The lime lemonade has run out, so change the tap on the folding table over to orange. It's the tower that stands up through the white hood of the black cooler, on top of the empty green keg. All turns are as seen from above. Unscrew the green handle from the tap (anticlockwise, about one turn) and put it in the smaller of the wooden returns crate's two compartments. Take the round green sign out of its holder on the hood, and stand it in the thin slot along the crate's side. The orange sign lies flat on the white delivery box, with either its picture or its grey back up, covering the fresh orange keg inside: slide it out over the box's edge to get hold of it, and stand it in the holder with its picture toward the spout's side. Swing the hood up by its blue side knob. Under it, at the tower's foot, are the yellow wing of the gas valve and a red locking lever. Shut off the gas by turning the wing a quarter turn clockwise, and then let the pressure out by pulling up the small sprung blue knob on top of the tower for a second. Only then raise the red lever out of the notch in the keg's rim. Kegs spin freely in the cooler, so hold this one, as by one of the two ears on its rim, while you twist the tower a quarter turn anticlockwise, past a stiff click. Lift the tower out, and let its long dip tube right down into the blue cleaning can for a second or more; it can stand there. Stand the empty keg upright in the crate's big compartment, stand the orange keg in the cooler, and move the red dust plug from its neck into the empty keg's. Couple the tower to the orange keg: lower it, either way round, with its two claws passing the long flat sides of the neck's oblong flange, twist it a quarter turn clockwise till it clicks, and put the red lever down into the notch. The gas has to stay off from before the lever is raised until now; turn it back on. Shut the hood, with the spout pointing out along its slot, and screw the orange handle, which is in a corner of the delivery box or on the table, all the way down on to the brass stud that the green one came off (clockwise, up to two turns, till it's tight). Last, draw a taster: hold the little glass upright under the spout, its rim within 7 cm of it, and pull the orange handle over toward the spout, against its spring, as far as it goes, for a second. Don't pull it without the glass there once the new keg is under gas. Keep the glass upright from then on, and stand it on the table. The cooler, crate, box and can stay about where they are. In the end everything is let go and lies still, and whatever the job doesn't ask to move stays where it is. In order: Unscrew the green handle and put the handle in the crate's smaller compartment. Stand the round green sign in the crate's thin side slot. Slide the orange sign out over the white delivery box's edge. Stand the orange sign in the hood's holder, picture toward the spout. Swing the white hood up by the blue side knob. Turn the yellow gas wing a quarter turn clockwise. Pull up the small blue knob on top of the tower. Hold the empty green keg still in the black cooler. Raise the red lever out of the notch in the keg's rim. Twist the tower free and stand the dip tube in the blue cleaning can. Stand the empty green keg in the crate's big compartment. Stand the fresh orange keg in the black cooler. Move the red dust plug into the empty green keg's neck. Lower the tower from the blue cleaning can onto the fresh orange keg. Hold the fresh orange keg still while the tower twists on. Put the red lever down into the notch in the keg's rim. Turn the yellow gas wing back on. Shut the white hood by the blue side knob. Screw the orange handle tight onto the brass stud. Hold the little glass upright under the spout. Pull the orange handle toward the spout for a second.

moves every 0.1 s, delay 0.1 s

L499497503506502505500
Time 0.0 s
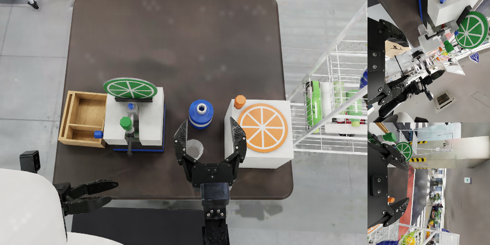C573 R514672309498507600600494503092e522642162 L467703269599505515511412454092e392658188

L498495505511504510500
L496488510522509518500e463496506
L495485513530512525500e450495512
L495480515535516528500
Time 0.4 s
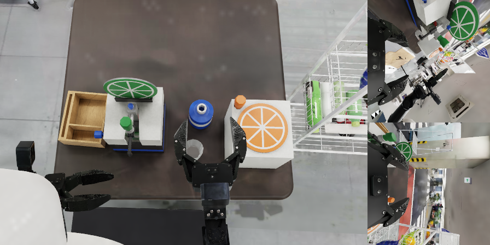C573 R514672309498507600600494503092e522642162 L464700273596525510525432431092e383657191

L497479514535517528500
L497479515533520526500
L498480514531523524500
L499483517528527521500
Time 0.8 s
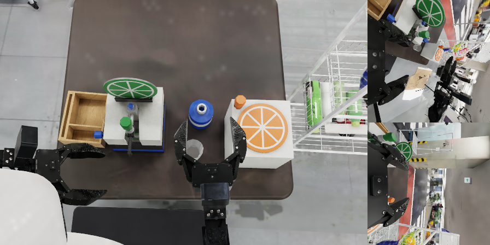C573 R514672309498507600600494503092e522642162 L462693280580560503515486402092e364654211

L500485515525531519500
L499488516522536518500
L499489516519539516500
L498492519517541516500
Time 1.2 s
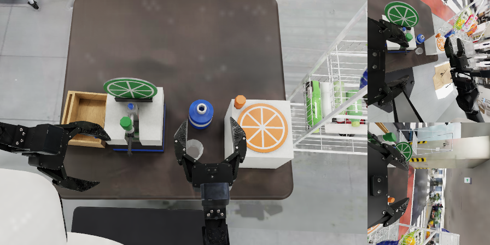C573 R514672309498507600600494503092e522642162 L462689284564576488470510405092e357649238

L497493520515542517500
L499493521514543516500
L500493520513543515500
L500494519513542512500e530467558
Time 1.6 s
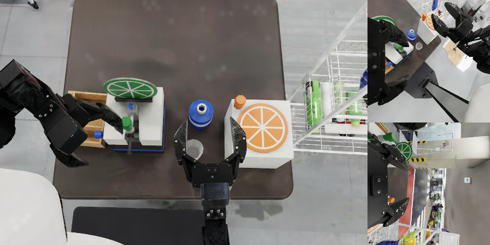C573 R514672309498507600600494503092e522642162 L461686289532591473418513445092e365640266

L501495519512543510500e530463552
L498496519512544508500
L501496517512544506500
L502497516511544503469
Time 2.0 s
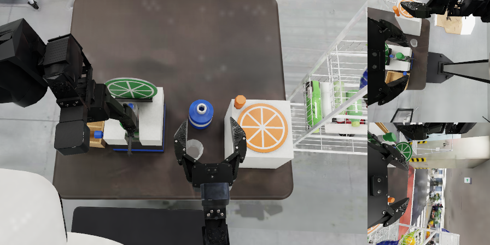C573 R514672309498507600600494503092e522642162 L461684295504598479402508516090e380627284

L504497514510545501469e532466527
L502498514508542499473e529464524
L501498514507541499486
L502500511505537498500
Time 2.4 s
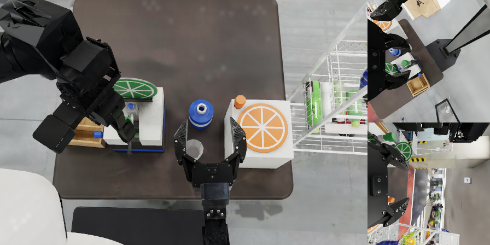C573 R514672309498507600600494503092e522642162 L462683300497599489426505567061e391619292

L504500508504534498500
L503500508504531498500e525481508
L503500507503530498500e522467510
L500499508503526499500
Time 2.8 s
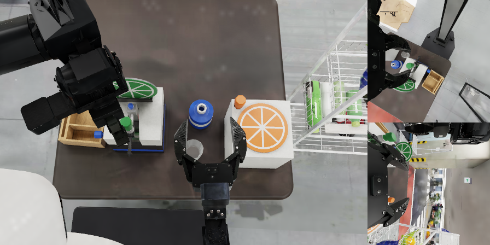C573 R514672309498507600600494503092e522642162 L464684301498600494465505593061e401610295

L500497509503523500500
L500497508503525500500e504451506
L500497509503529499500e501460503
L500497509503534499500e495467502
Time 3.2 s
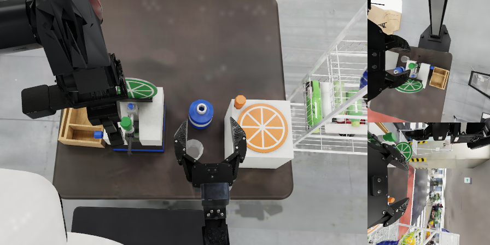C573 R514672309498507600600494503092e522642162 L464685302499600496488503599061e403597297

L501497508503538499500e492460500
L500497507503543499500e489450498
L498497505502548500500e488447496
L492499503502553502500e487449493
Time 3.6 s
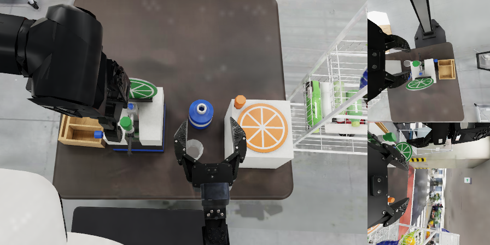C573 R514672309498507600600494503092e522642162 L468684305504600499531500595061e401584297

L487502503502553504500e487458492
L486504505502548504500
L492504507502546502500
L493504507501545502500
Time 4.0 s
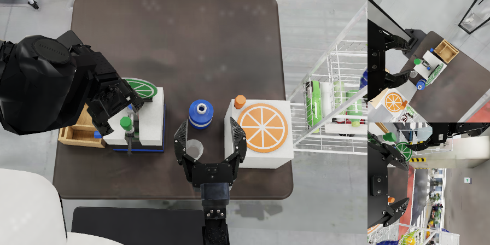C573 R514672309498507600600494503092e522642162 L467685305502600499588499547061e397572295

L494504509501544502500
L496503509501532501500
L497502507501520501500
L499501503501510501500
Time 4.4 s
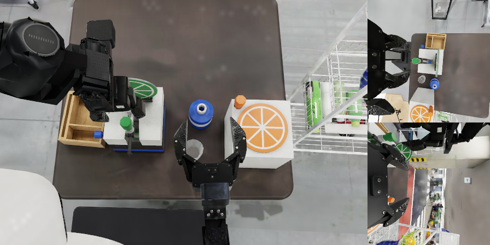C573 R514672309498507600600494503092e522642162 L467686307501600499600499499061e396570294

L499501503
L499500502
hold
hold
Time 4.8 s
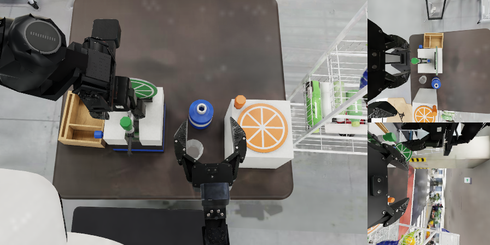C573 R514672309498507600600494503092e522642162 L467686308500600500600500497061e397570295

hold
L499504500500500500482
L499508500500500500482
L500516500500500500486
L500523499500500500494
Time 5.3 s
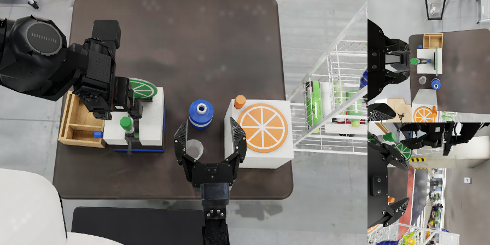C573 R514672309498507600600494503092e522642162 L466690309500600501600500497044e398572295

L500526498
L500526498
L500520499
L500514499e508504501
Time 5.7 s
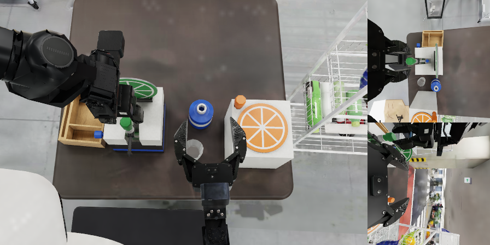C573 R514672309498507600600494503092e522642162 L466698308500600501600500496043e400576296

L500507500500499500472e506500500
L499502500500499500472
L500500500500500500479
L500500499499500500489
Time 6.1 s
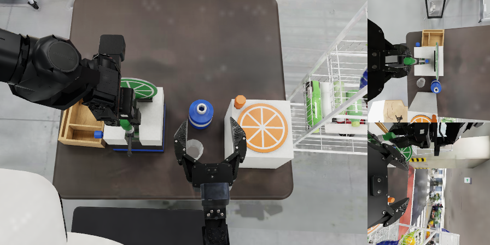C573 R514672309498507600600494503092e522642162 L466700308500600501600500497028e402577296

L500500500500500500489
L500500500500499500489
hold
hold
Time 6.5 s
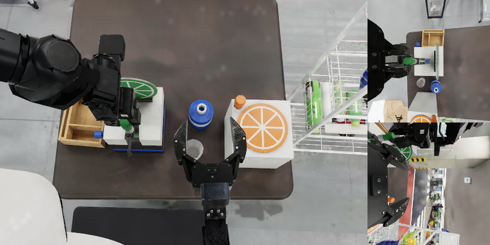C573 R514672309498507600600494503092e522642162 L466700308500600500600500497028e402577296

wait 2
L501500500500494500490
L500500500500487500490
L501500499500477499490
L500500498500469499490
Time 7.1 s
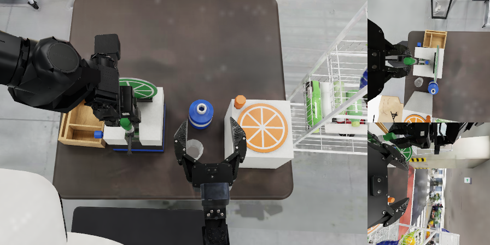C573 R514672309498507600600494503092e522642162 L466700309500600501599500517028e401578297

L501500497499466499490
L502500497499466500490
L503500498500465499490e497527503
L504500497500465499490e497533503
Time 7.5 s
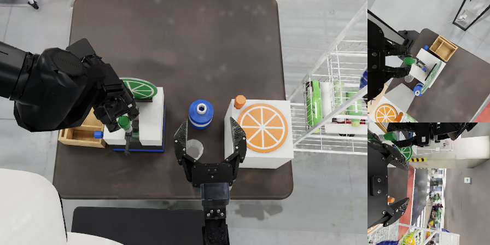C573 R514672309498507600600494503092e522642162 L465700309498600501577501563028e400584297

L505500497499466498490
L506500497499467498490
L505499498500469499490
L506500498500471499490
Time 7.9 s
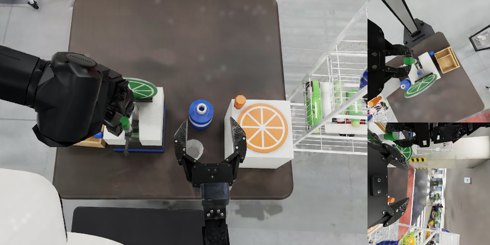C573 R514672309498507600600494503092e522642162 L465700308498600501534500594028e401598297

L507500498499473498490
L506500498499475498490
L506500498499478498490e509511498
L504500499499480499490
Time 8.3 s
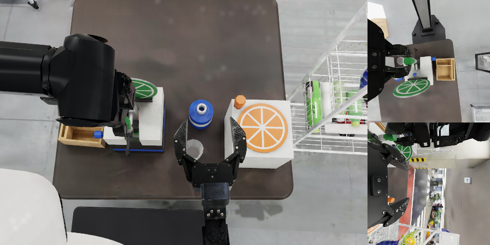C573 R514672309498507600600494503092e522642162 L466700307500600500504500600028e404608296

L501499504500481500490
L501499502500482500490
L501500500500482500490
L500501500499481499490e496489503
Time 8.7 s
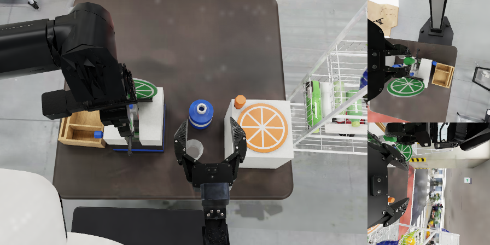C573 R514672309498507600600494503092e522642162 L468699307501600500475500597028e405608296

L499501500499479500490e492482504
L492500505501478503490
L495501504501475502490
L495501502500473501490
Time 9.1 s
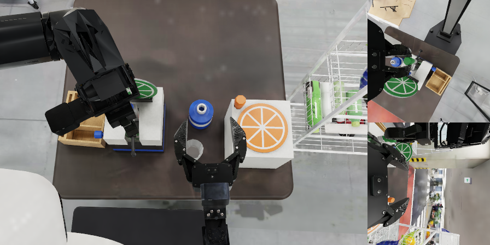C573 R514672309498507600600494503092e522642162 L468699308500600500447500585028e402606296

L495501501500471501490
L496501500500469501490
L496502499500469500490
L496501499500468500490
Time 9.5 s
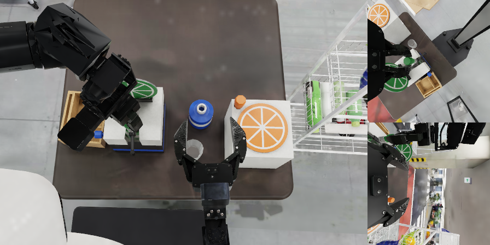C573 R514672309498507600600494503092e522642162 L467699308500600500416500554028e394609295

L498500499500468500490e479522491
L499500499500469500490e482523490
L500501499499470500490
L499500499499470500490
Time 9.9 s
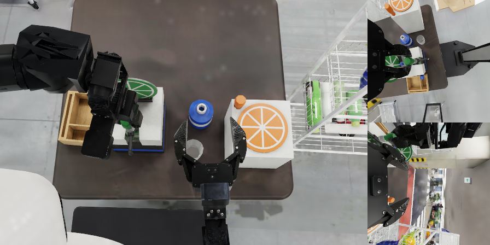C573 R514672309498507600600494503092e522642162 L467699308500600500401500510028e387616292

L499500499500470500490
L499501499500471500490
L499501499500472500490
L499500499500472500490
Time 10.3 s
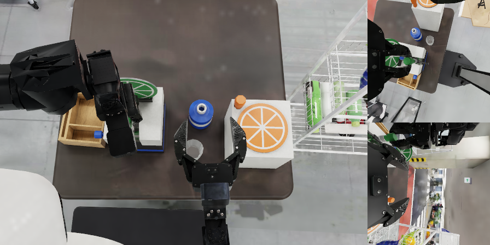C573 R514672309498507600600494503092e522642162 L467699309500600500406500467028e385621290

L499501498500478500490
L501501498500484499490
L500501499500492500490e502498502
Le501495503
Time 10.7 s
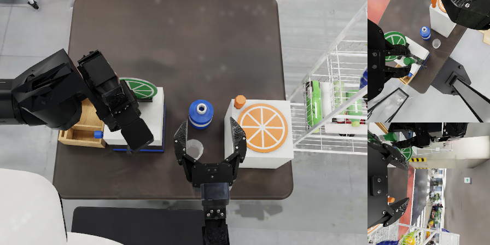C573 R514672309498507600600494503092e522642162 L467699308500600499416500445028e385624288

hold
hold
Le501486506
Le502472512
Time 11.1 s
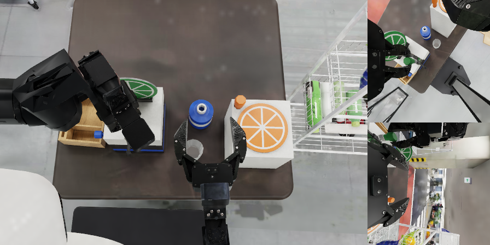C573 R514672309498507600600494503092e522642162 L467699308501600499417500445028e386620290

L498499502e504465514
L498499502e506463513
L498500501e508460513
L497500501e510456512
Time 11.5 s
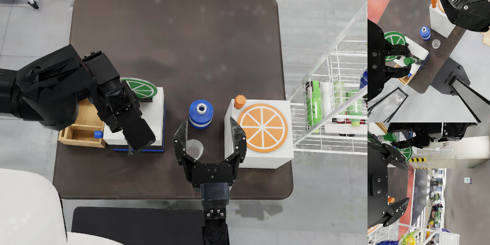C573 R514672309498507600600494503092e522642162 L468699308501600499416500446028e387611294

L496500502e512454511
L495500503e514453509
L495500503e517452507
L495500504e519452505
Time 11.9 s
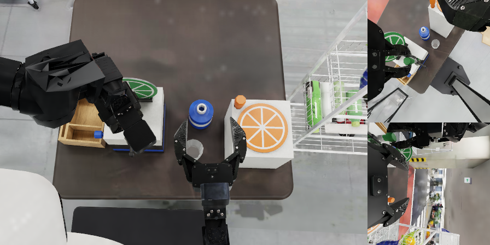C573 R514672309498507600600494503092e522642162 L468699307500600499416500446028e391599297

L495500504e515463502
L495499505
L497500502
hold
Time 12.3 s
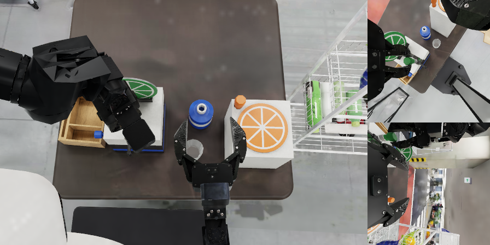C573 R514672309498507600600494503092e522642162 L467699308500600500416500446028e395591297

hold
L500500500500494500490
L500500500500488500490
L501500500500478499490
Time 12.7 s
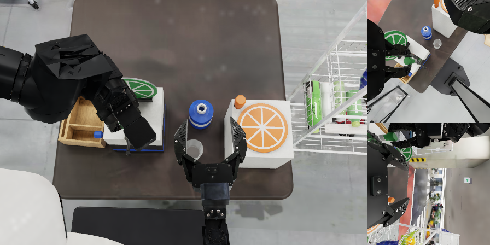C573 R514672309498507600600494503092e522642162 L466699309499600500424500435028e396591297

L501500498500471499490
L502500498500471499490
L503500498500473499490e503531498
L503501498499476499490e504531497
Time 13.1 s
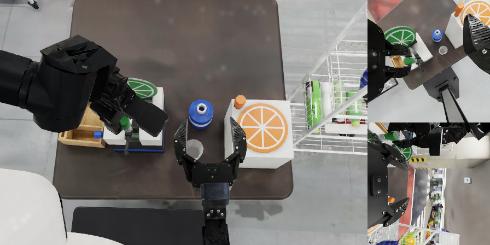C573 R514672309498507600600494503092e522642162 L466699309499600501456500410028e397600297

L504501497499477499490
L503500498500480499490
L504501498500482499490
L504501498499483499490
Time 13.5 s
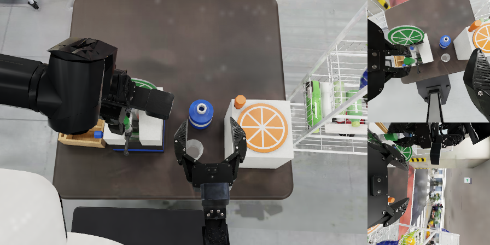C573 R514672309498507600600494503092e522642162 L466699309500600501480501402028e399607296

L503500498499483499490
L500499503500483500490
L499498504501484501490e507489502
L499499502500485501490
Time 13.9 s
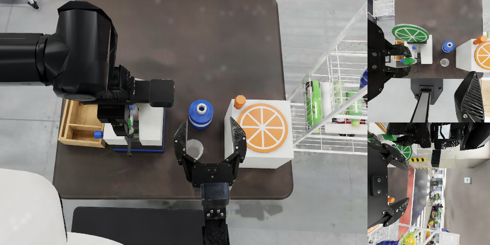C573 R514672309498507600600494503092e522642162 L467699308501600500503500400028e402608296

L499499502500485500490
L500500500500483500490
L500500499499481500490e498489502
L500500499499480500490e495478504
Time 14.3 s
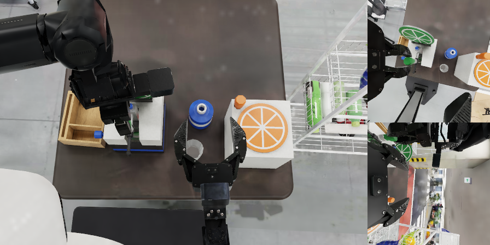C573 R514672309498507600600494503092e522642162 L468699307502600499527498404028e402607296

L494499504501481502490
L494500503501477502490
L496500501500474501490
L495500499499472502490
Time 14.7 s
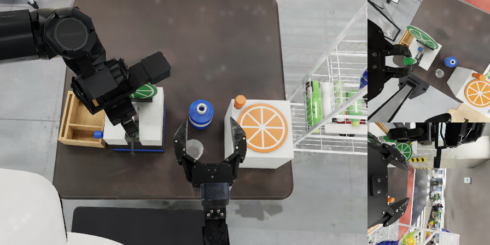C573 R514672309498507600600494503092e522642162 L468699308502600500557499418028e398604297

L495500499500470502490
L495500499500469501490
L495501497499469501490
L496500497499470501490
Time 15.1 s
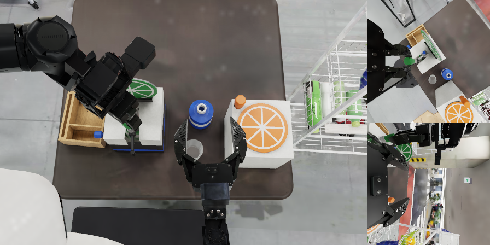C573 R514672309498507600600494503092e522642162 L467698309501600501590499456028e389606295

L497500497499470501490
L496500497499470501490e488503497
L496501497499471501490e491502497
L495501497499479502490
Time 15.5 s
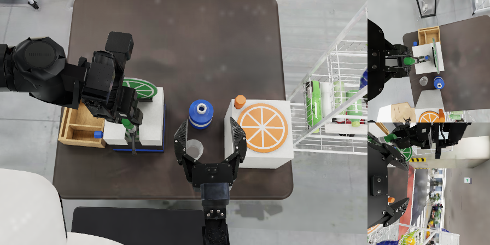C573 R514672309498507600600494503092e522642162 L468698309501600501600499493028e385609294

L496501497499485501490
L496501497499492501490
L495501497
L496500498
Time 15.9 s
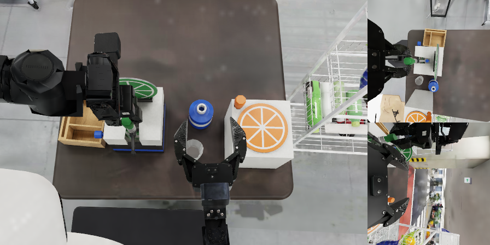C573 R514672309498507600600494503092e522642162 L467698309502600501600498505028e383610293

L496500498
L496501498
L496501498
L498500498
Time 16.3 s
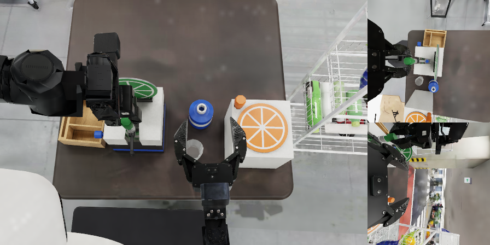C573 R514672309498507600600494503092e522642162 L467698308501600501600499506028e383610293

L498500499
hold
hold
hold
L500497500
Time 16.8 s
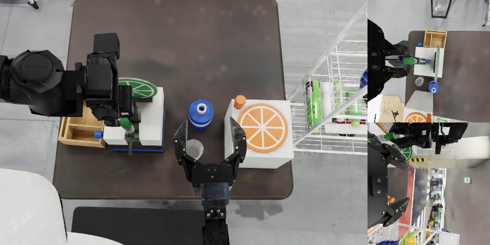C573 R514672309498507600600494503092e522642162 L466698308500600500600500506028e383609293

L500494500
L501487500
L502480500
L498478502
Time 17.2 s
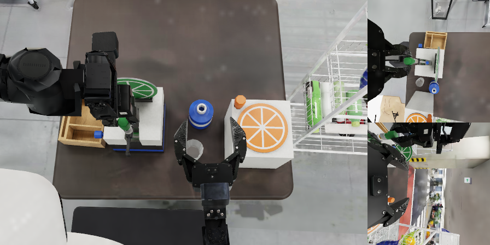C573 R514672309498507600600494503092e522642162 L465694308499600500600501506028e381608293

L494480503
L470490503
L449499504
L440512507500502500490e453488481
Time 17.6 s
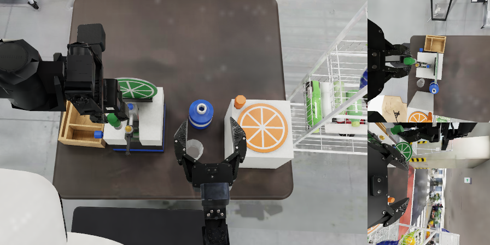C573 R514672309498507600600494503092e522642162 L451692309500600500600500505028e371604290

L445520507500504500490e462490481
L448530511500505500490
L450538514500506500490
L455542513500506501490
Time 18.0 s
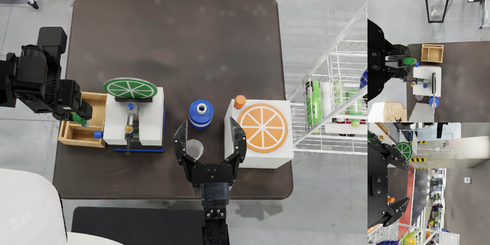C573 R514672309498507600600494503092e522642162 L433702313501600500600499497028e360603284

L459543510500505501490
L471544507500504500490
L480545505
L493545500
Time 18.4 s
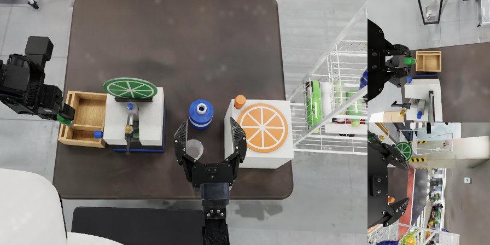C573 R514672309498507600600494503092e522642162 L420719317500600501600500491028e358608282

L500545498499501500490
L503535497
L502524498
L502511499
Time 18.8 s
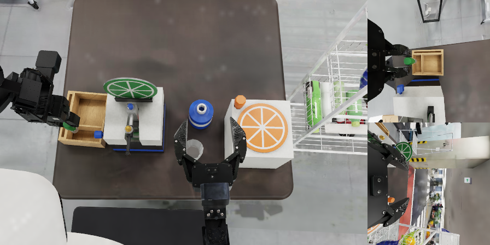C573 R514672309498507600600494503092e522642162 L420733317500600500600500491028e362614283

L502504499
L502500500
L502500501
L502500501
L502500500
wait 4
L501503500
L501507500
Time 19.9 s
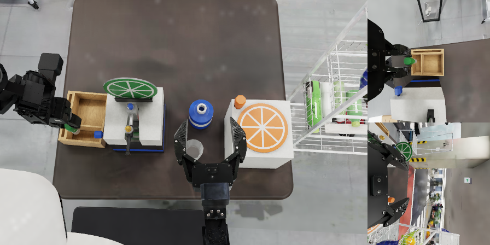C573 R514672309498507600600494503092e522642162 L421735317501600500600499490028e364616283

L500516500
L500522500
L499527497
L498528497
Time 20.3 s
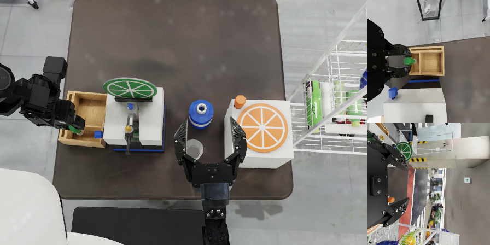C573 R514672309498507600600494503092e522642162 L422742317501600501600499490028e367619284

L498527497
L498526498
L498520498
L497514498
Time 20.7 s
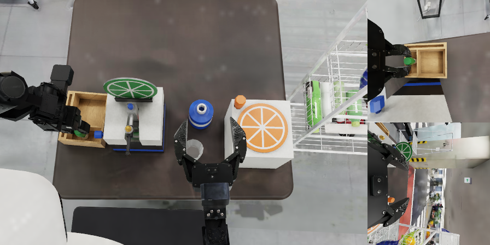C573 R514672309498507600600494503092e522642162 L422751316501600500600499490028e372623284

L497507499500499501516
L498502500500499501516
L498501500500500501513
L498500500500500501506
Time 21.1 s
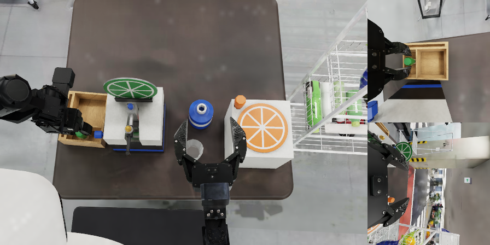C573 R514672309498507600600494503092e522642162 L422753316500600500600500491042e373625284

L498500500
L498501500
L498501499
hold
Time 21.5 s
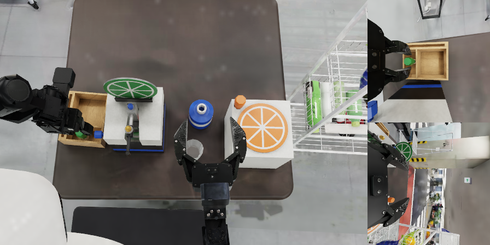C573 R514672309498507600600494503092e522642162 L422752316499600500600501491043e372624284

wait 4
L500491500
L500482500
L501463503
L503450505
L505446508502505497500
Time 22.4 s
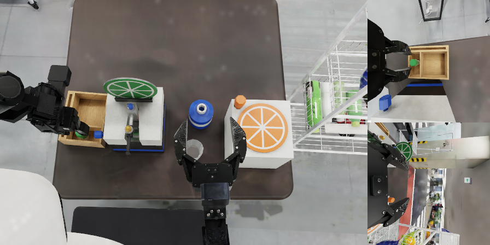C573 R514672309498507600600494503092e522642162 L421741315498600499600501491043e367619283

L507447509504510495500
L508453514507520492494
L511459517510529489494
L511462520512534488495
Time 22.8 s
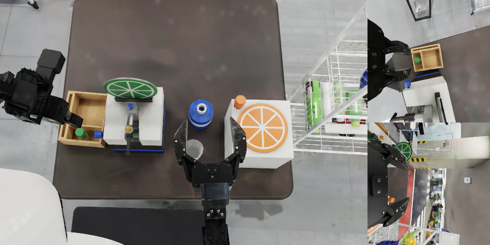C573 R514672309498507600600494503092e522642162 L424723318511599506593492464039e359608282

L512464520513537487500
L513464521513538487500
L512464519513539487500
L512465519513539487500
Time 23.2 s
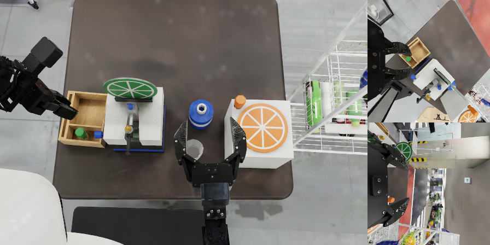C573 R514672309498507600600494503092e522642162 L430710325536593510556488418037e353600280

L509467517512538487500
L513468514511534488500
L515469514510530490500
L531469512507520494500
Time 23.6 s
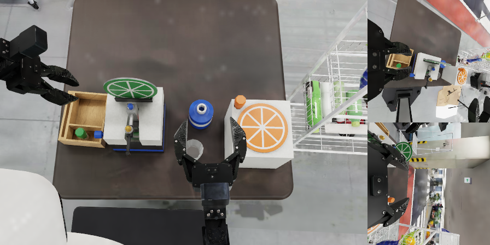C573 R514672309498507600600494503092e522642162 L438695331556583500504497400037e353595280

L543469511504510498500
L551477505502505498500
L545487505
L532508502
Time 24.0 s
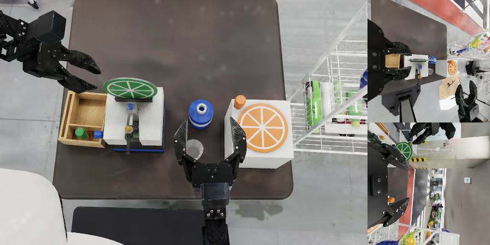C573 R514672309498507600600494503092e522642162 L456689333558582499498500400037e360594285

L525520501
L514522499
L510516499
L504508501
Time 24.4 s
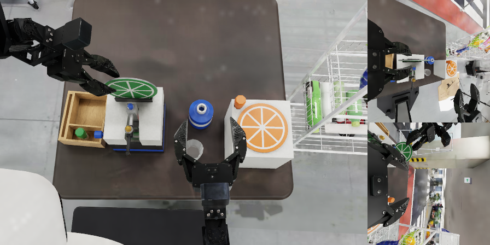C573 R514672309498507600600494503092e522642162 L461695333558582499498500400037e365596288

L502503500
hold
hold
L500500501501500500464
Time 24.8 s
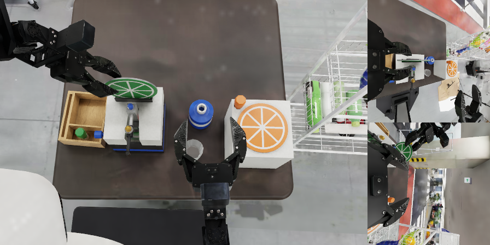C573 R514672309498507600600494503092e522642162 L462696333558582499498500400033e366597289

L500500501501500500464
L500500500500500500473
L500500500500500500492
hold
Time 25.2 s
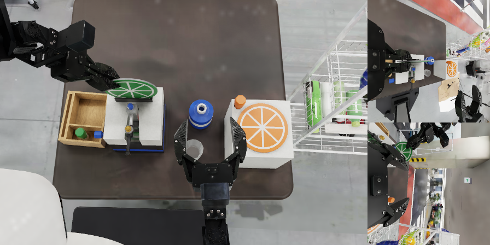C573 R514672309498507600600494503092e522642162 L462696333558582499498500400005e366597289

hold
hold
L500494500
L500489500
L501476500
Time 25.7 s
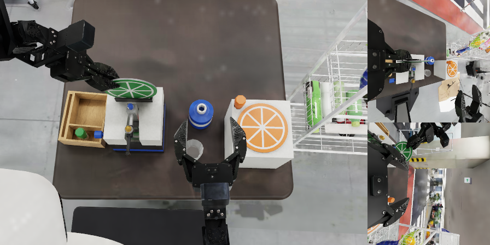C573 R514672309498507600600494503092e522642162 L461694333557582499498500400005e365596288

L501466500
L501461500
L499462502501498500496
L475476500501485500496
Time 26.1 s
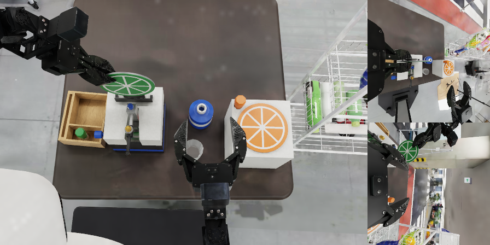C573 R514672309498507600600494503092e522642162 L460682332557582499500499400005e360590285

L454487497501473499496
L439502492500466500496
L444506490500465500496
L450516489500463499496
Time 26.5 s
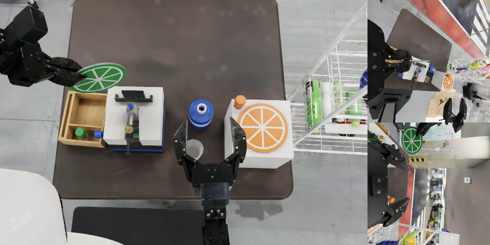C573 R514672309498507600600494503092e522642162 L439681332551582526544501410005e345590272

L455525489500462499496e473523462
L460535486498461499496
L463539487498460499496
L466542486498462499496
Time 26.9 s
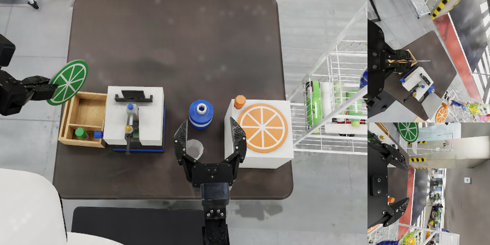C573 R514672309498507600600494503092e522642162 L421692331529581552587501450005e337599260

L467545483498465500496
L476546485498474500496
L485546487497482500496
L491543494498491500496
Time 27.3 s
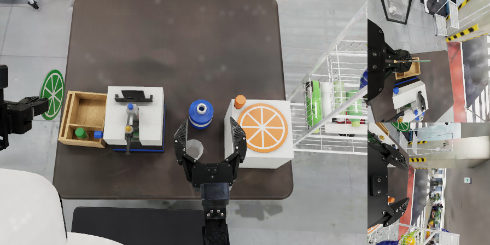C573 R514672309498507600600494503092e522642162 L410711326506582557599500489005e338609260

L497541496499497500496
L498531498
L500522498
L500510501
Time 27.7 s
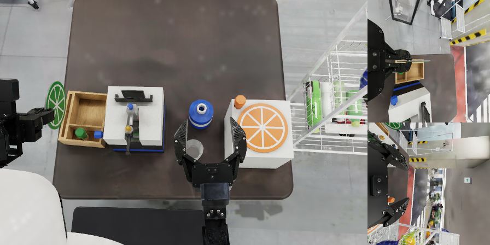C573 R514672309498507600600494503092e522642162 L409722326505582557600500491005e341615262

L501503500
hold
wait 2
L501501501
L501502501
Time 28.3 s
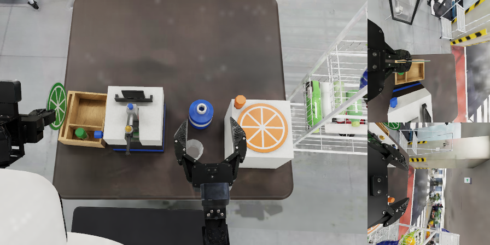C573 R514672309498507600600494503092e522642162 L409723326505582557600500491005e342616262

L500505501
L500507501
L500507500
L500507500
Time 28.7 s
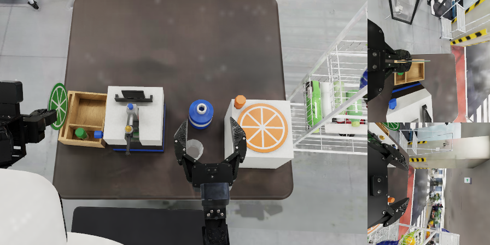C573 R514672309498507600600494503092e522642162 L409726326505582557600500491005e343617263

L500507500
L500507500
L501507500
L500507500
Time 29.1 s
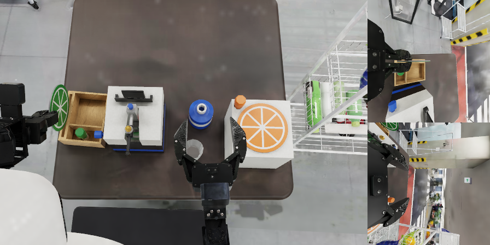C573 R514672309498507600600494503092e522642162 L409728326505582557600500491005e344619263

L500507500
L500507500
L501507500
L500507500
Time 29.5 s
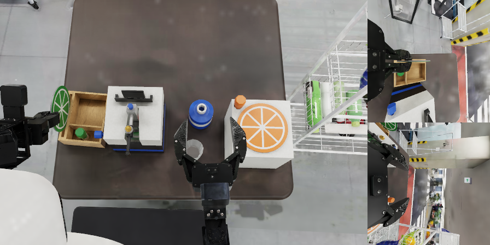C573 R514672309498507600600494503092e522642162 L409730326505582557600500491005e345620264

L500507499
L500507500
L500507500
L500507500
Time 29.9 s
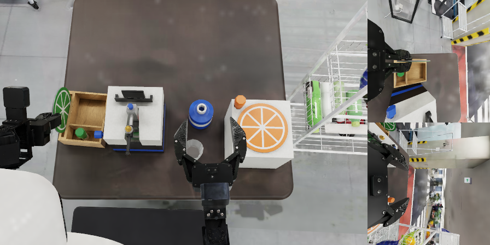C573 R514672309498507600600494503092e522642162 L409733326505582557600500491005e346621264

L500507500
L500507500
L500507500
L500507499
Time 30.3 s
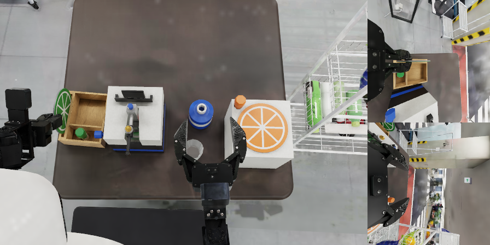C573 R514672309498507600600494503092e522642162 L409736326505582557600500491005e347623264

L500506499
L500506500
L500505501
L500503500
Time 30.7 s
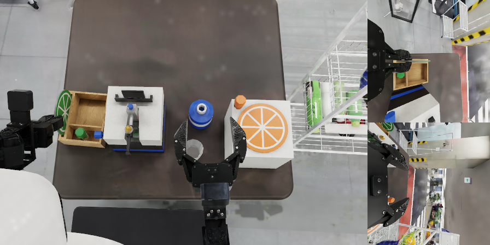C573 R514672309498507600600494503092e522642162 L409738326505582557600500491005e348624265

hold
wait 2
R505506498497502505500 L500500500500500500522
R511511497493505510500 L500500500500500500522
R522521493487509519500e510492495 L500500500500500500519
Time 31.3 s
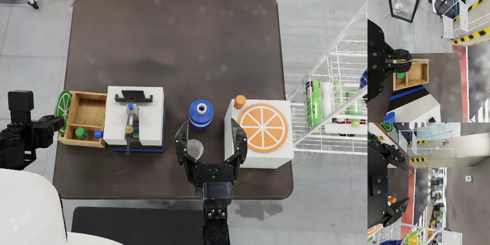C573 R516675308500512599600501499092e522641161 L409738326505582557600500491018e348624265

R530528491482513527500e515492495 L500500500500500500508
R532532490480513529500 L500494496
R533529490480514529500 L500488492
R537529490480515529500e513508509 L499477484500501500500
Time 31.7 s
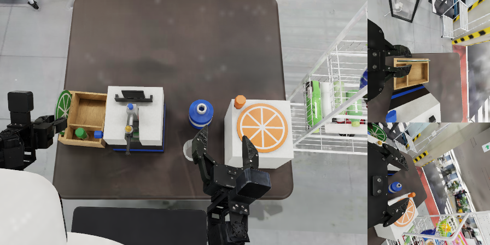C573 R528689303508543590588539474092e525641162 L409736324505582557600500491026e346622263

R538527492481515529500e528512516 L499468479500503500500
R539531492480514529500 L505470481501513499500
R541534490479515530500 L512474486502523499500
R542534491479515529500e544509528 L515480491502531499517
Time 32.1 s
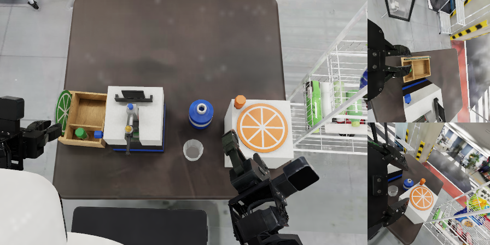C573 R540702299499569573557560444092e534645168 L412726316517581556596499472026e340615259

R541535492480515528500e550503528 L519482494502537498517
R535536496484511521500 L517484498503539499513
R527536500488508515500 L516484499503538499505
R518534505494505508500 L516485499503538499500
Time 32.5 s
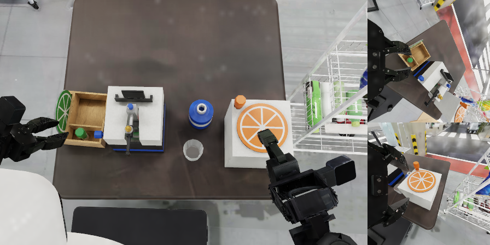C573 R554717298485581556525558423092e547648179 L423719311551579535560497420042e337606258

R511533509497502503500 L516485499503539499500
R505525507 L517486498503538499500
R504516507 L518486498503537499500
R501509503 L513491499503528499500
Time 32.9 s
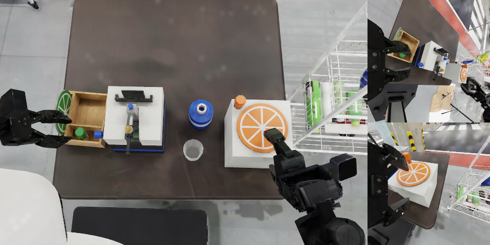C573 R557725301484582555523557421092e550650185 L431714308564577505509499400042e340604264

R500503501 L508494503502518500500
L502498501501508501500
L501498503
hold
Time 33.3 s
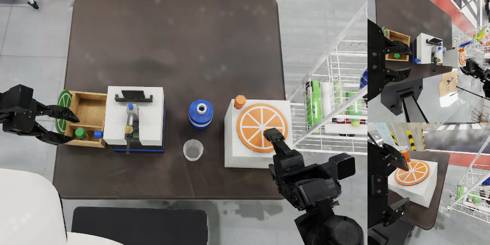C573 R557726301484582555523557421092e550650186 L432713308564577498498500400042e342603268

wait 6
R499502500
R499504501
R499507502
R499509502
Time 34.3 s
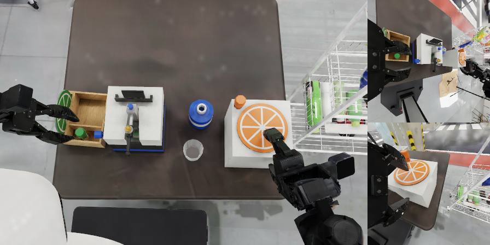C573 R557728301484582555523557421092e550651186 L432713309564577499498500400042e342603268

R499510501
R499510499
R500508496
R501507493
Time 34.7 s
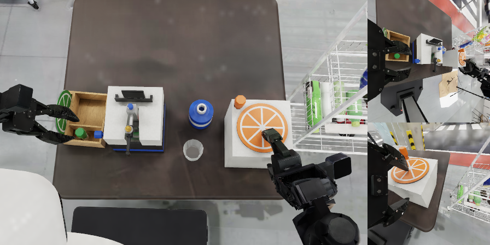C573 R557730302483581556523558422092e550651187 L432713309564577499498500400042e342603268

R501508489
R502508485
R501508480
R501507477
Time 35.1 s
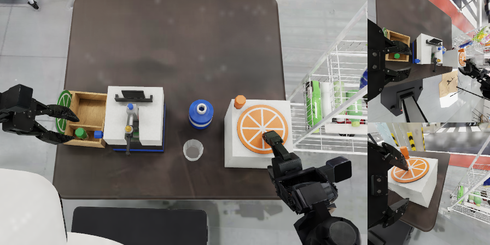C573 R557730299483580557523559423093e550650185 L432713309564577499498500400042e342603268

R500507476
R499507476
R499506476
R499506475
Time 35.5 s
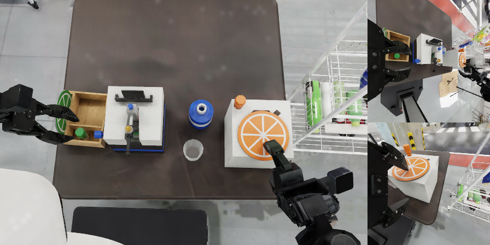C573 R557730293483581557523559423094e549648180 L432713309564577499498500400042e342603268

R499506476
R499506477
R500506481
R500506484
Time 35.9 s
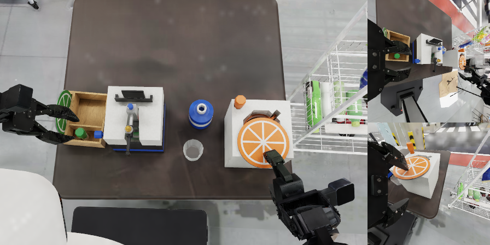C573 R557730287483581557523559423094e547646176 L432713309564577499498500400042e342603268

R500506489
R500506491
R500506492
R500506492
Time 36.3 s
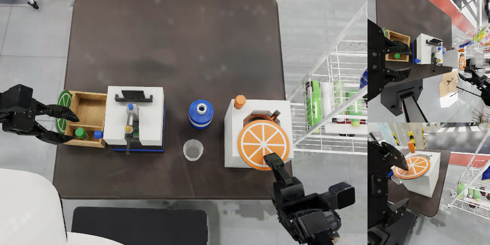C573 R557730286483581557523559423094e547645175 L432713309564577499498500400042e342603268

R500506492
R500506492
R500506493
R500506493
R500504494
R500501495
R500495497500501500500
R500489501502501501500
R501485505516500505500
R503484506529500508500
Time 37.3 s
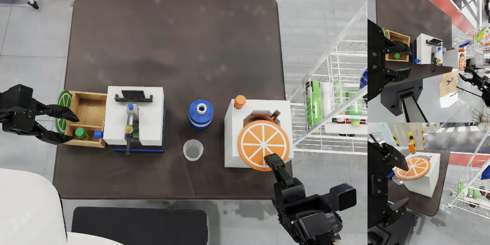C573 R556725289480573565521568430092e546644174 L432713309564577499498500400042e342603268

R507493495529501509500
R505494497529501510500e503501503
R504496499527501509460e507507512
R501500499525501508460
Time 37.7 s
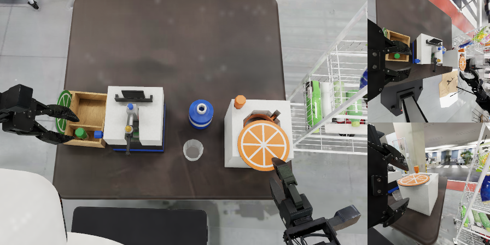C573 R558720289473534590510594467088e546645175 L432713309564577499498500400042e342603268

R500501501522501508460
R500502502520500507475
R501502502515500505490
R500504501509501503500
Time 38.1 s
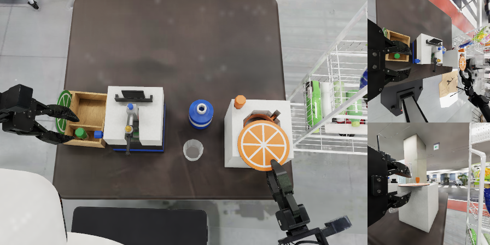C573 R558718289472501596500600499046e547651184 L432713309564577499498500400042e342603268

R500503501504500501460
R499502500500500500460
R500501500499500500464
R500500500500500500483
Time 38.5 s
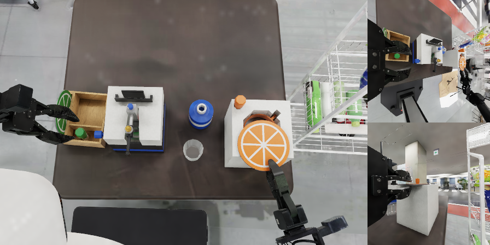C573 R558719290472500596500600500005e548652187 L432713309564577499498500400042e342603268

hold
hold
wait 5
R500494500
R500488500
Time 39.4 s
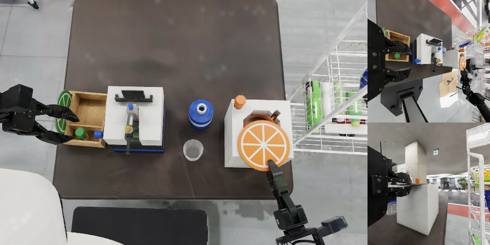C573 R558718290472500596500600500005e548651185 L432713309564577499498500400042e342603268

R500476499
R500467499
R498462500502499499496
R496462502502497497496
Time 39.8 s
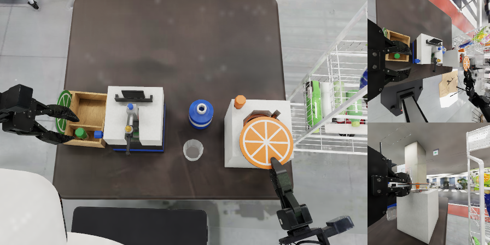C573 R558707290472500596500600500005e548648180 L432713309564577499498500400042e342603268

R484469508506491491496
R475474514510485485496
R465479521513480481496
R461481525515478478496
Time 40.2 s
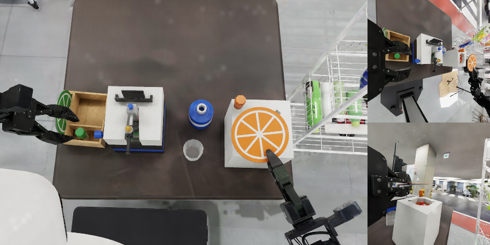C573 R548698294453497588519597513005e552646180 L432713309564577499498500400042e342603268

R459483526516477477496
R459483525516476478496
R458482525516476478496
R459482525516477477496
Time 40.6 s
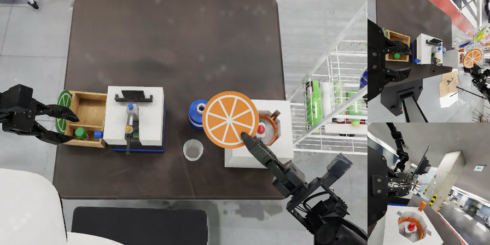C573 R532692304426500567540581543005e560646192 L432713309564577499498500400042e342603268

R458483524516477477496
R459483524516476477496
R458482524515476478496
R459482524515476478496
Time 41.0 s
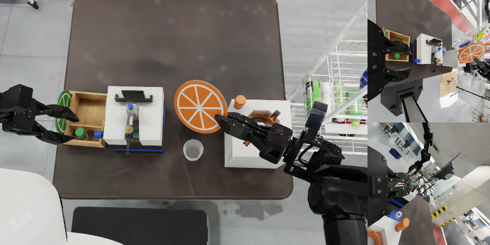C573 R514686314410520538543550575005e569644210 L432713309564577499498500400042e342603268

R458483524516476477496
R459483524516476477496
R459482523516476477496
R459482524516476477496
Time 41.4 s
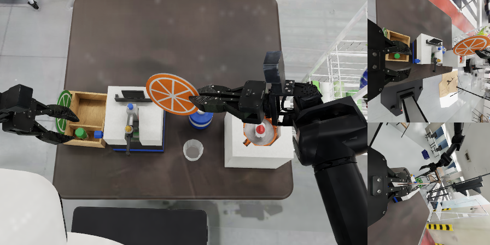C573 R501682322411542517528523593005e571641228 L432713309564577499498500400042e342603268

R460485522514478480496
R461488520512481483496
R465497514508487488496
R468502511505492492496
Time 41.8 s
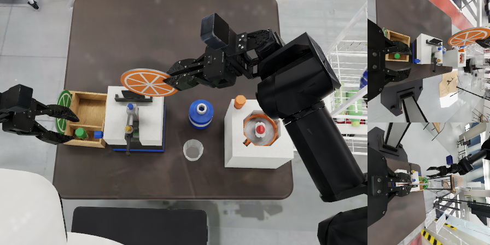C573 R485679331422563503505501600005e566639248 L432713309564577499498500400042e342603268

R472511506502496496496
R473512504
R482512502
R487507502
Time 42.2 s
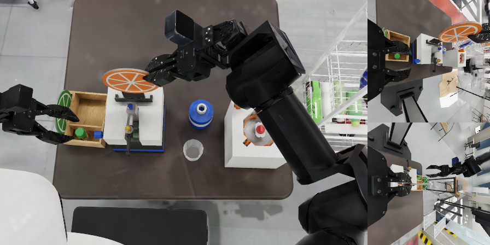C573 R476682332423564501502500600005e562640254 L432713309564577499498500400042e342603268

R495504502
R498501501
hold
hold
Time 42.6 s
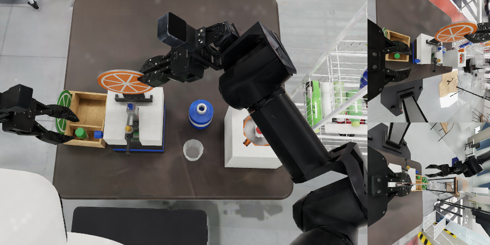C573 R474683332424565502502500600005e560641254 L432713309564577499498500400042e342603268

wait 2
R501501501
R500503501
R500507502
R499510501
R499514500
R499516499
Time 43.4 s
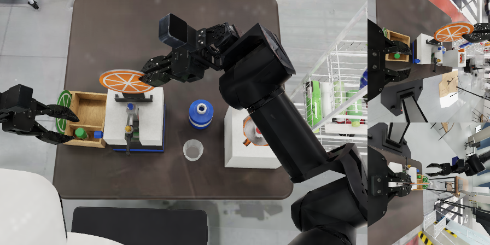C573 R474687333424564502502500600005e559642254 L432713309564577499498500400042e342603268

R499517500
R500516500
R500516500
R500516500
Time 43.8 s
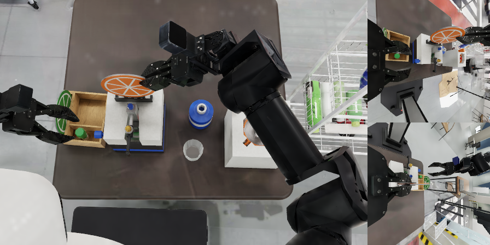C573 R474693333424564502502500600005e558643254 L432713309564577499498500400042e342603268

R500512500
R500508500
R499504500
hold
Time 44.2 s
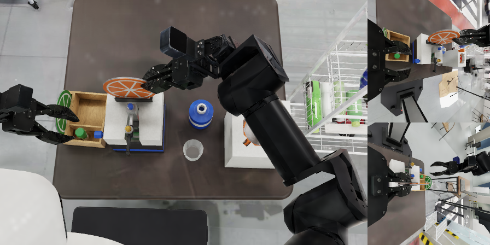C573 R474696333424565502502500600005e557644254 L432713309564577499498500400042e342603268

hold
hold
R500501500500501500532
R500500500500501500532
R500500498499500500527
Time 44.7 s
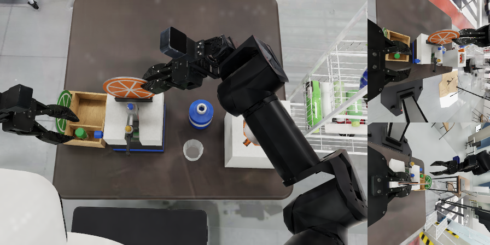C573 R474697333424565503503500600026e557644254 L432713309564577499498500400042e342603268

R500499499500500500511
hold
hold
hold
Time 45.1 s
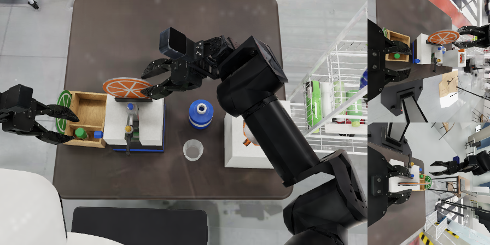C573 R474696333424565502503500600036e558644253 L432713309564577499498500400042e342603268

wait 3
R505495500
R511491500
R522484499501497499500
R528479498502494498500
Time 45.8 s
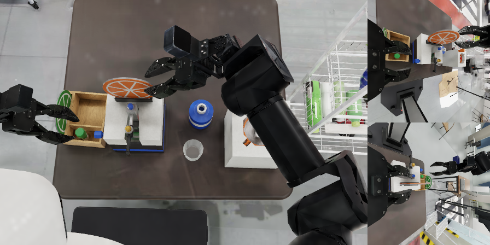C573 R481692332424565500500500600036e560641254 L432713309564577499498500400042e342603268

R528484498507485491486 L503503500
R524493496512476486486 L505507500
R521500494514470483489 L512515499
R523504494514468481500 L517521500
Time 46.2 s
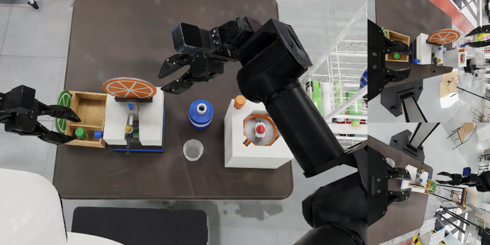C573 R491690330441580488464487592023e563635259 L435716309564577499498501400042e345605271

R522504495515467481500 L520522499
R521504494515467481500 L518521499
R521504494515467481500 L516518498
R520503494514467482500 L515517498
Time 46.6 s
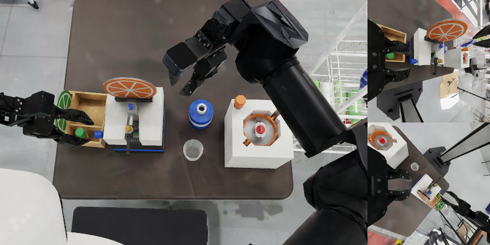C573 R500692327472595487422486561023e562628265 L442724309564577499498501400042e350610275

R520503494514467482500e503481511 L511512499
R519502494515467481500e506480508 L508508499
R516501495511476486500 L504504501
R508501495507483491500 L503501500
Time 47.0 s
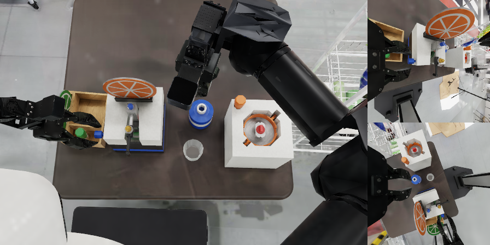C573 R507692325497600498403498525023e563624268 L444727309564577499498501400042e353613276

R506501498503492495500
R501500499501497498500e501495502
hold
hold
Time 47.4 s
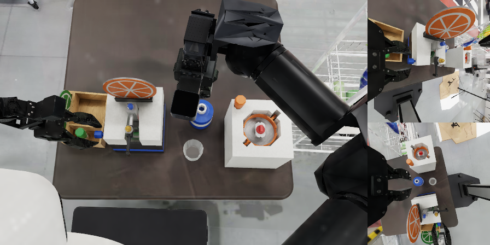C573 R508693325500600500402500520023e564622268 L444727309564577499498501400042e353613276

hold
hold
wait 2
L500500500500500499468
L500500500500500499468
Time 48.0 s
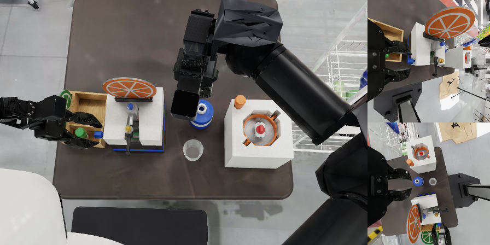C573 R508693325500600500402500520023e564622268 L445727309565576499498501400036e353613276

L498501500500500500475
L499500500500500500490
L499500500500500500490
L499500500500500500490
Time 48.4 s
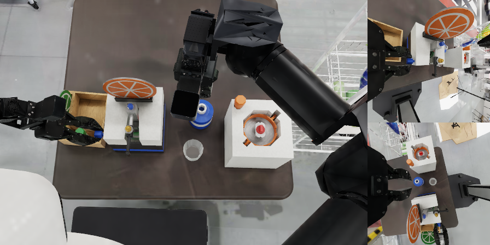C573 R508693325500600500402500520023e564622268 L445727309565576499498501400020e353613276

L499495503
L499490505501500500490
L499480511503500500490
L500473516505500500490
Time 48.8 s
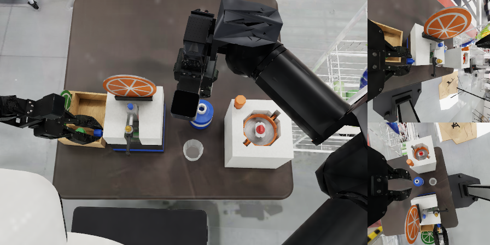C573 R508693325500600500402500520023e564622268 L445722311565576501498503400020e352610276

L500471521506500500490
L500471524506500500490
L500473528506500500490
L500474530506500500490
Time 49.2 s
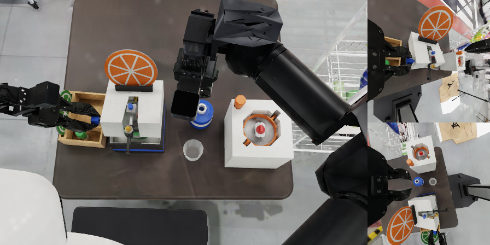C573 R508693325500600500402500520023e564622268 L445713318565576505497509400020e350606276

L500477533506500500490
L500478537507499500490
L500483537507499500490
L500486537507499500490
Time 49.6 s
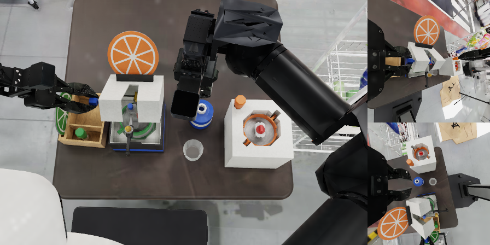C573 R508693325500600500402500520023e564622268 L445705331565575511497517402020e352603278

L500491533505499500490
L500495528504500500490
L499497525504500500490
L499499524504499500490
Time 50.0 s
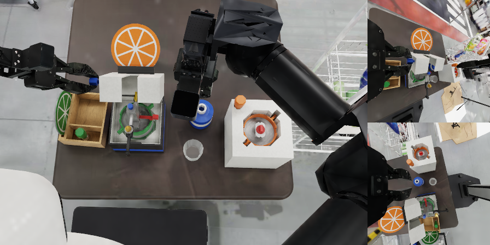C573 R508693325500600500402500520023e564622268 L445702342565574516497523403020e355603280

L499500524504499500490
L499502524504499500490
L499503524503500500490
L499505524503500500490
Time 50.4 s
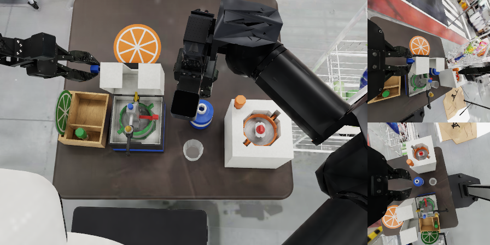C573 R508693325500600500402500520023e564622268 L446702349566573519497527404020e358604282

L499506524504499501490
L499507523504499501490
L499509522503499500490
L499510521503499500490
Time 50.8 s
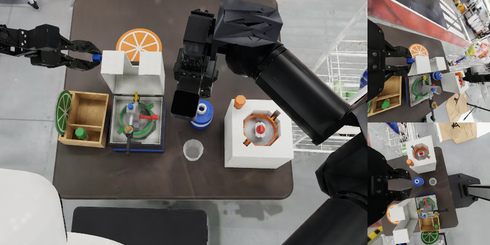C573 R508693325500600500402500520023e564622268 L446705358565572522497532405020e363608285

L499508516
L499506511502500500490
L499504506
L499502503
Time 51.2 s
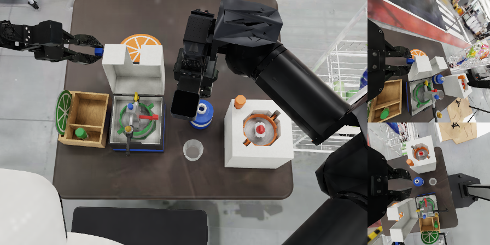C573 R508693325500600500402500520023e564622268 L446707363566571524497534406020e366611286

L499501501
hold
hold
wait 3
R490502503 L499501500500500500523
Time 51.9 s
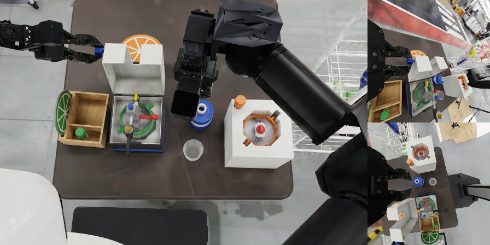C573 R508693325500600500402500520023e562623269 L446707363566571525497535406020e367611286

R481504505500498500500 L499501500500500500523
R461509511500495500500 L500500500500500500520
R449512515500493500500 L502499499500500500508
R440514516499492500500e450499531 L497494497
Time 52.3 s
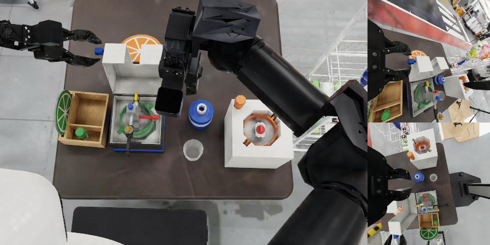C573 R493695329499600500401499514023e552624275 L445707363565572525498534406042e365610286

R443515518499493499500e446495530 L491487495
R452525517500495498500 L482481488
R460536514500497499500 L478477478
R475547509 L484486457500500500487
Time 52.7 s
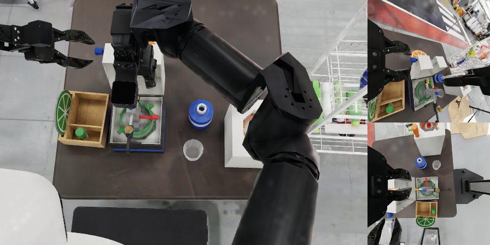C573 R471705336499600500400499505023e532625284 L439701358565572525498534406042e358606282

R484551506 L492497441500500500487
R497544502 L501507430497499499489
R502534499 L502510432496496498495
R505522500 L509517436491489496500
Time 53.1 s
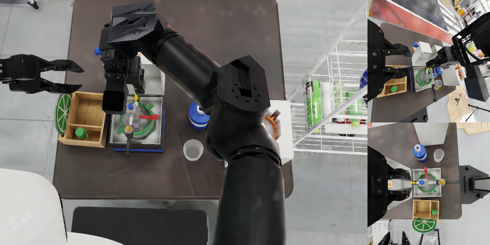C573 R466721338499600500400499506023e519627285 L436703334564572527502533406029e346602272

R503516498 L514525439487482495500
R502508499 L521534441483476494500
R501504498 L523540443479472493500
L521531456483479494500
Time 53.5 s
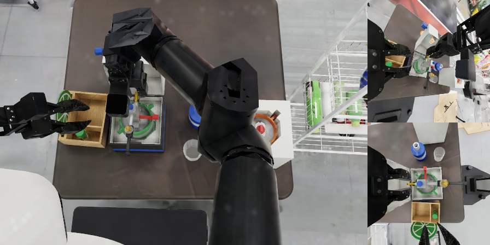C573 R467725337500600500400500506023e516628285 L442715313560573533538510408029e343607267

L516521468489486495500
L509508487495493497500
L504504493
L502499500
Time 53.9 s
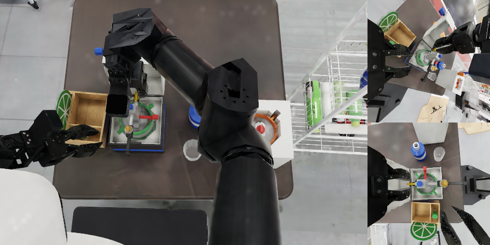C573 R467725337500600500400500506023e516628285 L446721305559574533549500413029e345614267

hold
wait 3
R500500500500500500478
R500500500500501500478
R500500500500501500485
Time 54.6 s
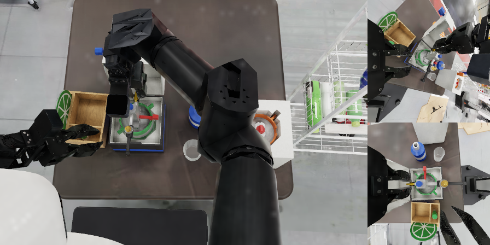C573 R467725337500600500400500506006e517628285 L446720306559574533549500413029e345614267

R500500500500500500495
R501500500500506500495
R500499500500513500495
R500500499500521500495
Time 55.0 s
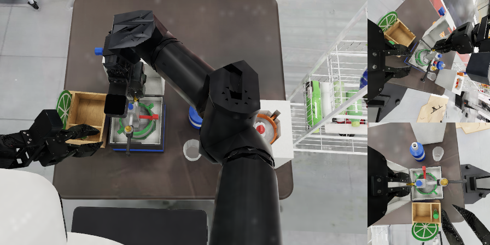C573 R467725337501600500401501515006e518630284 L446720305559574533549500413029e345614267

R499500499500527500495
R498500499500529501495
R498500499500530501495
R499500499500530501495
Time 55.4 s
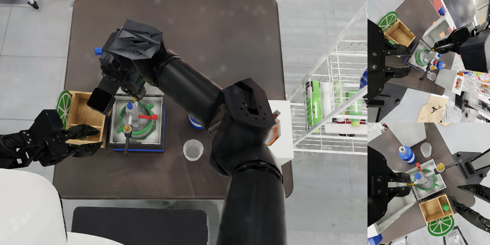C573 R467725337500600500418501558006e523637279 L446720305559574532549500413029e345614267

R499500499500530500495
R499500499500531500495
R498500499501531500495e496509493
R498500499501532501495e493507495
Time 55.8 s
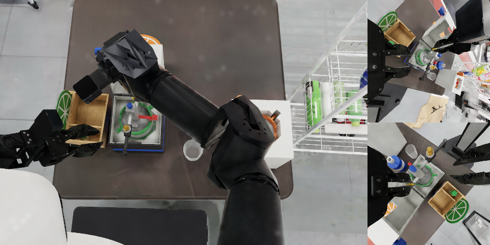C573 R467725337500600500452500588006e521642275 L446720305559574532549500413029e345614267

R499500499500532500495
R499500499500534500495
R499500499500535501495
R499500499500527501495
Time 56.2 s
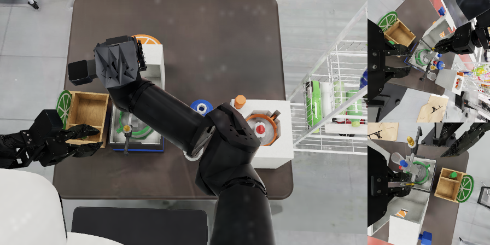C573 R467725337500600501497499600006e515644273 L446720305559574532549500413029e345614267

R500500499499520500495e488496504
R500500500499510500495e495495505
hold
hold
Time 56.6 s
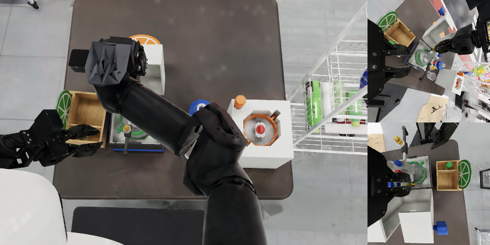C573 R467725337500600500510500600006e512644274 L446720305559574532549500413029e345614267

hold
R500500499500500500514
R500500499500500500514
R500499500500500500512
R500500500500500500505
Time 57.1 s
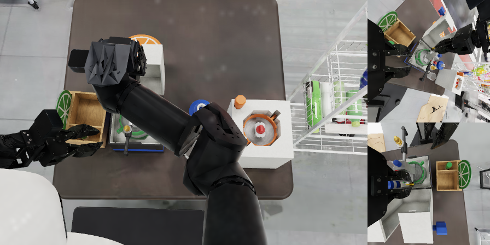C573 R467725337500600500510500600018e512644274 L446720305559574532549500413029e345614267

hold
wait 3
R500491500500500502500
R500483500500500505500
R499466501501500509500
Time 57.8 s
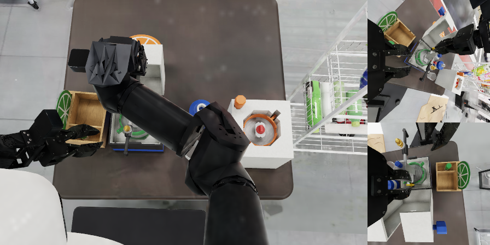C573 R467721336496600499510501600018e518643274 L446720305559574532549500413029e345614267

R497453500502500513500
R496452494502500514500e540493501
R496458488502500513500e538493499
R497475476503499508512
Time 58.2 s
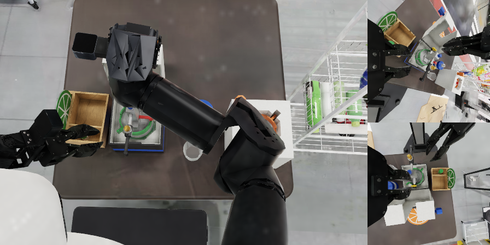C573 R467706334480598501511501599018e529643272 L446720305559574532549500413029e345614267

R496490464502499506512
R495508469500499504509
R495516485
R497515496
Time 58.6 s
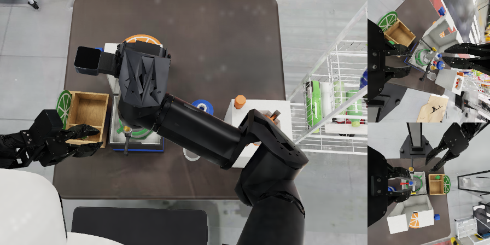C573 R465706324475597503510500599030e535646268 L446720305559574532549500413029e345614267

R498512498
R499506500
R499502500e501498502
Re501497503
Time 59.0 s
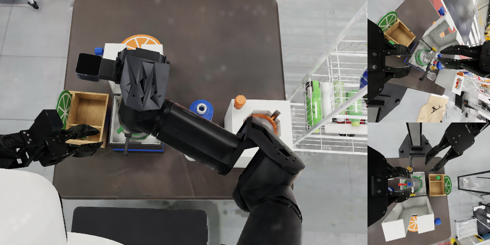C573 R464709323474597502510500599030e535647266 L446720305559574532549500413029e345614267

R501500502
hold
hold
hold
R501500500500500500470
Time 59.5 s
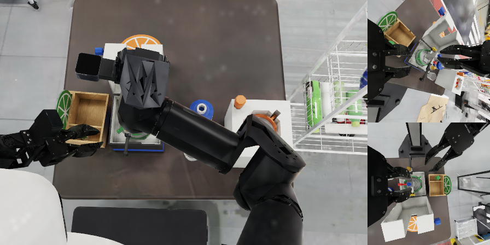C573 R465709323474597502510500599026e535647267 L446720305559574532549500413029e345614267

R501500500500500500470
R500500500500500500479
R500500500500500500487
R500500500500500500487
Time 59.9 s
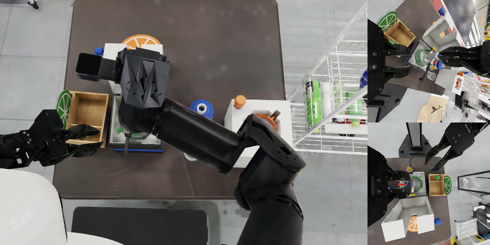C573 R465709323474597502510500599014e535646267 L446720305559574532549500413029e345614267

R500500500500500500487
R500499500
R500498500
R500495500
R500493501
R500494501
R500495500
R500497500
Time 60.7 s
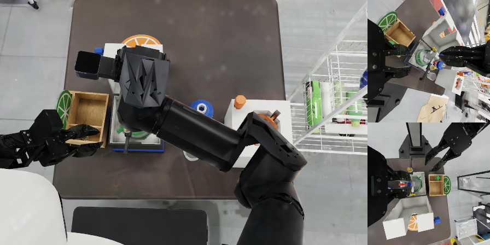C573 R465707323474597502510500599014e535646267 L446720305559574532549500413029e345614267

R500498500
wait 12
R499501501
R499503501
R500505500
R500507500
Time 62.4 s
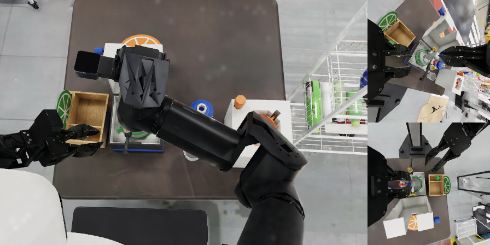C573 R465707324474597503510500600014e535646267 L446720305559574532549500413029e345614267

R500506499499500500517
R500504499499500500517
R501502500500500500515
R501503499500500500507
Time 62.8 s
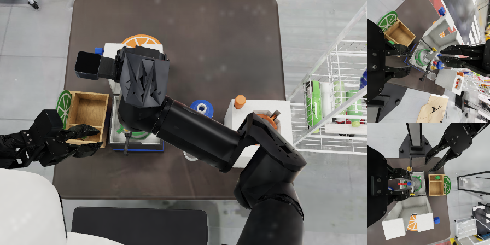C573 R465708324474597503510500600028e535646267 L446720305559574532549500413029e345614267

R501503499
R501504498
R501503498
R501502499
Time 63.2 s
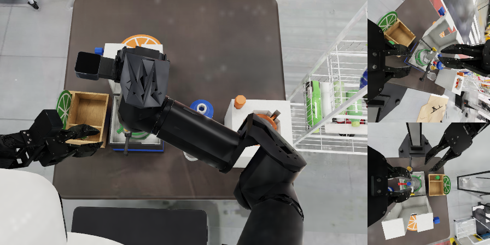C573 R465708324474596503510500600030e536646267 L446720305559574532549500413029e345614267

R505497499
R509493499
R521493498501500509500 L503504502500498500500
R531495498502500518500 L505507504500497500500
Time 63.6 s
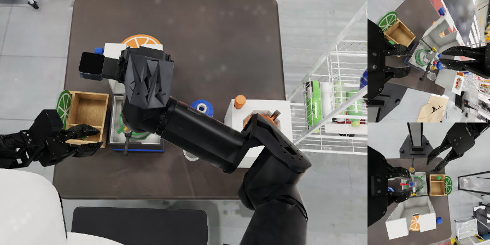C573 R470707323466594503508500600030e543648258 L447721306558574533550499413029e346615268

R543510497502502527500 L509514509500493500500
R539518496502501532500 L511519513501490501500
R532517497501503520500 L509514506500494500500
R519530501501503517500 L509514506500495500500
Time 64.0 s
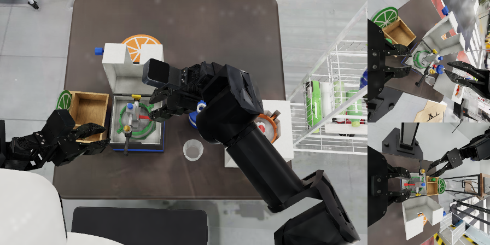C573 R483712322439579506510500600030e554652242 L451726308555574538557500418029e351620270

R504543500502500523500 L510519513500492500500
R505550497499502516500 L514520511500494500500
R497539499498502507500 L510518509500496501500
R489519501500500503500 L506512508
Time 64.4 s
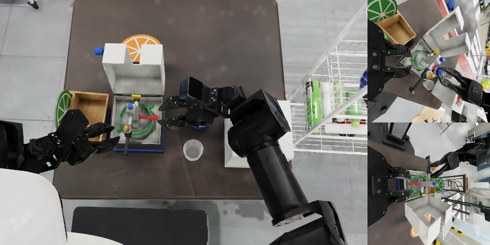C573 R482726322422562507509500600030e551655238 L455733313552574543564500423029e356626272

R492511501 L504507506
R496504501 L501503504500500500472
R497501501 L500501502500500499472
L499500502500499500480
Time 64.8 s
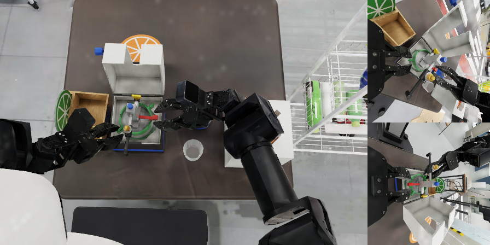C573 R480729322422562507509500600030e548657240 L456735314552574543564500423007e359628273

L499500501500500500494
L499500501500500500494
L499500500500500500494
hold
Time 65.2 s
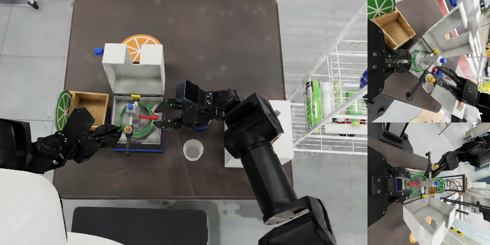C573 R480729322422562507509500600030e548657240 L456735314551574543564500423007e359628273

hold
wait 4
R500500500500500500470
R500500500500500500470
R500500500500500500478
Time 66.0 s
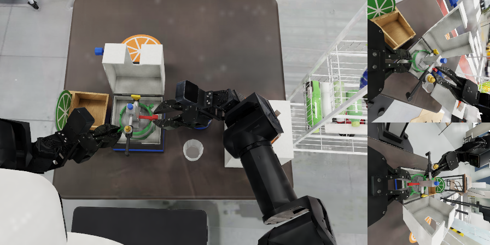C573 R479729322422562507509500600012e548657240 L456735314551574543564500423007e359628273

R500499500500500500489
R500499500500500500489
R500500500500500500489
R500498500499500496490
R500497500499500493490
R499495500499500486490
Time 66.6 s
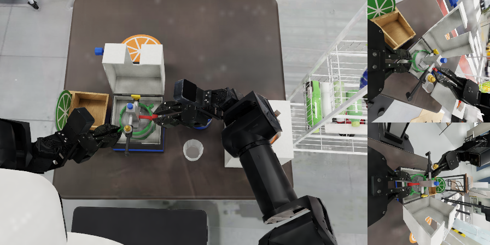C573 R479728322425566506509501600012e548656240 L456735314551574543564500423007e359628273

R498493500499500481490
R497491500499500478490
R496490501499499477490
R494490501499499476490
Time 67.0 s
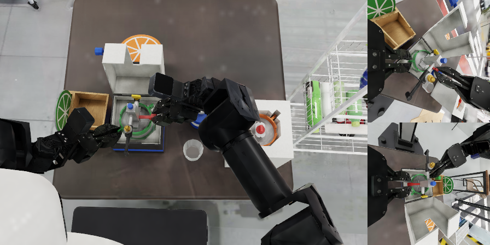C573 R479726322448585504510501600012e547655245 L456735314551574543564500423007e359628273

R494490501498500476490
R493491501498500476490
R492492502498499475490
R494494502499499480490
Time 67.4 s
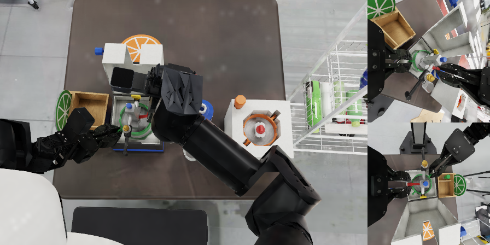C573 R477723322481598501511501599012e539652258 L456735314551574543564500423007e359628273

R495496502500499486490
R498498501500499493490
hold
hold
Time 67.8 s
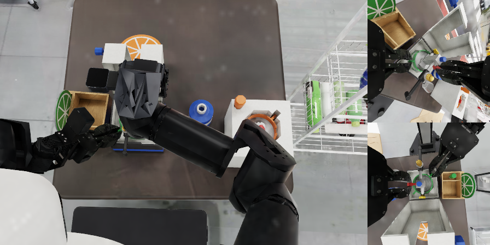C573 R476722322493600501510500600012e533648266 L456735314551574543564500424007e359628273

hold
R500500500500500500519
R500500500500500500519
R500500500500500500517
R500500500500500500507
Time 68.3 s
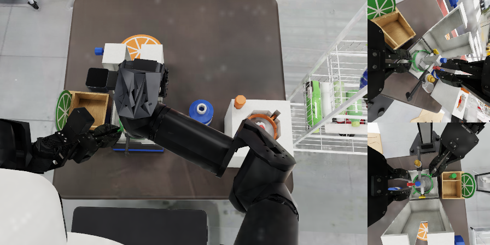C573 R476722322493600501510500600028e533648266 L456735314551574543564500424007e359628273

hold
hold
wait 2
R500494500500496499500
R500487500500493498500
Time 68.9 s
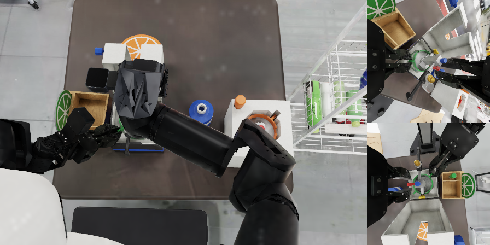C573 R476720322494600500506500600030e534646268 L456735314551574543564500424007e359628273

R501471501500485497500
R501460500501479496500
R499460503502472496500e521465523
R495467501501467497500e520463522
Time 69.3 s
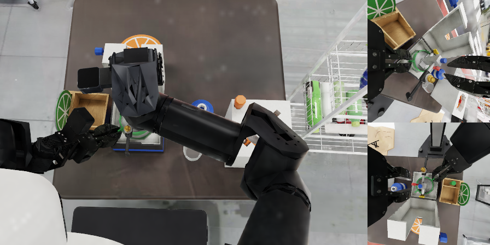C573 R476708322498600499479501598030e538639272 L456735314551574543564500424007e359628273

R492480503501458498510
R487492503501451500510
R488498502500450500508
R490498503501450499500
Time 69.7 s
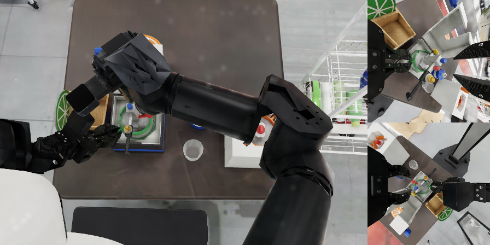C573 R470703323499600500417500556039e541627280 L456735314551574543564500424007e359628273

R490500504501453499500
R489503503500456499500
R496515504500475499500
R501525503500492499500
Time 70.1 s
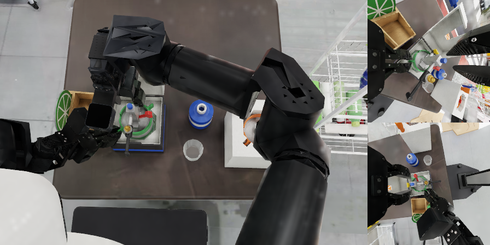C573 R465704324499600500401499510039e537622284 L456735314551574543564500424007e359628273

R504532500
R501533497
R502525498
R502517498
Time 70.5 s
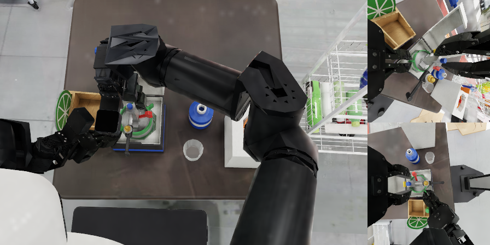C573 R466716324500600500400500509039e534624284 L456735314551574543564500424007e359628273

R501508499
R501504499
hold
hold
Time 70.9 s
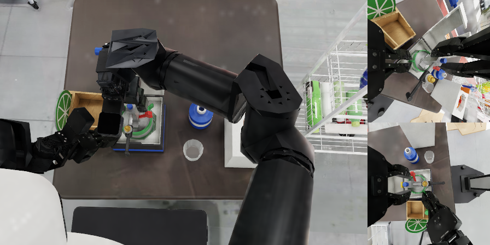C573 R466718324500600500400500509039e533625284 L456735314551574543564500424007e359628273

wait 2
R499501498
R499501498500498500500
R499500498500498500461
R499500499500499500461
R500499501500500500470
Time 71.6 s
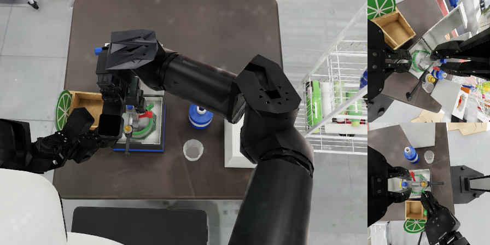C573 R466718323500600500400500508024e533625284 L456735314551574543564500424007e359628273

R500499501500500500477
R500499501500500500477
R500499501500500500477
R500499500500495500490
R500500500500490500490
R500500501500480500490
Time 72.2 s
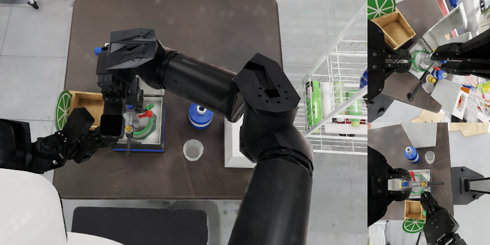C573 R466718323500600500400500496024e530623286 L456735314551574543564500424007e359628273

R499499501500473500490
R500499501500470500490
R500500501500470500490
R500499501500471500490
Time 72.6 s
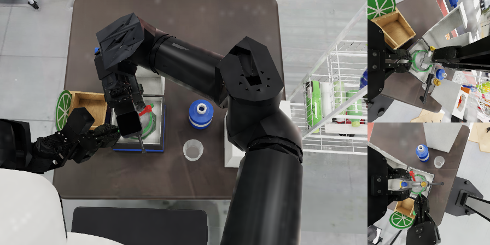C573 R466718323500600500409500459024e525619289 L456735314551574543564500424007e359628273

R500499501500472500490
R500499501500474500490
R499499501500475499490
R499499501501476499490
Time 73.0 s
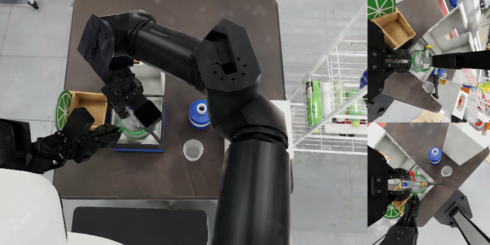C573 R466718324500600499431499428024e518613291 L456735314551574543564500424007e359628273

R499499500501476500490e496491503
R499500500500475500490
R499500500500474500490
R499500500501473500490
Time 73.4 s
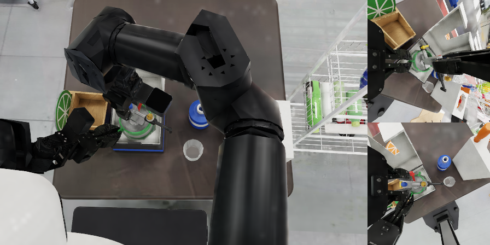C573 R466718324500600499465499406024e516607293 L456735314551574543564500424007e359628273

R499500500501472500490
R499500500501478500490
R499500499501485500490e505497500
R499500500500493500490e505502500
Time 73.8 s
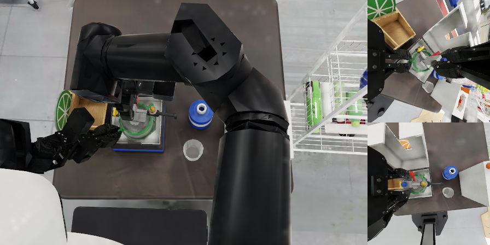C573 R466718324501600500492500400024e516603293 L456735314551574543564500424007e359628273

hold
hold
hold
hold
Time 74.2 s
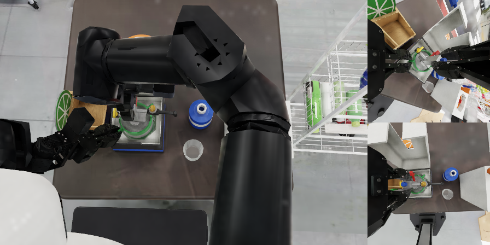C573 R466718324501600500492500400024e517603293 L456735314551574543564500424007e359628273

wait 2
R499497500
R499494500
R499486500
R499479500
R499468500e511487501
R500460500e513483501
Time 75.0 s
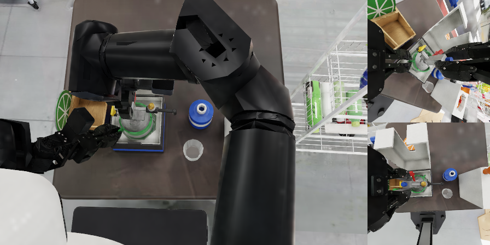C573 R466708324501600499492500400024e519598294 L456735314551574543564500423007e359628273

R498453500 L500500500500500500524
R497450500 L500500500500500500524
R507455503501503501490 L500500501500500500521
R515462504501508501490 L499500502501500500509
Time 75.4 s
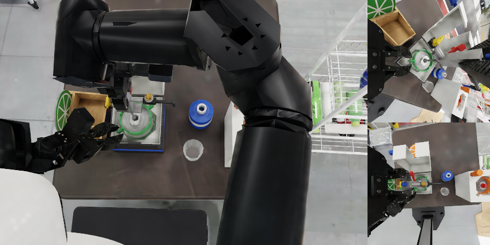C573 R466692324500600499490499400024e524592294 L456735314552574543564499423028e359628273

R539479509501523500490 L499500502
R555492512500534500490e537504493
R562501512499540500490e539505491 L497498499
R556501514500541500490 L495494496
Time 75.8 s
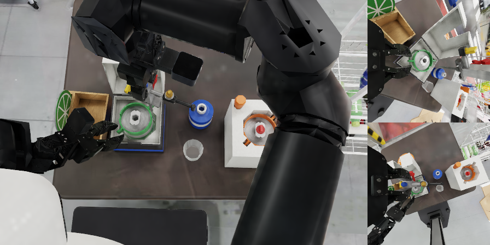C573 R485687327500600500450500413024e536591291 L456735314552574543564500423030e358627272

R547501512500542500490 L490486492
R542503509499542499490 L487480490
R540503508499542499490 L485476488500503500500
R541503509500542499490 L485475486500507500500
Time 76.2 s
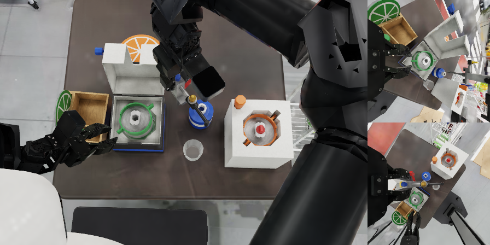C573 R502687331499600500410499457024e549592286 L451728309552574542563500422030e352622270

R537506507500537499490 L485473486501510500505
R530510503499532500490 L485474486501512500505
R517520500499519500490 L489480490500510500500
R509529498500508500490 L492486496500506500500
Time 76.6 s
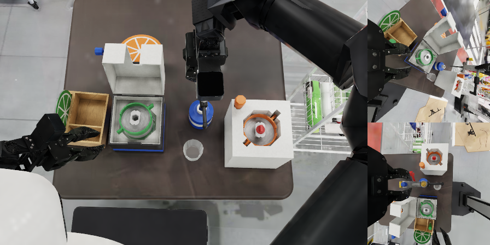C573 R515693334500600501400500501024e559595280 L445719303558575533550499413035e344614266

R500526496 L497492498501503500500
R500518497 L498497500
R499509498
R499503499
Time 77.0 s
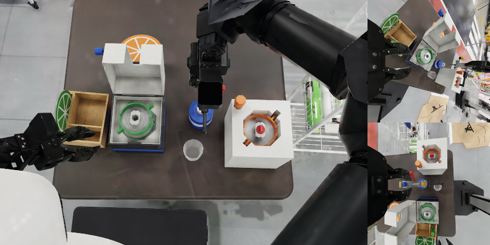C573 R515699333500600501400500503024e559598280 L444718303558574532549500413035e342612265

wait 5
R500501499
R500502499
R500505498
R501507498
R500506497
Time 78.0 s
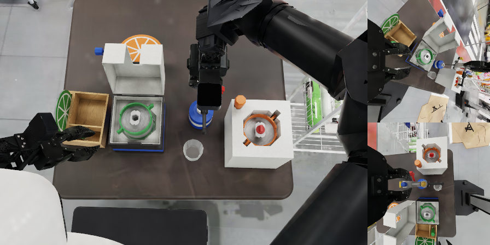C573 R515701333500600501400500503024e559598280 L444717303558574533548500413035e342612265

R500505499
R500507499
R500506499
R501506499
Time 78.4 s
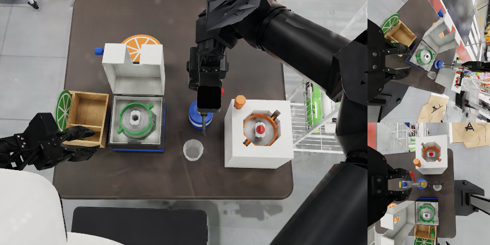C573 R515703333500600500400500503024e559599280 L444717303558574533548500413035e342612265

R500507500
R501506500
R501504500
R501503500
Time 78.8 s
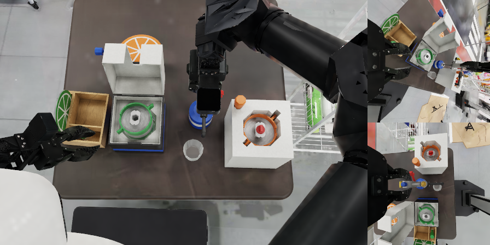C573 R515705333500600500400500503024e558600280 L444717303558574533548500413035e342612265

R500502500
hold
hold
hold
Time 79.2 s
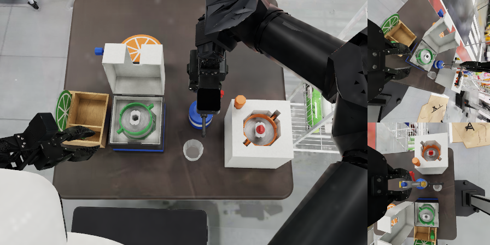C573 R515705333500600500400500503024e558601280 L444717303558574533548500413035e342612265

R500506499
R500512499
R500523499
R501530500
R502533499
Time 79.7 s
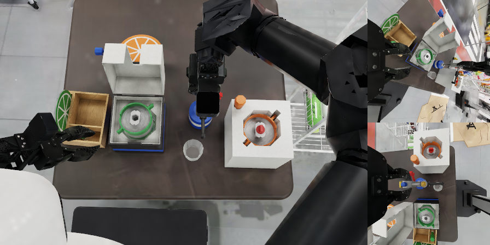C573 R514713333499600501400499502024e556604281 L444717303558574533548500413035e342612265

R502531499
R501525499
R501520499
R501512500
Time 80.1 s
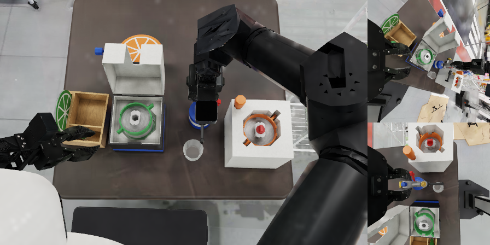C573 R515724333500600500400500502024e553609282 L444717303558574533548500413035e342612265

R501508499
R500503500
hold
hold
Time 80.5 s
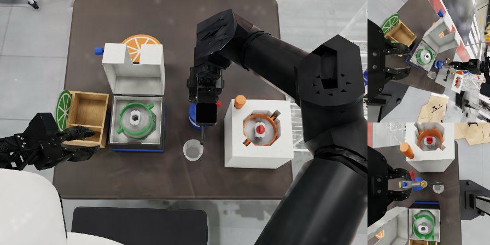C573 R515725333500600500400500503024e552610282 L444717303558574533548500413035e343612265

hold
R500500500499500500521 L504500503496495502510
R500500500499500500521 L508501507493490504510
R500500500500500500519 L520497517488482507508
R501500499500500500508 L525498522483474511500
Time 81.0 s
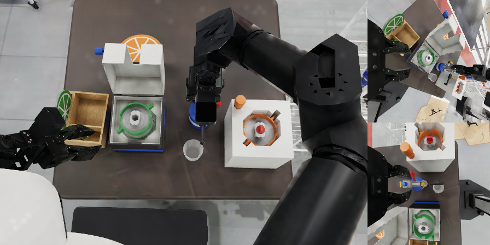C573 R515725333500600500400500503042e551610283 L445720305546583532563494422044e349613271

R501493499 L532494527482472512500
R501486500 L531496527480471512500
R499470501 L530497529480470512500
R498458500 L530497529481469513500
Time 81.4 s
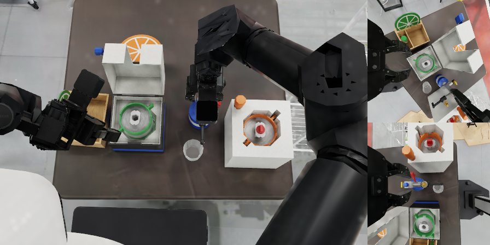C573 R515717332500600499400500503043e555606281 L457719315514598516593493464044e373616286

R504456498 L528503526483473512500
R511461494 L526509524485476509500
R532477484 L517523517491486505500
R546488476 L512533511497495502500
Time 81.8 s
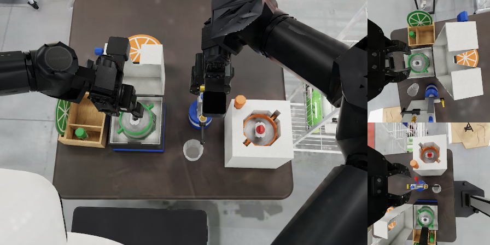C573 R521704330500600500400500503043e563600276 L466723323501600501599499490044e393620292

R555495471 L504535502
R552495470e533500463 L501530498
R551495472e529501463 L500521498
R550496472 L500514498
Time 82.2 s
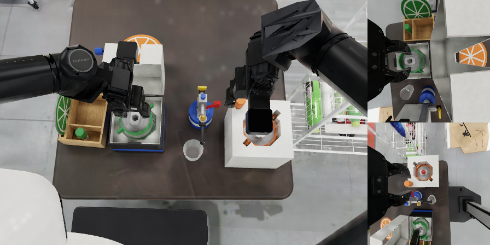C573 R547702317500600500400500503043e577598261 L466734324500600500600500491044e402624290

R535496480 L500507499
R524497487500501500500 L501503498e499507496
R508498495 L501501498e499507497
R503499498 L502501498
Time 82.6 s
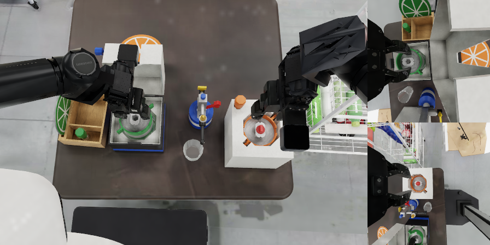C573 R556702312500600500400500504043e582597254 L466736323500600500600500490044e402626289

hold
hold
hold
hold
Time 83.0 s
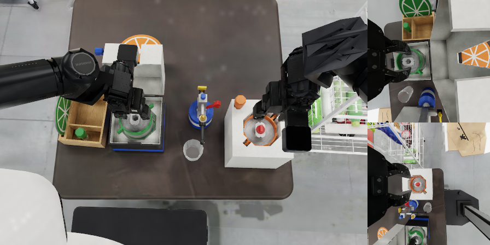C573 R555701312500600500400500504043e582597254 L466736323500600500600500491044e402627289

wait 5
L501500499
L501499498500498500500
L501499498500498500464
L499500499500500500464
L498500500500500500472
L499500500500500500481
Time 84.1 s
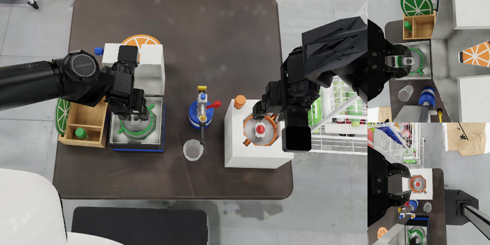C573 R555701312500600500400500504043e582597254 L467736323500600500600500492028e402627289

L499500500500500500481
L499500500500500500481
L499494500
L499488500
L500474501
L501463502
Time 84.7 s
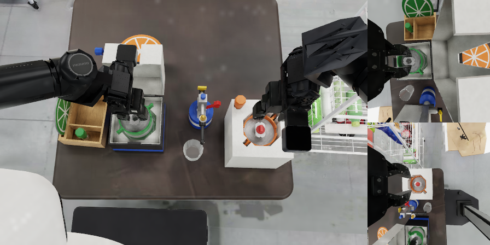C573 R555701312500600500400500504043e582597254 L466729322500600500600500492028e398624290

L502457502
L502456503
L501452504
L502449505
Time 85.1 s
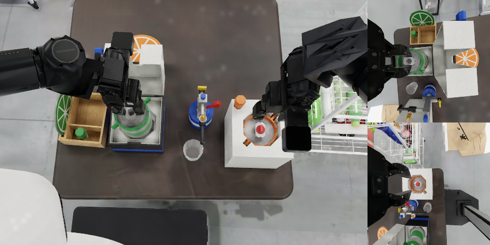C573 R555701312500600500400500504043e582597254 L465713322499600499600501492028e391618292

L495449507
L487452509501499499490
L464470513501497499490
L449486515501497499490
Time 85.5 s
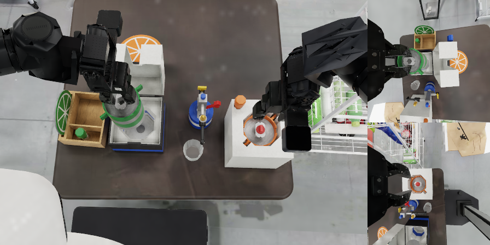C573 R555701312500600500400500504043e582597254 L459698324500600500600500493028e382611292

L437497515501496500490e457482489
L440498514501496500490e461481488
L446503514
L454510514500497500490
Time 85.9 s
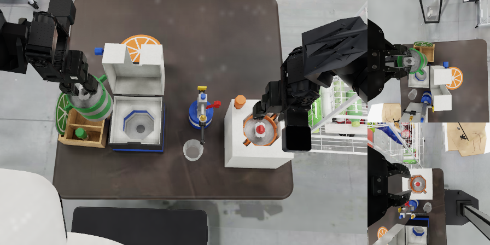C573 R555701312500600500400500504043e582597254 L432700330500600500600500498028e368607288

L473524512
L486535511
L496542506
L498543506
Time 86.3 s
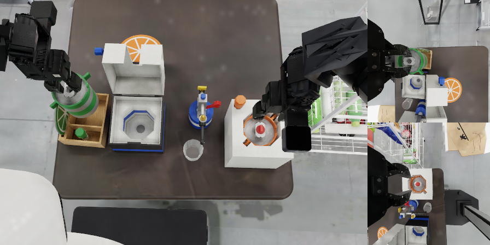C573 R555701312500600500400500504043e582597254 L427711334500600500600500500028e367610287

L498532505
L499522503
L501509503
L501503501
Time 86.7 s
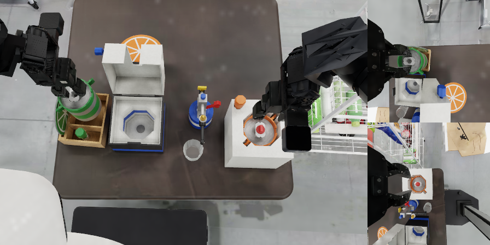C573 R555701312500600500400500504043e582597254 L426721335500600500600500500028e372614288

L502499501
L502499501
L502499501
L502499501
L502499501
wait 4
L500501500
L501502499
L500505498
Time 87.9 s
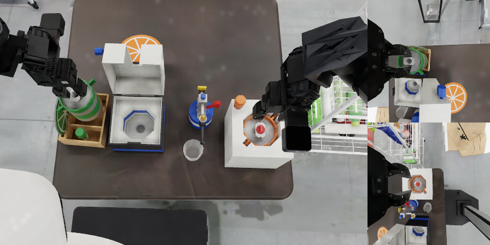C573 R555701312500600500400500504043e582597254 L426721336500600500600500500028e372615288

L500507497
L500507496
L499507497
L499509498
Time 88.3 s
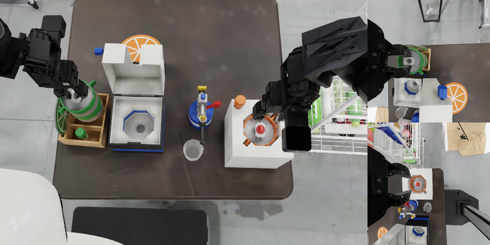C573 R555701312500600500400500504043e582597254 L427723335500600500600500500028e373615288

L499508498
L498508498
L498509499
L498509498
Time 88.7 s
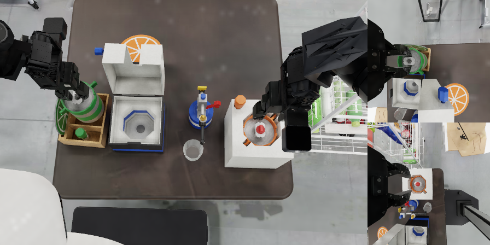C573 R555701312500600500400500504043e582597254 L427726335500600500600500500028e374617288

L499509497
L499509497
L499508498
L498508498
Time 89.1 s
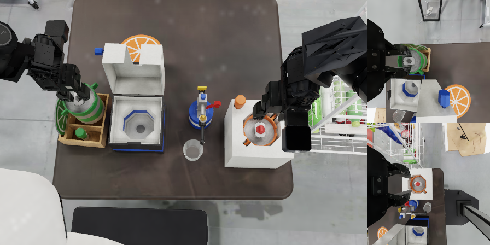C573 R555701312500600500400500504043e582597254 L427728335501600500600499500028e375618288

L498509498
L498508497
L499508497
L499509498
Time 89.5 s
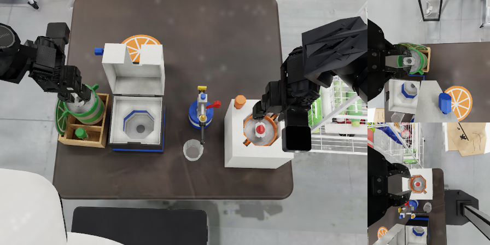C573 R555701312500600500400500504043e582597254 L427731335501600500600499500028e376619288

L499509498
L498509497
L498509497
L498508497
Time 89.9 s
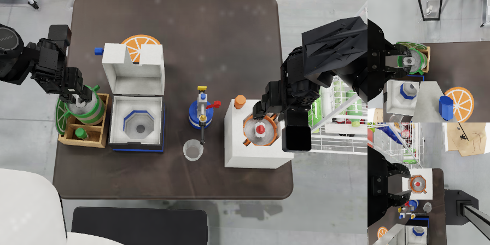C573 R555701312500600500400500504043e582597254 L427733335500600500600500500028e378620288

L499508498
L499509498
L498508498
L498507497
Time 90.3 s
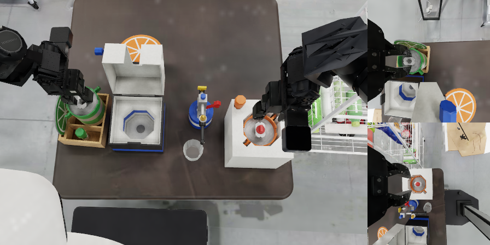C573 R555701312500600500400500504043e582597254 L427736335500600500600500500028e379621288

L498506498
L499504497
L498503498
L498503498
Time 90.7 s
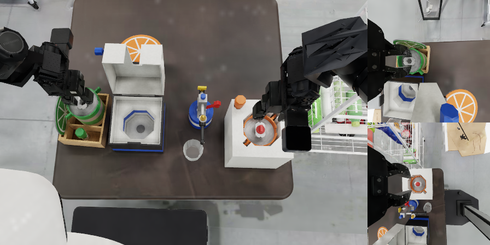C573 R555701312500600500400500504043e582597254 L427736335500600500600500500028e379621288

L498503498
L498502498
L498502498
L498502498
L499502498
L500500500
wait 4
R500507500500500500492 L500500499500500500515
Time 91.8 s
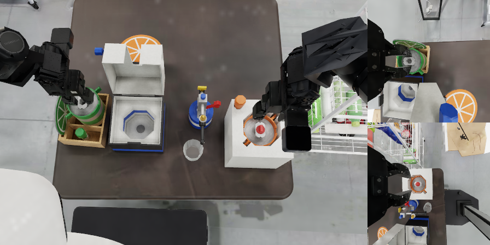C573 R555702312500600500400500503043e582598254 L427736335500600500600500500028e380621288

R500513500500500500492 L500500499500500500515
R500528499499500499494 L500500499500500500514
R501539499 L499499501500500500506
R501539497 L500493501
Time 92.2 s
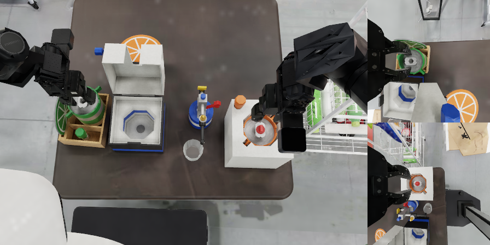C573 R554711313500600500400500503037e580600256 L427737335500600500600500500042e379621288

R503534497 L500487501
R502527498 L501473502
R502524498 L502461504
R503521499 L503456505
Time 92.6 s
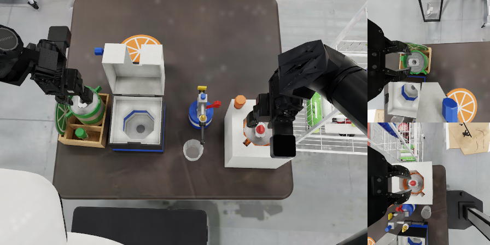C573 R554723313500600500400500503037e577605260 L426726334499600499600501500042e374617288

R503521498 L504456505
R503516498 L503467503
R502511498 L503476504
R502505499e500506497 L501488502
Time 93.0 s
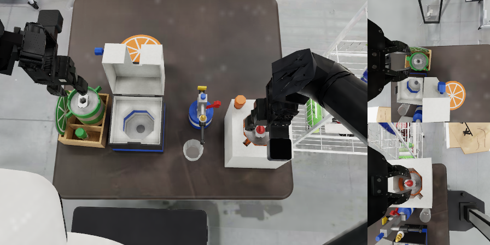C573 R554728313500600500400500503037e576607261 L426715334500600499600500500042e370612288

R502503499e501505497 L501494503
R502501500 L501498502
R502501500 L501498502
R502501499 L501498502
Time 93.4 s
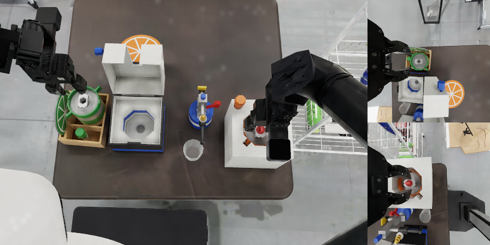C573 R554728312500600499400500503037e576609261 L426714335500600500600500500042e370611288

R502501499 L501498502
L501498501
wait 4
R501500500501502500500
R501500499501505500500
R499500498500504501471
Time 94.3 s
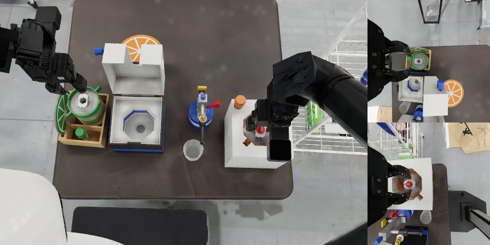C573 R555729312501600500400501507033e576609260 L427714335500600500600500500042e369611288

R498500500500501501471
R499499501500500500478
R499499501500500500480
R499500500500500500480
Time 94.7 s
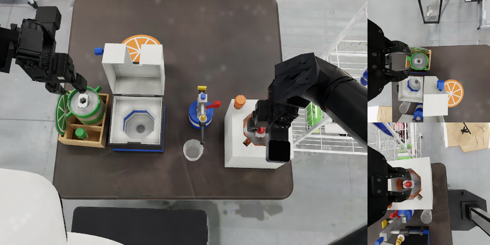C573 R555729312500600500400500507028e577609259 L427714335500600500600500500042e369611288

R500500500500500500480
R500498500
R500496500
R500491500
R499485502
R499476503
R499469504
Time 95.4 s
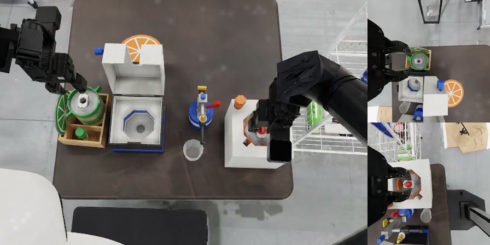C573 R556724311501600499400501508028e578607258 L427714335500600500600500500042e369611288

R498466504
R498466504
R498465504
R498465505
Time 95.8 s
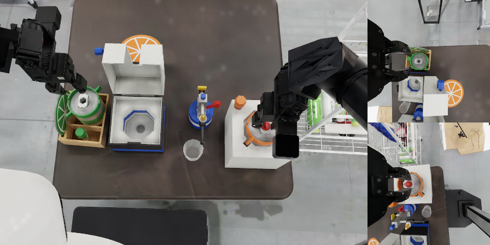C573 R556712311501600499400501508028e581602255 L427714335500600500600500500042e369611288

R498465505
R498465505
R498463505
R498461505
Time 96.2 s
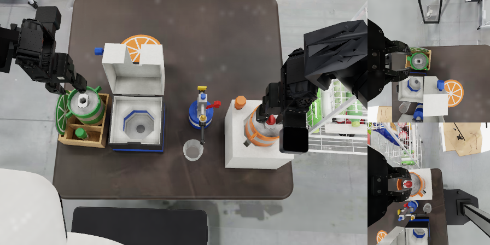C573 R556697311501600498400501508028e583598252 L427714335500600500600500500042e369611288

R498456505e504493492
R498452505e504493492
R487458507
R477465508
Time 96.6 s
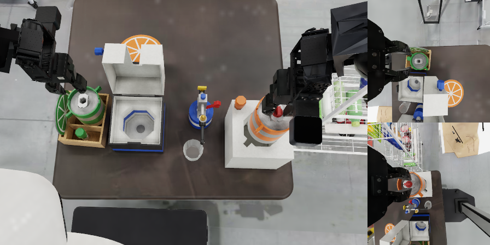C573 R555683311501600498400502508028e584595251 L427714335500600500600500500042e369611288

R454480509
R439492510501498501490
R429498508500497501490
R431499507
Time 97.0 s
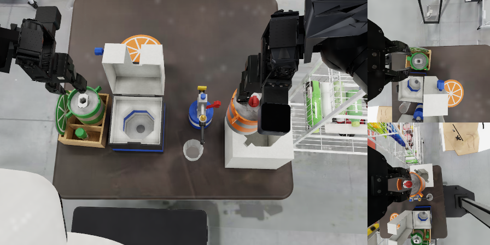C573 R533678315501600499400501507028e580595258 L427714335500600500600500500042e369611288

R433499507501498500490e478513530
R432499506e474515532
R430498508501498502490
R431497508
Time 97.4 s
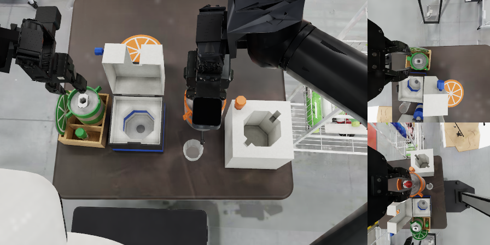C573 R503679318501600500400501505028e567599273 L427714335500600500600500500042e369611288

R433498509500498501490
R434498510
R441504509
R449509509e459514520
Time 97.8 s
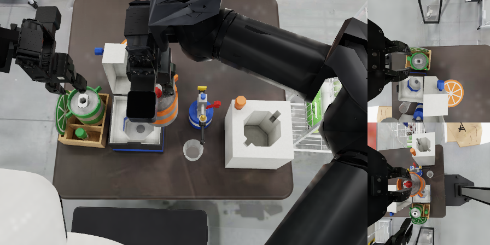C573 R480680320500600499400500503028e553603283 L427714335500600500600500500042e369611288

R465523508501500500490
R475533506
R485540504
R487542503
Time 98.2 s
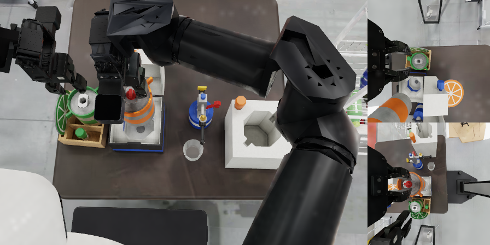C573 R469693323500600500400500503028e542609287 L427714335500600500600500500042e369611288

R491532503
R494521502
R497508503
R497501502
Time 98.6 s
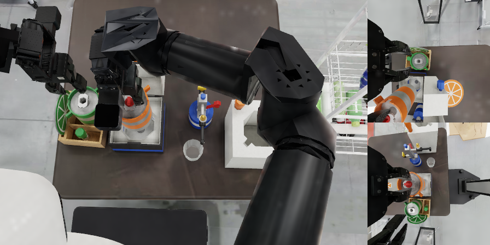C573 R467703323501600499400501503028e537614288 L427714335500600500600500500042e369611288

R497497502
R497497502
R497497502
R498497502
R498497502
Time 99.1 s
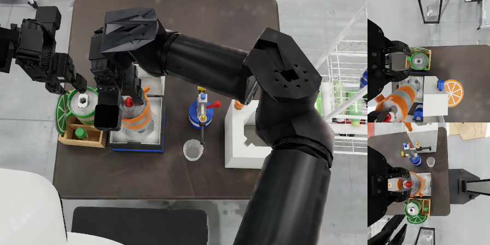C573 R466703323500600500400500503028e537614288 L427714335500600500600500500042e369611288

R499498501
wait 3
R500503499
R500506499
R500515497
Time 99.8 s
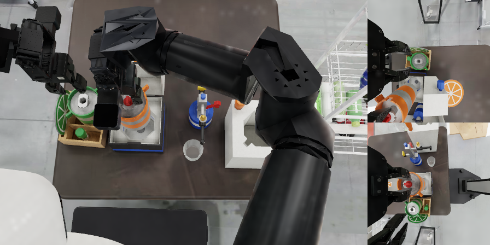C573 R466703324500600500400500503028e536614288 L427714335500600500600500500042e369611288

R500521495
R501522495
R501519497
R502517499
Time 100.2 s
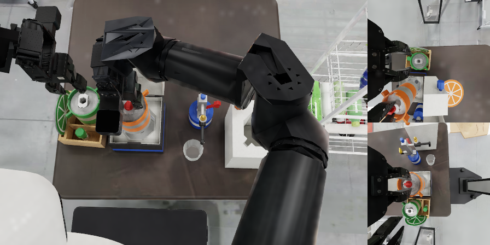C573 R465710323500600500400500503028e535617287 L427714335500600500600500500042e369611288

R502517499
R502517498
R502517498
R502517498
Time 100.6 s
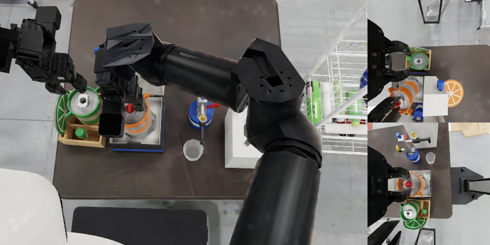C573 R466716323500600500400500503028e533619287 L427714335500600500600500500042e369611288

R501517498
R502519498
R502520498
R501523499
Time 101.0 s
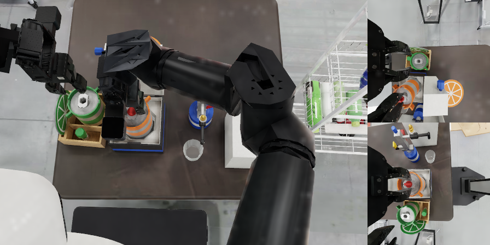C573 R466723323500600500400500503028e531622286 L427714335500600500600500500042e369611288

R501524499
R501523499e491514495
R502521499e491514495
R501517499
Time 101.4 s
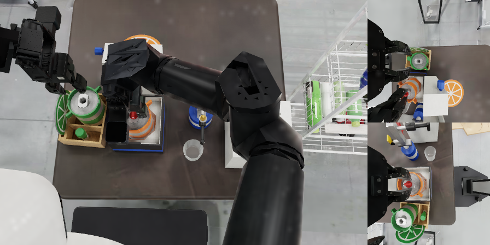C573 R466731323500600500400500503028e528625285 L427714335500600500600500500042e369611288

R501514500
R501510500
R501508500
R501505500
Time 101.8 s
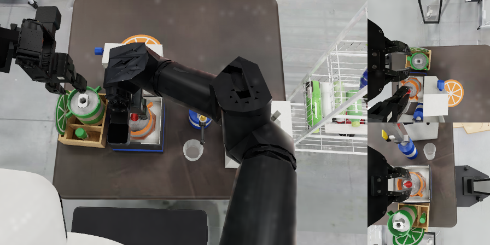C573 R466734323500600500400500503028e526627284 L427714335500600500600500500042e369611288

R501503499
R501502499
R501503499
R501503499
R501503499
R501502499
R501502499
R501502499500500500515
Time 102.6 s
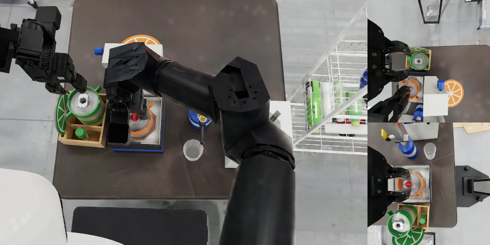C573 R466734323500600500400500503028e525628284 L427714335500600500600500500042e369611288

R501502499500500500515
R501502499500500499513
R502502498500499499506
R502502498
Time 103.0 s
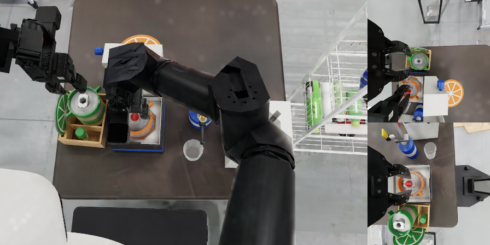C573 R465734324500600501400500503041e525628284 L427714335500600500600500500042e369611288

R502502498
R501501498
hold
hold
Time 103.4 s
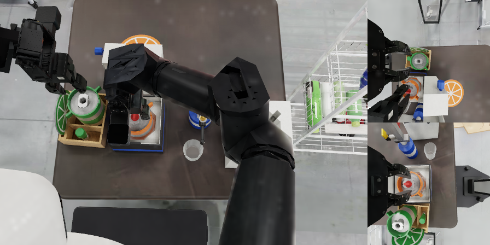C573 R466735323500600500400500502041e526627284 L427714335500600500600500500042e369611288

hold
R501493500
R501485500
R499467502
R497454503
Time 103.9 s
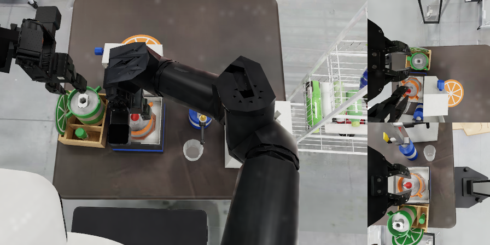C573 R467727323501600500400501503041e531624285 L427714335500600500600500500042e369611288

R511455507
R526462509
R547470512 L510500497500500500487
R552473513 L520499494500500500487
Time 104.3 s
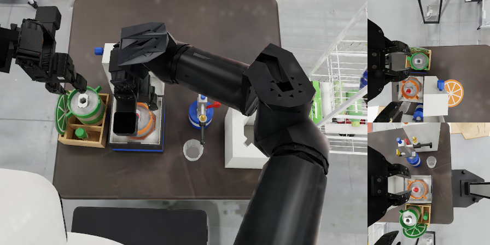C573 R481713326501600500400501502041e543618284 L428714335500600500600500500037e372612288

R558476515e536487488 L543497486500502499489
R556477515e532489487 L558497481500502499495
R556487514 L568496477
R557496514 L567496477499503500500
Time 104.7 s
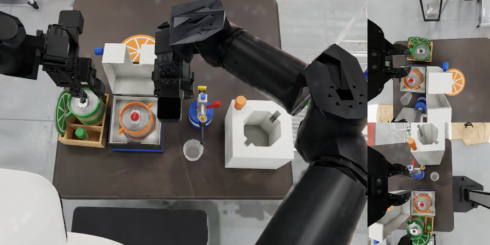C573 R504707331500600500400500501041e554613280 L450712329500600501600500499029e381614291

R545501511 L558504480
R531503508 L550511483
R513502504 L525528490
R506500502 L510541494
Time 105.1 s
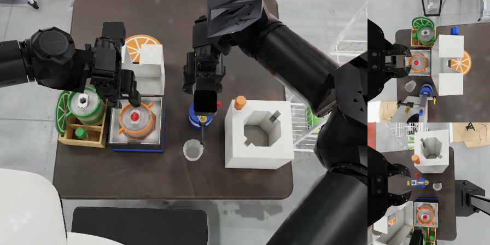C573 R515708333500600500400500502041e558611278 L467716324501600501600499497029e392618292

R500499502 L497542497
L499533496
L500522498
L500515498
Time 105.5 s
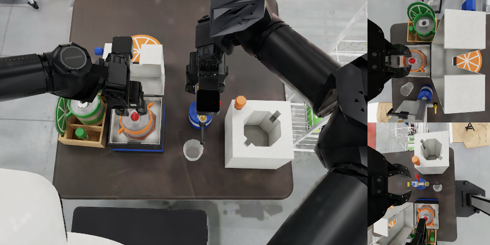C573 R515708333500600500400500502041e558611278 L467729324500600500600500498029e398623291

L500508498
L500504498
L500502498
L500502498
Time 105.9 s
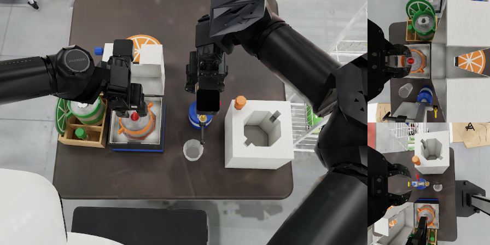C573 R515708333500600500400500502041e558611278 L466730323500600500600500498029e399624290

L500502498
L500502498
L500501498
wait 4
L500500500500500500472
L500500500500500500472
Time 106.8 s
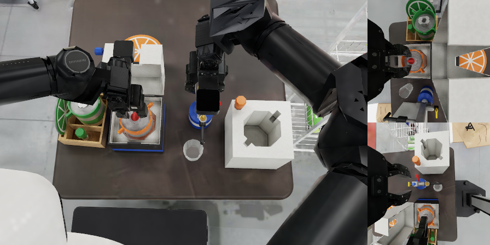C573 R515708333500600500400500502041e558611278 L467730323500600500600500497014e399624290

L500500500500500500480
L500501499500500500494
L500501499500500500494
L499501499500500500494
L499498500
L499495500
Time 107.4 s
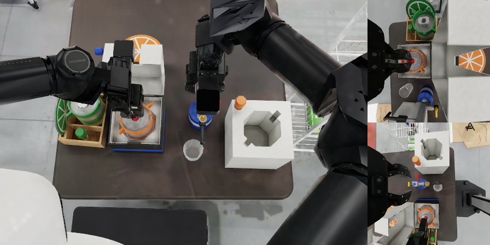C573 R515708333500600500400500502041e558611278 L466730323500600500600500497007e398624290

L499488500
L500480502
L493466505500503499494
L485455507501506499494
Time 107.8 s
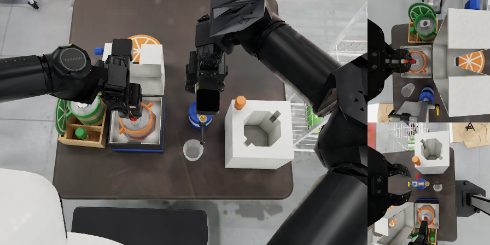C573 R515708333500600500400500502041e558611278 L465724322500600499600500495008e394621291

L466466517502504500494
L454482521
L442494524
L441497524
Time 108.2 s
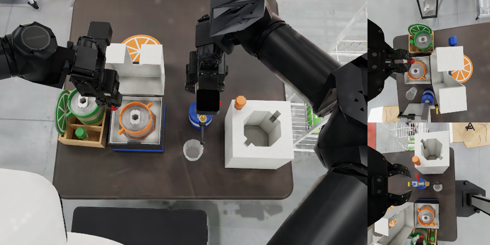C573 R515708333500600500400500502041e558611278 L445716329500600500600499490008e381614291

L443500524
L446502523
L465513515
L481524510
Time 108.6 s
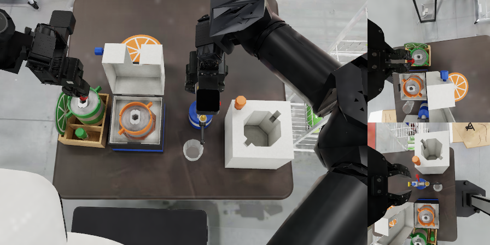C573 R515708333500600500400500502041e558611278 L428718336500600501600500492008e375613290

L495524501
L498518499
L500507501
L501502501
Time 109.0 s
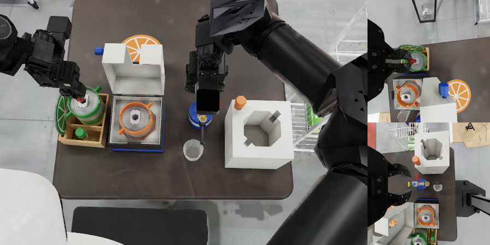C573 R515708333500600500400500502041e558611278 L427726336500600500600500491008e376615289

L501499502
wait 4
L500500501
L500502500
L500504500
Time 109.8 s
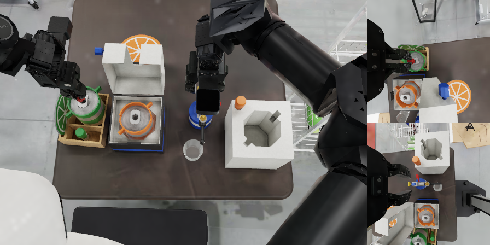C573 R515708333500600500400500502041e558611278 L427726337500600501600500491008e377616289

L500507499
L499506499
L499506499
L499506500
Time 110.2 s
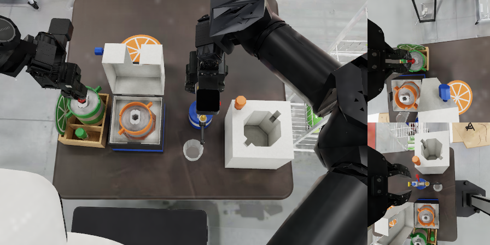C573 R515708333500600500400500502041e558611278 L427728337500600501600500491008e377616289

L499507499
L499508499
L500508499
L499508499
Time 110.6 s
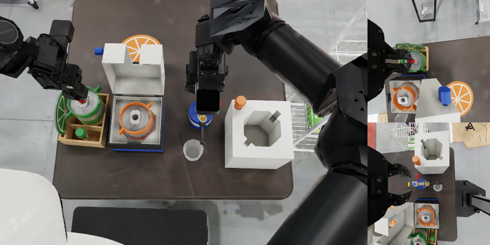C573 R515708333500600500400500502041e558611278 L427730337500600501600500491008e378617289

L499506499
L499504499
L500502499
L500502499
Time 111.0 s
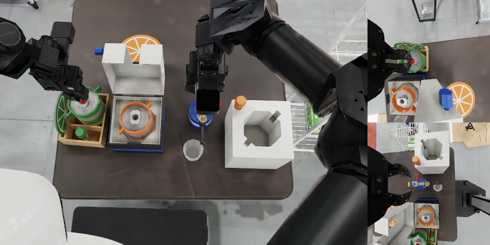C573 R515708333500600500400500502041e558611278 L427731337500600501600500491008e379618289

L500500500
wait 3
L500500500500500500522
L500500500500500500522
L500500500500500500519
L500500500500500500508
hold
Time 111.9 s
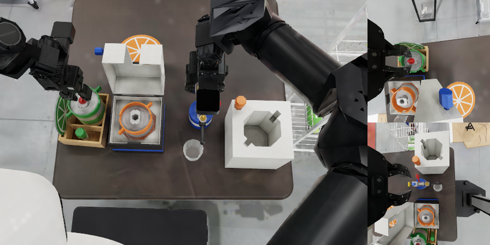C573 R515708333500600500400500502041e558611278 L427731337500600501600500491028e379618289

hold
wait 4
R500505500 L500493500
R500510500 L500485500
R500521499 L500470500501501499500
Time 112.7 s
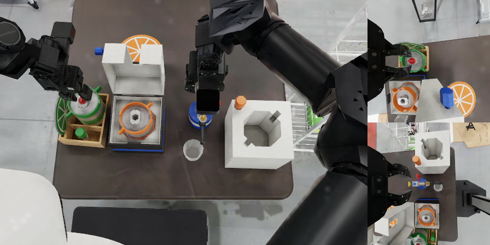C573 R515709334500600501400500502041e557612278 L427729336500600500600500491028e377616289

R501530499 L502459500502502499500
R501533497 L509467489509511494500
R502533498 L515479477514520490500
R502525498 L518492460517527488500
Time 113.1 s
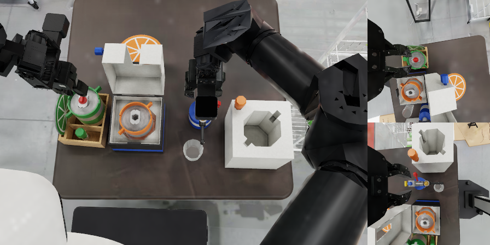C573 R514722334500600501400500502041e554616279 L430717331510598515596495471028e363612283

R502518498 L522497457520530487500
R502509499 L522501451519532486500
R500504499 L521502450519531487500
L518503451518530488500
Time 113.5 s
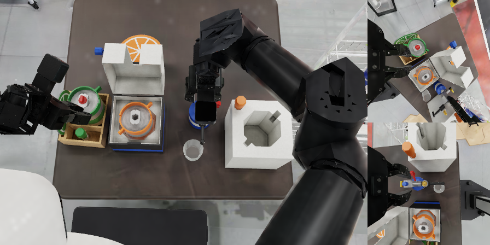C573 R515725334500600500400500502041e552618279 L439716315539586533571494430028e347613270

L519503449517530488500
L512504462513521491500
L506505472507513494500
L503502487503506497500
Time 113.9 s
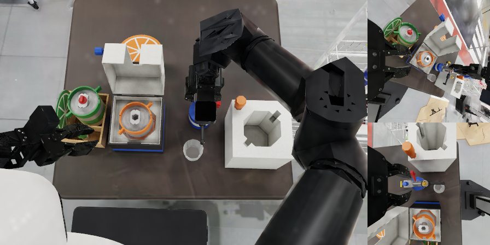C573 R515725334500600500400500502041e552618279 L444717303558574533549500413028e341614261

L499502495
hold
hold
R500500499499500500460
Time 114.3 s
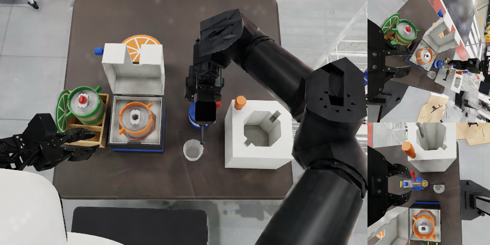C573 R515725333500600500400500502041e552618279 L444717302559574533549500413028e340615260

R500500499499500500460
R500500500500500500468
R500499500500500500477
R500499500500500500477
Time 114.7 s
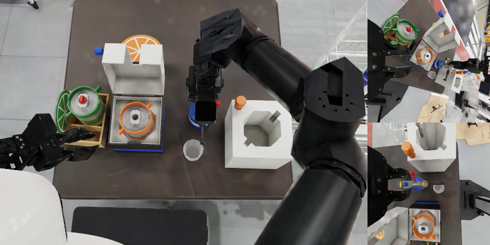C573 R515725333500600500400500502024e552618279 L444717302559574533549500413028e340615260

R500500500500500500477
R500495500
R500490500
R500478501
R500469501
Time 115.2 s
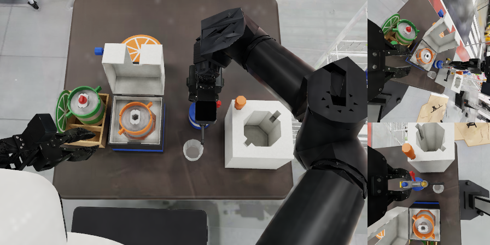C573 R515720332501600499400501503024e554616279 L444717302559574533549500413028e340615260

R499458502
R498451503 L501500500
R497447503 L505506504500493500500
R498446503 L510512507500486500500
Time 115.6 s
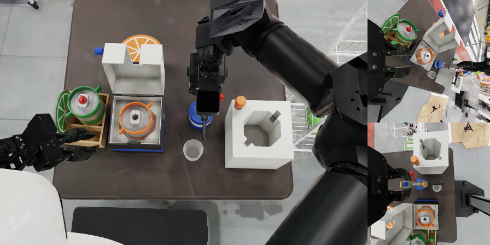C573 R515701332501600499400501503024e559609278 L445718304556574537555501417028e343618262

R494452502501493501490 L518522509500481500500
R491458501501488501490 L521528513500479500500
R481474498501476500490e485494512 L521529512499487500500
R472487496501465500490e473499518 L518527513499496500500
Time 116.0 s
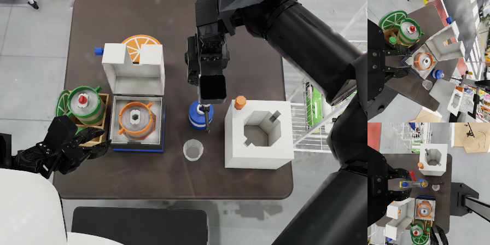C573 R512688332501600500401501484024e557604280 L452727308547574548571500430028e350627265

R466496494500461501490 L512521516
R470497495500461501490 L510517512
R468496495500463501490 L507511508
R465496493500465501490e475482514 L505507505
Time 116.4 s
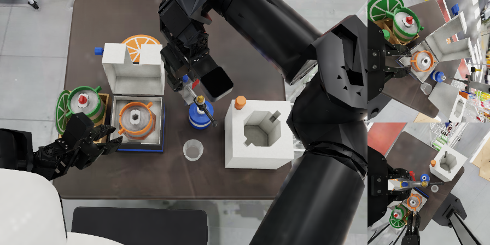C573 R497688329500600499429499430024e544603287 L456735313546574548572501431028e357632268

R456495494501463500490 L503502503500500500472
R448496493501459499490 L502501501500500500472
R436497488500454500490e461464513 L501500501500500500480
R430497488501451500490e455456511 L501500501500500500494
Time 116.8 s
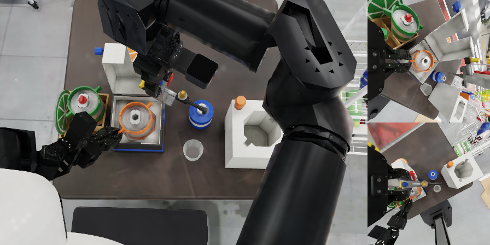C573 R481688327498600499463499407024e534596291 L456735313546574548572501431007e358633268

R448504489501460498490e462466507 L501500501500500500494
R474512492501476497490 L501500501500500500494
R496514500501492498490
R498510501
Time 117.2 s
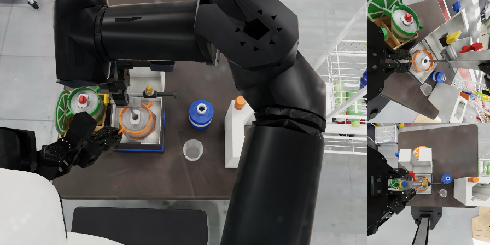C573 R465691324500600500502500400024e524588294 L456735313546574548572501431007e358633268

R500505501
R499502501
R499500502
hold
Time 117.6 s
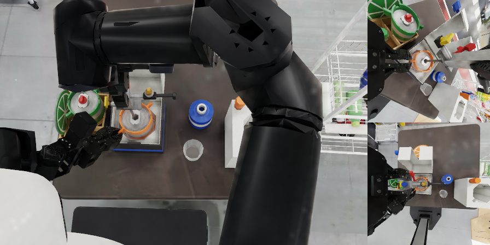C573 R465692324500600500502500400024e523589294 L456735313546574548572501431007e358633268

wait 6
R500500500
R500502499
R501505499
R502507498
R502505499
R502505499
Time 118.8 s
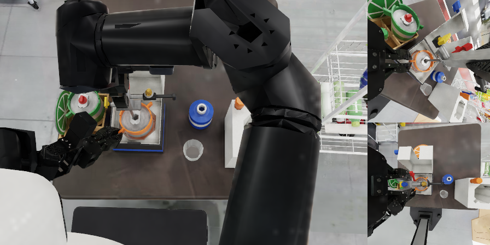C573 R465694324500600500502500400024e523591294 L456735313546574548572501431007e358633268

R501507499
R501506499
R501506500
R501507500
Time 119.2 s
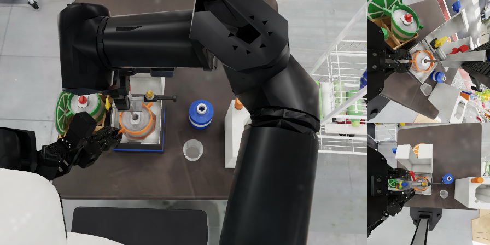C573 R465696324500600500502500400024e523592294 L456735313546574548572501431007e358633268

R502506499
R501504499
R501503500
R501503500
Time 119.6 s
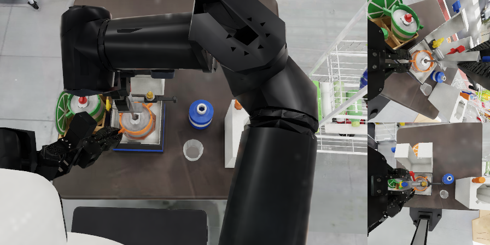C573 R465698324500600500502500400024e523593294 L456735313546574548572501431007e358633268

hold
hold
hold
R501505500
R500510500
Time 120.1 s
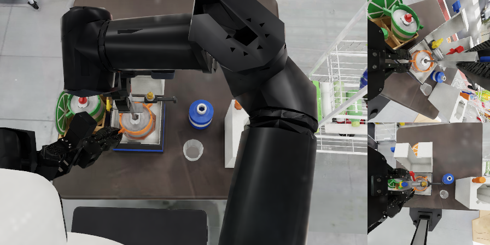C573 R466699324500600500502500400024e523594294 L456735313546574548572501431007e358633268

R501520499
R501528499
R502530499
R501528499
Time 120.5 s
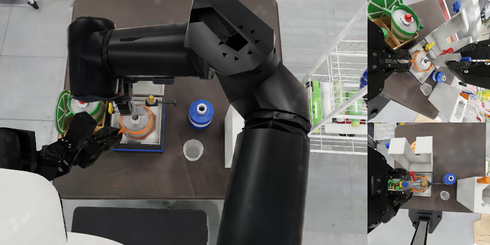C573 R466708324500600500502500400024e522599294 L456735313546574548572501431007e358633268

R501522499
R501519499e500518497
R501515500e501517497
R500512497
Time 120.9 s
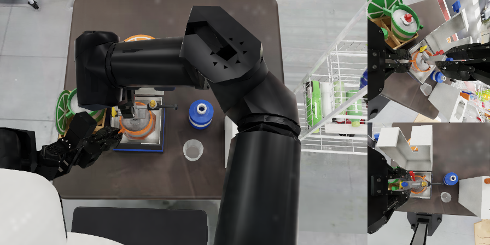C573 R466716324500600501503501400024e520605293 L456735313546574548572501431007e358633268

R500508498
R500505499
R499503499
hold
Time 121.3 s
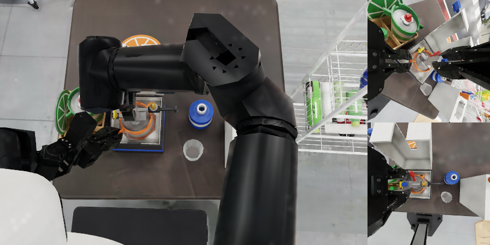C573 R466718324500600500502500400024e520607292 L456735313546574548572500431007e358633268

hold
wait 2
R500501499499505500490
R500500499499510500490
R500500499500519500490
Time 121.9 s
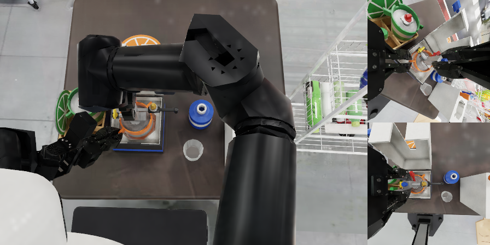C573 R466718324500600500495500400024e520610292 L456735313546574548572500431007e358633268

R499500498500525500490
R499501498499526501490
R499501499499524501490
R499501499499523501490
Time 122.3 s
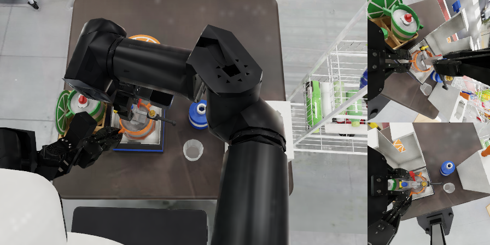C573 R466718324501600501462501408024e518617290 L456735313546574548572500431007e358633268

R499501499499522501490e496510496
R500501499499519501490e499503499
R501500500499517500490
R500501499499516500490
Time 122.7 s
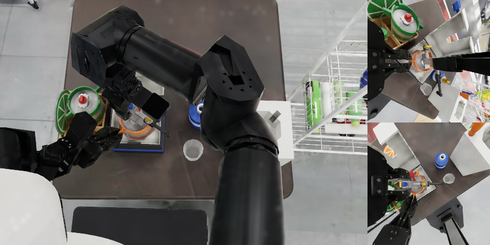C573 R466718324501600501438501421024e517622288 L456735313546574548572500431007e358633268

R499501499499517501490
R500501499499518501490e508503498
R500501499499519501490e511501499
R501501499500519499490
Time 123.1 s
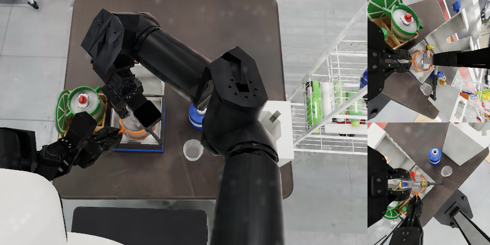C573 R466718324500600500420500440024e519625286 L456735313546574548572500431007e358633268

R500501499500520500490
R500501499500523501490
R501501499500526500490
R500501499500528500490
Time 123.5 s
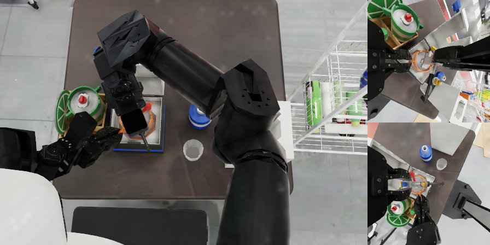C573 R466718324501600500403501474024e525631282 L456735313546574548572500431007e358633268

R500501499500530500490
R501500499500524501490
R500500498500516501490e510506493
R500500498499507500490e505500498
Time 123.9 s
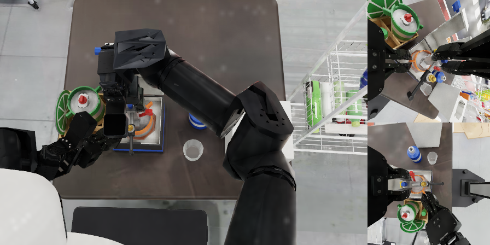C573 R466718324500600500400500504024e529636278 L456735313546574549572501431008e358633268

hold
hold
hold
hold
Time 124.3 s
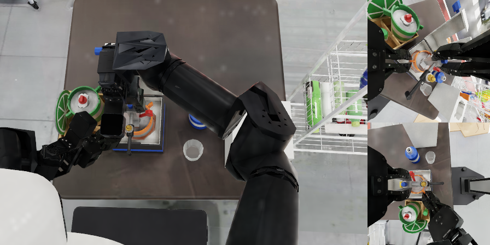C573 R466718324500600500400500504024e530636278 L456735313546574549572501431008e358633268

R500501499500500500517
R500501499500500500517
R500500499500500500515
R500500500500500500507
hold
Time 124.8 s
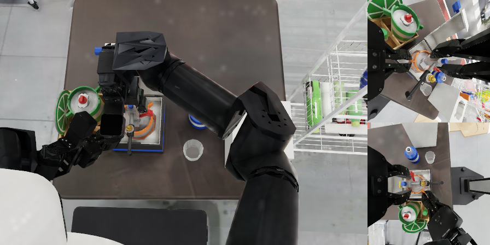C573 R466718323500600499400500504039e530636278 L456735313546574549572501431008e358633268

hold
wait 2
R501493501
R501486501
R499469502
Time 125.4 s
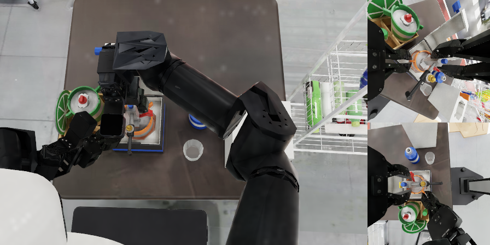C573 R467715323501600499400501505040e532635278 L456735313546574549572501431008e358633268

R498457503
R500465504502515501500
R505479503502530501500e520501493
R509494497500541501490e520509486
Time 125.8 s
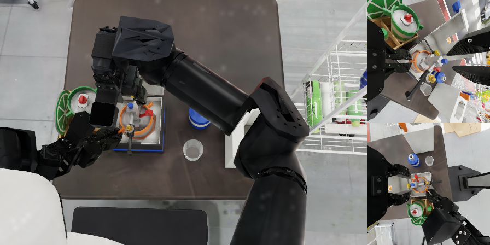C573 R468704325500600500404500527040e535635277 L456735313546574549572501431008e358633268

R511499497500547500490
R510503495499550501492
R511503495500551501500
R509505496500550502500e493510493
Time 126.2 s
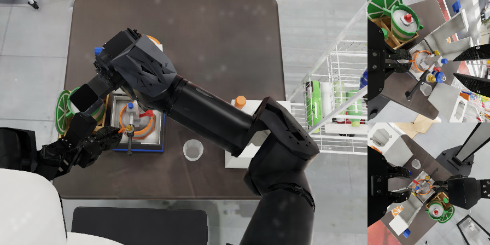C573 R475705324501600500454501589030e537642271 L456735313546574549572501431008e358633268

R506508495499548502500e490505500
R505521499500536503500
R499535499500524505500
R501537497498514503500
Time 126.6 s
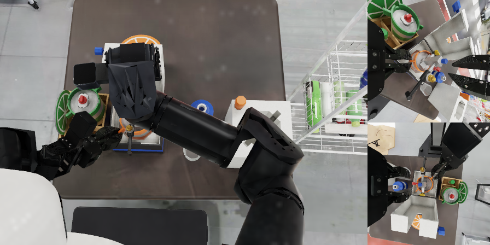C573 R476714324496600500499500600030e534646268 L456735313546574549572501431008e358633268

R499530497498507502500e495504498
R499519500e500497503
R502511500
R500504501
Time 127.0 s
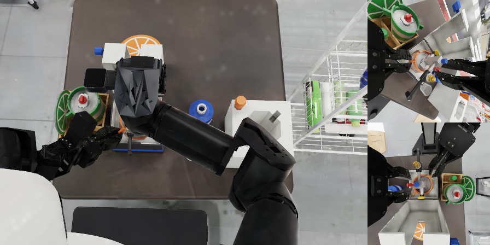C573 R476721323494600500503501600030e532648266 L456735313546574549572501431008e358633268

hold
hold
hold
R499500500500500500470
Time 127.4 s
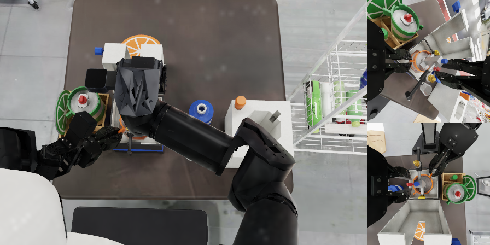C573 R476722323494600500504501600030e532648266 L456735313546574549572501431008e358633268

R499500500500500500470
R500500500500500500479
R500500500500500500489
R500500500500500500489
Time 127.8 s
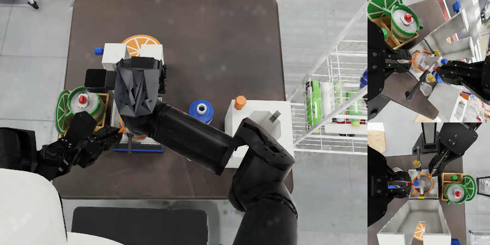C573 R476722323495600500503500600012e534648265 L456735313546574549572501431008e358633268

R500500500500500500489
R501501500500500504490
R502502500500500508490
R504504499501500515490
R505505499501500521490
R505506499501500523490
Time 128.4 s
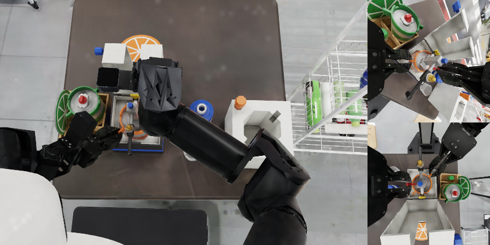C573 R477723324475597500503500600012e540651258 L456735313546574549572501431008e358633268

R505507499501501523490
R504507499500501522490
R504507499500501522490
R503508499500501521490
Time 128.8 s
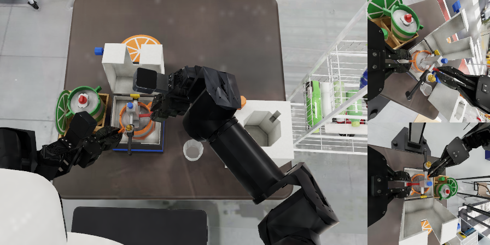C573 R479726324446584501503500600012e548653248 L456735313546574549572501431008e358633268

R503508499500500520490
R502507499500500518490
R502507499500501517490
R501506499500501513490
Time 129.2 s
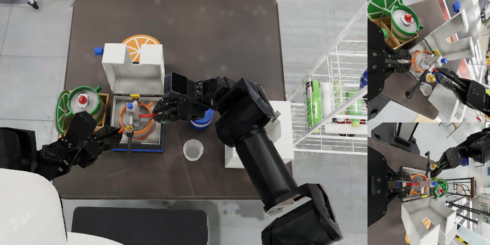C573 R480728323424565502503500600012e548655245 L456735313546574549572501431008e358633268

R500505499500501510490
R500504499499500505490
R500504499
R500504499
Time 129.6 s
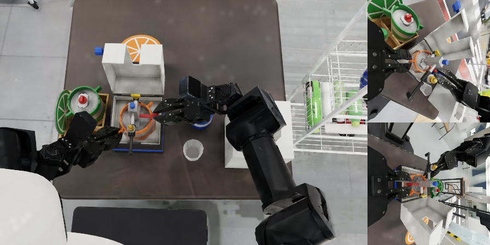C573 R480728323419559502503500600012e547655246 L456735313546574549572501431008e358633268

R499504499
R499504499
R499504498
R499504498
R499504499
R499504499500500500517 L500500500500500500524
R499504498500500500517 L500500500500500500524
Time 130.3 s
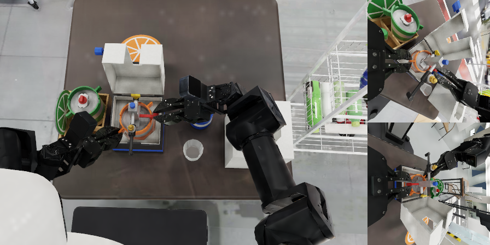C573 R479729323419559502503500600017e546655246 L456735313546574549572501431016e358633268

R500503498500500499515 L501500500500500500521
R501500500500500499506 L501500500500500500509
hold
hold
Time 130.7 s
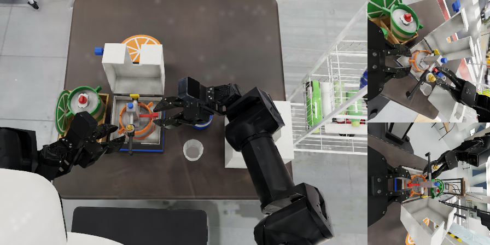C573 R479729323420560502503501600028e547655246 L457735313546574548572500431030e358633268

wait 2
R505497500
R509493500500500499500
R510485505500501491500
R509479509500500484500
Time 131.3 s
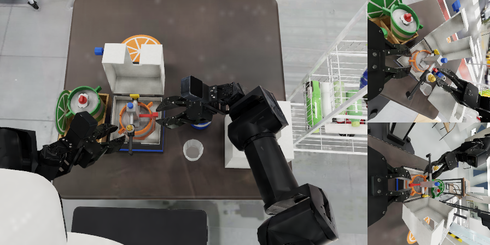C573 R484728323424565502504502600028e548654247 L457735313546574548572500431030e358633268

R496471517501499473491 L497496498
R488471523500499465491 L496493496
R476468524501498464493 L492487492
R471471523502497466500 L489482488
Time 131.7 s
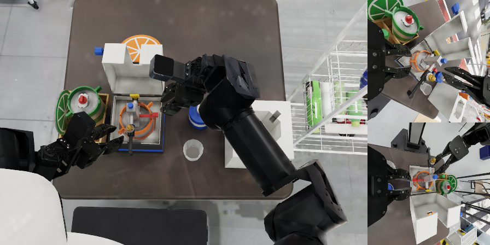C573 R483718332460592501505501600020e544649256 L455733312546574549572500431030e355630267

R466488515500498471500 L485477485500505500500
R461500512500499475500 L484473485500510499500
R470511506499499482500 L480470487500516500500
R480516505500500487500 L478469487501520500500
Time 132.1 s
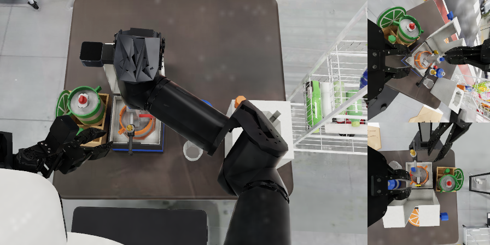C573 R467716336493600500502500600020e525642274 L448723305552575541562499421030e347622264

R496522504500501492500 L483475494501515500500
R499524501500500497500e487498502 L488484496501509500500
R504519500e497498502 L497491497501505500500
R503512500 L498498498
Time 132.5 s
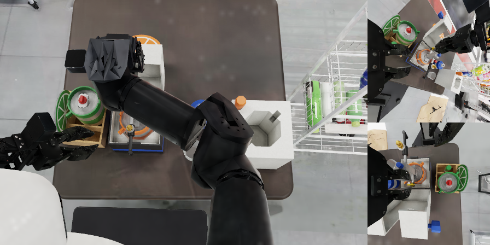C573 R466724337500600500503500600020e515641276 L443716303558574533549501413030e340614260

R500505501
R499502499
hold
hold
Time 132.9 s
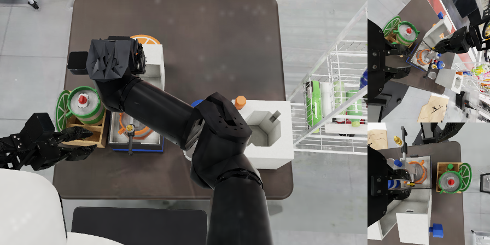C573 R466726337500600500503500600020e514641276 L443716302558574533549501413030e340613260

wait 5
R499500500500499500481
R499500501500498500481
R499500501500498500487
R500500500500499500495
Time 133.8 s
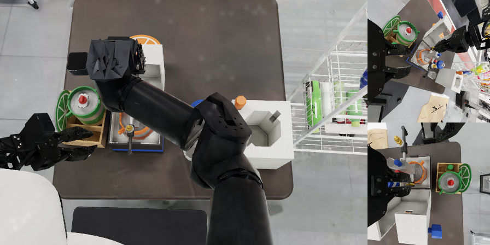C573 R466726337500600500501500600006e515641276 L443716302558574533549501413030e340613260

R500500500500494500495
R500500500500488500495
R501500500500479500495
R501500500500472500495
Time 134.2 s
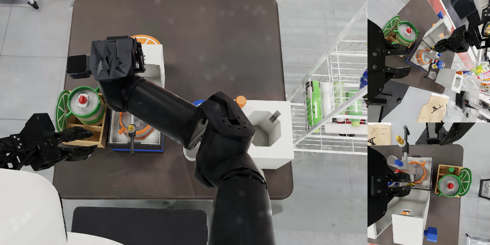C573 R466726337500600500485500599006e518640277 L443716302558574533549501413030e340613260

R501500500500470499495
R501500500500470499495
R501500500500471500495
R502500500500472500495
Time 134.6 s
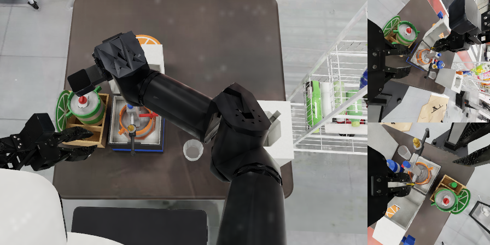C573 R465726337499600500445500583006e523636279 L443716302558574533549501413030e340613260

R502500500500472499495
R503500500500473499495
R503500500499473499495
R504500500499473499495
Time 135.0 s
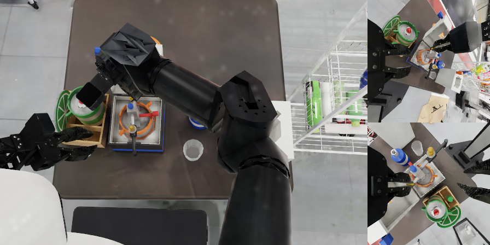C573 R465725337499600500414499551006e523631283 L443716302558574533549501413030e340613260

R503500501500474499495
R503500501500474499495
R503500501500474499495
R504500501500475499495
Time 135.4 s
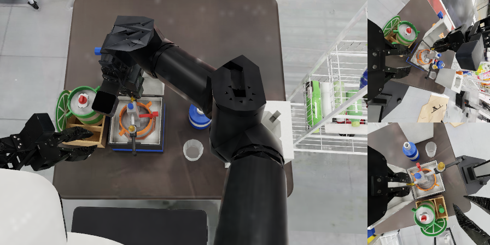C573 R465725337499600500401499515006e518626286 L443716302558574533549501413030e340613260

R505501501500481499495
R505500501500486498495
R504500501500492499495
R503500500
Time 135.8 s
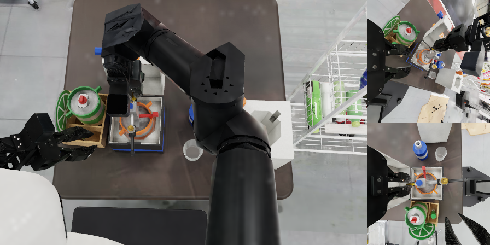C573 R466726338500600500400500499006e514623288 L443716302558574533549501413030e340613260

R502500500
R502500500
hold
hold
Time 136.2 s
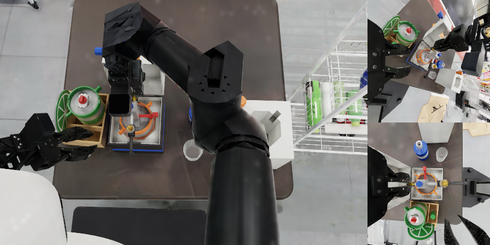C573 R466726338499600500400499499006e513622288 L443716302558574533549501413030e340613260

hold
hold
R501500500500500499516
R501500500500500499516
R500500500500500500514
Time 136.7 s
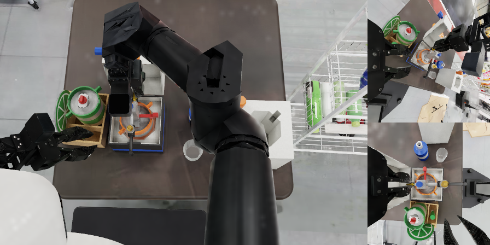C573 R466726338500600500400500498015e513622288 L443716302558574533549501413030e340613260

R499500500500500500506
hold
hold
hold
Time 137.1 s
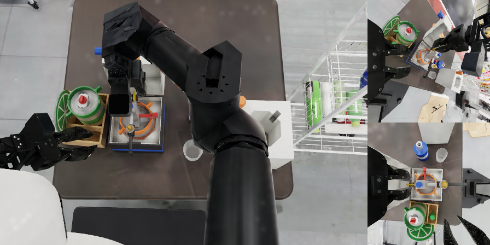C573 R466725337501600499400501498021e515622288 L443716302558574533549501413030e340613260

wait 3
R500491500
R500481499
R498463499 L497495508500503498512
R497450498 L495491516501506496512
R502447498501496502500 L485483537503510494510
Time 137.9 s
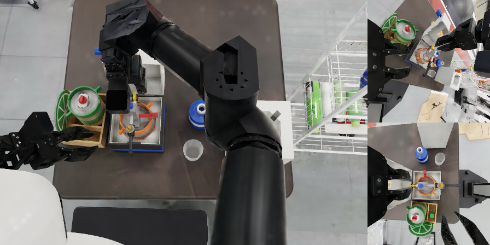C573 R467713337502600499400502499021e521619289 L443714304563572529544499410039e339612260

R509452498501492502500 L482476549504515491500
R531468497501481501523 L479474562507515493500
R547481497501471501523 L481477561508515495500
R555491497500469499518 L489480557510512499500
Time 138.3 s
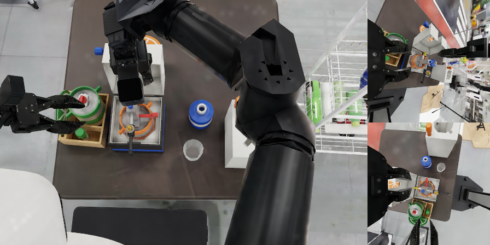C573 R478700335500600500404500473037e532612290 L438704323577562516520500402042e341609263

R550494497500470499507 L492487555511509504500
R542495497500471500500 L499489548510508506500
R537495497500471500500 L501490547511507507500
R527496496500472501500 L503493542511505507500
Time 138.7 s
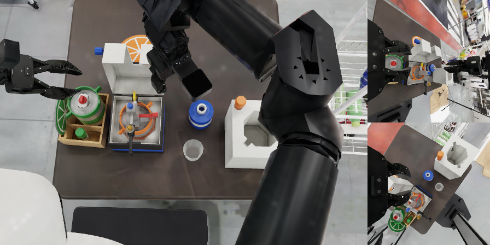C573 R498699334501600500424501435043e540605288 L436700342574566516507516402043e348609272

R523498496500472501500e525476494 L504495539511504508500
R527499495500468500500e530464492 L506498534510503508500
R534500494500463499500 L507500532509502507500
R540503489499459498500 L509506526506502505500
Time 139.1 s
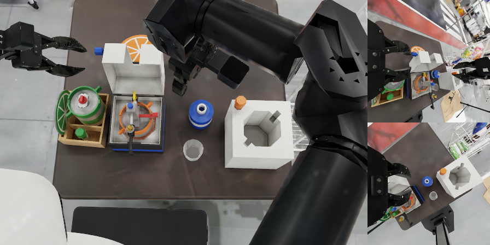C573 R507698335499600501457500410043e551597285 L439699355568570522500530405043e355608279

R541504488499457498500 L510510522505502504500
R543504487499454499500 L512514514503501503500
R547504488499453499500 L514517507
R547505487498455499500 L510515503
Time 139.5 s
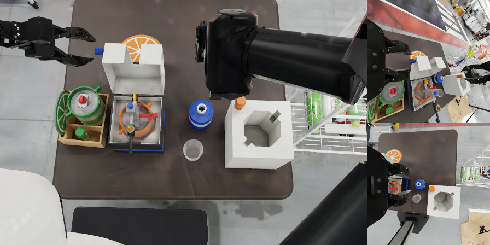C573 R524699332499600501523501403043e565587275 L444703362565572524497534406043e362610284

R545504489499456499500 L506512502
R537503494500468499500 L502506502
R527502496499479499500e501489497 L501503501
R512500499499489500500e496490503
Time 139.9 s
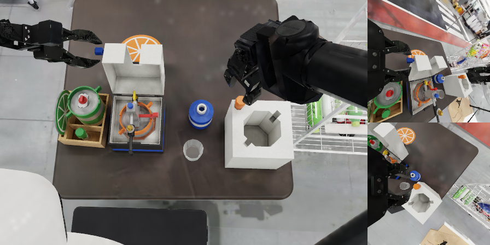C573 R537701328499600500566501425044e572584268 L446706362565572524496534406043e365612285

R508499501500497499500
R502500500
hold
hold
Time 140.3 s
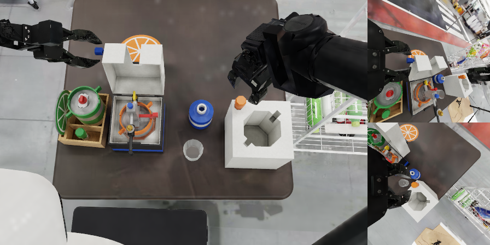C573 R539701329500600500568500427044e571582269 L446706362565572524497534406043e365613285

hold
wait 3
L501500500500500499467
L500500500500500500467
L500500500500500500474
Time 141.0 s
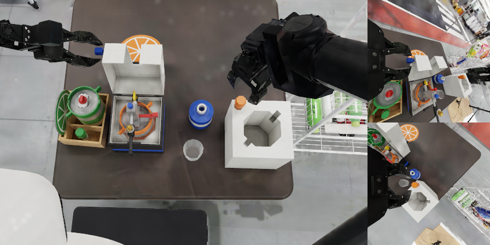C573 R539701329500600500568500427044e571582269 L446706363565572525497535406020e365613285

L500500498499500500490
L500500498499500500490
L500500499500500500490
L500499496
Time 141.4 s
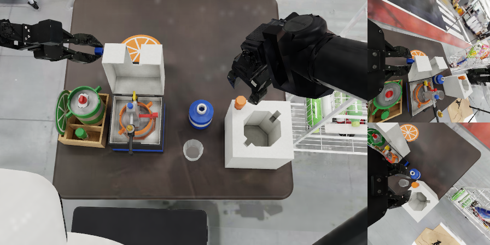C573 R539701329500600500568500427044e571582269 L446706363565572525498534406020e364612285

L500498492499500500490
L500495486497500500490
L500493481496500500490
L501493478496501500490
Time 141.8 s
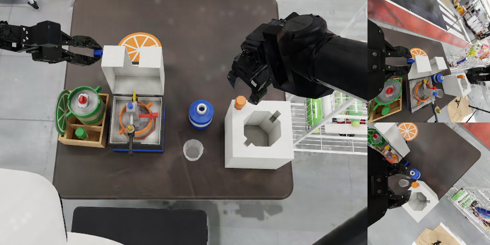C573 R539701329500600500568500427044e571582269 L445704358565573522498531405020e361610283

L501494477496501500490
L500496476497500500490
L500497475497500500490
L501499475496500500490
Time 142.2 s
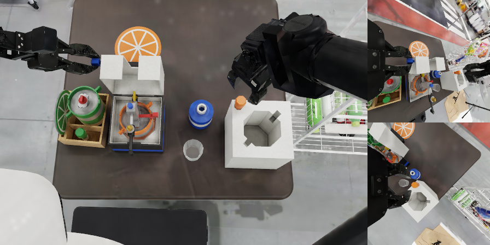C573 R539701329500600500568500427044e571582269 L445702350565574520498528404020e357607281

L501500475496500500490
L500502474496501500490
L500503473495501500490
L500507469495500500490
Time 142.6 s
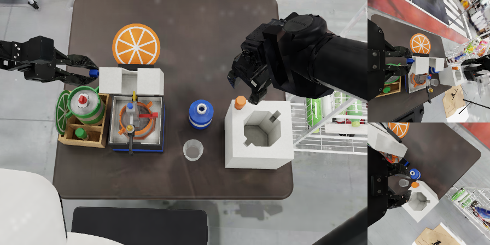C573 R539701329500600500568500427044e571582269 L445701341565574516498523403020e352605278

L500509464494500500490
L500514462493500500490
L500517463494501500490
L500521464494501501490
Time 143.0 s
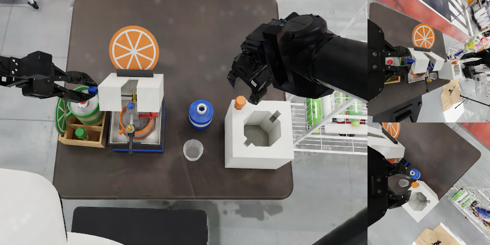C573 R539701329500600500568500427044e571582269 L445705328565575510497516401020e349605275

L500525463493500501490
L500527467494500501490e499514494
L500528472494500500490e500516495
L500527478495499500490
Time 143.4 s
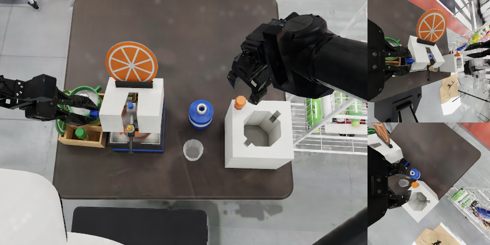C573 R539701329500600500568500427044e571582269 L444715315565576503497507400020e349609274

L500527481495499500490
L500526485496500500490
L500524489497500500490
L500517493498500500490
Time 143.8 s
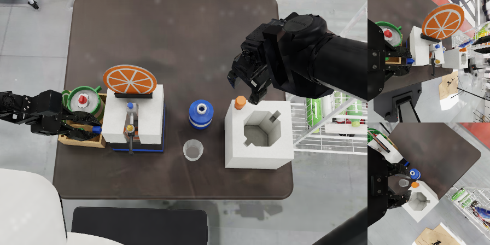C573 R539701329500600500568500427044e571582269 L444725309565576499497501400020e351614273

L500511496498499500490
L500505499
L500502500
hold
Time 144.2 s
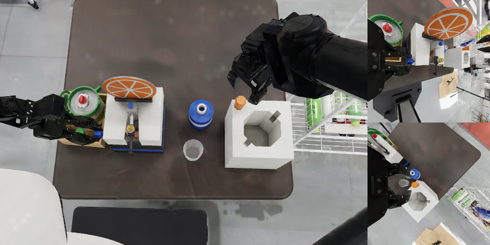C573 R539701329500600500568500427044e571582269 L444726309565576498497500400020e351615274

hold
hold
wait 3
R501505499 L500502500500500501527
R501509499 L500502500500500501527
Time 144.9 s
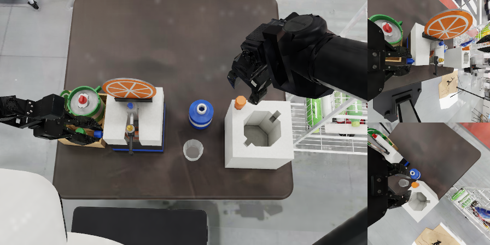C573 R539701329500600500568500427044e570582270 L444727309565576498497500400030e352616274

R502519497 L501501500500500500523
R503525497e485499515 L500500501500500500510
R503526497e482498518 L496496501
R505522499 L492492502
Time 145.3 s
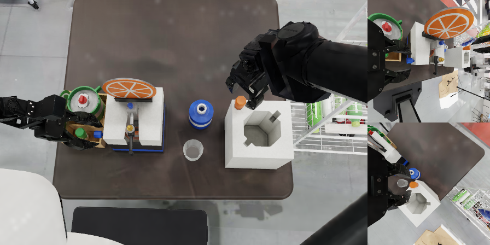C573 R539710328500600500569501427044e567584273 L444726308565576498497499400046e350614273

R503517500 L485482502
R501513498 L479476502
R500506500500500500466e486492511 L482479503
R500502501500500500466e483488512 L488485502
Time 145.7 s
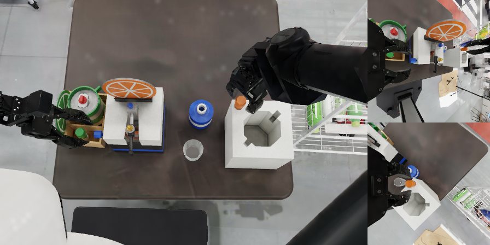C573 R539715327499600500568501427037e564584276 L438719309565576498497499400046e346611270

R503499501500500499474 L495493501
R504500501500501499484 L498497501
R503500501500500499483
R503500501500500499483
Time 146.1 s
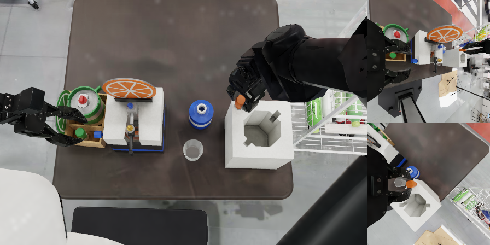C573 R538715327499600500568500427027e561582278 L437717309565576498497499400046e345609269

R503500501
R503500501
R503500501
R503500501
hold
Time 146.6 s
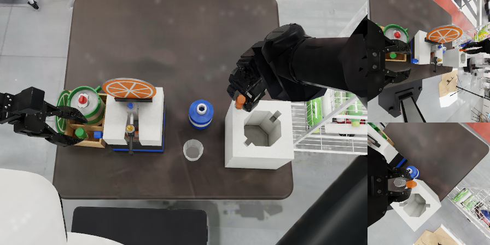C573 R539714328500600500568500427027e561581278 L436717309565576498497500400046e345609269

hold
R501495500
R501489500
R500476499
R499467499e502473492
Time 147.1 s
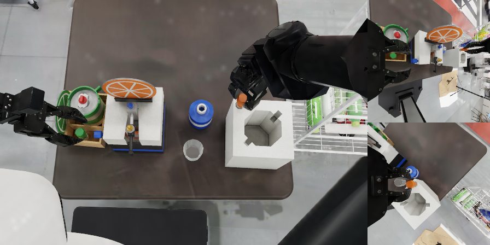C573 R540710328500600500568500427028e562577276 L436717309564576498497500400046e344609268

R496453499e503465486 L501495498501497494500
R491442497 L502490496502495489500
R469454492501495502490 L503483489502489478500
R451473486501492502490 L506475486504485469500
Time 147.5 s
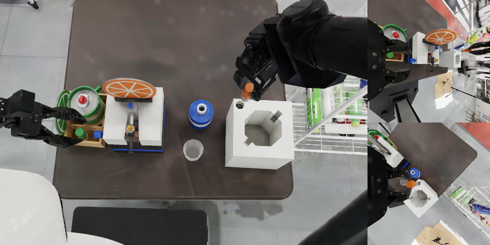C573 R535690327502600501570500428028e561565273 L440709307581557508507504400046e341613262

R435489477499489502490 L502480483502484469500
R430495476499488502490 L506483483501486471500
R427498474499487502490 L515491491501489479500
R428499473499488501490 L522500496500493486500
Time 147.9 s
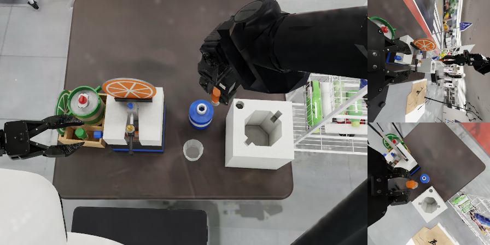C573 R510688319501600501580499439027e552560276 L444702302594525525526501403046e342623256

R428499473499488501490 L529502504501497493500
R428498473499487502490 L531507509
R429498473499488502490 L525504509
R429499473499488502490 L518502507
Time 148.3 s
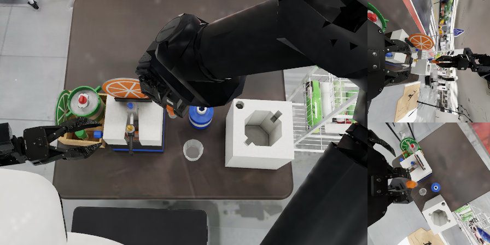C573 R484687311501600501588499452027e538560283 L455703304594521526527501404046e347629259

R438505479499491501490 L507502505
R448511485499494501490e474524517 L503500503
R466512493499497501490e490527513 L500500502
R476511494498499502490 L500500502
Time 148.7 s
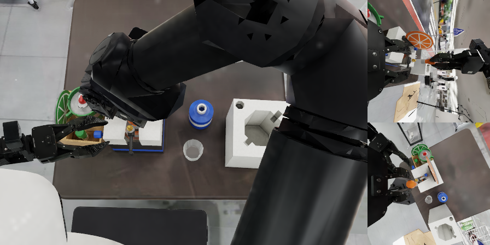C573 R468690307501600501591499459027e528564288 L456704305594521526527501404046e348630260

R488506497
R493502496
R496500496
R496500496
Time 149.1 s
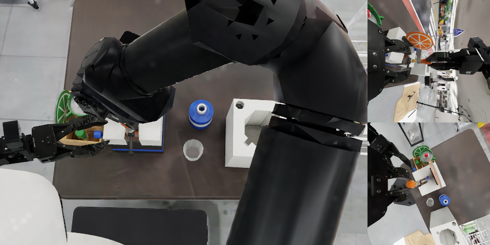C573 R466692307501600500591499458027e526568290 L456704305594521527527501404046e348630260

R496500496
R496500496
R497499497
R498500497
R499500498
hold
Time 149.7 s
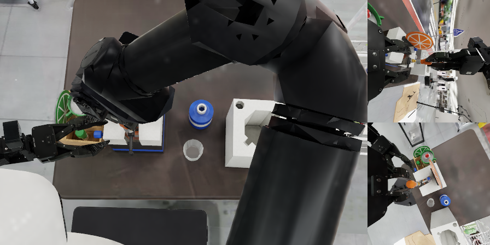C573 R465692306500600500591500459027e526568290 L456704305594521527527501404046e348630260

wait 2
R500501501
R500502502501499500490
R501504504
R503506505502500500490e509514503
R503505505e511516503
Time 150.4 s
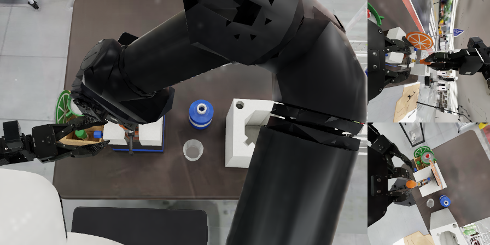C573 R465693308500600502592500460027e527569290 L456704305594521527527501404046e348630260

R501506500
R499506500
R500507501
R501508502
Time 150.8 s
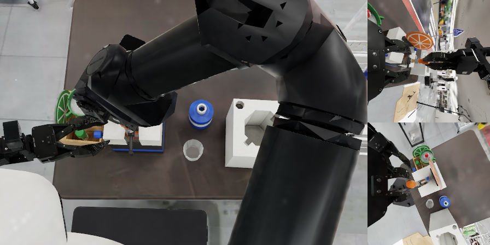C573 R465696307500600501591501460027e529573291 L456704305594521527527501404046e348630260

R502507502e503510502
R500500500
R500500500500500500490
hold
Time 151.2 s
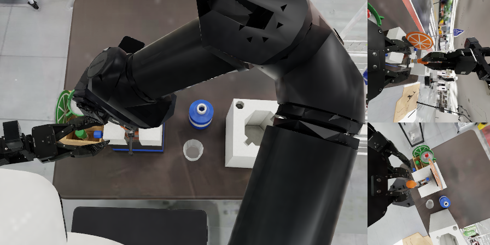C573 R464696307500600501592501460028e529575291 L456704305594521527527501404046e348630260

hold
hold
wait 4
R501500500500497500490
R501500500500495500490
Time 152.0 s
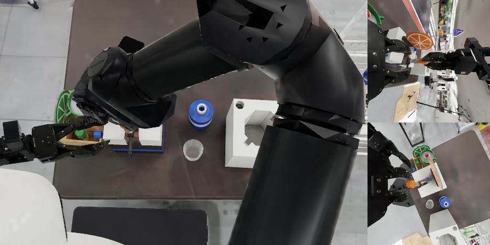C573 R464696306500600501593501463028e529574291 L456704305594521527527501404046e348630260

R502500501500490500490
R502499502501486499490
R503499502501484499490
R502499501501484499490
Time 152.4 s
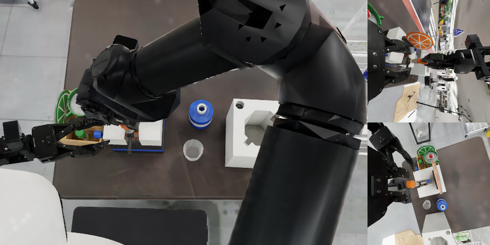C573 R465696306500600502598500483028e529573291 L456704305594521527527501404046e348630260

R502499501500488500490
R501499501500492500490e492490499
R501500502501497500490e490490499
R501500502
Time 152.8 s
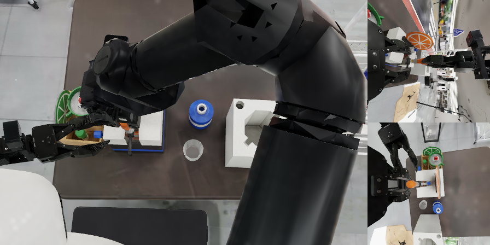C573 R465696307500600502600500492028e528571290 L456704305594521527527501404046e348630260

R501501501
R500502499
R500502500
R499503500
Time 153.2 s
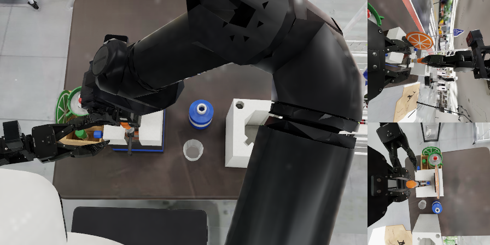C573 R466697307500600503600500492028e526570290 L456704305594521527527501404046e348630260

R499502500
R500502500e494497500
Re494496500
hold
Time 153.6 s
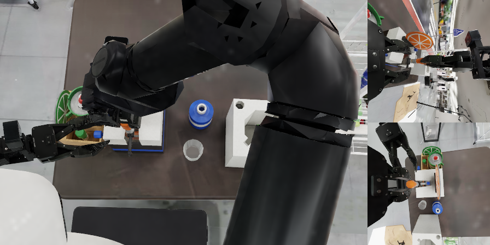C573 R466698307500600502600500492027e525570291 L456704305594521527527501404046e348630260

hold
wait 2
R499499500500506500490
R499500500500511500490
R498500499500521500490
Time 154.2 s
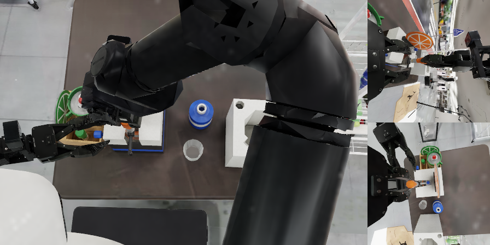C573 R466697307500600503599500484027e525571291 L456704305594521527527501404047e348630260

R498501499499530500490
R497500499500533500490
R497500500500533500490e508525505
R497500500500533501490e509530505
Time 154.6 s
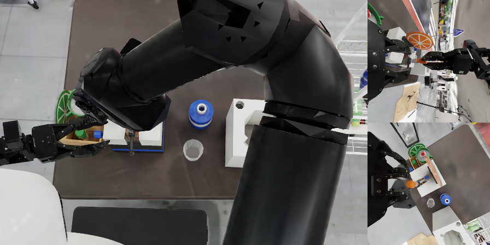C573 R465697308502600502577499436027e525577292 L456704305594521527527501404047e348630260

R496501500500535501490
R496500500500534500490
R496500501500534501490
R496500502500532501490
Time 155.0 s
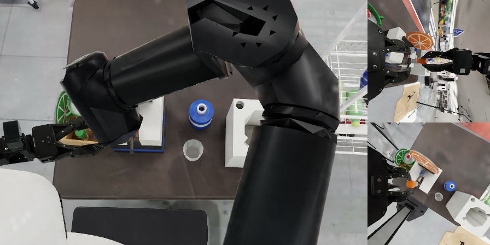C573 R465698308503600501542500409028e526587293 L456704305594521527527501404047e348630260

R496500501500530501490
R497500501500527501490e496537499
R497500501499525501490
R497500501499523501490
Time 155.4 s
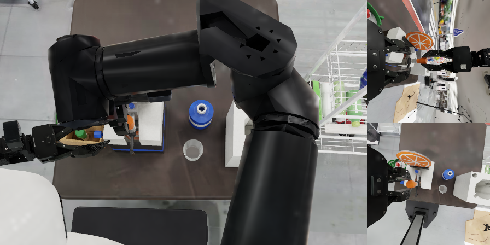C573 R465698309503600501500501400028e525601293 L456704305594521527527501404047e348630260

R497500501499522501490
R497500501499520501490e493506499
R500500503500519500490
R500500503500518500490
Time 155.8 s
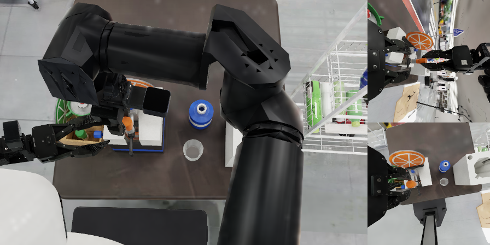C573 R465698309502600500472501404028e523606292 L456704305594521527527501404047e348630260

R500501501499519500490e502489502
R501501502500521500490e505481503
R506500505501522498490
R506501503500525499490
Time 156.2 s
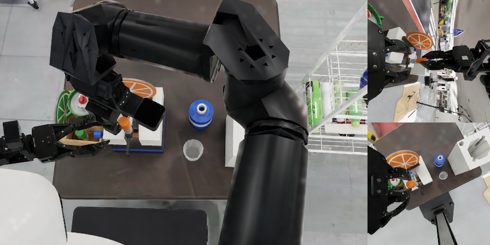C573 R464698310501600499444500417028e526604292 L456704305594521527527501404047e348630260

R503501502500527500490
R504501502500529499490
R503501500500530499490
R503501500500531500490
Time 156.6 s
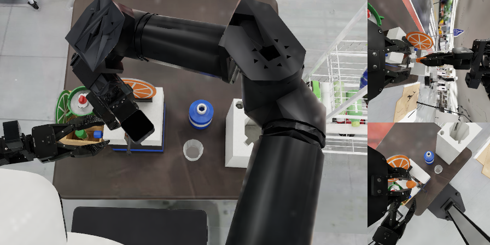C573 R465698311501600498414500449028e533604291 L456704305594521527527501404047e348630260

R503502499500531500490
R503501499500529500490
R502501499500529500490
R502501499500529500490e517519489
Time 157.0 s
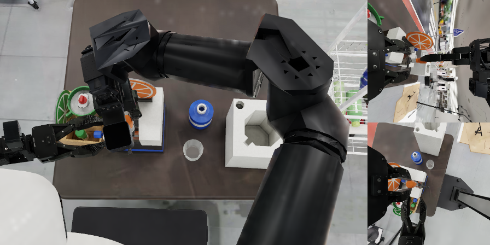C573 R466698311500600498401500485028e540608288 L456704305594521527527501404047e348630260

R501500498500528500490e515520489
R501500498500527500490
R501500499500527500490
R501500498500527500490
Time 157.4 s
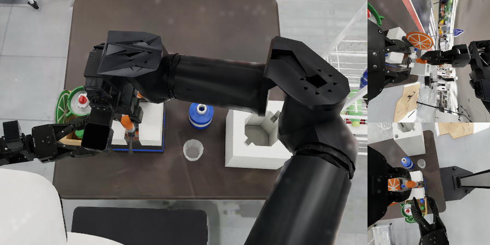C573 R467698310500600498403501525028e545614284 L456704305594521527527501404047e348630260

R501500498500527500490
R501500498500526500490 L502501501
R500500498500526501490 L505501501
R500500498501526501490 L509502503
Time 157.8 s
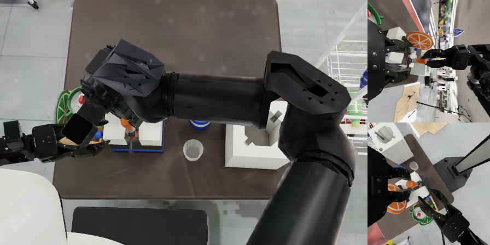C573 R468698310499600498424501564028e546619282 L457704306594521527527501404047e350631261

R500500498500526500490 L513502504
R499500498500525500490 L519503506500501499500
R499500498500525500490 L522504507
R499500498500519500490 L521504506
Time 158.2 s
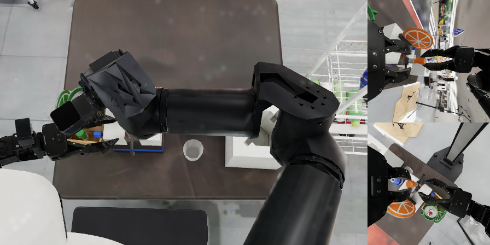C573 R468698309499600498451501587028e543623281 L465705308594520526526500404047e354634263

R499500498500514501490 L519504505
R499500499501507501490 L513503504
Re498494504 L509502503
Re499493504 L503501502500500500468
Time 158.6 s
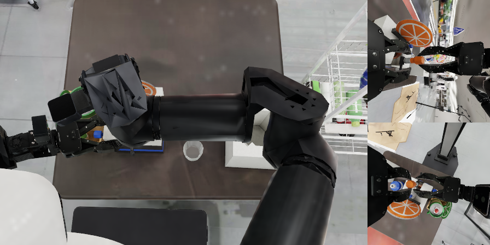C573 R468699309498600498460500592028e542624282 L469706309594520526526500404047e357636265

L501500501500500500468
L499500501500500500475
L500500500500500500490
L500500499500500500493
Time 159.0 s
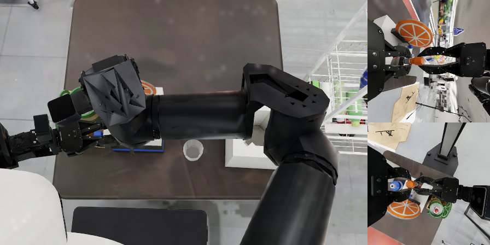C573 R468698309498600499460500591028e542623282 L470706309594520526527500404022e357636265

L500500499500500500493
L500500499500500500493
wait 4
R500500500500500500517
R500500500500500500517
R500500500500500500515
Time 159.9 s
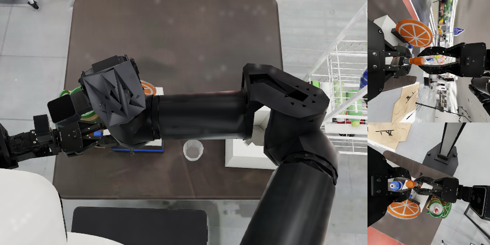C573 R468698309498600499459500591037e542623282 L470706309594520526527500404022e357636265

R500500500499500500507
hold
hold
hold
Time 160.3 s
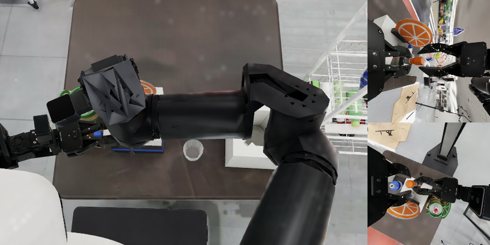C573 R468698309498600499459500591044e542622282 L470706309594520526527500404022e357636265

hold
R501500500500492499500
R500500500501484499500
R501501500501473500500
R500501500500464500500
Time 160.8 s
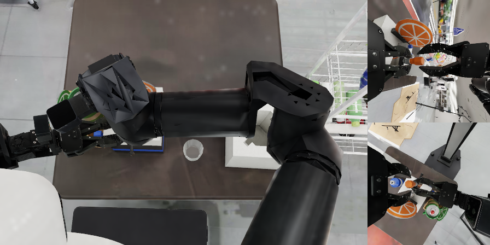C573 R467698308498600499439500579044e544620283 L470706309594520526527500404022e357636265

R502500501501460499500
R501500502501459499500
R502500502501459499500
R501500503501458499500
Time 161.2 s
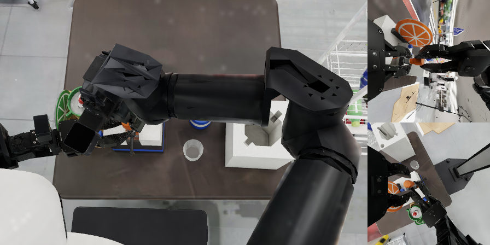C573 R466698308499600499405500531044e546613284 L470706309594520526527500404022e357636265

R501500503501457500500
R501500503501457500500
R503500503501455499500
R502500503501453499500e473492511
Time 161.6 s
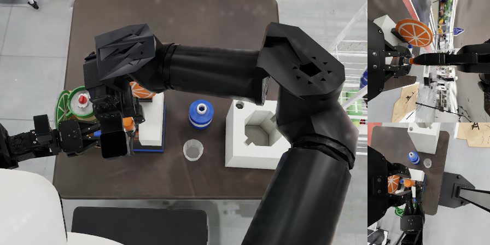C573 R466698308499600499406499466044e540607288 L470706309594520526527500404022e357636265

R503500504501456499500e472496509
R500500502500459500500
R500499501500462500500
R500498502500465500500
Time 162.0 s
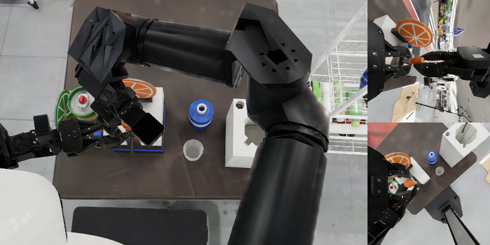C573 R467699309500600501449501414044e530606292 L470706309594520526527500404022e357636265

R499498500499468500500
R497498497499470500500
R496498496499468500500e499479504
R496498495500465500500e502458505
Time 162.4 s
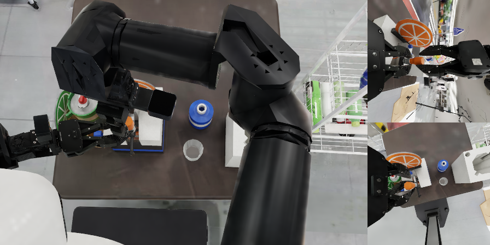C573 R465699309499600499484499401044e526603292 L470706309594520526527500404022e357636265

R502498498501459499500e504449504
R507500496500458498500
R509501496500457498500
R508501498500455499500
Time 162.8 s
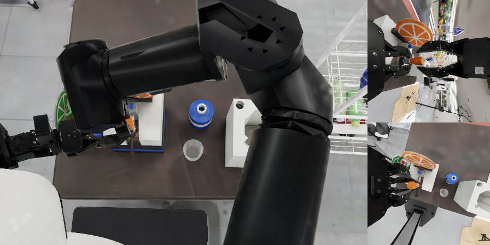C573 R464698309498600500550501413044e528586293 L470706309594520526527500404022e357636265

R508501497500451498500
R508502498500450498500
R507501500500462499500e507491497
R507501501500475499500e506497498
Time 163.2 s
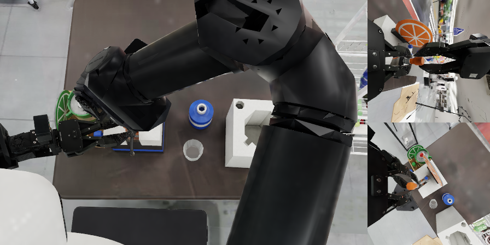C573 R465698308499600500589501455044e529577292 L470706309594520526527500404022e357636265

R503501501500489499466
R503501500500497499466
R501500500500500500473
R499500501500500501484
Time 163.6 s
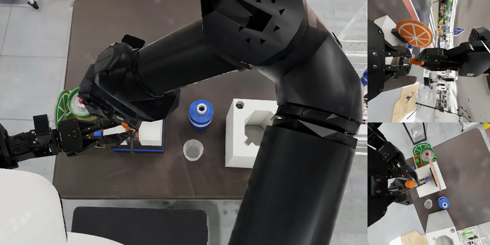C573 R466698308500600499593499464027e530577291 L470706309594520526527500404022e357636265

R500500501500500500484
R500500501501500500484
L500500500500500500514
L500500500500500500513
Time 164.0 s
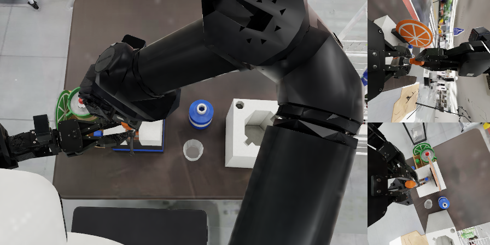C573 R466698308500600500593500464027e530577291 L470706309594520526527500404027e357636265

L500500500500500500511
L500500500500500500505
hold
hold
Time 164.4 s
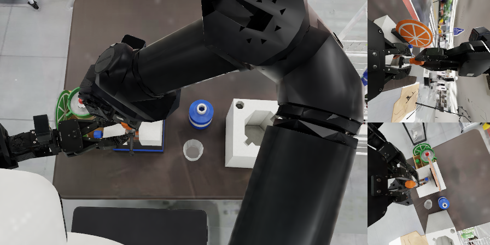C573 R466698308500600500593500464027e530577291 L470706309594520526527500404034e357636265

hold
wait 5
R500500500500506500490 L495499499500500500512
R500500500500512500490 L490498497500500500512
R499500500500523500490 L477495495500500500509
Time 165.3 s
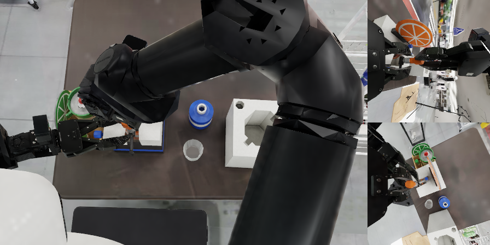C573 R466698308500600500590500457028e530578292 L468706309594520526527500404043e355634264

R499500500500532500490 L469493493
R499500499500535500490 L466480494
R499500499500535500490e502530503 L469465494
R498500500500535500490e502536502 L477465498
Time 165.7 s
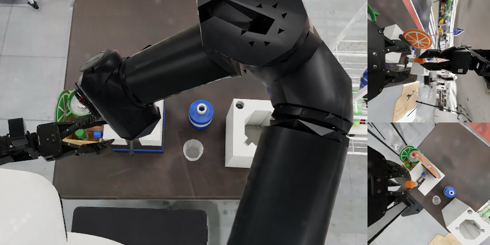C573 R466698309501600500554500416028e529587292 L455697305595520526526500404046e347627259

R497501500500536501490 L485474499
R497500500500533501490 L494488499
R497500500500529501490 L497496501
R497500500499525501490
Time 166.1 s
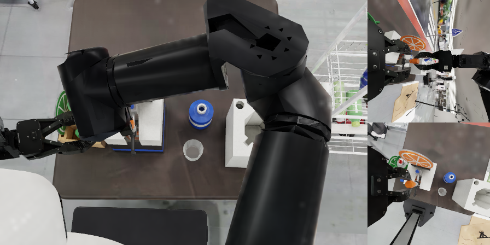C573 R466699309501600501516501401028e528599293 L452692305595520526526500404046e342622257

R497500500499523501490e494526497
R497500500499522501490e493515498
R498500501499521501490
R499500500499521501490
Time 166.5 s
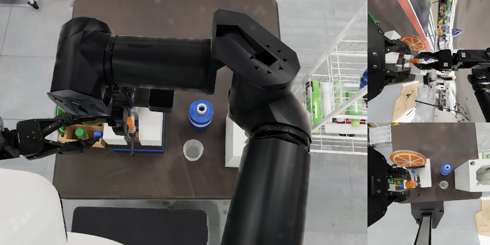C573 R466699309501600501481501402028e526609292 L452692305595520526526500404046e342622257

R499500500499521501490
R499501500499521501490
R500501501499522500490e507483503
R502501500499524500490e510479503
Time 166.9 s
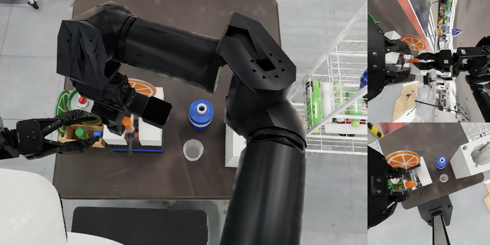C573 R465699309499600500452499412028e528609291 L452692305595520526526500404046e342622257

R505500503501526499490
R504501500500530499490
R502501499499533500490
R502501499499534500490
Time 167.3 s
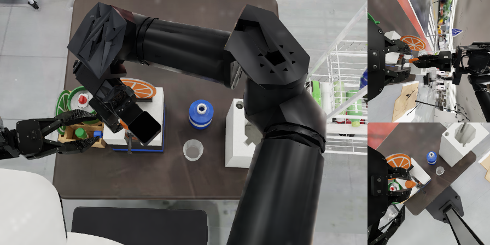C573 R466698310500600500419500442028e534607290 L452692305595520526526500404046e342622257

R502502498500535500490
R500502498500534500490
R500501498500533500490
R500500498500529500490e515520488
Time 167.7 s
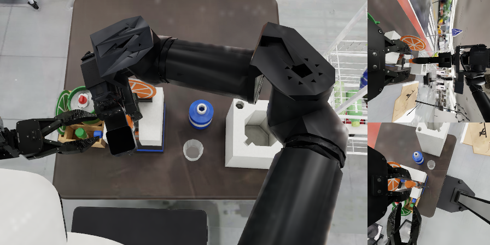C573 R466699310501600500401501486028e542612286 L452692305595520526526500404046e342622257

R501501498500525501490e513519489
R499500498500521501490
R499500498500519501490
R499501498499518501490
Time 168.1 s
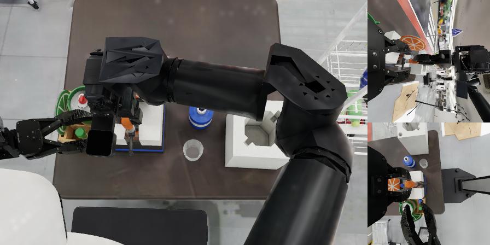C573 R467699310501600500401501514028e545617283 L452692305595520526526500404046e342622257

R500501498499518501490
R500500498500519500490
R500500498500519500490
R500501498500518500490
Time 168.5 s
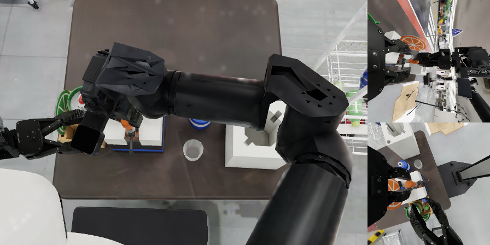C573 R467699309501600500408500540028e546620282 L452692305595520526526500404046e342622257

R500500500500500500490
R500500500500500500490
R500500501500504500490
hold
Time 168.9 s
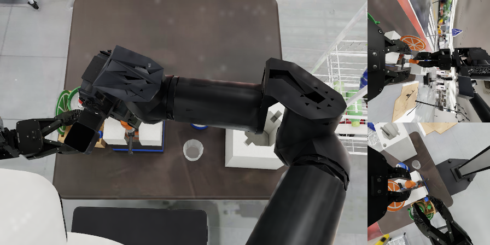C573 R466699309501600500411501545028e546621281 L452692305595520526526500404046e342622257

hold
hold
R500500500500500500517
R500500500500500500517
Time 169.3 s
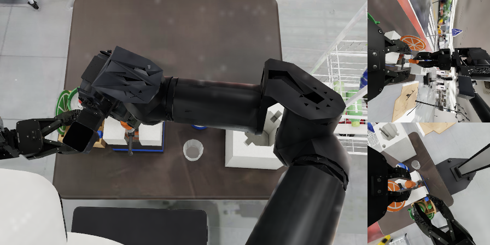C573 R466699310501600500411501545029e546621281 L452692305595520526526500404046e342622257

R500500500500500500515
R500500499500500501507
hold
hold
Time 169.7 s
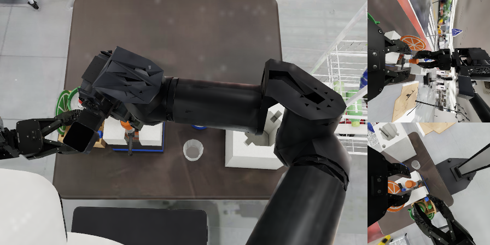C573 R467699309501600500411500546044e546621281 L452692305595520526526500404046e342622257

hold
hold
R499494500
R500487500
R505480499498506502500
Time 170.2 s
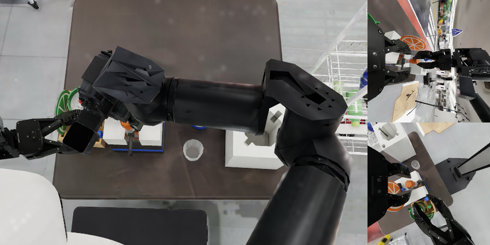C573 R466697309500600500411500545044e548621280 L452692305595520526526500404046e342622257

R510477497497511505500
R523492490492526513540e541502474
R534508481488540519540e556512452
R543517479486546520532
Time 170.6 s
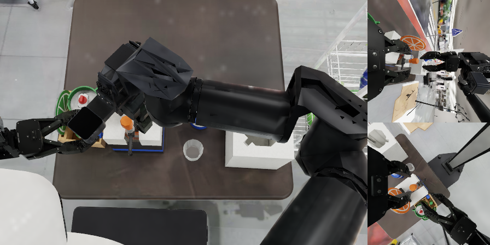C573 R477694305477597492441492580076e563621266 L452692305595520526526500404046e342622257

R537517477487544521513
R536521481490544519500
R534526483492543516500
R530532485496542514500
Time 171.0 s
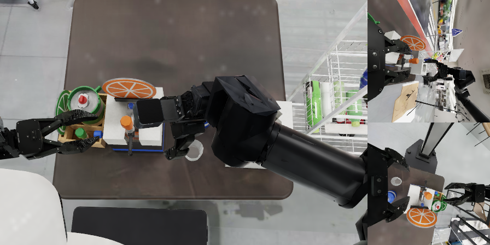C573 R488702299451587502494495600084e579623244 L452692305595520526526500404046e342622257

R530537488499543512500
R526544487500542509500
R525549489501541507500e501509460
R523551489502541506500e493521461
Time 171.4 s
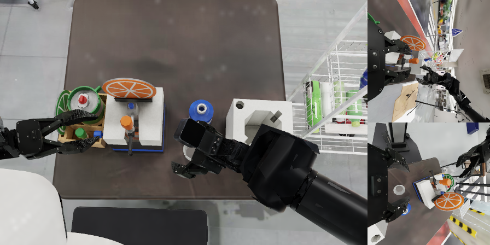C573 R498718297450578537554495584084e584623224 L452692305595520526526500404046e342622257

R524553489502542506500
R523553488502541506500
R523554488502541506500
R518542489501531504500
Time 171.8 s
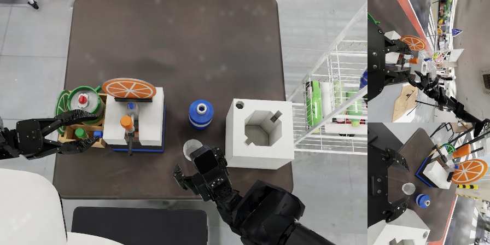C573 R507737296474571565592498538084e577634211 L452692305595520526526500404046e342622257

R513530491500521503500
R509514498500510501500
R504506498500503500500
R503501500
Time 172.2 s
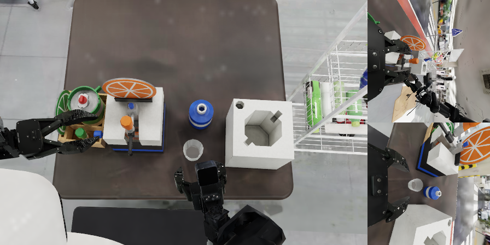C573 R510744294485571569598501521084e570642204 L452692305595520526526500404046e342622257

hold
hold
hold
R501504502
R500506505
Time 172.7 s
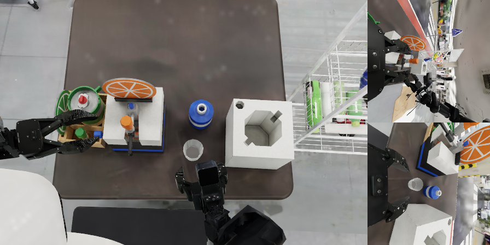C573 R510745293485571569598501521084e569643204 L452692305595520526526500404046e342622257

R498512511
R497517516
R497519517
R497518517
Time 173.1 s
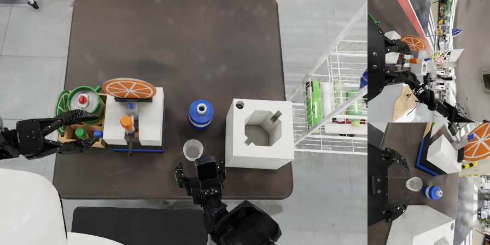C573 R509750299485570569598501520084e565647206 L452692305595520526526500404046e342622257

R497517516
R497517516
R498513512
R498509508
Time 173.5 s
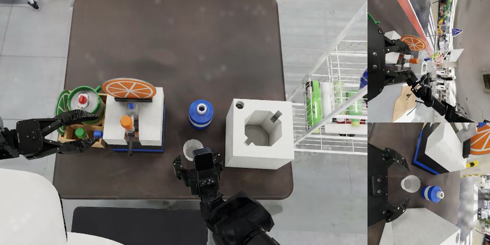C573 R508757305485571569598501520084e560652209 L452692305595520526526500404046e342622257

R499504503499500499464
R499501501500500500464
R498499501500500500470
R498500500500500500487
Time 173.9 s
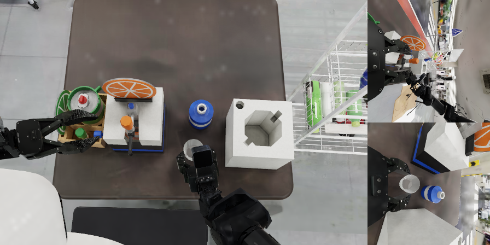C573 R508757306486571569598500520058e559653210 L452692305595520526526500404046e342622257

R499501499500499500491
R499501499500499500491
R499501499500500500491
hold
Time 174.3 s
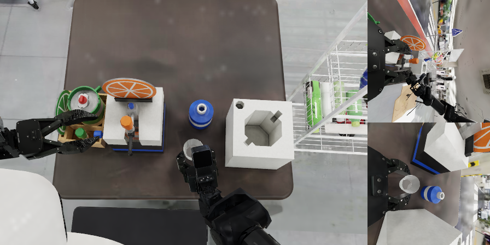C573 R508757306485570569598500520058e559653210 L452692305595520526526500404046e342622257

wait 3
R500495500
R500490500
R498478500
R496468501501499501490
R483467494501493501490
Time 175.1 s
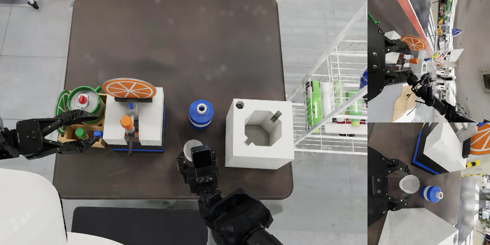C573 R508751304485571568598500521058e562650210 L452692305595520526526500404046e342622257

R471471486501488501490
R461475478500485501490
R457477475500483501490
R455478480501485501490 L503501501500500500505
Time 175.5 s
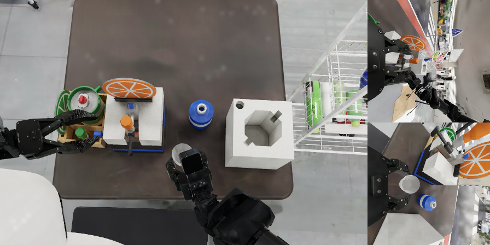C573 R493742295471572563591500542058e567646210 L452692305595520526526500404046e342622257

R455479487501487502490 L507502502500500501505
R455482496501491502490 L515504504
R456484504501494501490e482517504 L522503505500501501500
R456486508501496501490e477520505 L525504506499501502500
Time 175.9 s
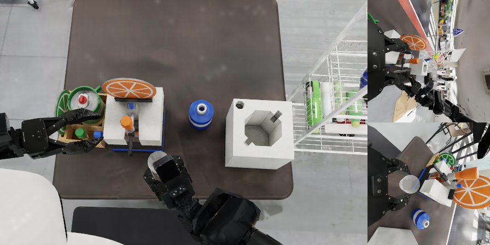C573 R476737292463572559585500553058e564649213 L458695306594523525526500403050e344624260

R458486511501497501490 L525504508
R469488511 L526503507500501501500
R477491508 L524505507
R490495505 L518502507500500501500
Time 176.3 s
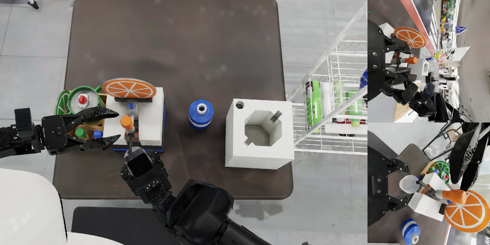C573 R465734295462572558584500555058e558654214 L466697308594525524525500403050e348626264

R496496503 L512501505
R501498502 L506499503
R501498503 L503499501
R501497503
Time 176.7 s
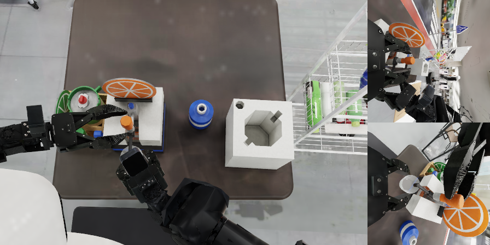C573 R464734295461572558584501555058e557655215 L469697309594526524525500403050e350627266

R500497503
R500498502
R500498502
R500498501
hold
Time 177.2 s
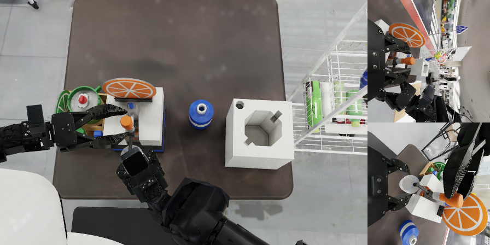C573 R464733295461571558584501555058e557655215 L469697309594525524525500403050e351627266

hold
hold
hold
L500500500500500501468
L500500500500500501468
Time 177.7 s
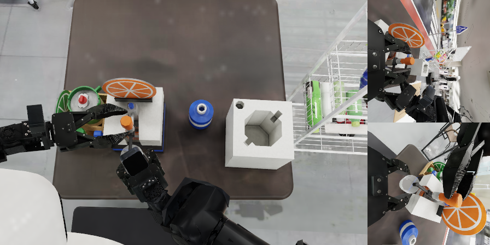C573 R464733295461571559584500555058e557655215 L469698309593526524525500403036e351627266

L501498500500500500475
L500499500500500500490
L500500500500500500491
L500500500500500500491
hold
L500499498504500500490
L500499496508500500490
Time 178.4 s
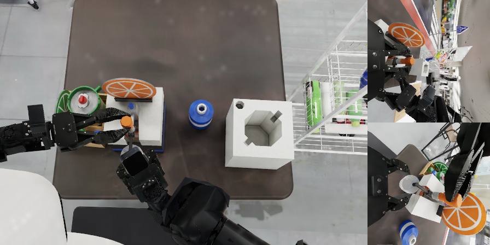C573 R464733295461571559584500555058e557655215 L469697309593525525525504403028e351627265

L500501490515500500490
L500502486521500500490
L500504485523500500490
L500505485523500499490
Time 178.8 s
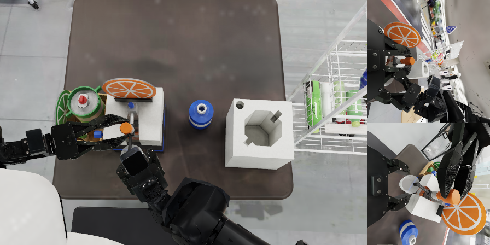C573 R464733295461571559584500555058e557655215 L469698304593518531525529408028e352630264

L501506486523500499490
L501507487523500500490
L501505491517500500490
L501504495511500499490
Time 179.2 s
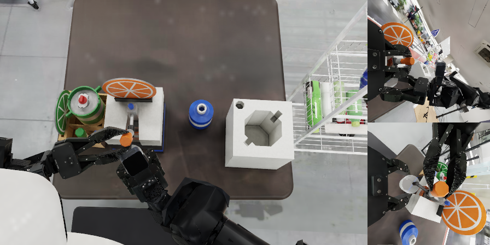C573 R464733295461571559584500555058e557655215 L469700298594508534524556421028e354635262

L501502499505499499490
hold
L501499503
L501499503
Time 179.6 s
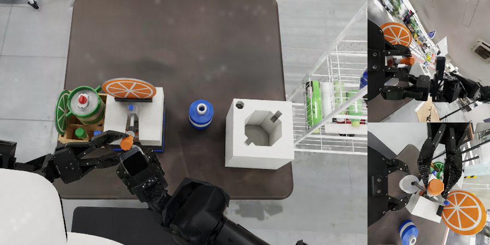C573 R464733295461571559584500555058e557655215 L469701298594505535525559423028e355636262

L501499502
L500500502
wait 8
L500499502496500500490
L500498504493500500490
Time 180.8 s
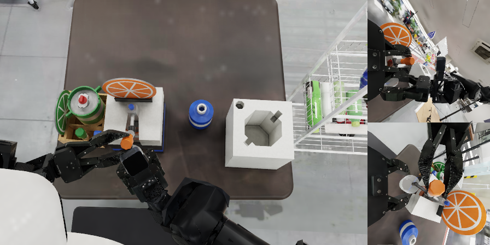C573 R464733295461571559584500555058e557655215 L469700299593505535526557422028e354635262

L500496507486501501490
L500494510479501501490
L499494513476501501490
L499495513475500500490
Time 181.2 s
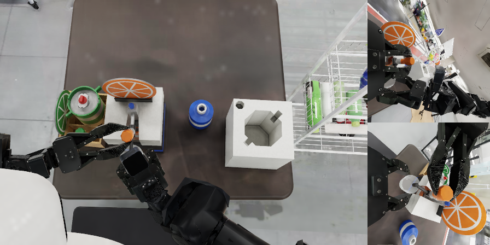C573 R464733295461571559584500555058e557655215 L470698304593517531525530408028e352631264

L499497513476500500490
L499498513477500500490
L499499509483501500490
L499499505489501501490
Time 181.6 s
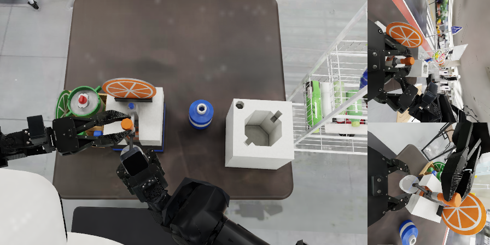C573 R464733295461571559584500555058e557655215 L470697309593525525525503403028e351627266

R500505499 L499500501495500501524
R500510498 L499500499499500500524
R499523494 L500501497499501500519
R499531492 L500501496499501500508
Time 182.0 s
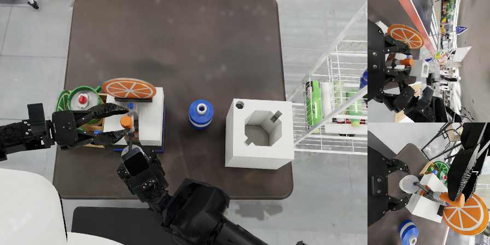C573 R464736296461570559584500554058e555656215 L469697311593526525526501403049e350626266

R500536489 L494499494
R501536490 L489497492
R500533491 L476495490
R501531492 L468491487
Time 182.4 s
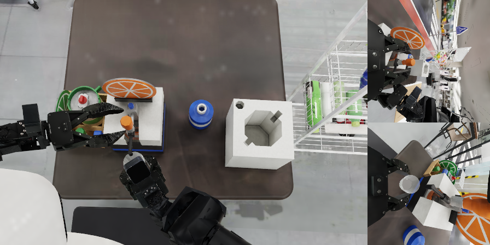C573 R464751292461571559584500555058e551658213 L463695309593526525526501403050e346623262

R501524494 L462491487
R501519496 L463490487
R500511498 L472493490
R499507499 L481496492
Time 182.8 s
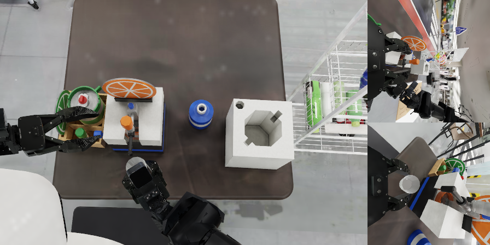C573 R464757291462571559584501554058e548660213 L450692306593526525526501403050e340619257

R499503500 L493497493
R499502500 L498499495
L501499496
L500500497
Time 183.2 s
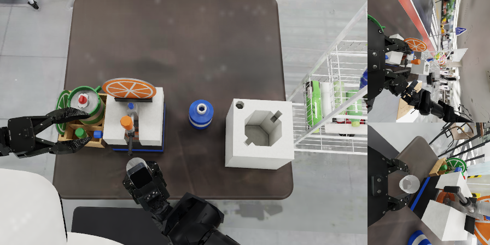C573 R464757291461571559584501554058e548660213 L448691305593526525526501403050e338617255

L500501497
L500501497
L500501497
L500500498
hold
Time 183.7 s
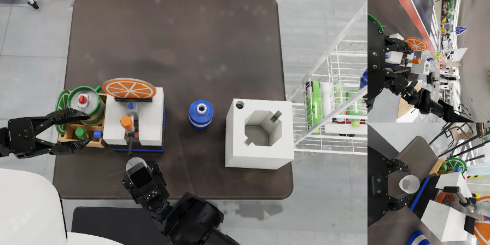C573 R464757291461571559584500555058e548660213 L448691304593526525525500403050e338617255

R500501499500499500529
R500501499500499500529
R500500500500500500524
R500499501501500500510
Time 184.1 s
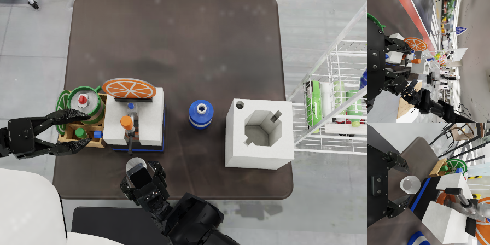C573 R464758291461571558583501555084e548660213 L448691304593526524525500403050e338617255

hold
hold
hold
hold
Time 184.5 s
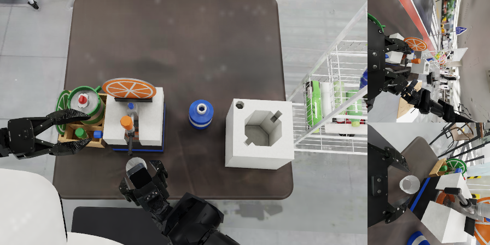C573 R464758291461571559583500555086e549659213 L448691304593526524525500403050e338617255

R503496497
R505491493
R509482485
R511475480
R513472478
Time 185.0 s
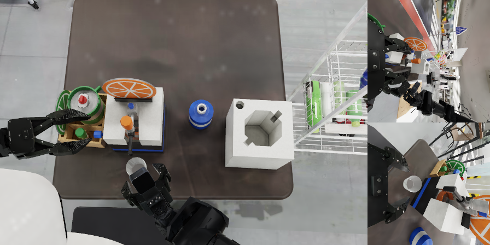C573 R468752286461571559583499555086e554656210 L448691304593526524525500403050e338617255

R511470478
R508477483
R504484489
R501492495
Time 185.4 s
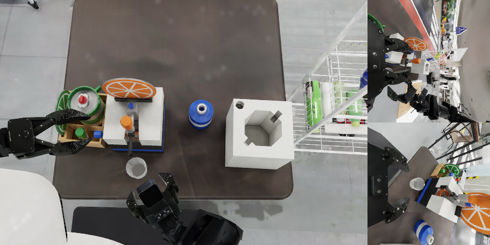C573 R472743279461571559583500555086e562650206 L448691304593526524525500403050e338617255

R500496499
hold
hold
hold
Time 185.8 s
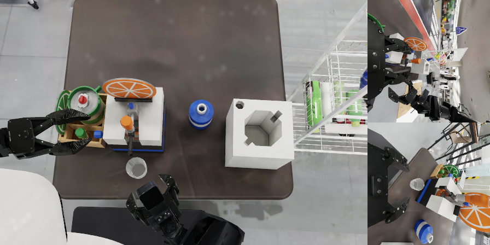C573 R472743278461571559583500555086e563649206 L448691304593526524525500403050e338617255

hold
hold
hold
hold
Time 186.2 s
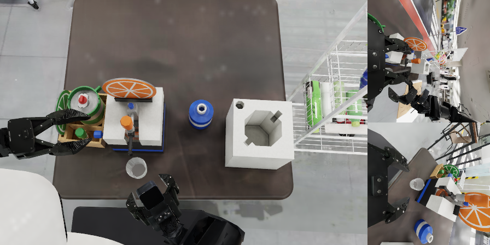C573 R472742279461571559583500555086e563649206 L448691304593526524525500403050e338617255

hold
hold
hold
hold
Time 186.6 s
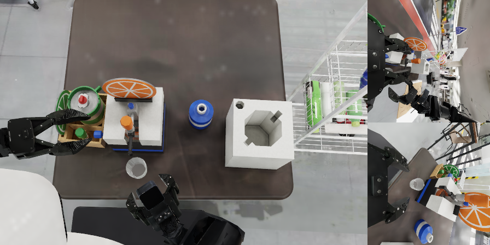C573 R472742279461571559583500555086e563649206 L448691304593526524525500403050e338617255

hold
hold
hold
hold
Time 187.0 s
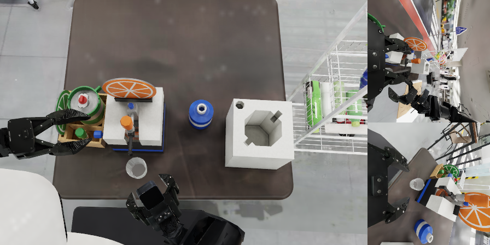C573 R472742279461571559583500555086e563649206 L448691304593526524525500403050e338617255

done
